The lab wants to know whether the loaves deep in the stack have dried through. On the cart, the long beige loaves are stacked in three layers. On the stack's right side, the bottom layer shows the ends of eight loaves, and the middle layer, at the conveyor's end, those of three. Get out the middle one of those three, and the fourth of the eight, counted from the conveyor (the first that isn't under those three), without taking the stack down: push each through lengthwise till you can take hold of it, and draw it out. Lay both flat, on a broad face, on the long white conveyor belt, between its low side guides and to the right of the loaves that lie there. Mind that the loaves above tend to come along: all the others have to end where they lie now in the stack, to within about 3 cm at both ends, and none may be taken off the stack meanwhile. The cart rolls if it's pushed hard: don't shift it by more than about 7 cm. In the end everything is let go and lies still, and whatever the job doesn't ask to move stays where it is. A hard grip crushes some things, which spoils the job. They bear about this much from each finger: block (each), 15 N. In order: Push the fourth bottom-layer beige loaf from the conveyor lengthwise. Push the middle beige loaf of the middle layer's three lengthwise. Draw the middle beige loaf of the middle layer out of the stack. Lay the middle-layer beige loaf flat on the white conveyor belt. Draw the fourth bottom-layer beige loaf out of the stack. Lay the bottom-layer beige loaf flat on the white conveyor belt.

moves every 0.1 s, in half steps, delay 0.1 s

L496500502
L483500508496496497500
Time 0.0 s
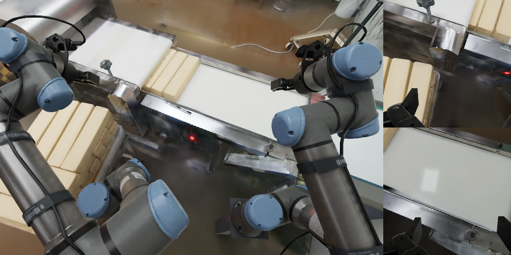C560 R583638371502586550600500497088 L402644380505589546600498494087

L462500515491490493500
L439500524487482490500
L419504530484478488500
L400508537480474484500
L382516539478472483500
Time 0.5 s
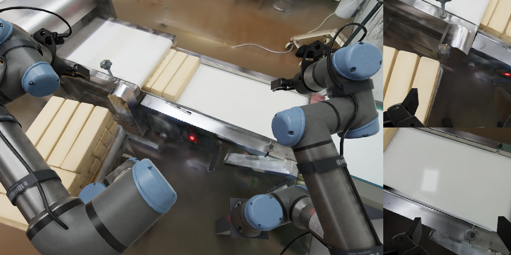C560 R583638371502586550600500497088 L391645385506592538599491505087

L364526541473468479500
L348538539471464477500
L333550537469460478500
L322566530467460476500
L315584521467460476500
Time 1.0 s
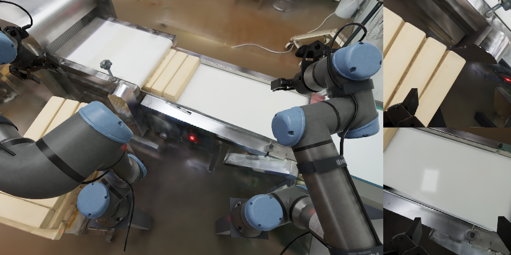C560 R583638371502586550600500497088 L357653394514597520591479535087

L310600510464458474500
L310616498464458474500
L315630485464458474500
L323644472464460474500
L334654460464462474500
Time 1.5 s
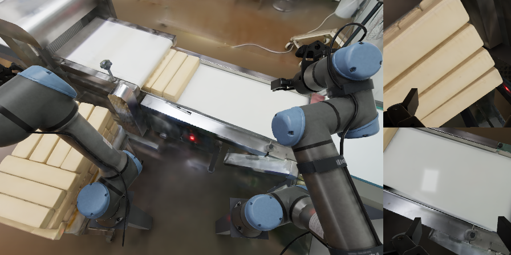C560 R583638371502586550600500497088 L315678394531595500569477568087

L349660451464464474500
L365662440467466476500
L383662434469470478500
L403656432471472479500
L421646433473476481500
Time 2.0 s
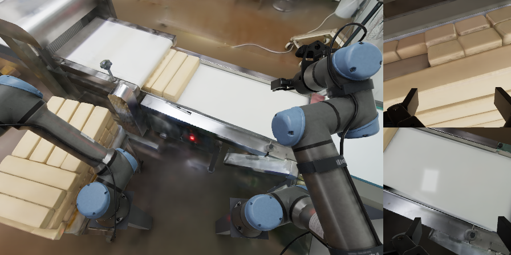C560 R583638371502586550600500497088 L283714382551585487544488589087

L437632435476478483500
L452616442480484484500
L466594452484486488500
L477570465489490491500
L487542477493494495500
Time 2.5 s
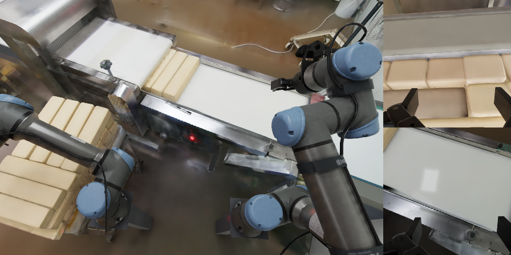C560 R583638371502586550600500497088 L270742368564575482529499596087

L493518489
L498504496
hold
hold
hold
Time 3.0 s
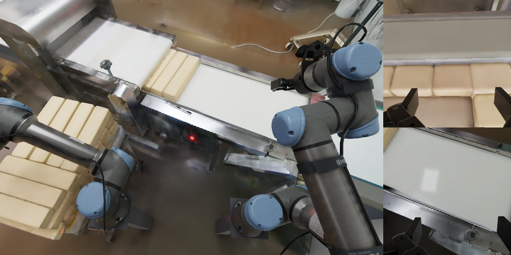C560 R583638371502586550600500497088 L270744367564574481528500596087

hold
R496502501
R483508506496496502500
R463520511493492507500
R442530517487488512500
R422538520484486514500
R404548522478482517500
R385554518472480520500
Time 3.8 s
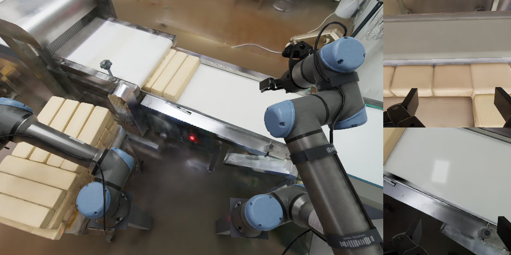C560 R572644374492590542600507505088 L270744367564574481528500596087

R371560514469478524500
R356564508465478527500
R345566501461476527500
R336566492457476530500
R328566481453476530500
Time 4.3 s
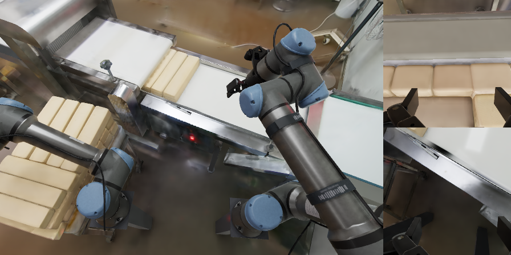C560 R540658376468594513594530517088 L270744367564574481528500596087

R325564472450478533500
R320560464447478531500
R321556456443482531500
R322552450441484530500
R326548447437488528500
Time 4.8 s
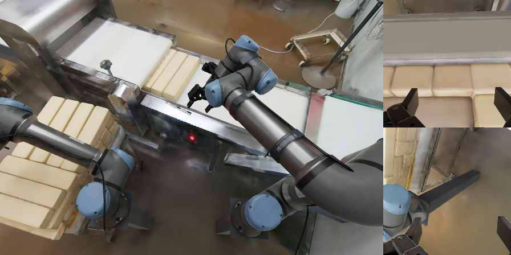C560 R500672368447579469580558513088 L270744367564574481528500596087

R330544447437488528500
R334542446435492524500
R340542450434496522500
R347544455432500519500
R354546462434502518500
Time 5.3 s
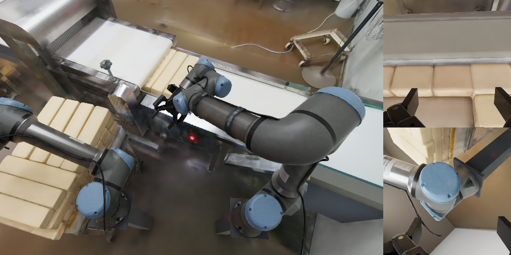C560 R462683356437541434566573483088 L270744367564574481528500596087

R361550467433506514500
R368558472437508510500
R376568479438510506500
R383574486440512506500
R394584491442516503500
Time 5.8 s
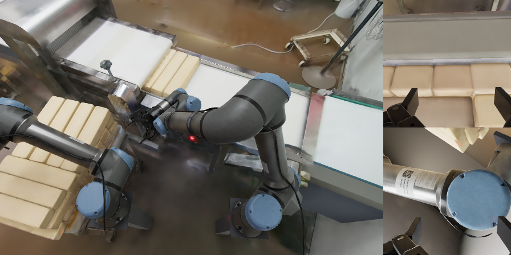C560 R431696349431498427557560444088 L270744367564574481528500596087

R404590494447518499500
R415598497451518496500
R423602498455518496500
R433604498459518495500
R443604499463516493500
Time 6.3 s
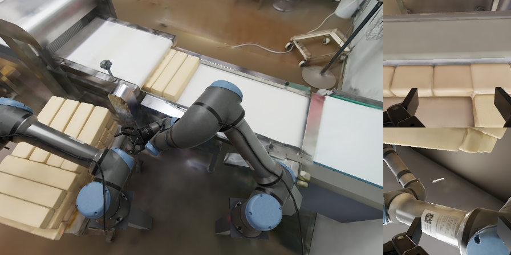C560 R409719348421471447546528416088 L270744367564574481528500596087

R456600502467516492500
R464596501471516492500
R472586500477514493500
R478576499481512492500
R486562500485510494500
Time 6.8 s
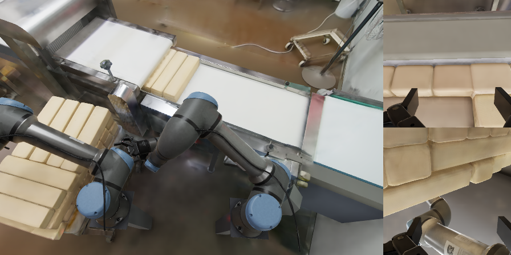C560 R402739348414466462538507408088 L270744367564574481528500596087

R490546499489508495500
R494528501494504497500
R498512500
hold
hold
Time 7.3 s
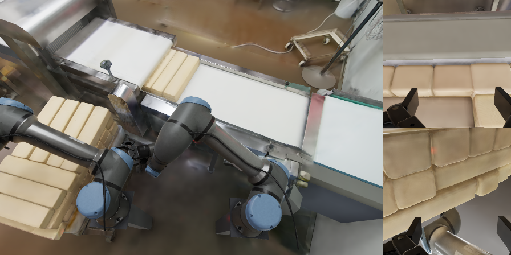C560 R400746349411466468534500406088 L270744367564574481528500596087

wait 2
R488500498494496499460 L504506499500500498460
R475498495490492499460 L508512499499500496460
R467498492486488498460 L510514499497500494460
R469498492486488498460 L510514499497500494460
R473498493488490498460 L508512499499498496460
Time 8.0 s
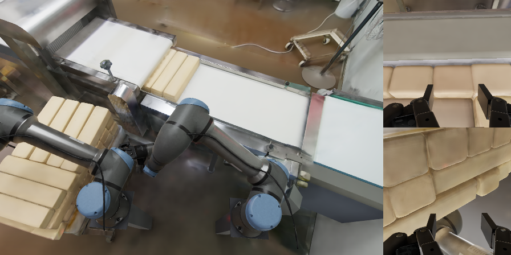C560 R396746348413465466538493408050 L271746366566572481528500596049

R473498495488490498460 L510512499499500496460
R471498494488488498470 L510512499499500494471
R467498492486486498485 L510510497497500494486
R467498492486488498495 L510512499499500494500
R473496493488490498500 L508510499
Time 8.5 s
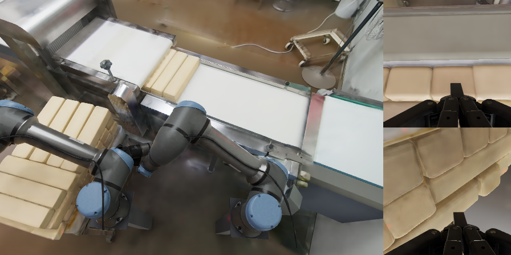C560 R389745346415463462546483413000 L273749366569569480528500596000

R473496495488490498500 L510514499499500494500
R471498496488490498500 L510514499
R467498494488488498500 L512516498497498494500
R469498492488488498500 L510514499499498494500
R477498495490492497500 L506508499
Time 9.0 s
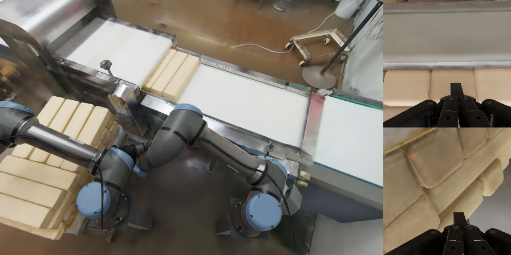C560 R383745345418460459553474419000 L275753365572566480527500596000

R477498495492494497500 L508512499499500494500
R473496495492494499500 L512514498497500494500
R467496494490492499500 L516520498497500492500
R479500495494494499500 L510514499
R479498497 L514516498499500492500
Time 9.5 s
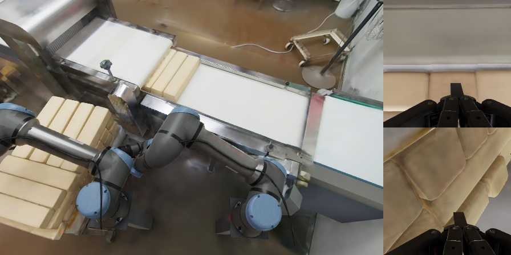C560 R377744344420458458557467425000 L278756365575562479527500596000

R475498495498498500500 L516518498499500490500
R477498497 L514516498499500492500
R486500498 L512512498497500494500
R492500499 L514510496497500494500
R494500499 L518508496497500492500
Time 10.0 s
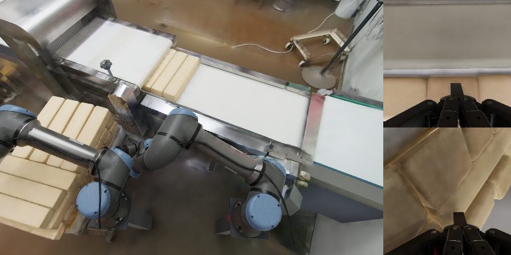C560 R373744344420457457558466426000 L281760364579557478526500596000

L516504496499500494500
L514500498
L512500498499500496500
L508496499
L510494499
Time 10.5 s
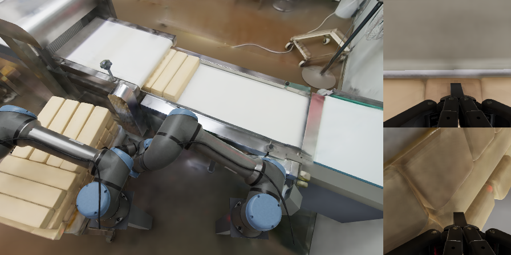C560 R372744344420457457558466426000 L284761363581554478526500596000

L512496498499500496500
L510496499
L512496498499500494500
L512498498
L512496498
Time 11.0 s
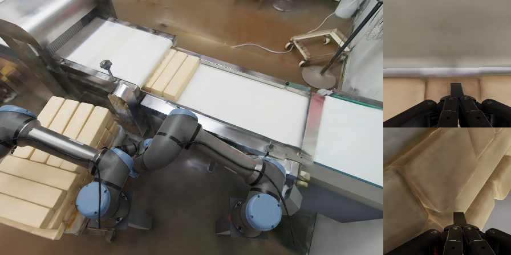C560 R372744344420457457558466426000 L286761363582552478526500596000

L512498498499500496500
L512498498
L512498498
L514498498498500496500
L512498498
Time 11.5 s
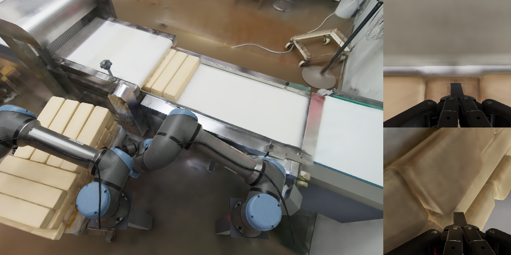C560 R372744344420457457558466426000 L287761362583551478526500597000

L512498498497500494500
L514498498
L514496498
L514498498
L512498498499502496500
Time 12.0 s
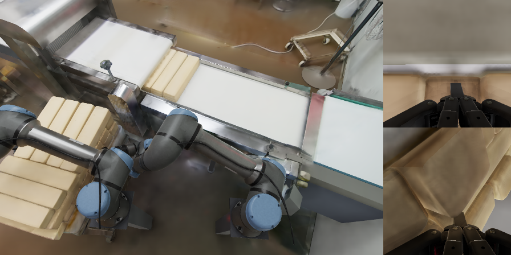C560 R372744344420457457558466426000 L289761361584549477526500597000

L510498499
L512498498
L514498498499500496500
L514498498
L514496498499500494500
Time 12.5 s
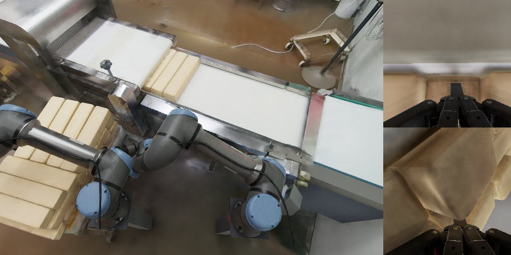C560 R372744343420457457558466426000 L291761361585548477527500596000

L514498498499500494500
L514496498499500494500
L516498498499500494500
L516498498
L500500500500500500500
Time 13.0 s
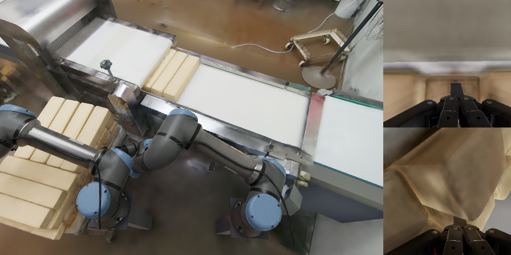C560 R372744343420457457558466426000 L293761361586545477526500596000

L500500500
L481500506
L492500503
L492498503
hold
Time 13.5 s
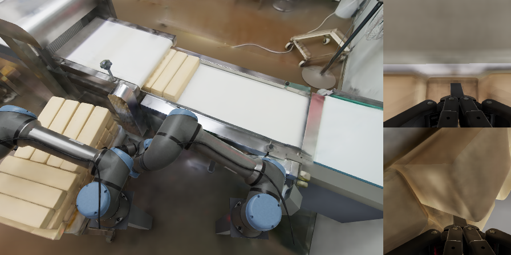C560 R372744343420457457558466426000 L292761361586545477526500596000

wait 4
L500498500
L504498498500500498500
L508498497
L510500497
L508502497499500496500
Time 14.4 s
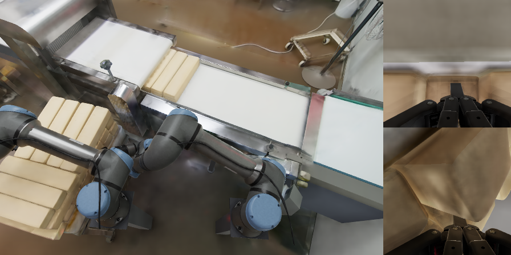C560 R372744343420457457558466426000 L293761361586545476526500596000

L508500499
L508500499
L510502497
L508500499500500498500
L508500499
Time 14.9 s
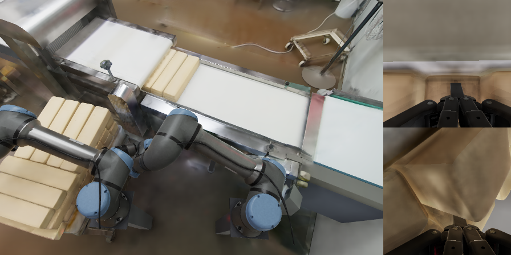C560 R372744343420457457558466426000 L294761360587543476526500596000

L510498497499500496500
L512500497497500494500
L510500497
L510500499
L510500499
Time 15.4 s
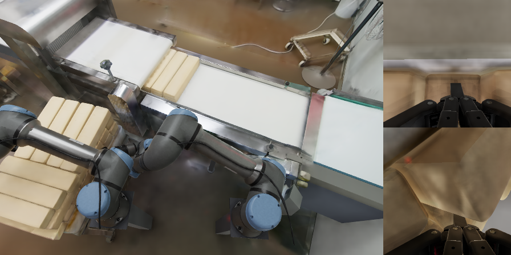C560 R372744343420457457558466426000 L295760360588542476526500597000

L510502499
L510500499
L510500499499502496500
L512500498
L512500498
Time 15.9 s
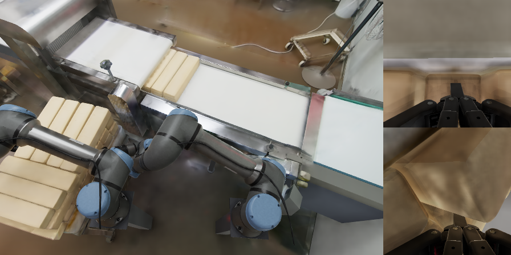C560 R372744343420457457558466426000 L296760360588542476527500596000

L512502498
L510502499499500496500
L512500498
L512500498
L514500498
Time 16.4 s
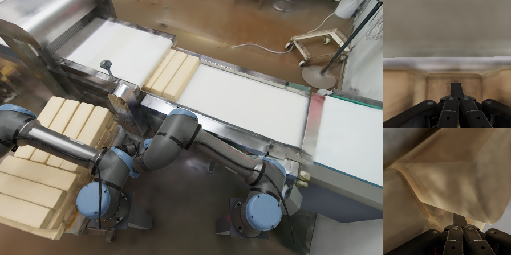C560 R372744343420457457558466426000 L297760359588541475527500596000

L510502499
L508502499
L506502501
L506500501
L506500501
L506500501
L506500501
L506500501
L506502501
L506502501
L506500501
L506500501
L506500501
R504500501 L495500505500500500500
R506498503 L483498508501500504500
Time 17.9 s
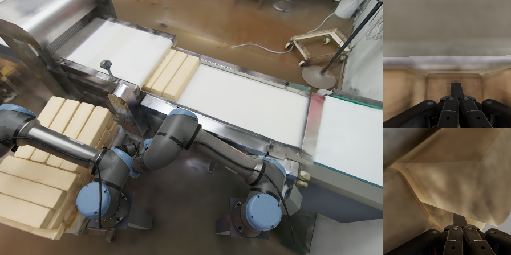C560 R372744343420457457558466426000 L297760359588540475527500596000

R509496505502500498500 L473498509503500508500
R509496507 L471500508503500510500
R509494505 L475500507503500508500
R511492509504502498500 L475496511503500508500
R516488512506504497500 L475496513503500508500
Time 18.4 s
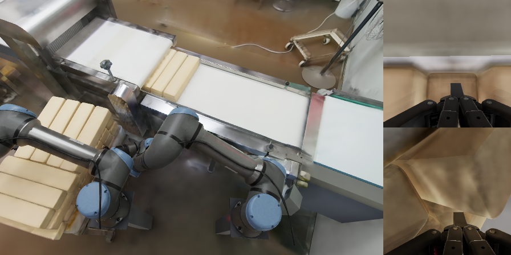C560 R374744344420459457557466426000 L291759361586546476527500596000

R518486518507504495500 L476494517503500510500
R518488518507504495500 L476494519501500510500
R516490516507502495500 L480494517501500508500
R516488516507504495500 L482492520501500506500
R516488518509504495500 L491494523503500506500
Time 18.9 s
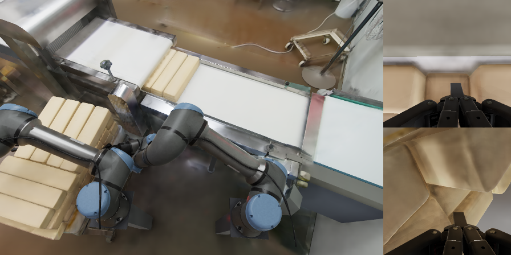C560 R377742347417464457554468422000 L286757365582553477527500596000

R519486522509506495500 L492492529503500506500
R517486522511504493500 L490490530503500506500
R517488520509504493500 L489490526501500506500
R512486519509504493500 L497494525
R512490519509506495500 L502494528
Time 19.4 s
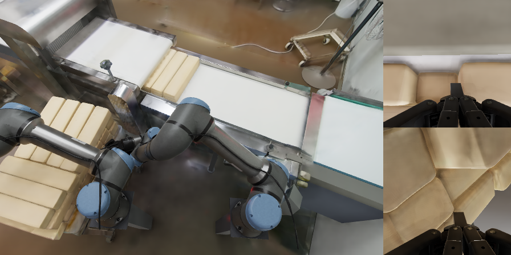C560 R381740352414472458550471418000 L284754371579557478527500596000

R510488519511506493500 L502490532502500502500
R511490521511504493500 L504494532
R511488521509504493500 L506492530501500504500
R511488521509504495500 L504490532
R508488519509506495500 L508492529
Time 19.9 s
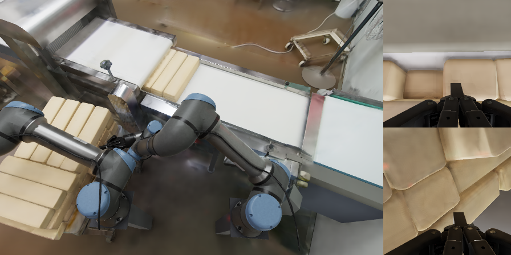C560 R383738356411481460544475414000 L284752378578559478527500596000

R508490519511504493500 L506490531
R506488519511504493500 L510494531502500500500
R508486519511504495500 L510496531
R508488519509506495500 L510496531
R509488521509506495500 L510494531500500502500
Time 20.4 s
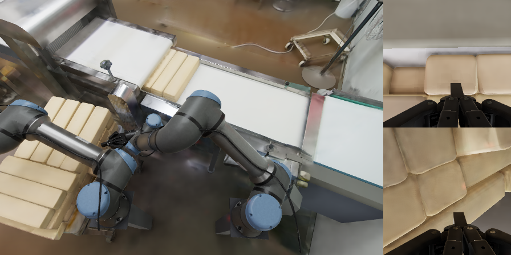C560 R385737360409488461540479411000 L285750384578559479527500596000

R506490517507504495500 L509496523
R506488517507504495500 L511496523
R506488517509504493500 L509492525
R507486521511506493500 L512494531
R507486523511504493500 L514496529
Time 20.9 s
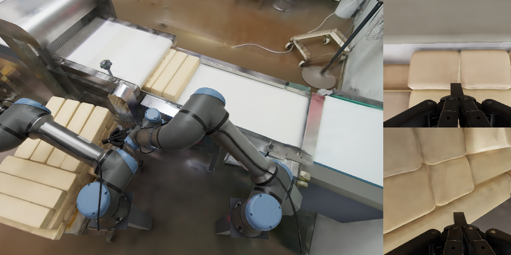C560 R386735363407496464536483408000 L287748390577560479527500596000

R509488523511504493500 L514496529
R506488519509504495500 L511496525
R504488518509506495500 L515498524
R503488522509506495500 L519500522500500498500
R503488524511506493500 L523500521498500496500
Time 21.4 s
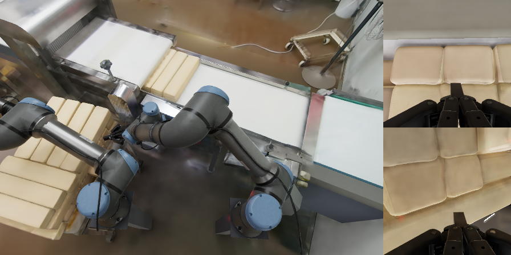C560 R387734368405504468532489406000 L290746396577560479527500596000

R503488522511504493500 L519496520
R502488516507504495500 L514500516
R498490516507502495500 L509502509
R496490517507504495500 L504504501
R494490519507504495500 L502504500
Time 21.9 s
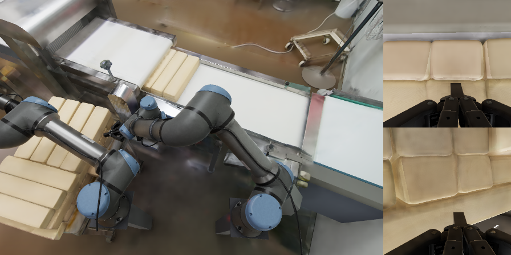C560 R387732372405511471528494404000 L293745400578559478527500596000

R498496514506504497500
R494492513506502497500
R491496511
R491496509
R493500507502502500500
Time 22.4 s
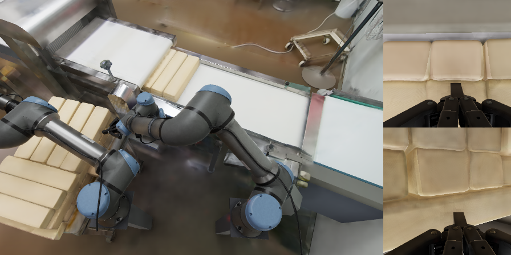C560 R385731375405514474526497404000 L293745400578559478527500596000

R493500505
R493500505
R494500503502500498500
R496502502
R496502502
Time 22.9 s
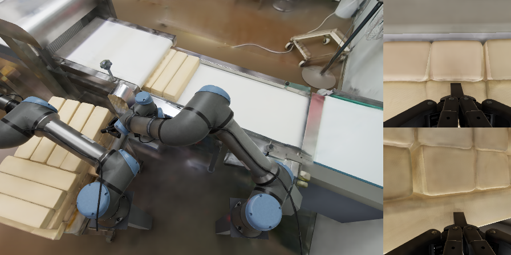C560 R384730376405515475525498403000 L293746400578559478527500596000

R494500503
R496500502
R496502502
R496502502502500498500
R497500504
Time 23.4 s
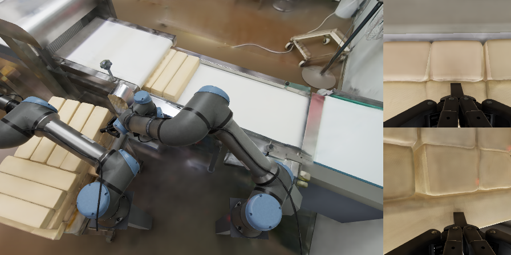C560 R383730376405516475525499403000 L293746400578559478527500596000

R496500502
R496500502
R496502502
R494502503
R496502502502502498500
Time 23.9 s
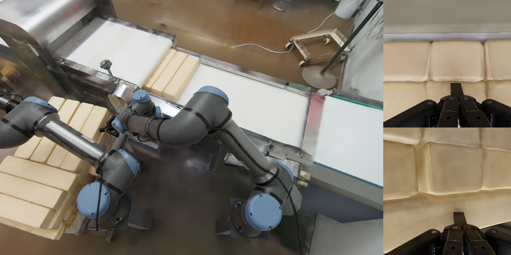C560 R382730377405517475525499403000 L293746400578559478527500596000

R496500502
hold
R500496500
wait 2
L508500499499500496500
L516500498499500492500
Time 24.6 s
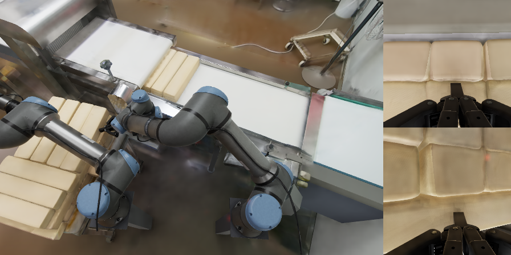C560 R381731377405518476524500403000 L294746400578559478527500596000

L520502497498500488500
L522502497497500488500
L522502497497500488500
L522500497497500490500
L516500498499500492500
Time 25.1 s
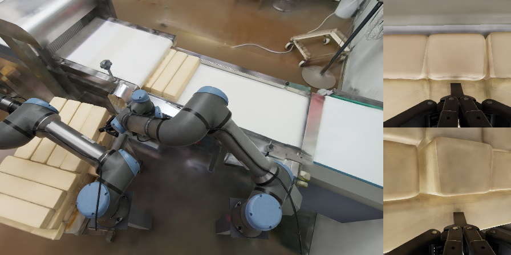C560 R381731377405518476525500403000 L297746399582552477527500596000

L514502498499500494500
L516502498497500492500
L516502496497500492500
L516500496497500494500
L514500496499500494500
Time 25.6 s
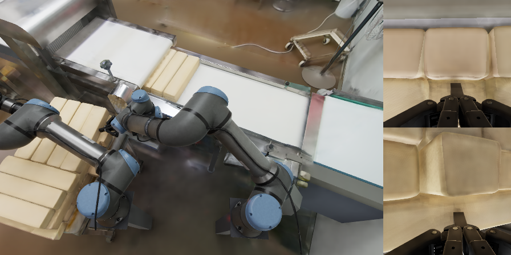C560 R381731377405518476525500403000 L300746398585547477527500596000

L512498498
L510496499499500494500
L512498498
L510498499498500496500
L510498499498500496500
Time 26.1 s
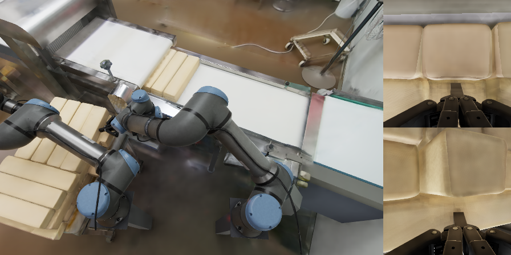C560 R381731377405518476525500403000 L303746398587544477526500596000

L508498499
L508498499499500496500
L508500499
L506498499499500496500
L506500499
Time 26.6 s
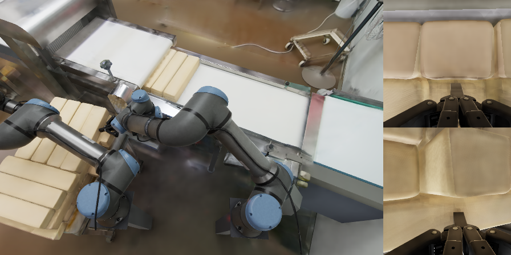C560 R381731377405518476525500403000 L304746397587542476526500596000

L506498499
L508498499499502496500
L508498499
L508498499
L508498499498500498500
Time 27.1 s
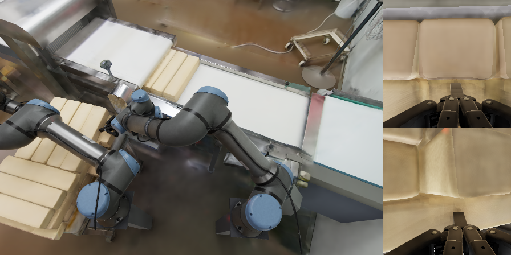C560 R381730377405518476525500403000 L305746397588540476527499596000

L508498499498500496500
L506496499
L504498499
hold
hold
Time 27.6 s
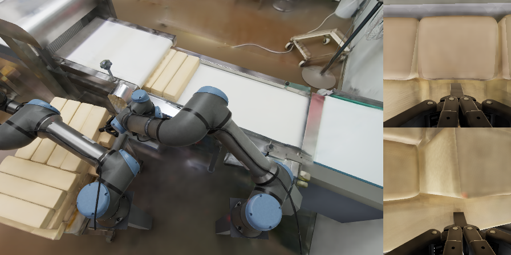C560 R381730377405518476525500403000 L306746397589539475527500596000

hold
R510498501506500503500 L490496503503500506500
R522496499513500504500 L479494507503500512500
R530496498517500504500 L469492508504500518500
R530496498517502504500 L467490508504500518500
R528496500515502504500 L469490506504500518500
R526496501515502504500 L470484506504500516500
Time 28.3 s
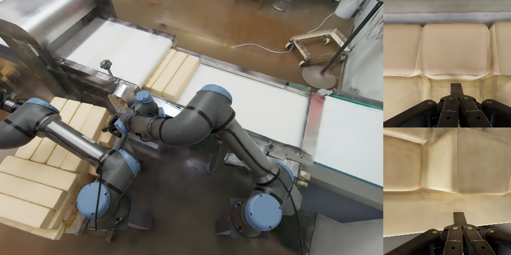C560 R386730377404518478524510403000 L301746398585547476527500596000

R522496501514500502500 L472478504504500516500
R522498499516500502500 L474474503504500516500
R522498499517500504500 L474474501504500518500
R524500499517500504500 L474474501504500518500
R516498500510500503500 L482480500503500512500
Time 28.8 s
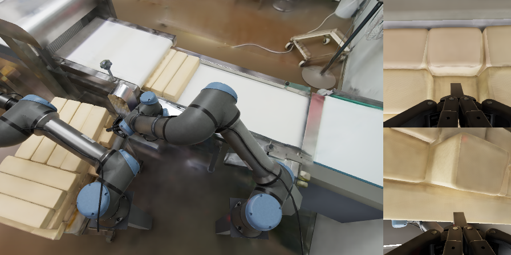C560 R391729377404518481523522405000 L296741400578558478527500596000

R512500500510500503540 L486478500503498510540
R510500499510502503540 L486474500503498510540
R514502498514502502540 L484468500504500514540
R514500498512502502540 L484468500504500514540
R514500498513500504540 L484468498504500516540
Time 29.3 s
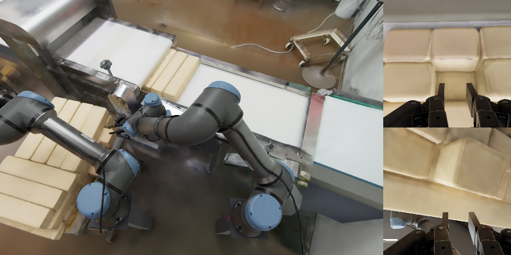C560 R394730377403518483522533408038 L292736400572566480527500596039

R514500498513500504540 L484466500504500516540
R510500499510500501530 L488476498501500510536
R506502499508500501518 L492476499501500508524
R506502499508500501506 L494474497503500508512
R506502499510500503500 L492468497503500512500
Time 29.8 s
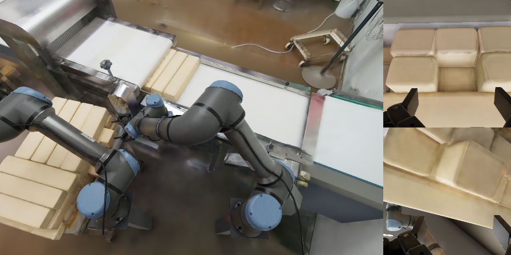C560 R396730377403517485521539411080 L290731400567572481527500596087

R508502499512500502500 L492464497503500512500
R508502499512500502500 L491464495503500512500
R508504499512500502500 L493464495503500512500
R508504499510502503500 L491466495503498512500
R506502499508502503500 L494476497501498510500
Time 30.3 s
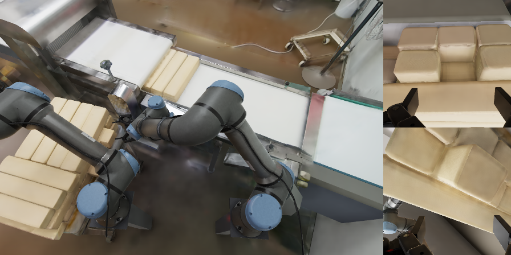C560 R398730377402516486520548415080 L289724399561578483527499596087

R506502499510500503500 L494474497501500510500
R506504497514500502500 L494472497501500510500
R510506497517500504500 L494464497503500512500
R510506499517502504500 L494466497503500512500
R508504497515500504500 L493468495503500510500
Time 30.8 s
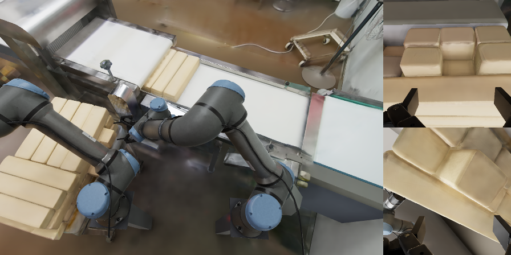C560 R400731376402515489518558420080 L288717398554583485527500596087

R512506498523500505500 L496480497501500506500
R516510496533500508500 L498490498
R518514496541502509500
R514516496541504509500
R508518497539502509500
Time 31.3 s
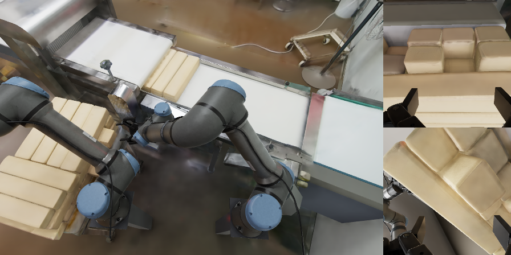C560 R403734376401512494513577437080 L287715398552584485527500596087

R504520498539502509500
R500524498537502507500
R496528497535502508500
R496522497525500505500
R496522497523500505500
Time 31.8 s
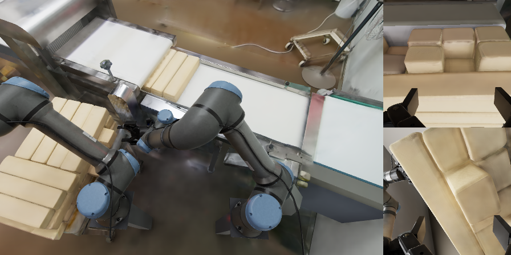C560 R403737376400506497507591460080 L287714398552584485527500596087

R496520497521500503500
R496522497523502505500
R496518497519502504500
R496516499516500502500
R496516499514500502500
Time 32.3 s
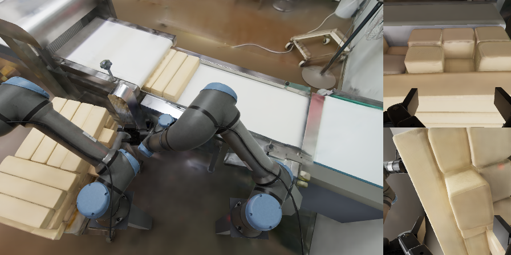C560 R401740376400503499503597475080 L287714398552584485527500596087

R496516499512500502500
R498514498512502502500
R498514496510500503500
R498512498510500503500
R500512498508500501500
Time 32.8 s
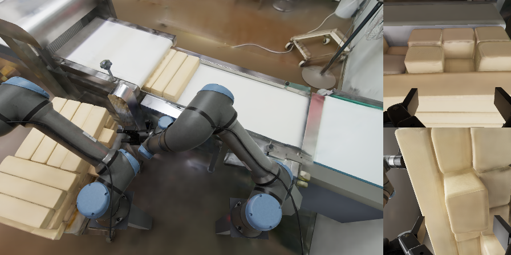C560 R400742376400500500500599485080 L287714398552584485527500596087

R500510498508500501500
R498510498508500501500
R498510496506500501500
R498510496506500501500
R500508498506500501500
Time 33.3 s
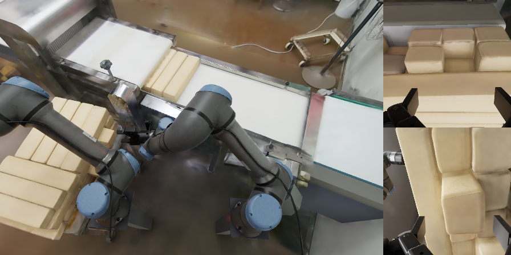C560 R400744376400499500499600491080 L287714398552584485527500596087

R500512498508500501500
R500510498508500501500
R498510498506500501500
R498510498506500501500
R498510498506500501500
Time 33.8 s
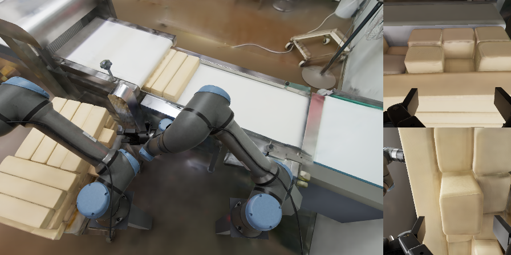C560 R400745376400498500498600497080 L287714398552584485527500596087

R500510498508500501500
R500508498
R500506498
R500504498
R500504498
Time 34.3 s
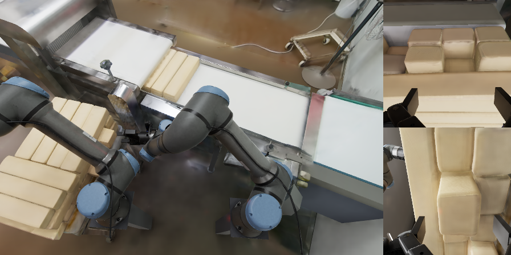C560 R399746376400497500497600501080 L287714398552584485527500596087

hold
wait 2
L504500501
L515498508499500504500
L532494516497502508500
L552492526496504515500
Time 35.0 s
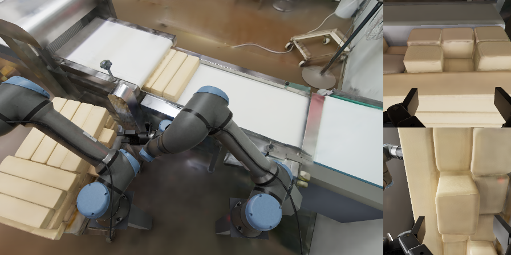C560 R399746375400497500497600501080 L289714399549586485527502596087

L566490530496506517500
L583488534495506521500
L599486534495506525500
L615486532496506529500
L628488526498506531500
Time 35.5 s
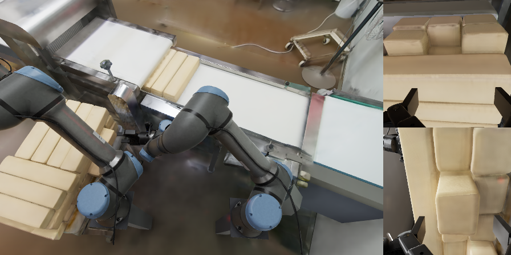C560 R399746375400497500497600501080 L306711406535592480530509595087

L639490517500506532500
L648492506502506534500
L655496495504506534500
L657498482506504533500
L655504468510502533500
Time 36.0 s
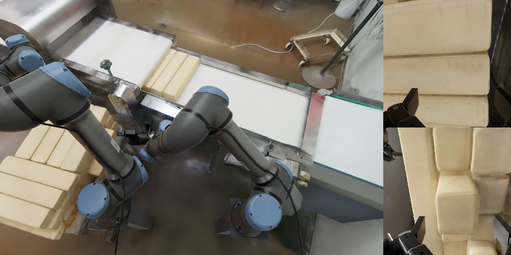C560 R399746375400497500497600501080 L338709408509598480531516594087

L652506455514502532500
L644512446516502532500
L635514437516500528500
L624518430517500526500
L612520425519500522500
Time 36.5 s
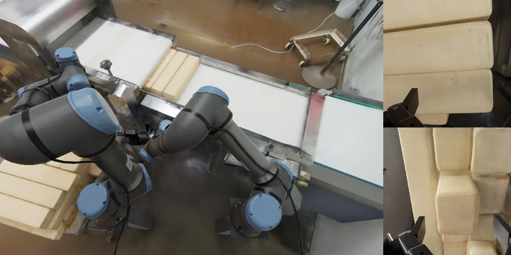C560 R399746375400497500497600501080 L372711397484598492528513595087

L597524425519500520500
L582524431518500516500
L567522437516500514500
L552518447513500510500
L537514459509498507500
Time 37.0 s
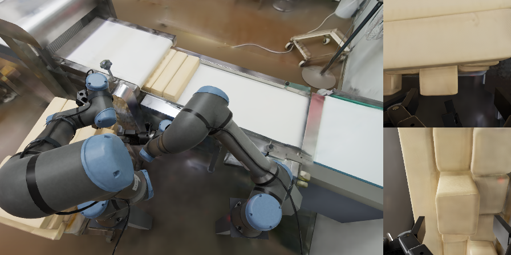C560 R399746375400497500497600501080 L392716381469595507527502596087

L523510473504500503500
L510506487
L503504496
hold
hold
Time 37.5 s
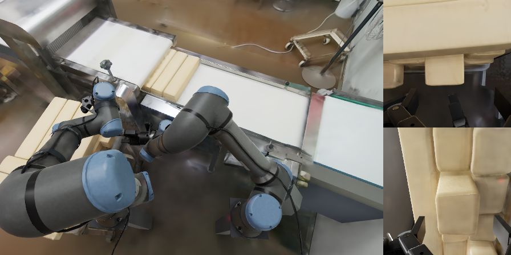C560 R399746375400497500497600501080 L395717377467594509527500596087

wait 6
R494500501 L494512501
R488500500 L488522503
R484500500 L484530504
R486500500 L485528506
R488500502 L486524504
R488502500 L486524504
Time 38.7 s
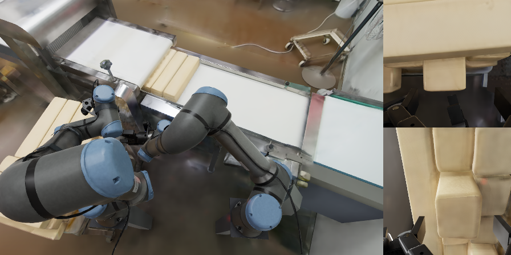C560 R396746375400497500497600501080 L392722378467594509527500596087

R486502500 L486526504
R484500500 L484528504
R484500502 L484526504
R490500501 L490518503
R490502501 L490516503
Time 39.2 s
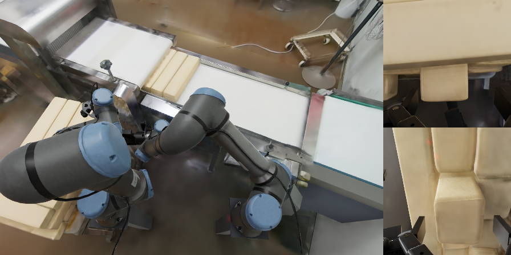C560 R393746375400497500497600501080 L389727379467594509527500596087

R488500500 L490516503
R486500500 L486518504
R488500500 L488516503
R490502501 L490514503
R492502501 L494510503
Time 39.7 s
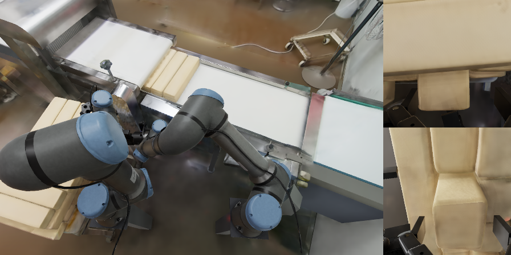C560 R391746375400497500497600501080 L387731380467594509527500596087

R492502501 L494508503
R490500499 L492506503
R488500500 L490508503
R490500499 L490508503
R492502501 L492508503
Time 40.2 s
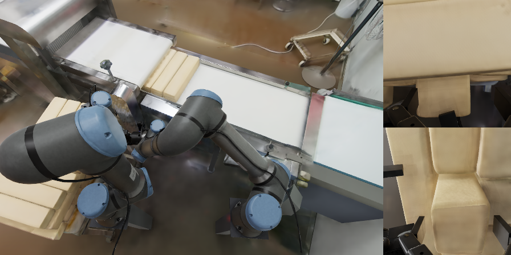C560 R389746375400497500497600501080 L385733380467594509527500596087

R492500501 L492506501
R492500501 L494504501
R492500501 L494504501
R494502501 L496504502
R494502501 L496502502
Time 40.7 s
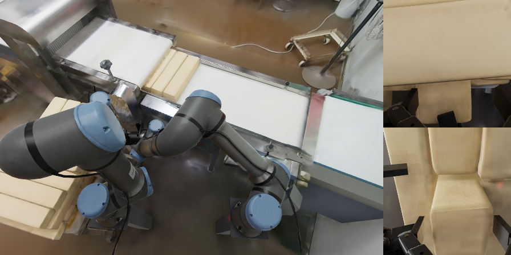C560 R387746375400497500497600501080 L384734381467594509527500596087

R496502501 L496502502
R494500501 L494502503
R496500501 L494502503
R494500501 L494500503
R496502501 L494500503
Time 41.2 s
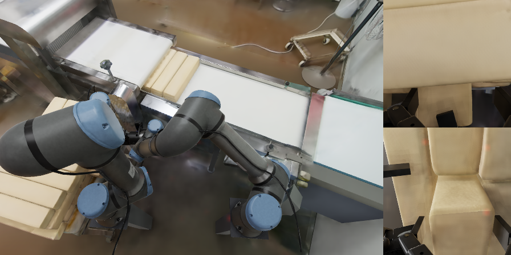C560 R385746376400497500497600501080 L383735381467594509527501596087

R494502501 L495500505
R494502501 L495500505
R494500501 L495500505
R496500501 L494500503
R498500500 L494500503
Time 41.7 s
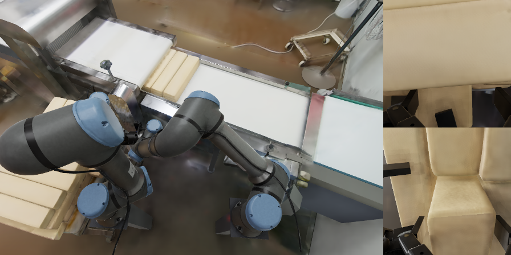C560 R384746376400497500497600501080 L382735381468594509527501596087

L496498502
hold
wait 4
R500498500
R500498500500500500478
R500498500500500500478
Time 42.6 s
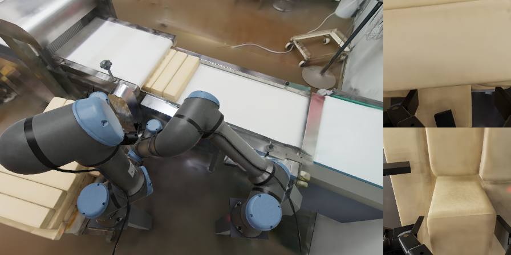C560 R384746376400497500497600501080 L382735381467594509527500596087

R500498500500500500479
R500498500500500500495
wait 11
R504500498
R508500497
R512500497
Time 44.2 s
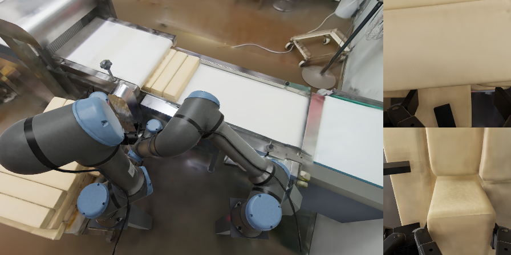C560 R384746375400497500497600500059 L382735382467594509527500596087

R514500496
R520500497
R522500497
R526502497
R528502495
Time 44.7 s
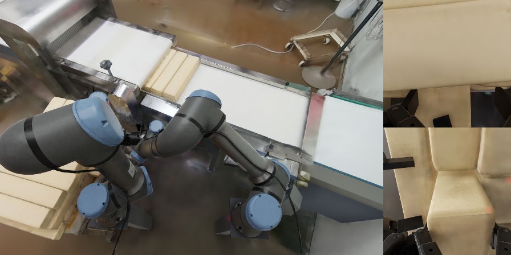C560 R388746374400497500497600501059 L382735381467594509527500596087

R531502494
R531502494
R522502497
R522502497
R526502497
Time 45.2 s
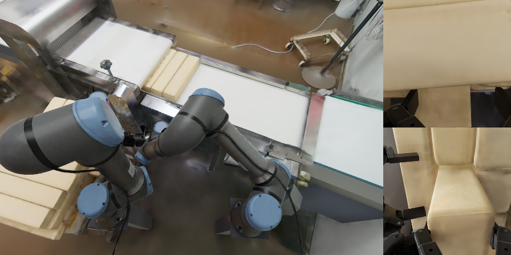C560 R394746373400497500497600501059 L382735382467594509527500596087

R524502497
R524502497
R526502495
R524502495
R522502495
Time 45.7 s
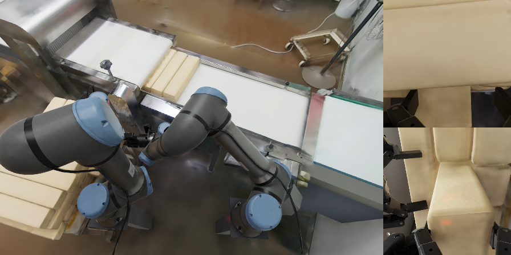C560 R399746371400497500497600501059 L382735382467594509527500596087

R526502497
R524502497
R524502497
R526502495
R524502495
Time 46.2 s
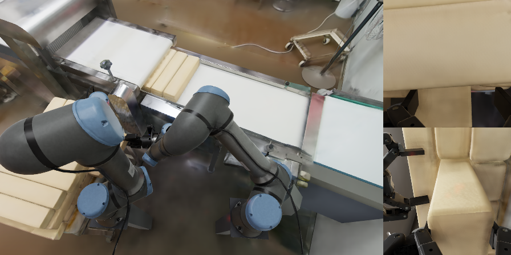C560 R404746370400497500497600501059 L382735382467594509527500596087

R522502495
R526502495
R524502497
R524502497
R526502495
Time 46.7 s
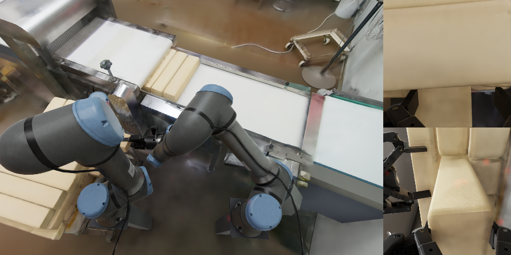C560 R409746369400497500497600501059 L382735382467594509527500596087

R524502495
R522502495
R526504497
R524504497
R524504497
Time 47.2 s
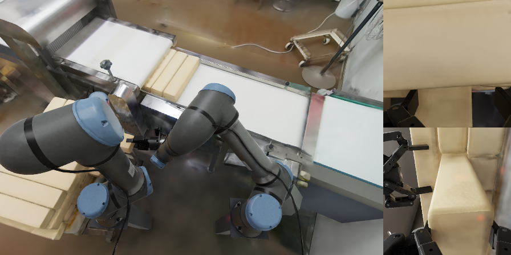C560 R415747367400497500497600501059 L382735382467594509527500596087

R526502495
R524502495
R522502495
R526504495
R524504495
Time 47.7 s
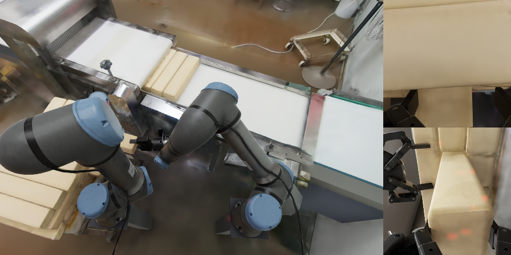C560 R419747366400497500497600501059 L382735382467594509527500596087

R524502495
R526502495
R524502497
R522504497
R526504495
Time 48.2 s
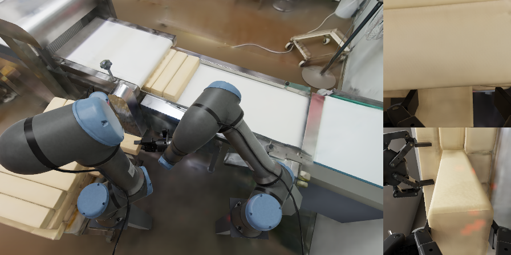C560 R424747365400497500497600501059 L382735382467594509527500596087

R524504495
R524502495
R526502495
R524502495
R524502495
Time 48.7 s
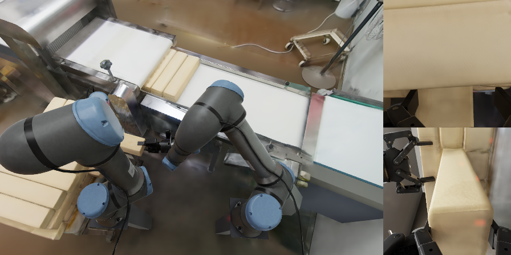C560 R429747363400497500497600501059 L382735382467594509527500596087

R526504495
R524504495
R522504495
R526502495
R524502495
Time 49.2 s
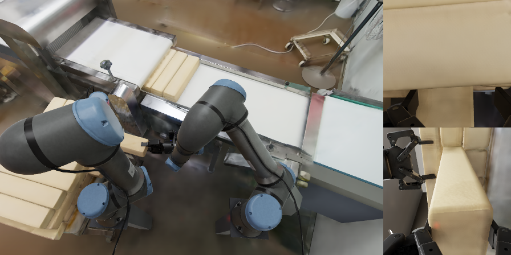C560 R434747362400497500497600501059 L382735382467594509527500596087

R524502495
R526504495
R524504497
R522504495
R526502495
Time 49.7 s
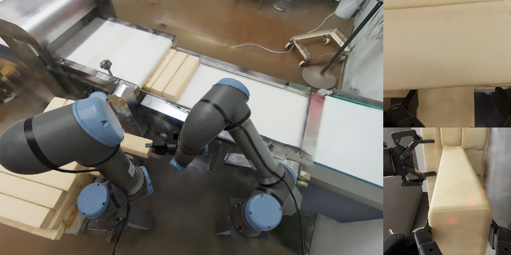C560 R439747361400497500497600501059 L382735382467594509527500596087

R524502495
R524502495
R524502495
R522502495
R522502497
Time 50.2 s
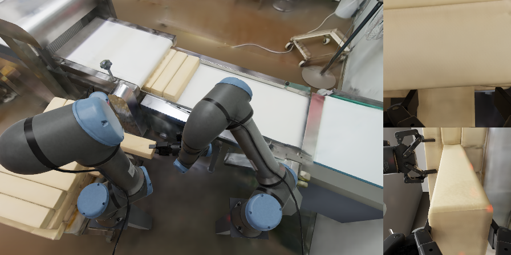C560 R445747360400497500497600501059 L382735382467594509527500596087

R522504495
R524504495
R520504496
R520504496
R520502496
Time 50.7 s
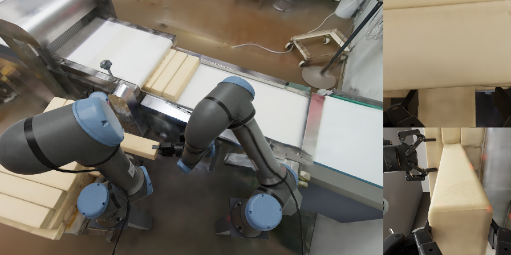C560 R449747358400497500497600501059 L382735382467594509527500596087

R518502496
R516502496
R514502498
R514502498
R512502498
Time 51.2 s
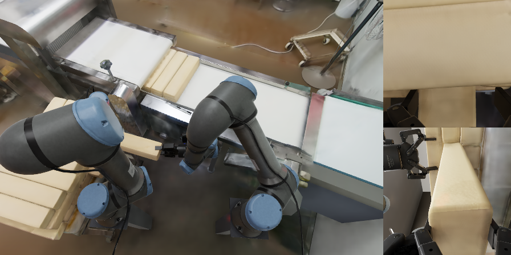C560 R452747358400497500497600501059 L382735382467594509527500596087

R512504497
R510504499
R508504499
R508504499
R508504497
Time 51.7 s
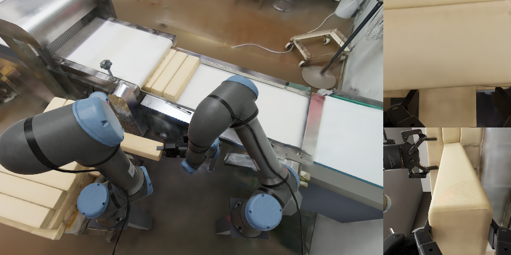C560 R454747357400497500497600501059 L382735382467594509527500596087

R508504499
R508504499
R508504499
R508504499
R506504499
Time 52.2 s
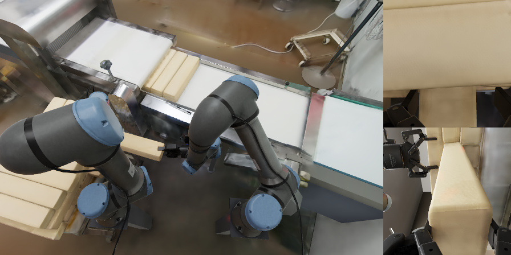C560 R456747357400497500497600501059 L382735382467594509527500596087

R508502499
R508502497
R508502499
R506504499
R506504499
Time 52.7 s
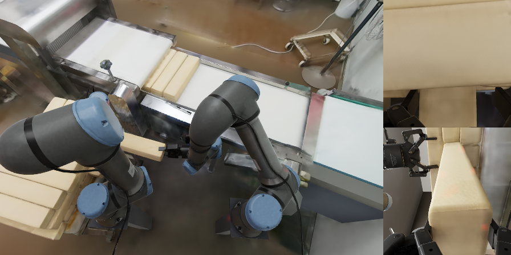C560 R457747356400497500497600501059 L382735382467594509527500596087

R506504499
R504504499
R502504500
R502504500
hold
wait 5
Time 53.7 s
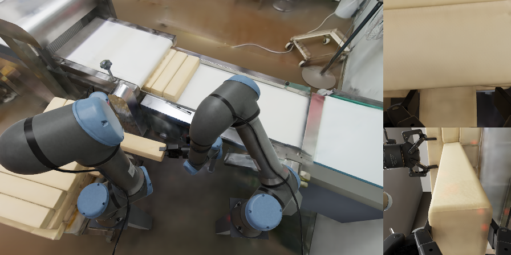C560 R458748356400497500497600501059 L382735382467594509527500596087

L518500498499500496500
L565498488498500484500
L623492470496502470500
L667484451493502461500
L679480433489500459500
L658478430487498463500
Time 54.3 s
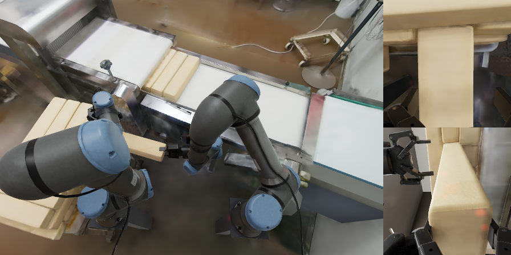C560 R458748356400497500497600501059 L404734375486599505528499596087

L608484444489498475500
L549492474495500489500
L513498492
hold
hold
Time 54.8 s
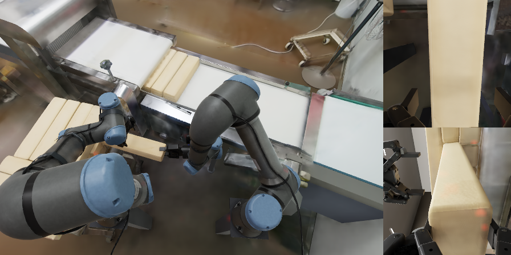C560 R458748356400497500497600501059 L422731367500600500527501596087

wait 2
L500512502
L500524502
L502534502
L502534500
L502528500
L502526500
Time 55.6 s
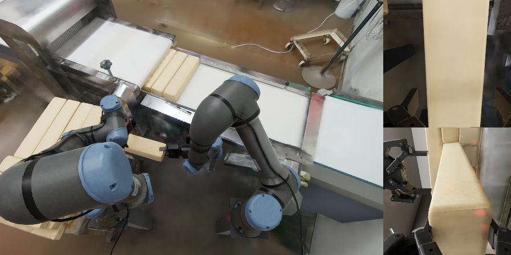C560 R458748356400497500497600500059 L422736367500600500527500596087

L502524500
L502526500
L500524500
L500522500
L502520498
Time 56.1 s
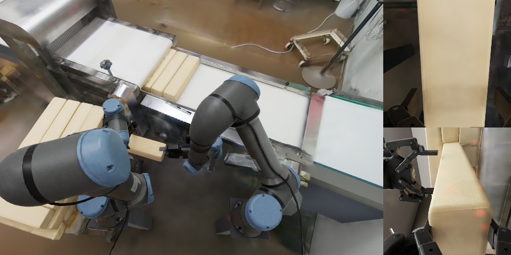C560 R458748356400497500497600500059 L422742368500600500527500596087

L502516498
L502514498
L500514500
L502514498
L502512498
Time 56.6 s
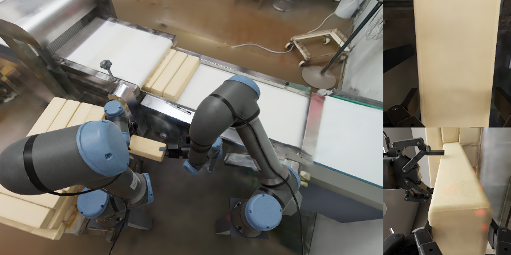C560 R458748356400497500497600500059 L422745368500600500527500596087

L502510498
L500510500
L500510500
L502508498
L502508498
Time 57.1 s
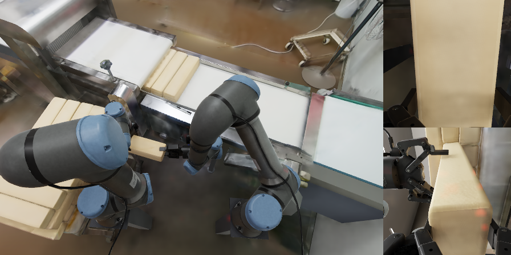C560 R458748356400497500497600500059 L422747368500600500527500596087

L502508498
L500508498
L500506498
L500506498
L502506500
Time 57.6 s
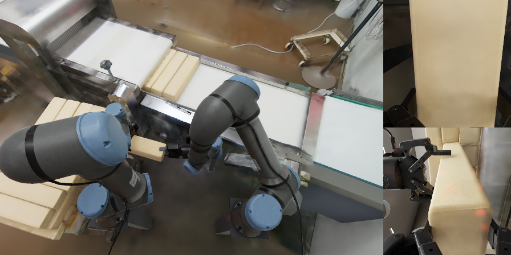C560 R458748356400497500497600500059 L422748368500600500527500596087

L502508498
L502508498
L500506498
L500506500
L500506500
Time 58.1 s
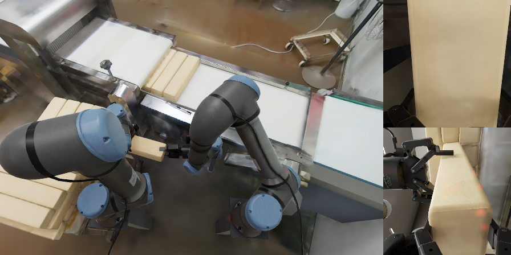C560 R458748356400497500497600500059 L422750368500600500527500596087

L502504500
hold
hold
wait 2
L500500498500502500490
L500500498500502500490
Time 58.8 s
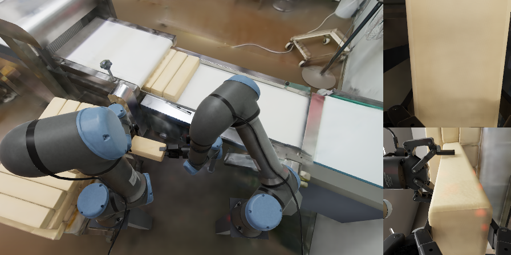C560 R458748356400497500497600500059 L422750368500600500527500596087

L500500498500502500491
hold
hold
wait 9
R500500500500500500529
R502500500500500500529
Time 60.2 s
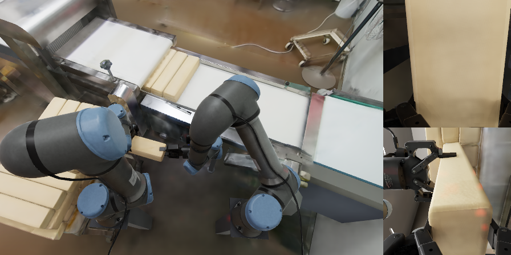C560 R458748356400497500497600500059 L422750367500600500528500596078

R514500496500502500528
R525500493500502500516
R525500491
R525500493 L502500502
R525500491 L506500501
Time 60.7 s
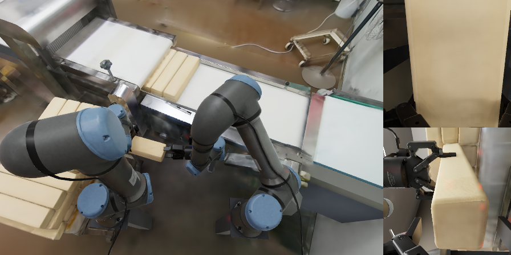C560 R462748355400497501497600501087 L422750367500600500528500596078

R531500492 L508500501
R527502491 L508500499
R527502493500502500500 L508500499
R527502491 L512500497
R531502490 L514500496
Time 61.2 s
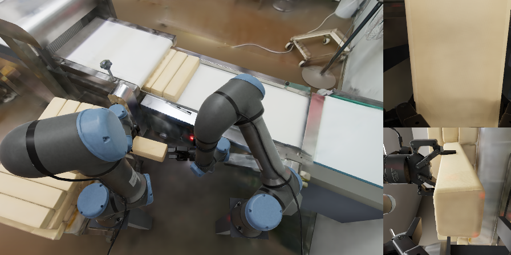C560 R468748353400497501497600501087 L424750367500600500528500596078

R533502490 L516500496
R525502491500502500500 L512500497
R525502493 L514496496
R527502493 L516494496
R531502490 L520490496
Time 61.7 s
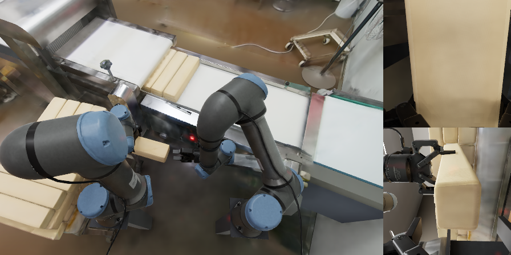C560 R474748352400497503497600501087 L427750366500600500528500596078

R531502490 L520490496
R525502491500502500500 L516490498
R525502493 L516486496
R527502491 L516478498
R531502490 L518472496
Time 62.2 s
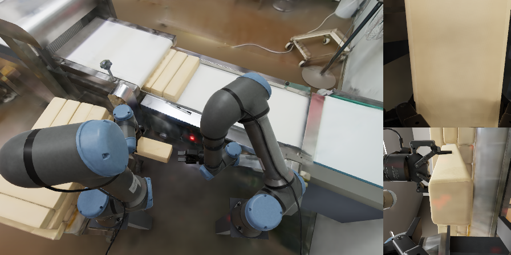C560 R480749350400497504497600501087 L431748365500600500528501596078

R533502490500502498500 L518472498
R525502493 L514478496
R521502493 L512476498
R519500494 L510474499
R523500493 L512468500
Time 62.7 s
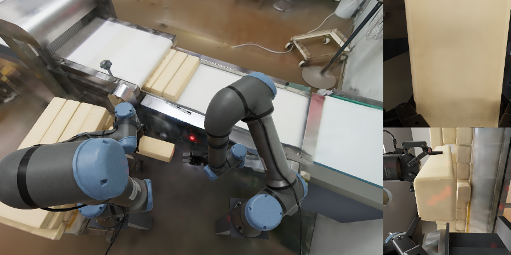C560 R487749348400498505498600501087 L434742364500600500528501596078

R523502493 L512468498
R521502491 L512468498
R521502491498502500500 L510468499
R515500494 L508476499
R512502497 L508476499
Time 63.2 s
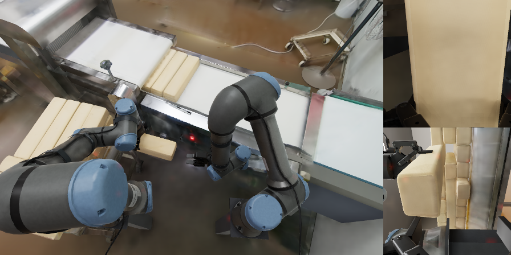C560 R491749347400498505498600501087 L437735363500600500528501596078

R510502497 L508474499
R510502497 L510468499
R510500497 L510468499
R510500497 L510468499
R510500497 L508468499
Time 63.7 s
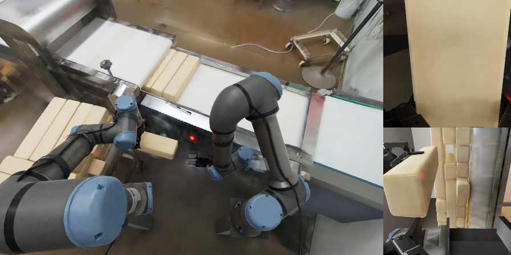C560 R494749346400498506498600501087 L439729363500600500528501596078

R508500497 L508470499
R506500497 L506478499
R504500498 L506480501
L506482499
L506480499
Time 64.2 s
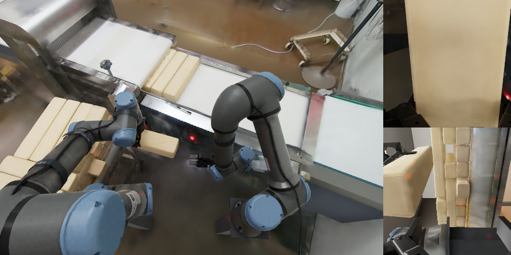C560 R495749346400498506498600501087 L440724362500600500528501596078

L504482499
L504482501
L504484501
L504486499
L504486499
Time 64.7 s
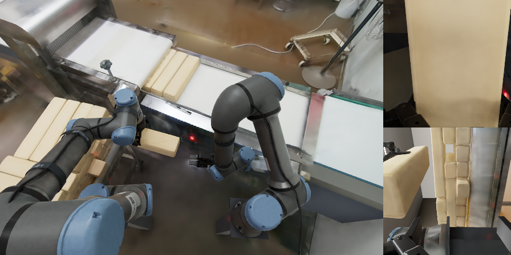C560 R495749346400498506498600500087 L441720362500600500528501596078

L504488499
L504488499
L502490500
L502490502
L502492502
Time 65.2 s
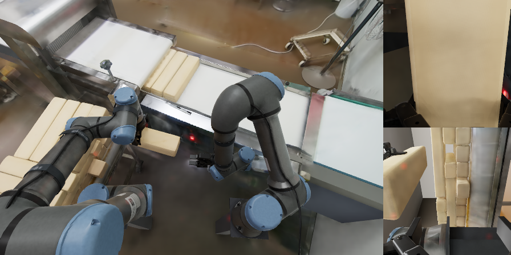C560 R495749346400498506498600500087 L442718362500600500528501596078

L502492500
L502492500
L502492500
L502494502
L502494502
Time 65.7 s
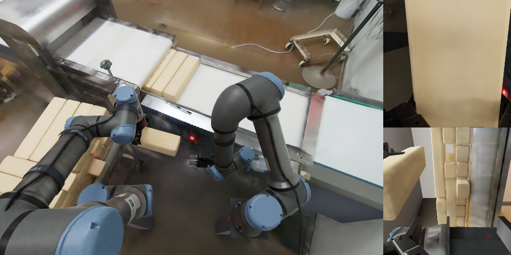C560 R495749346400498506498600500087 L443716362500600500528501596078

L502494502
L502494500
L502492500
L502492500
L502492502
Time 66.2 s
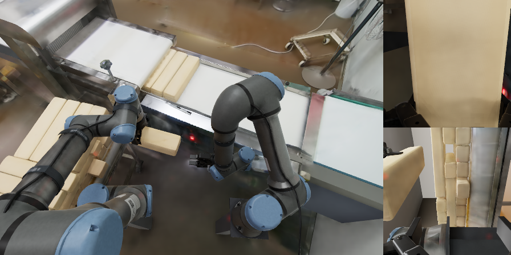C560 R495749346400498506498600500087 L443715362500600500528501596078

L502494500
L500496502
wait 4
L501496504
L506490517
L513480537
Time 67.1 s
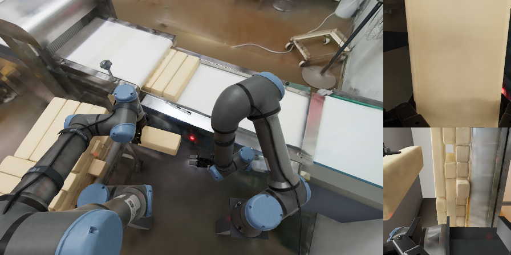C560 R495749346400498506498600500087 L443714362500600500528500596078

L521470558
L528460575500502500500
L538456592
L550454609500504500500
L564456621
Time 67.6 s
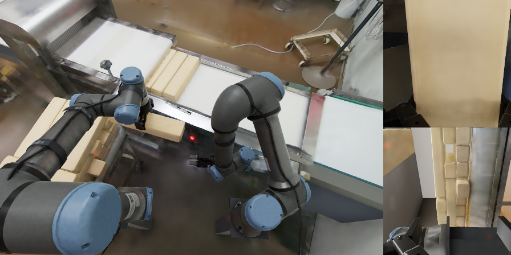C560 R495749346400498506498600500087 L449706378500600500529500596078

L577460631500504500500
L590468636500504500500
L604476640
L616488639498504500500
L630500635498504500500
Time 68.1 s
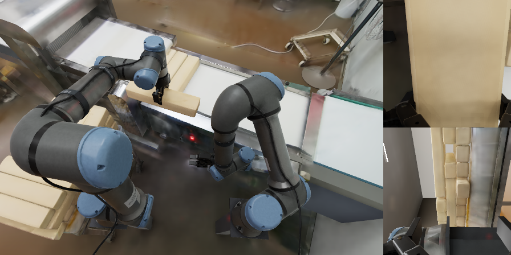C560 R495749346400498506498600500087 L472697413500600500532500595078

L641512627498506500500
L652526616
L658538603500506500500
L662550586
L662558570500506500500
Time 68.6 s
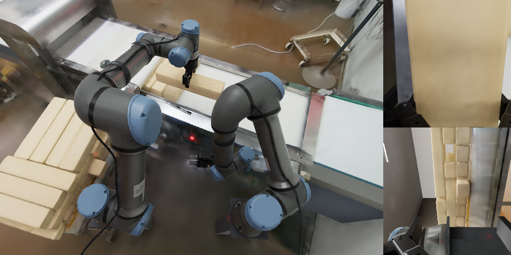C560 R495749346400498506498600500087 L502702437500600500536500593078

L658566555
L650570540498504500500
L640572525
L627572512500504500500
L613566504
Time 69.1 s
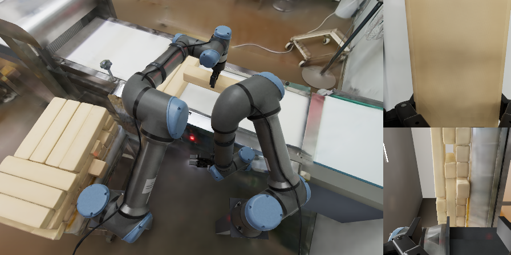C560 R495749346400498506498600500087 L537717448500600500538500592078

L595558498
L576548494498502500500
L554538493
L533524494
L516512496
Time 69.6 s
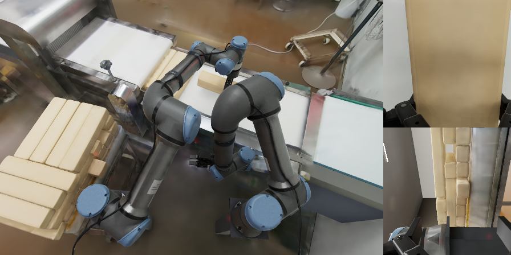C560 R495749346400498506498600500087 L556728448500600500540500592078

L504504498
hold
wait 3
L502508498
L502516498
L502522498
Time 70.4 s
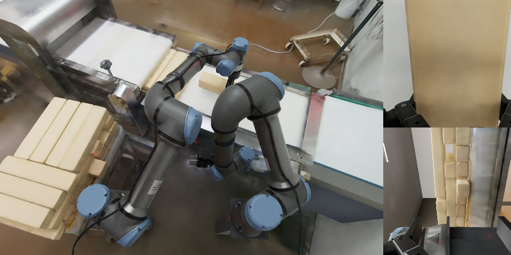C560 R495749346400498506498600500087 L556729448500600500540500592078

L500524498
L500520500
L500516500
L500514500
L500514498
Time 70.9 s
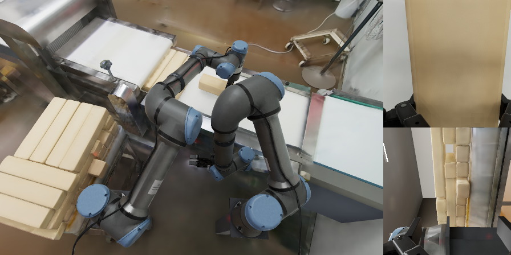C560 R495749346400498506498600500087 L556733448500600500540500592078

L500516498
L500516498
L500512500
L500512500
L500512500
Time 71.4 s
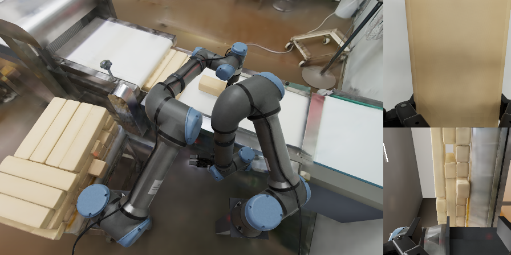C560 R495749346400498506498600500087 L556736448500600500540500592078

L500510500
L500510498
L500508498
L500508498
L500508500
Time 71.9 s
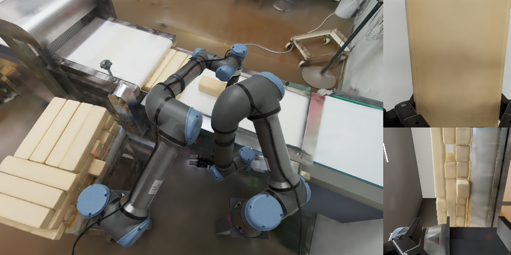C560 R495749346400498506498600500087 L556737448500600500540500592078

L500510500
L500510500
L500508498
L500508498
L500508498
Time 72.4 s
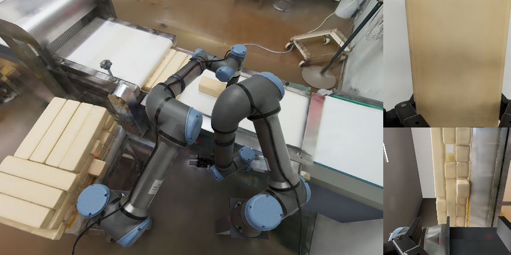C560 R495749346400498506498600500087 L556739448500600500540501592078

L500508500
L500508500
L500508500
L500504500
hold
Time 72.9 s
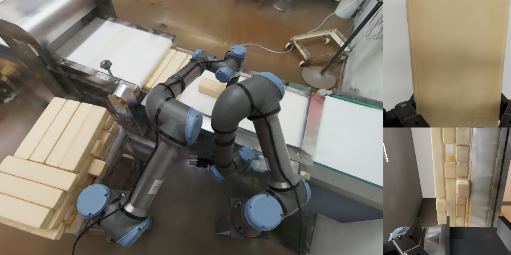C560 R495749346400498506498600500087 L556739448500600500540500592078

hold
L500502500500500500510
L500502498500500500510
L500502498500500500509
hold
hold
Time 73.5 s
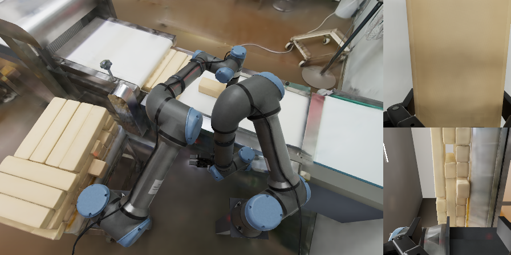C560 R495749346400498506498600500087 L556740448500600500540501592087

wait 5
L500488500
L500476500
L500472502
L500470502
L500468502
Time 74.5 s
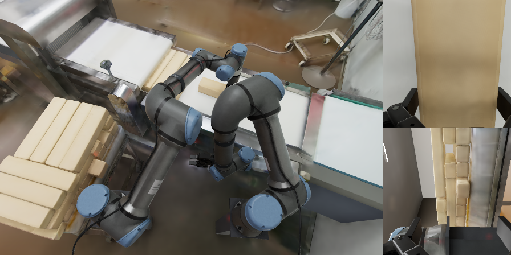C560 R495749346400498506498600500087 L556736447500600500540501592087

L500466500
L500464502
L500468500
L500468502
L500468502
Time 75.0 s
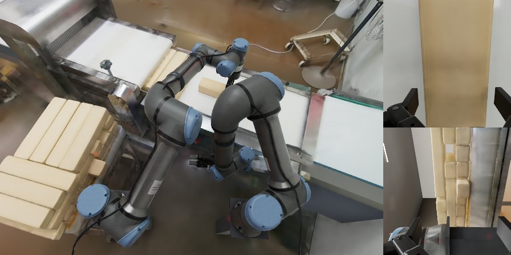C560 R495749346400498506498600500087 L556729447500600500540501592087

L500466502
L500464500
L500464500
L500464502
L500466502
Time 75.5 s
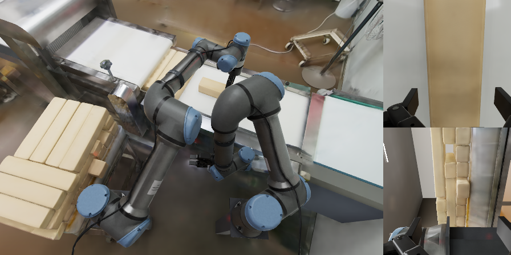C560 R495749346400498506498600500087 L556722447500600500540501592087

L500470502
L500482500
L500492500
hold
hold
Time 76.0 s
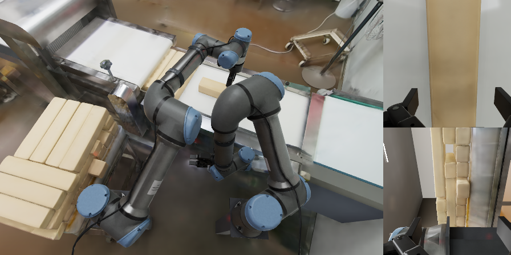C560 R495749346400498506498600500087 L556717448500600500540500592087

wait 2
L494498501
L478494503500498502500
L452488504501498506500
L424482506499496510500
L400476503498494512500
L377472497498492514500
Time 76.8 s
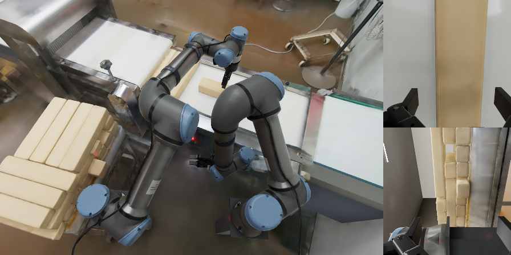C560 R495749346400498506498600500087 L547715448496600499538502592087

L356468490498490516500
L338466478498490518500
L322466466497490521500
L312466449495490521500
L304468432493488523500
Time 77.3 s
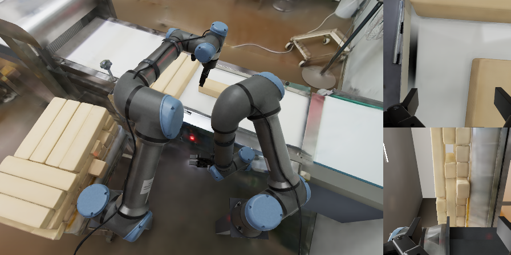C560 R495749346400498506498600500087 L512708443482598496530510595087

L299472412493488523500
L299478396493490523500
L301482380491490523500
L308490365489490524500
L318494352489490524500
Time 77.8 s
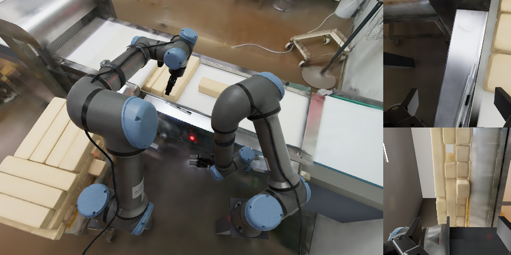C560 R495749346400498506498600500087 L466702420465593487519520596087

L331502342489492522500
L344510336488492520500
L360516336488492520500
L377520340488492518500
L396524348488494516500
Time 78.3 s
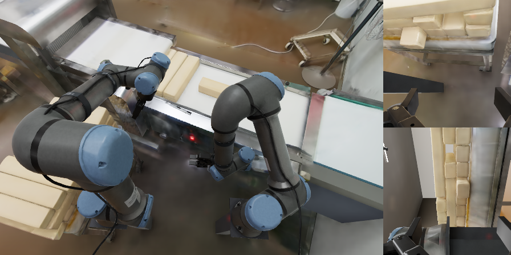C560 R495749346400498506498600500087 L430704383451584476508532595087

L411526356490494513500
L427528370490496513500
L442524388491496511500
L455522411493498509500
L467516434495498505500
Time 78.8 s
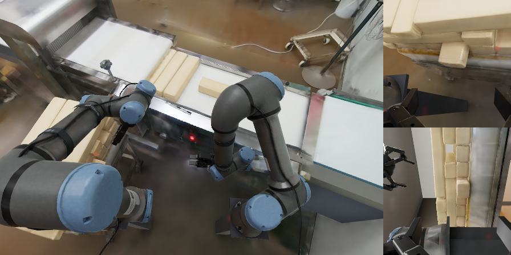C560 R495749346400498506498600500087 L412710353444576468500540592087

L481510460
L492504483
L498502496
hold
hold
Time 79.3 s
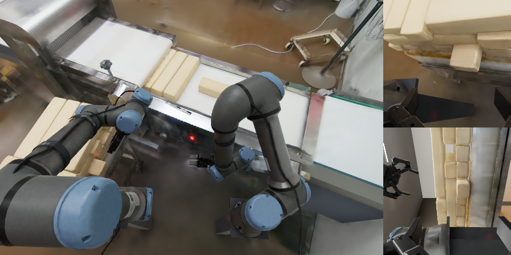C560 R495749346400498506498600500087 L409711346443575466499541591087

hold
R492504503
R471514512502494500500
R440526522502488500500
R407536530500480500500
R377542534500476500500
R351546533500470500500
R328542526502466500500
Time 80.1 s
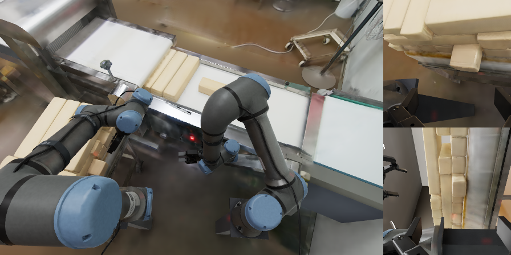C560 R477756352400497493497600501087 L409711346443575466499541591087

R314536513500464500500
R303526501500464500500
R303518485500466500500
R307508470502466500500
R323502456502468500500
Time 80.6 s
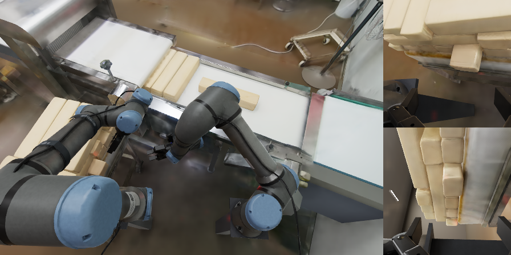C560 R433763353406498466497600501087 L409711346443575466499541591087

R344496449500470500500
R370492448500476500500
R402490456500482498500
R442494469500490498500
R474498485
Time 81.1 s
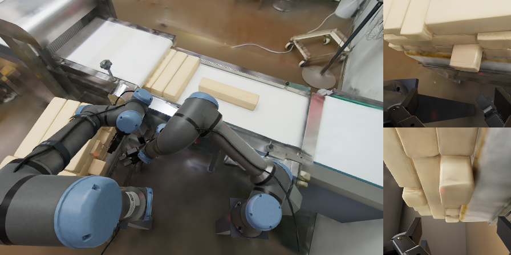C560 R401761343415498448498600501087 L409711346443575466499541591087

R495502495
hold
hold
hold
R496500499500500500493 L492508499498500502460
R492500497500500500493 L484516498496502502460
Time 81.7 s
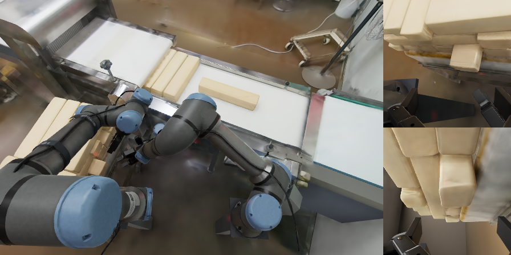C560 R400761342415498447498600500087 L409712346443574466499541591087

R487500496500500500493 L477524497494504501460
R489502495 L477524497494504499460
R491500495 L481520496494504501460
R492500497 L481520496494502501460
R489500495 L479520497494504501471
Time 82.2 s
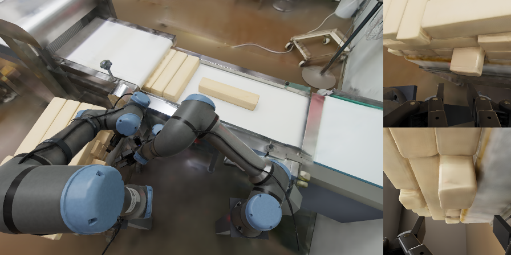C560 R398761341415498447498600500080 L404716345441572464501545589021

R487500496 L477524497494504501486
R489500495 L477522497494504501500
R490500497 L481520496
R490500497 L479520497494502501500
R489500495 L479520497494504501500
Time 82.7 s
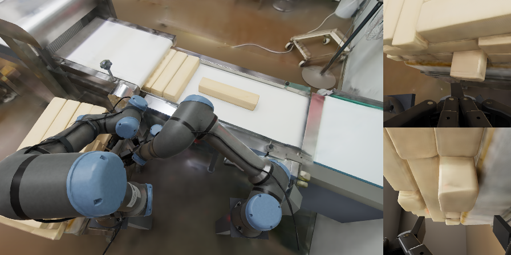C560 R396761340415498447498600500080 L399721344440571462503549587000

R489500495 L477522497492504501500
R489500495 L477522497494504501500
R492502497 L479522497
R491500495 L479520497496504501500
R489500495 L479520497494504501500
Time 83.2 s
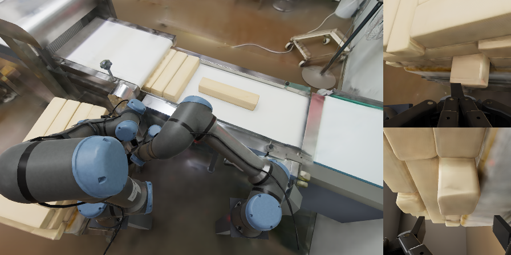C560 R394761340415498447498600500080 L394727344438568461505553585000

R487500496 L477522497492504501500
R488500498 L477524497494504501500
R492500497 L482520498
R491500495 L481520496496504501500
R489500495 L479520497494502501500
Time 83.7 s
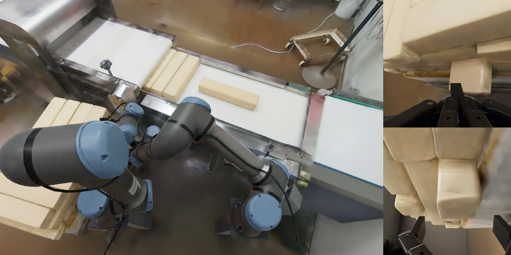C560 R391761339415498447498600500080 L389731343437566460507557582000

R487500496 L477524495492504501500
R489500495 L477524497494504501500
R492502497 L481520496494504501500
R489502495 L480518499
R487500496 L480518499494502501500
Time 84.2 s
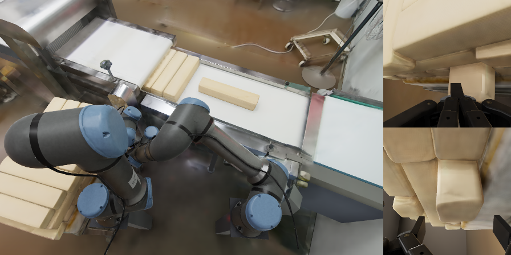C560 R389761338415498447498600500080 L384736342435564458509561579000

R487500496 L477520497
R490500497 L481518496494504501500
R492500497 L486514498
R491500495 L488512500
R491500495 L486510500498500500500
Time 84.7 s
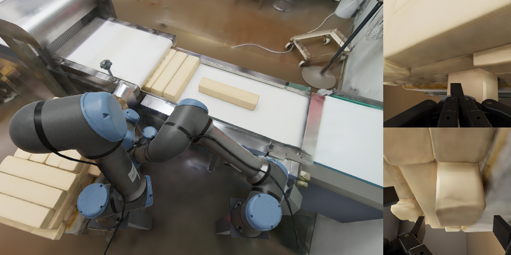C560 R387761337415498447498600500080 L380740342434562458510563577000

R489502495 L486510498
R492500497 L486508498498502500500
R492500497 L488508498
R494500497 L490506499
R492500497 L492504499
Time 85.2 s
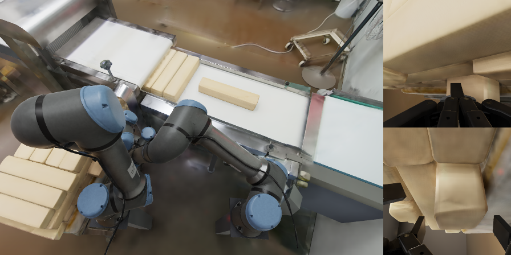C560 R385761336415498447498600500080 L377742341434562458511564576000

R492502497 L492504499
R492500497 L492504499498500500500
R492500497 L492502499
R494500497 L492502501
R494500497 L492502501
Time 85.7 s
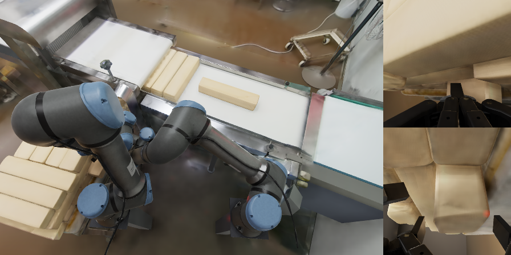C560 R383761336415498447498600500080 L376743341434561457511565575000

R494500497 L494502501
R494500499 L494500499
R494500499 L494500501
R496502499 L494500501
R496500497 L494500501
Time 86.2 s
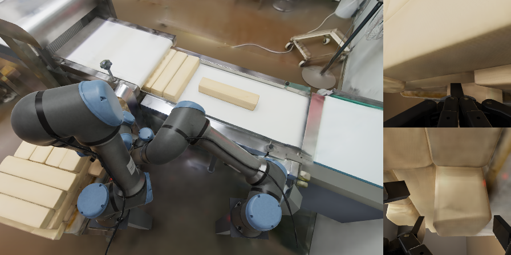C560 R382761335415498447498600500080 L374743341434561457511565575000

R496500497 L494500501
R494500497 L494500499
R494500499 L496500499
R494500499 L496500499
R494500497 L496500501
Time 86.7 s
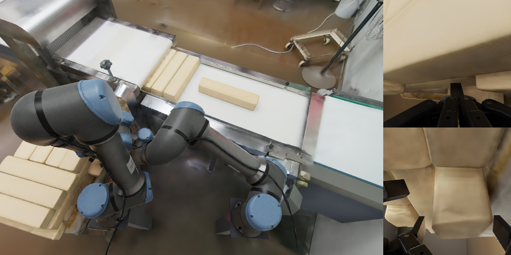C560 R381761335415498447498600500080 L373743341434561457511565576000

R494500497 L494500501
hold
hold
hold
hold
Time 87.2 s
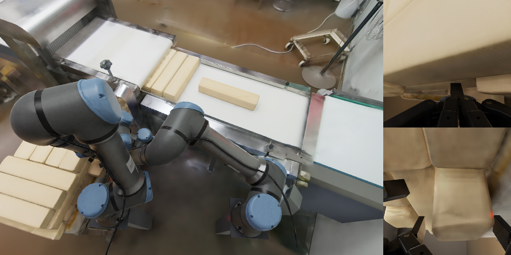C560 R380761335415498447498600500080 L372743341434562457511565575000

R500500500500500500478
R500500500500500500478
R500500500500500500479
R500500500500500500494
hold
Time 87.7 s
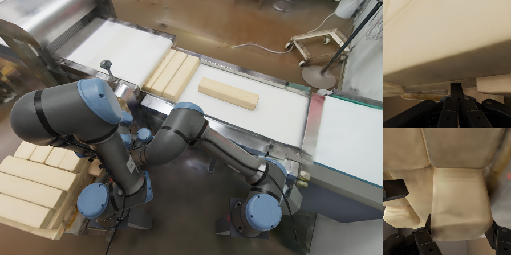C560 R380761335415498448498600500059 L372743341434561457511565575000

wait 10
R504500499
R506500499
R508500497
R510500497
R514500496
R516500496
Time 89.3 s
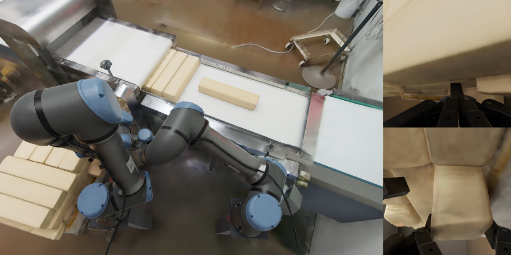C560 R381761334415498448497600501058 L372743341434561457511565575000

R516502496
R518502496
R518502496
R520500497
R522500497
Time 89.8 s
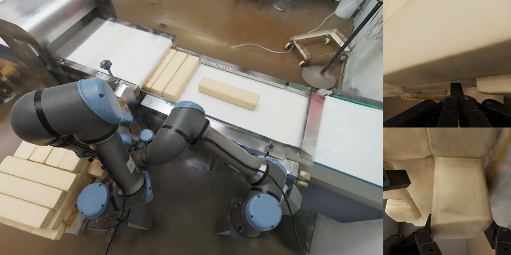C560 R384761333415498448497600501058 L372743341434561457511565575000

R520502496
R500500500
hold
R500500502
R492502503
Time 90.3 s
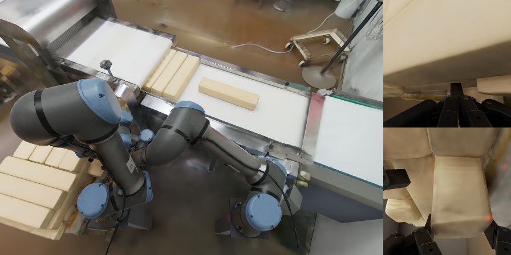C560 R383761333415498448497600500058 L372743341434561457511565575000

R483502506
R487502506
R491502505
R498502502
hold
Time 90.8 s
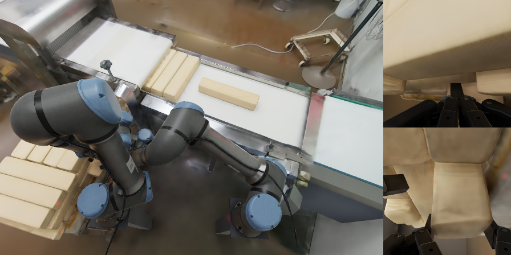C560 R381761334415498447498600500058 L372743341434561457511565575000

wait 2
R500502502
R502502500
R504502499
R506502499
R508502499
R508502499
R510502499
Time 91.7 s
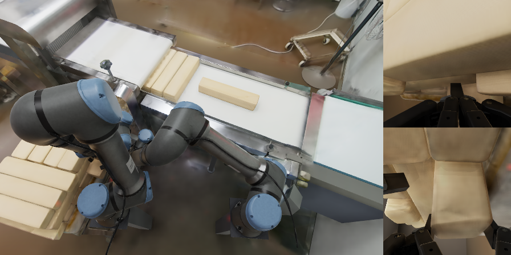C560 R382761334415498448497600501058 L372743341434561457511565576000

R510502499
R512502498
R510502499
R512502498
R512502498
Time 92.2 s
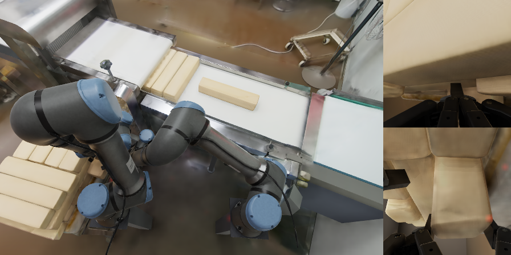C560 R384761333415498448497600501058 L372743341434561457511565575000

R514502498
R514502498
R514502496
R514502496
R516502496
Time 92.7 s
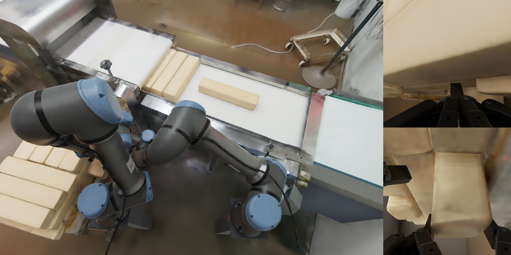C560 R385761333415498448497600501058 L372743341434562457511565575000

R516502498
R516502498
R516502498
R512502497
R512502498
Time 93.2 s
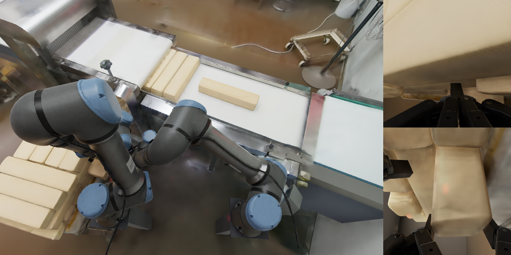C560 R388761332415498448497600501058 L372743341434562457511565575000

R512502498
R512502498
R510502497
R510502497
R510502497
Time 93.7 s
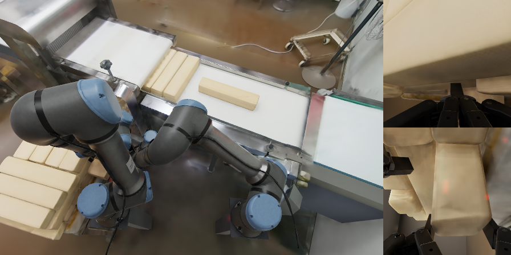C560 R389761332415498448497600501058 L372743341434562457511565575000

R510502499
R510502499
R510502499
R510502497
R510502497
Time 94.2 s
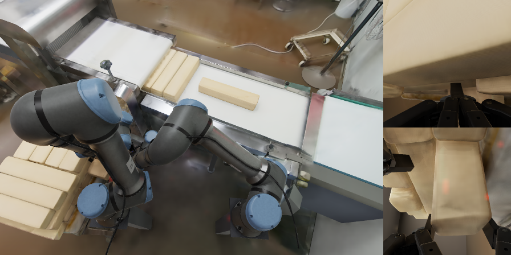C560 R391761332415498448497600501058 L372743341434562457511565575000

R510502499
R510502499
R510502499
R510502497
R508502499
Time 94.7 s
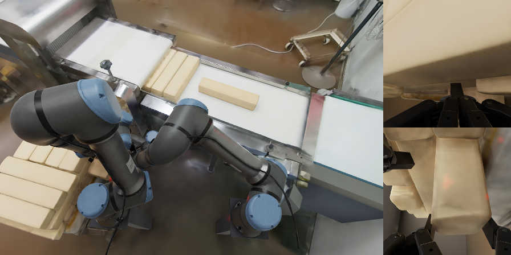C560 R392761331415498448497600501058 L372743341434562457511565575000

R506502499
R504502499
R504502499
R504502499
R504502499
R504502499
R504502499
R504502499
R504502499
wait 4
R502502500500500500522
R500502502500498500522
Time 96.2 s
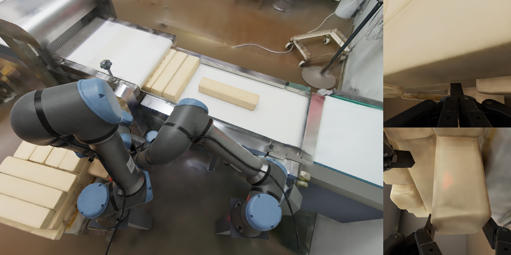C560 R392761331415498448497600501059 L372743341434562457511565575000

R493502505500496500521
R485504510500492500509
R485508510500492498500
R487508510500492498500
R491508507500494498500
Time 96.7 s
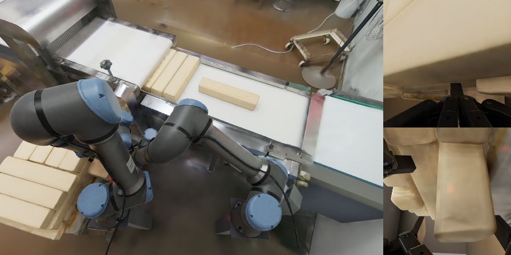C560 R389761333418497444496600501080 L372743341434562457511565575000

R491508509500494498500
R493506507500494498500
R491506507500494498500
R493508505
R495508507500496498500
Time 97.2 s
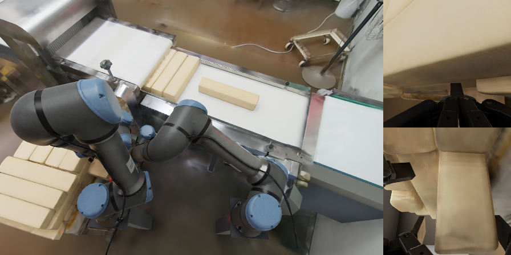C560 R386760334421498439496600501080 L372743341434562457511565575000

R497508504
R497506504500496498500
R497508504
R497508504498496498500
R499508504
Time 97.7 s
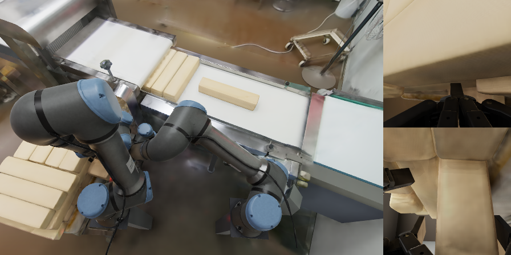C560 R385760335422498437496600502080 L372743341434562457511565575000

R498508502
R499506504500498500500
R499508504
R499508504
R498508502500498498500
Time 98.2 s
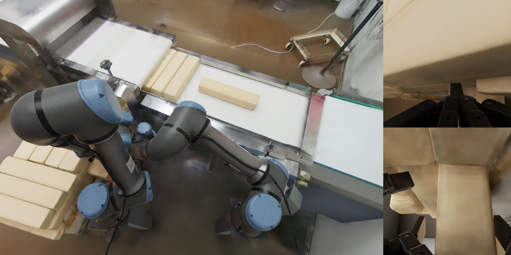C560 R384760336423497436496600501080 L372743341434562457511565575000

R498506502
R498506502500496498500
R499508504
R499508504
R502508502
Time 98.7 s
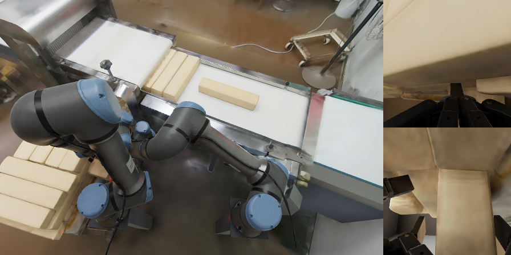C560 R383760336425498434496600502080 L372743341434562457511565575000

R502508502
R502508502
R502508502
R502504500
hold
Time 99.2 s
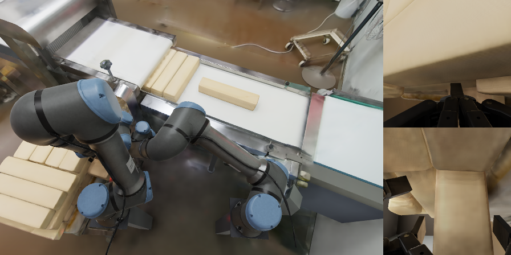C560 R383761337425498434496600501080 L372743341434562457511565575000

hold
R500502500500498500478
R500502500500498500478
R500500500500500500479
R500498500500500500495
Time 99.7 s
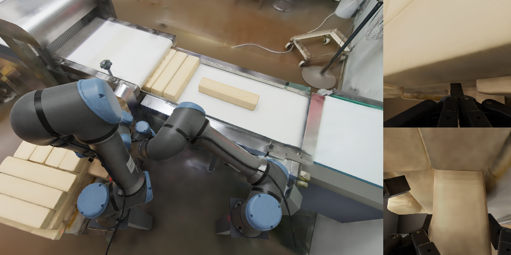C560 R383761337425498434496600501061 L372743341434562457511565575000

R502496500
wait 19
R504498499
R506498497
R510498497
R512498497
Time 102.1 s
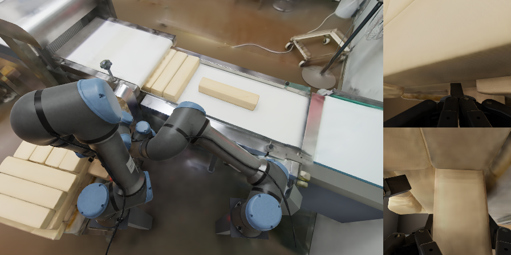C560 R383761337425498434496600501058 L372743341434561457511565575000

R514498496
R514498496
R514498496
R516498496
R517498494
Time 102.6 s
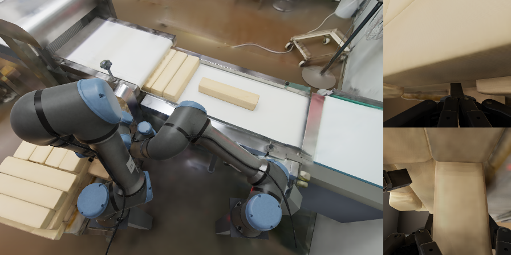C560 R386761336425498434496600501058 L372743341434561457511565575000

R517498494
R517498494
R518498496
R520498496
R519498494
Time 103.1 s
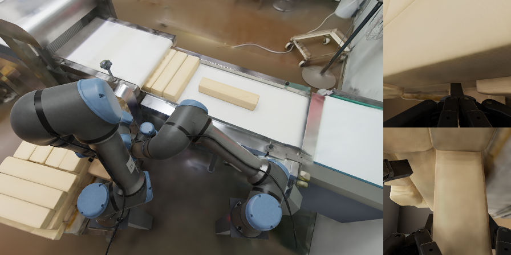C560 R389761335425498434496600501058 L372743341434561457511565575000

R519498494
R519498494
R518498496
R520498496
R520498496
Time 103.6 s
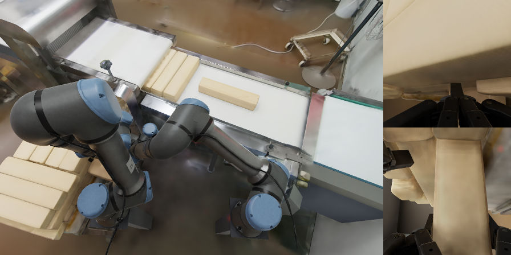C560 R393762334425498434496600501058 L372743341434561457511565575000

R519498494
R519498494
R519498494
R519498494
R517498494
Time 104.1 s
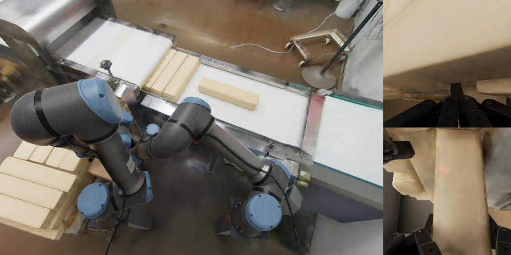C560 R397762333425498434496600501058 L372743341434561457511565575000

R519498494
R520498496
R520498496
R520498496
R519498494
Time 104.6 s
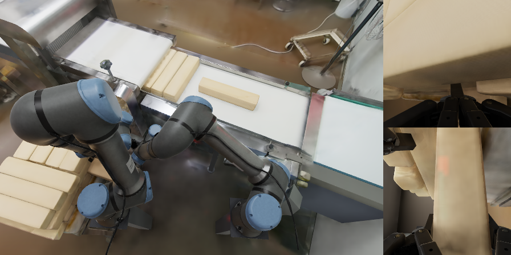C560 R401762332425498434496600501058 L372743341434561457511565575000

R519498494
R517498494
R517498494
R519498494
R519498494
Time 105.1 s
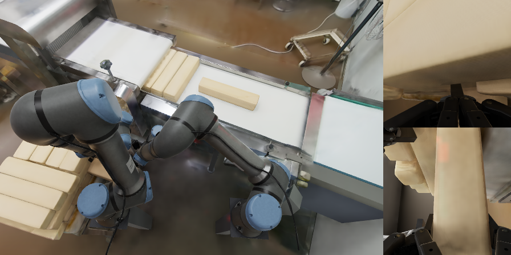C560 R404762331425498434496600501058 L372743341434561457511565575000

R520498496
R519498494
R519498494
R519498494
R518498496
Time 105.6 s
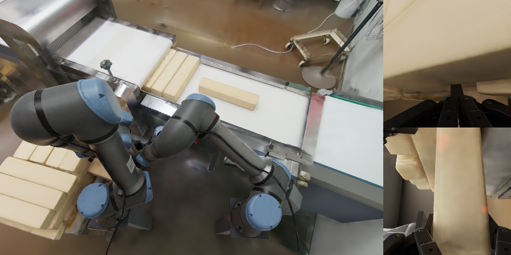C560 R408762330425498434496600501058 L372743341434561457511565575000

R519498494
R517498494
R517496494
R512496497
R512496497
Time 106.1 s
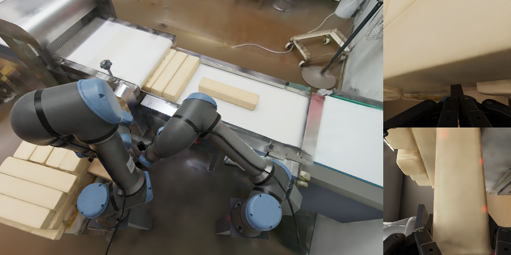C560 R412762329425498434497600501058 L372743341434561457511565575000

R512498497
R512498497
R510498497
R510496497
R512496497
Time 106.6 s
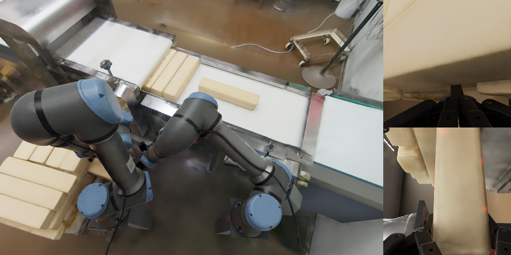C560 R414762328425498434496600501058 L372743341434561457511565575000

R510496497
R508498497
R508498497
R508498499
R508498499
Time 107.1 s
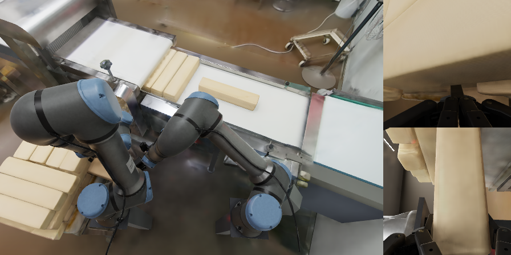C560 R416762328425498434496600501058 L372743341434561457511565575000

R508498497
R506496497
R506496497
R506496497
R508498497
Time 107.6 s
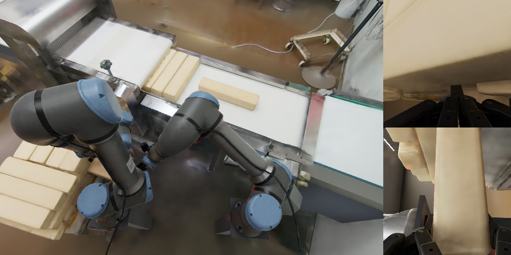C560 R417762328425498434497600501058 L372743341434561457511565576000

R508498497
R506498499
R506498497
R506498499
R504496498
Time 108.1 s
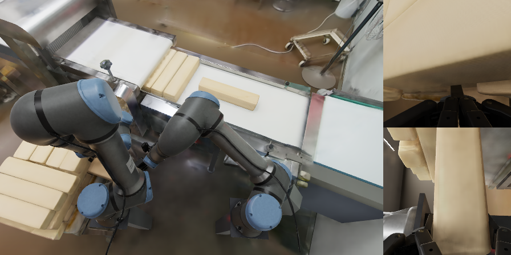C560 R418762327425498434496600501058 L372743341434561457511565576000

R502496500
hold
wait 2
R500498500500500500522
R498498500500500500522
R489496507500500500521
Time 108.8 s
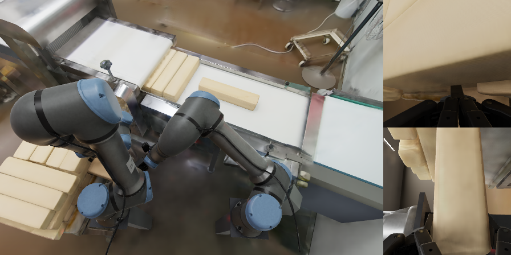C560 R419762327425498434497600501065 L372743341434561457511565576000

R478496515500500500509
R474498515
R475502513
R473502511
R469502512
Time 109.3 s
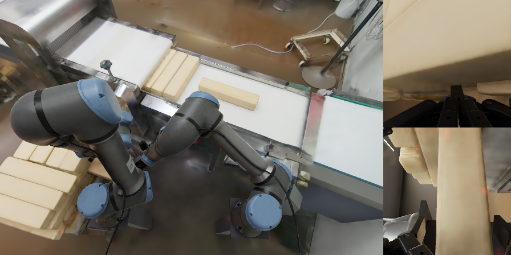C560 R414761330425498434497600501080 L372743341434561457511565576000

R471502510
R471502510
R471502508
R467504508
R469504508
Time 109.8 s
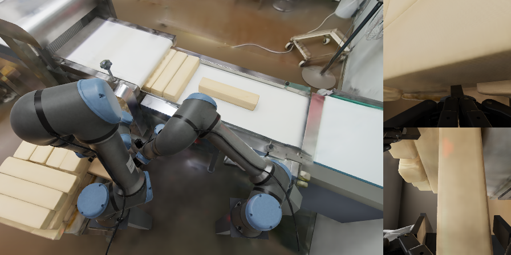C560 R407761333425498434497600501080 L372743341434561457511565576000

R469502508
R480502504
R478502503
R476504503
R468502504
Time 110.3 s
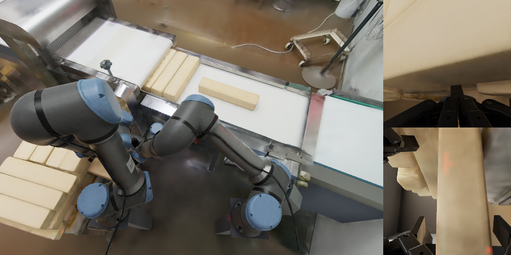C560 R402761334425498434497600501080 L372743341434561457511565576000

R472502504
R474502503
R478504501
R482504500
R484504500
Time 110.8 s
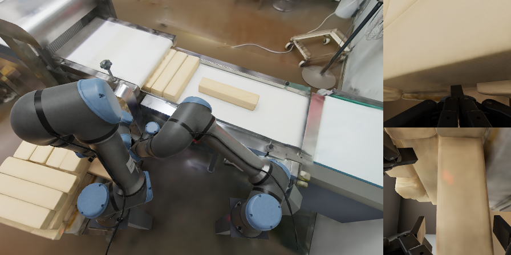C560 R396761335425498434497600501080 L372743341434561457511565576000

R484502500
R484502498
R486502498
R486504500
R488504500
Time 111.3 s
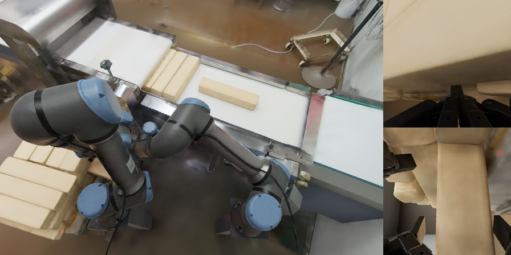C560 R392761336425498434497600501080 L372743341434561457511565576000

R490504499
R492502499
R492502499
R492502499
R492504497
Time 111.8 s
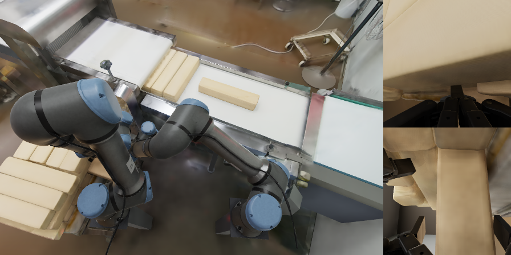C560 R390761336425498434497600501080 L372743341434561457511565576000

R492504499
R494504499
R494502499
R494502499
R494502499
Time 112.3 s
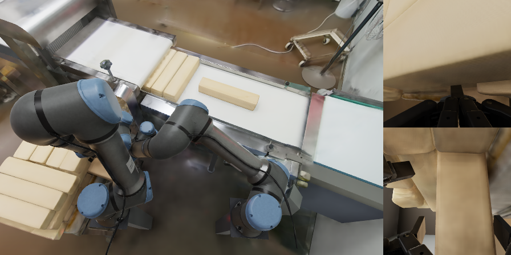C560 R389761336425498434497600501080 L372743341434561457511565576000

R494504499
R494504497
R494504499
R494504499
R494504499
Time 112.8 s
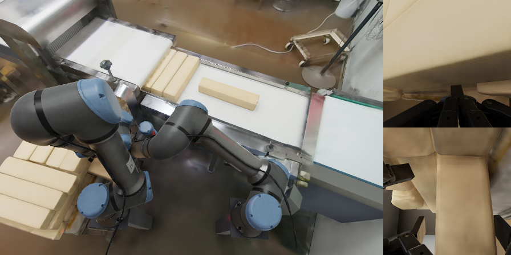C560 R387761336425498434497600501080 L372743341434561457511565576000

R496504499
hold
hold
hold
hold
hold
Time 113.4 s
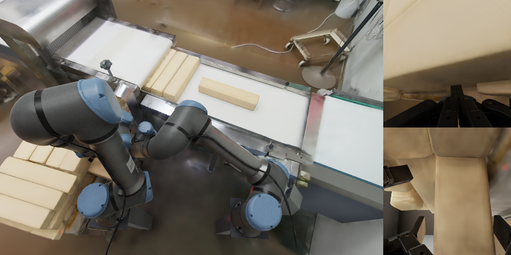C560 R387761336425498434497600501080 L372743341434561457511565576000

R500502500
R500502500500498500478
R500502500500498500478
R500500500500498500479
R502500500500500498495
hold
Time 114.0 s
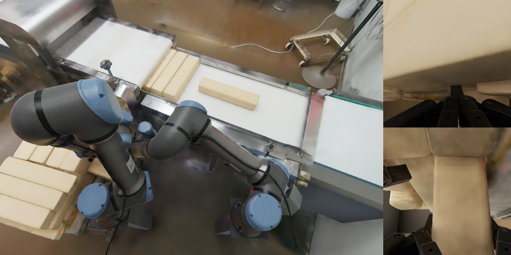C560 R387761335426498433497600501059 L372743341434561457511565576000

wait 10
R502500500
R506500499
R510500499
R512500497
R514500496
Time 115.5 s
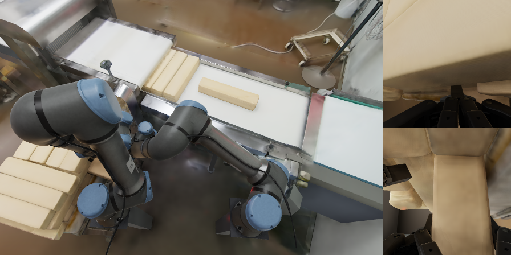C560 R387762335425499434497600501059 L372743341434561457511565575000

R514500496
R516500496
R516500496
R518500496
R518500496
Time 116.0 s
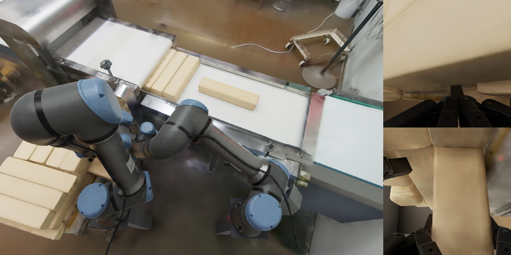C560 R390762335425499434497600501059 L372743341434561457511565575000

R520500496
R519500494
R519500494
R519500494
R520500496
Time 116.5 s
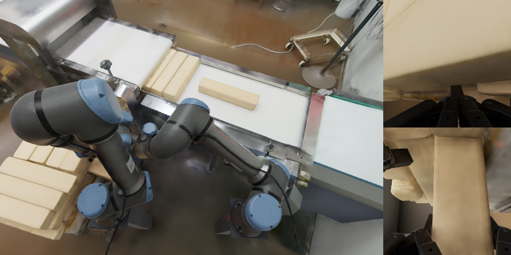C560 R394762334425499434497600501059 L372743341434561457511565575000

R520500496
R520500496
R521500493
R521500493
R521500493
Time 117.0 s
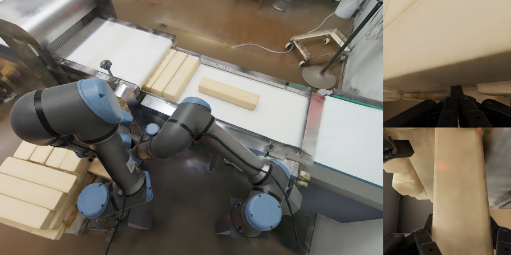C560 R398762333425499434497600501059 L372743341434561457511565575000

R524500495
R524500495
R525500493
R523500493
R525500493
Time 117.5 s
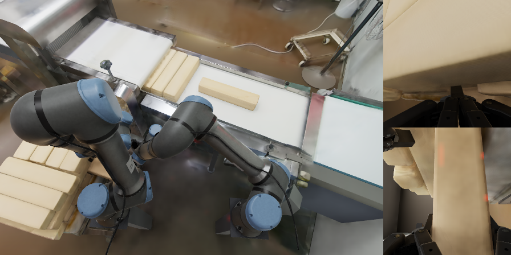C560 R402762332425499434497600501059 L372743341434561457511565575000

R524500495
R525500493
R526500495
R525500493
R524498495
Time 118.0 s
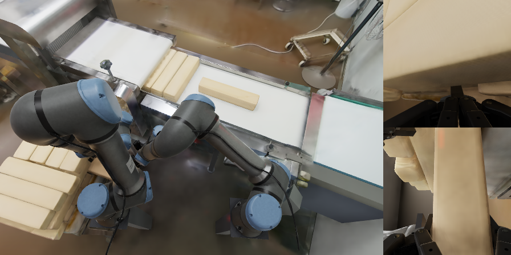C560 R407762330425499434497600501059 L372743341434561457511565576000

R523498493
R524498495
R523498493
R524498495
R524498495
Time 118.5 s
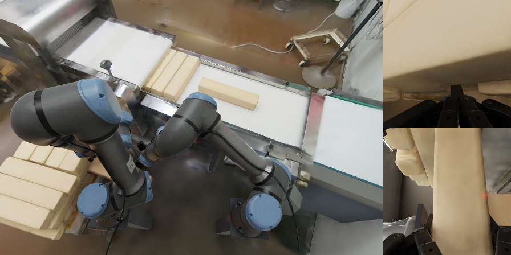C560 R412762329425499434498600501059 L372743341434561457511565576000

R524498495
R521498493
R521498493
R522498495
R524498495
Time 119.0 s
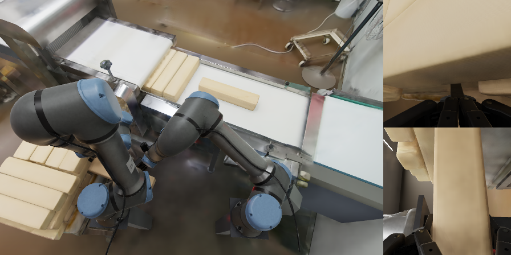C560 R417762328425499434498600501059 L372743341434561457511565576000

R524498495
R524498495
R524496495 L502498500
R525496493 L504494501502498500500
R525496493 L512486500508496499500
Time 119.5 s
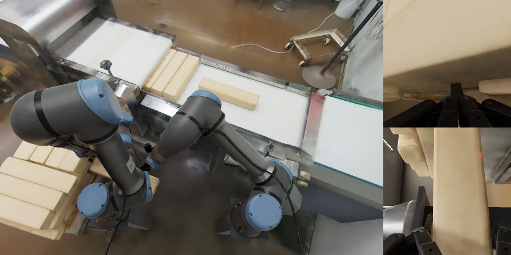C560 R423763326425499433498600501059 L372743341434561457511565576000

R528494495 L519480504512494498500
R524494497 L518480502510494499500
R520494496 L516480502508494499500
R516494496 L514480502510494499500
R516494496 L517480504510492499500
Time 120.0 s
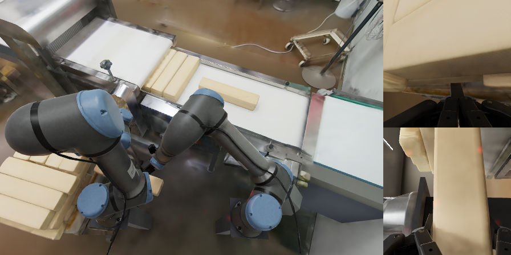C560 R429762324425499433498600500059 L376738341436565459508558581000

R514494498 L516484502510494499500
R514494498 L514484502508494501500
R512494498 L512486500508496501500
R508494499 L508490501
R504496499 L508492503504498499500
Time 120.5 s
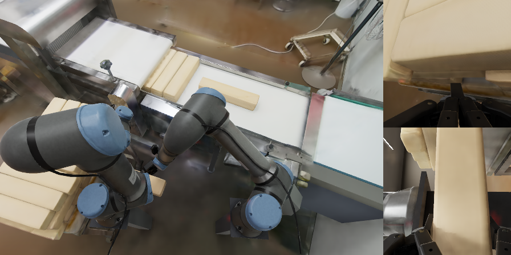C560 R432762324425499433498600500059 L379735342438568460504553584000

R502494500 L508492501504496499500
R504494501 L510490503506496499500
R502494502 L508490501506496499500
R502496502 L506492503
R502496500 L506492501504498499500
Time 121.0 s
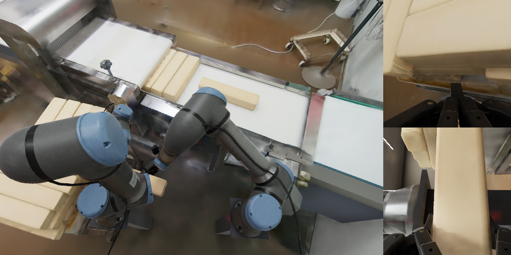C560 R433762324425499433498600500059 L380732342439569461502550586000

R502496500 L506494501
R502496500 L506494501504498499500
R500496500 L506496499
R500496502 L504496501504498499500
R500496502 L504496501
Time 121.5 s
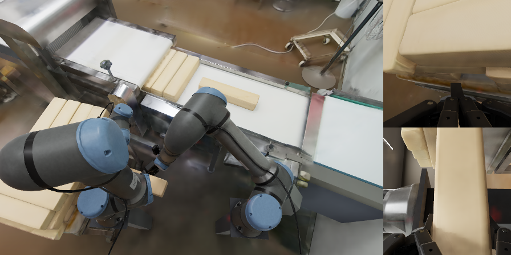C560 R434762323425499433498600500059 L381731342440570462501548588000

R500496502 L504496501
R500496500 L504496499502498500500
L504496501
R502498500 L504496501
R504500499 L504496501502498500500
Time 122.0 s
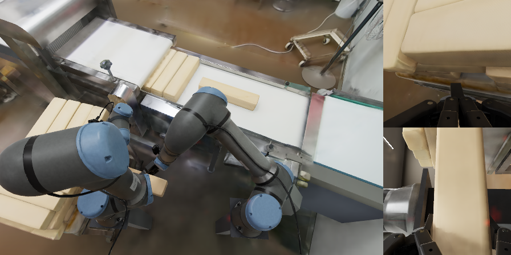C560 R434761323426499433498600501059 L382730342440571463500547588000

L504496501
L504496501
R502500500 L504496501502498500500
L504496501
hold
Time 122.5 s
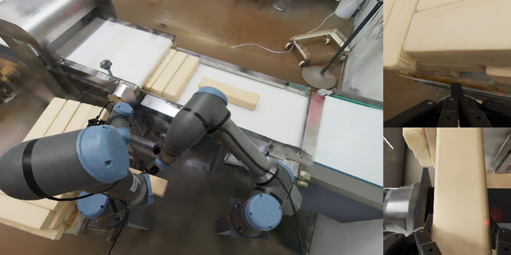C560 R434761323426499433498600501059 L383729342441571463499546589000

hold
hold
hold
R501492504500504500500
R504472516500514502500
R510444533498530502500
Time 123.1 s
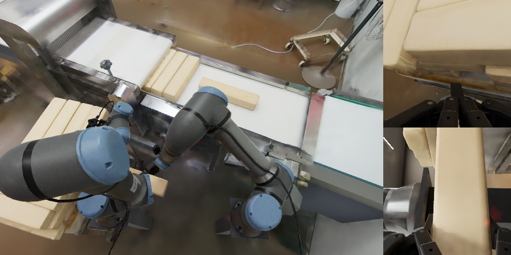C560 R435760324424499435497600501059 L383729342441571463498545589000

R521420552498544502500
R535404566498554500500
R554400576500560500500
R576404577500564500500
R594414575500564500500
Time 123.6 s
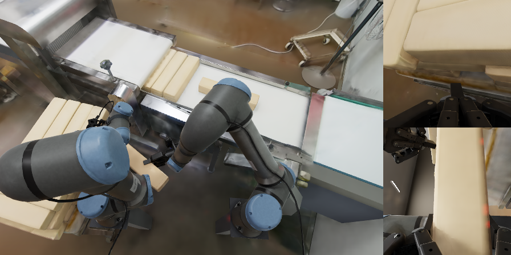C560 R444739339404498472497600501059 L383729342441571463498545589000

R603426568502560500500
R602442558502552500500
R586460542502540498500
R558476525500526500500
R526490511500510500500
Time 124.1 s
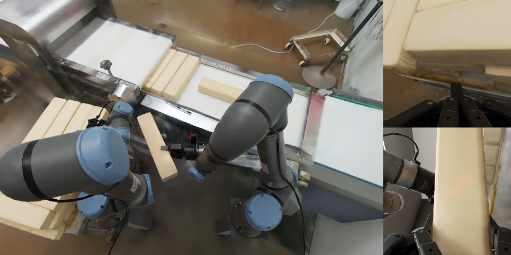C560 R465727350401498510499600503059 L383729342441571463498545589000

R506498503
hold
hold
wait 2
L514498512503506494500
L552490548508524483500
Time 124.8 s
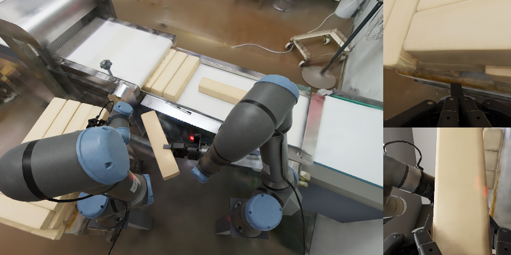C560 R466726351401498511498600503059 L384729343441572463499545589000

L612476593516548466500
L677456621520574453500
L727432621523592445500
L758408596523602445500
L758396560524600449500
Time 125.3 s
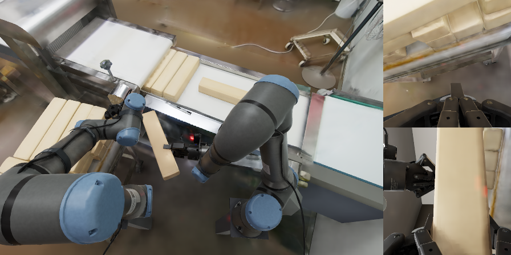C560 R466726351401498511498600503059 L418720364458591500554525581000

L721400523519586459500
L645430502513558474500
L566464498507526489500
L514492500502506498500
hold
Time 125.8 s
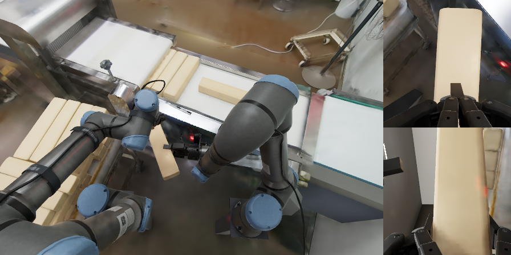C560 R466726351401498511498600503059 L454704369488596524589500546000

hold
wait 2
L503508494496502499540
L508518485491502495540
L514526480487504494540
L511528478487504494540
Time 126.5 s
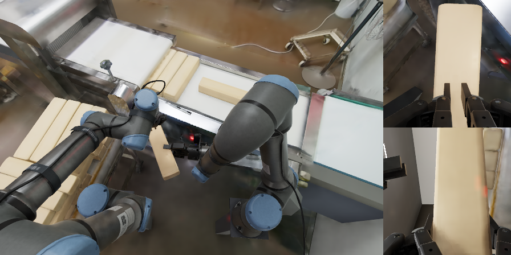C560 R466726351401498511498600503059 L456706367490597520589500545027

L512528480485504494540
L511526478487502494540
L512528480487502494536
L512526480487504494524
L512528480485504494512
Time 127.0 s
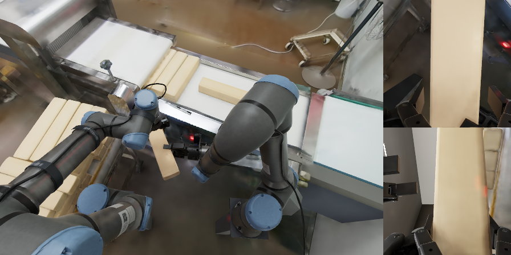C560 R466726351401498511498600503059 L458711363495599512590500543082

L510528481487504496500
L508528485491502495500
L506530487492502497500
L507522491494502497500
L505522493
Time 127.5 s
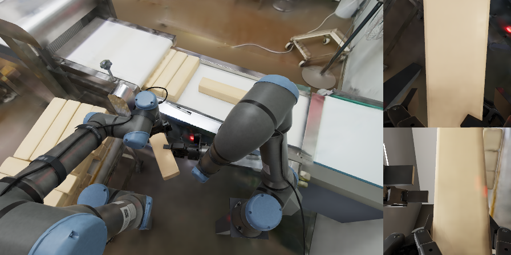C560 R466726351401498511498600503059 L460717360498600503591500540087

L503520494498502498500
L501524494
L503520494496500499500
L503520496
L503516496
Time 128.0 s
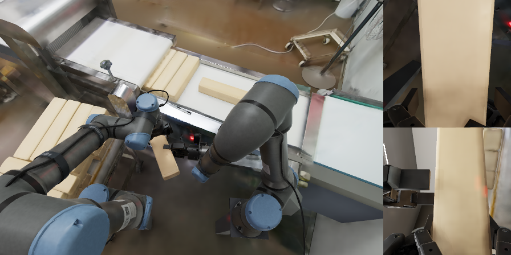C560 R466726351401498511498600503059 L461722359499600501592500540087

L500516498
L500514498
L500514498
L502512498
L502512498
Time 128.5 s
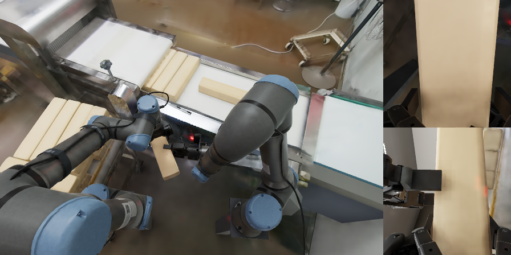C560 R466726351401498511498600503059 L461725359499600500592500540087

L502510498
L500510498
L499508496
L500508498
L500508498
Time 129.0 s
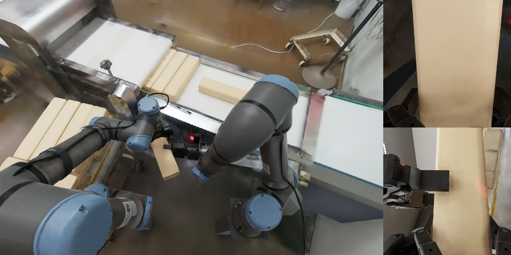C560 R466726351401498511498600503059 L461727358499600500592500540087

L500508498
L500508498
L500508498
L500508498
L500508498
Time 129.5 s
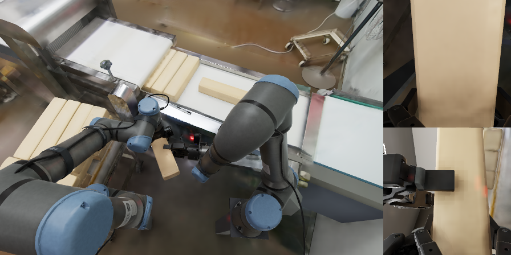C560 R466726351401498511498600503059 L461728358499600500592500540087

L502506498
L502506498
L502506498
L500506498
L500504498
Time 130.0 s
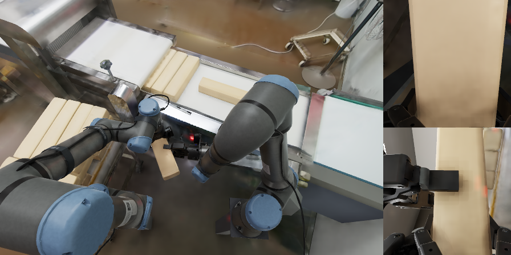C560 R466726351401498511498600503059 L461729358499600500592500540087

L500504498
hold
hold
hold
hold
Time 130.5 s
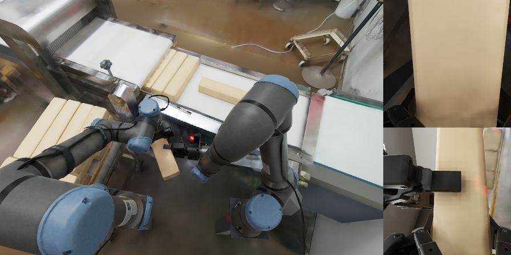C560 R466726351401498511498600503059 L461729358500600500592500540087

L500500500500500500488
L500500500500500500488
L500500500500500500489
hold
hold
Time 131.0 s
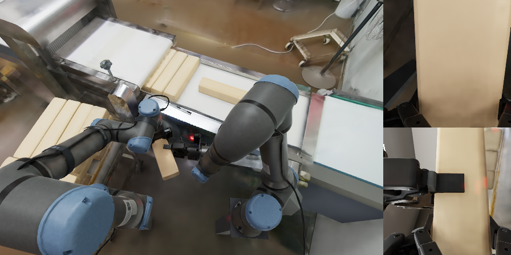C560 R466726351401498511498600502059 L461729358499600500592500540075

hold
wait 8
R500500500500500500529
R500500500500500500529
R500500500500500500528
R500502500500500498515
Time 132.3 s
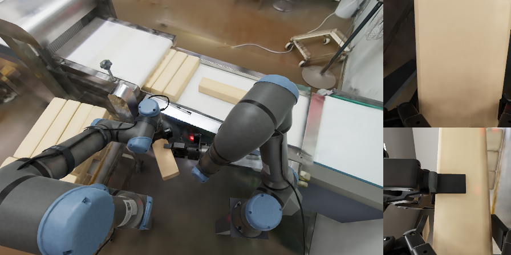C560 R466726351401498511498600503078 L461729358500600500592500540076

hold
hold
hold
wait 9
R508500501
R531500502
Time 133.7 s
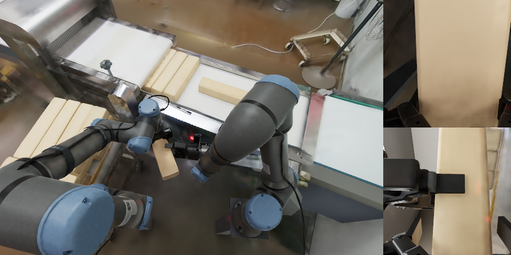C560 R466726351401499511499600503088 L461729358500600500592500540076

R561500502500498500500
R589498501500494500500
R608498494498492500500
R623500484498492498500
R629500472498492498500
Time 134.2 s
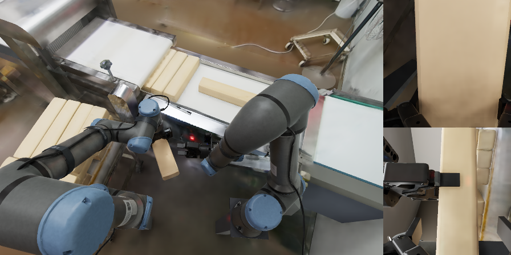C560 R483727350400499507499600502088 L461729358500600500592500540076

R626500462498492498500
R615498455498492500500
R597498455498494500500
R574498460
R545500474
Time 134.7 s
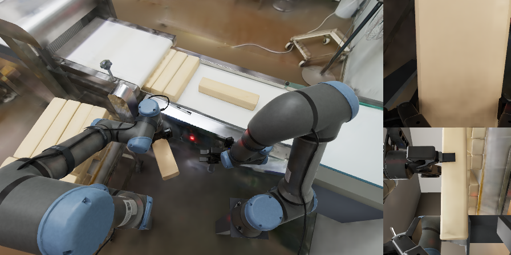C560 R509726341400500501500600500088 L461729358500600500592500540076

R519500490
R506500499
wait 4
L503496506
L513490523500496498500
L528478549500490498500
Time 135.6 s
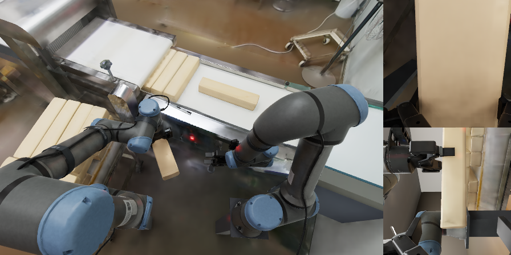C560 R513726339400500501500600500088 L461729359500600500592500540076

L548468577500482500500
L565462597500476500500
L583460613500472500500
L598462623500470500500
L617466628500468500500
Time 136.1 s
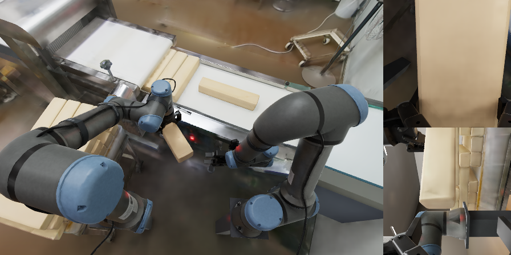C560 R513726339400500501500600500088 L477721381500600500583500556076

L629476627500464500500
L642484621500464500500
L651492612500464500500
L654500600500464500500
L652510586500464500500
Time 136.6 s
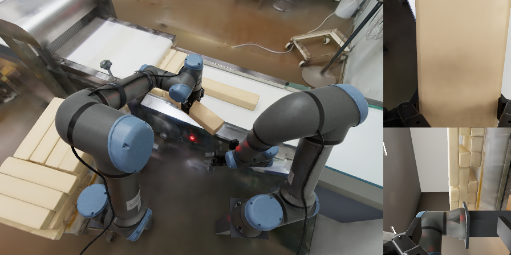C560 R513726339400500501500600500088 L506717406500600500566500575076

L648518568500466500500
L638522553500470500500
L620524537500474500500
L598522526500480500500
L575518517500484500500
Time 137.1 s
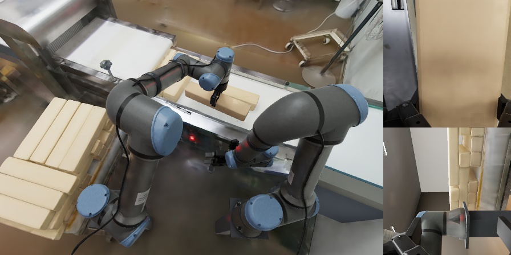C560 R513726339400500501500600500088 L537721420500600500545500589076

L548512510500490500500
L521506503
L504502501
hold
hold
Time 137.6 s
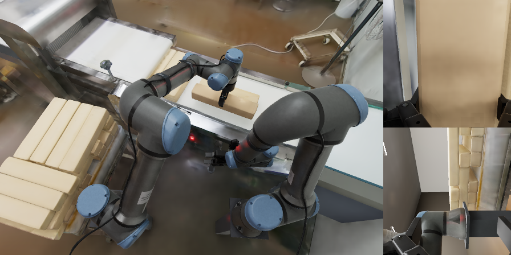C560 R513726339400500501500600500088 L545723422500600500540500592076

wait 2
L500510500
L500522500
L500532500
L498532498
L498528498
L498520498
L500518500
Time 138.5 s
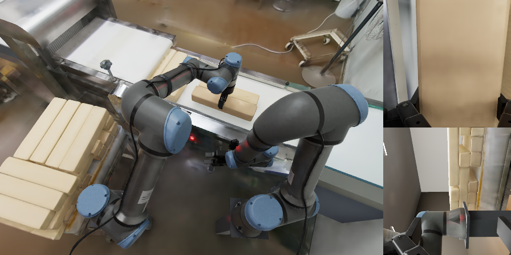C560 R513726339400500501500600500088 L545729422500600500540500592076

L500518500
L500520500
L498518498
L498516498
L498516498
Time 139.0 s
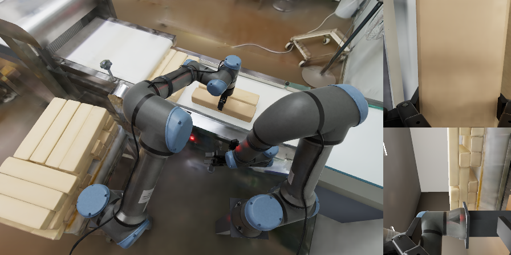C560 R513726339400500501500600500088 L545732422500600500540500592076

L500514500
L500514498
L500512498
L500510498
L500510500
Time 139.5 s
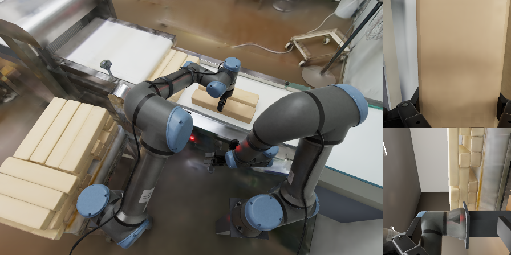C560 R513726339400500501500600500088 L545735422500600500540500592076

L500508498
L500508498
L500508498
L500508500
L500508498
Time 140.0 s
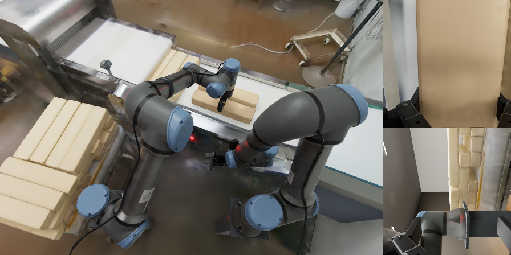C560 R513726339400500501500600500088 L545737422500600500540500592076

L500508498
L500508498
L500508498
L500508498
L500508498
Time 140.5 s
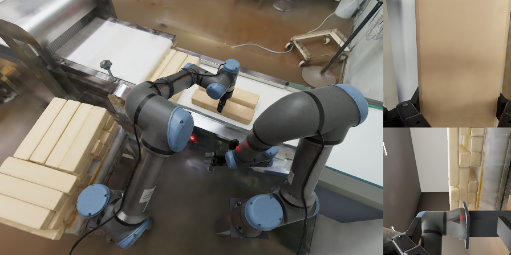C560 R513726339400500501500600500088 L545738422500600500540500592076

L500508498
L498508498
L498508496
L498506496
L498506496
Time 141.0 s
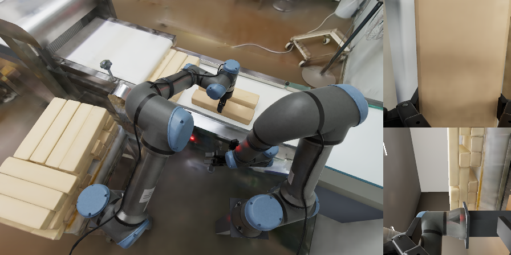C560 R513726339400500501500600500088 L545738422500600500540500592076

L499504496
L500504498
L500504498
hold
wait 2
L500502500500500500512
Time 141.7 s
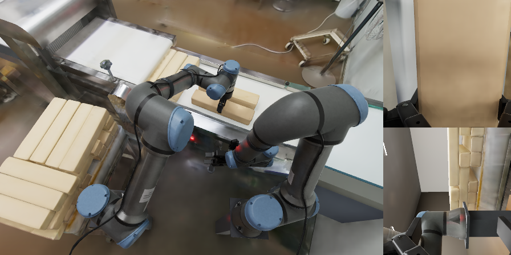C560 R513726339400500501500600500088 L545739422500600500540500592076

L500502500500500500512
L500500500500500500511
hold
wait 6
L500490500
L500480500
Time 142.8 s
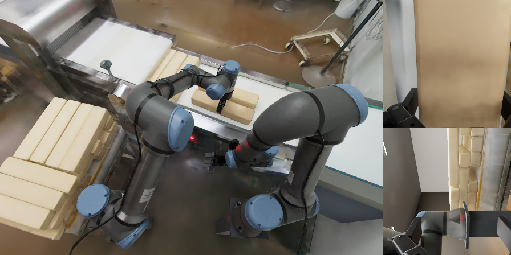C560 R513726339400500501500600500088 L545739422499600500540500592087

L500470500
L500466502
L500472502
L500472502
L500470502
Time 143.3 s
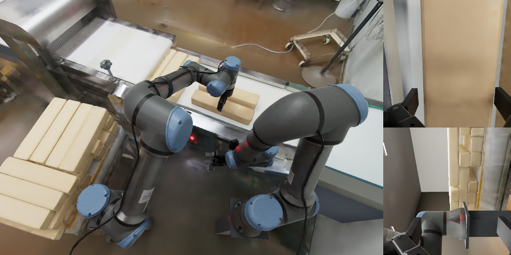C560 R513726339400500501500600500088 L545733422499600500540500592087

L500466502
L502466502
L500466500
L500464502
L500476500
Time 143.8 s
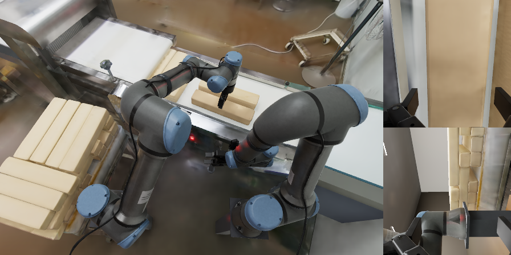C560 R513726339400500501500600500088 L545726422499600500540500592087

L502488502
hold
hold
hold
hold
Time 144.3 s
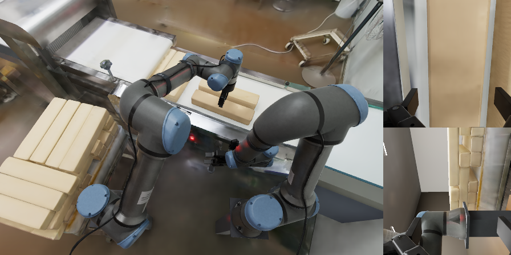C560 R513726339400500501500600500088 L545724422500600500540500592087

hold
hold
hold
hold
hold
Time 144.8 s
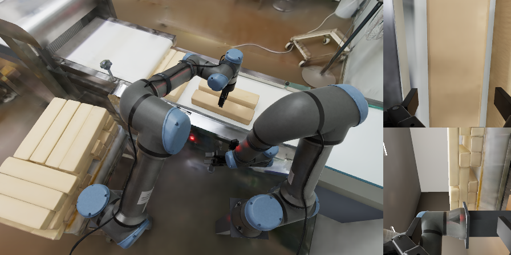C560 R513726339400500501500600500088 L545724422500600500540500592087

hold
hold
hold
hold
hold
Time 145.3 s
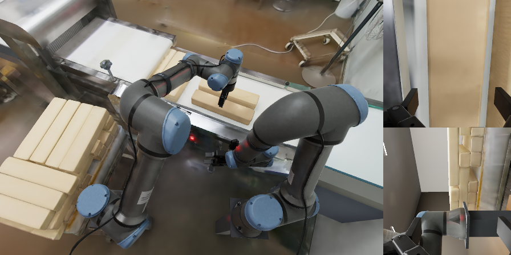C560 R513726339400500501500600500088 L545724422500600500540500592087

done
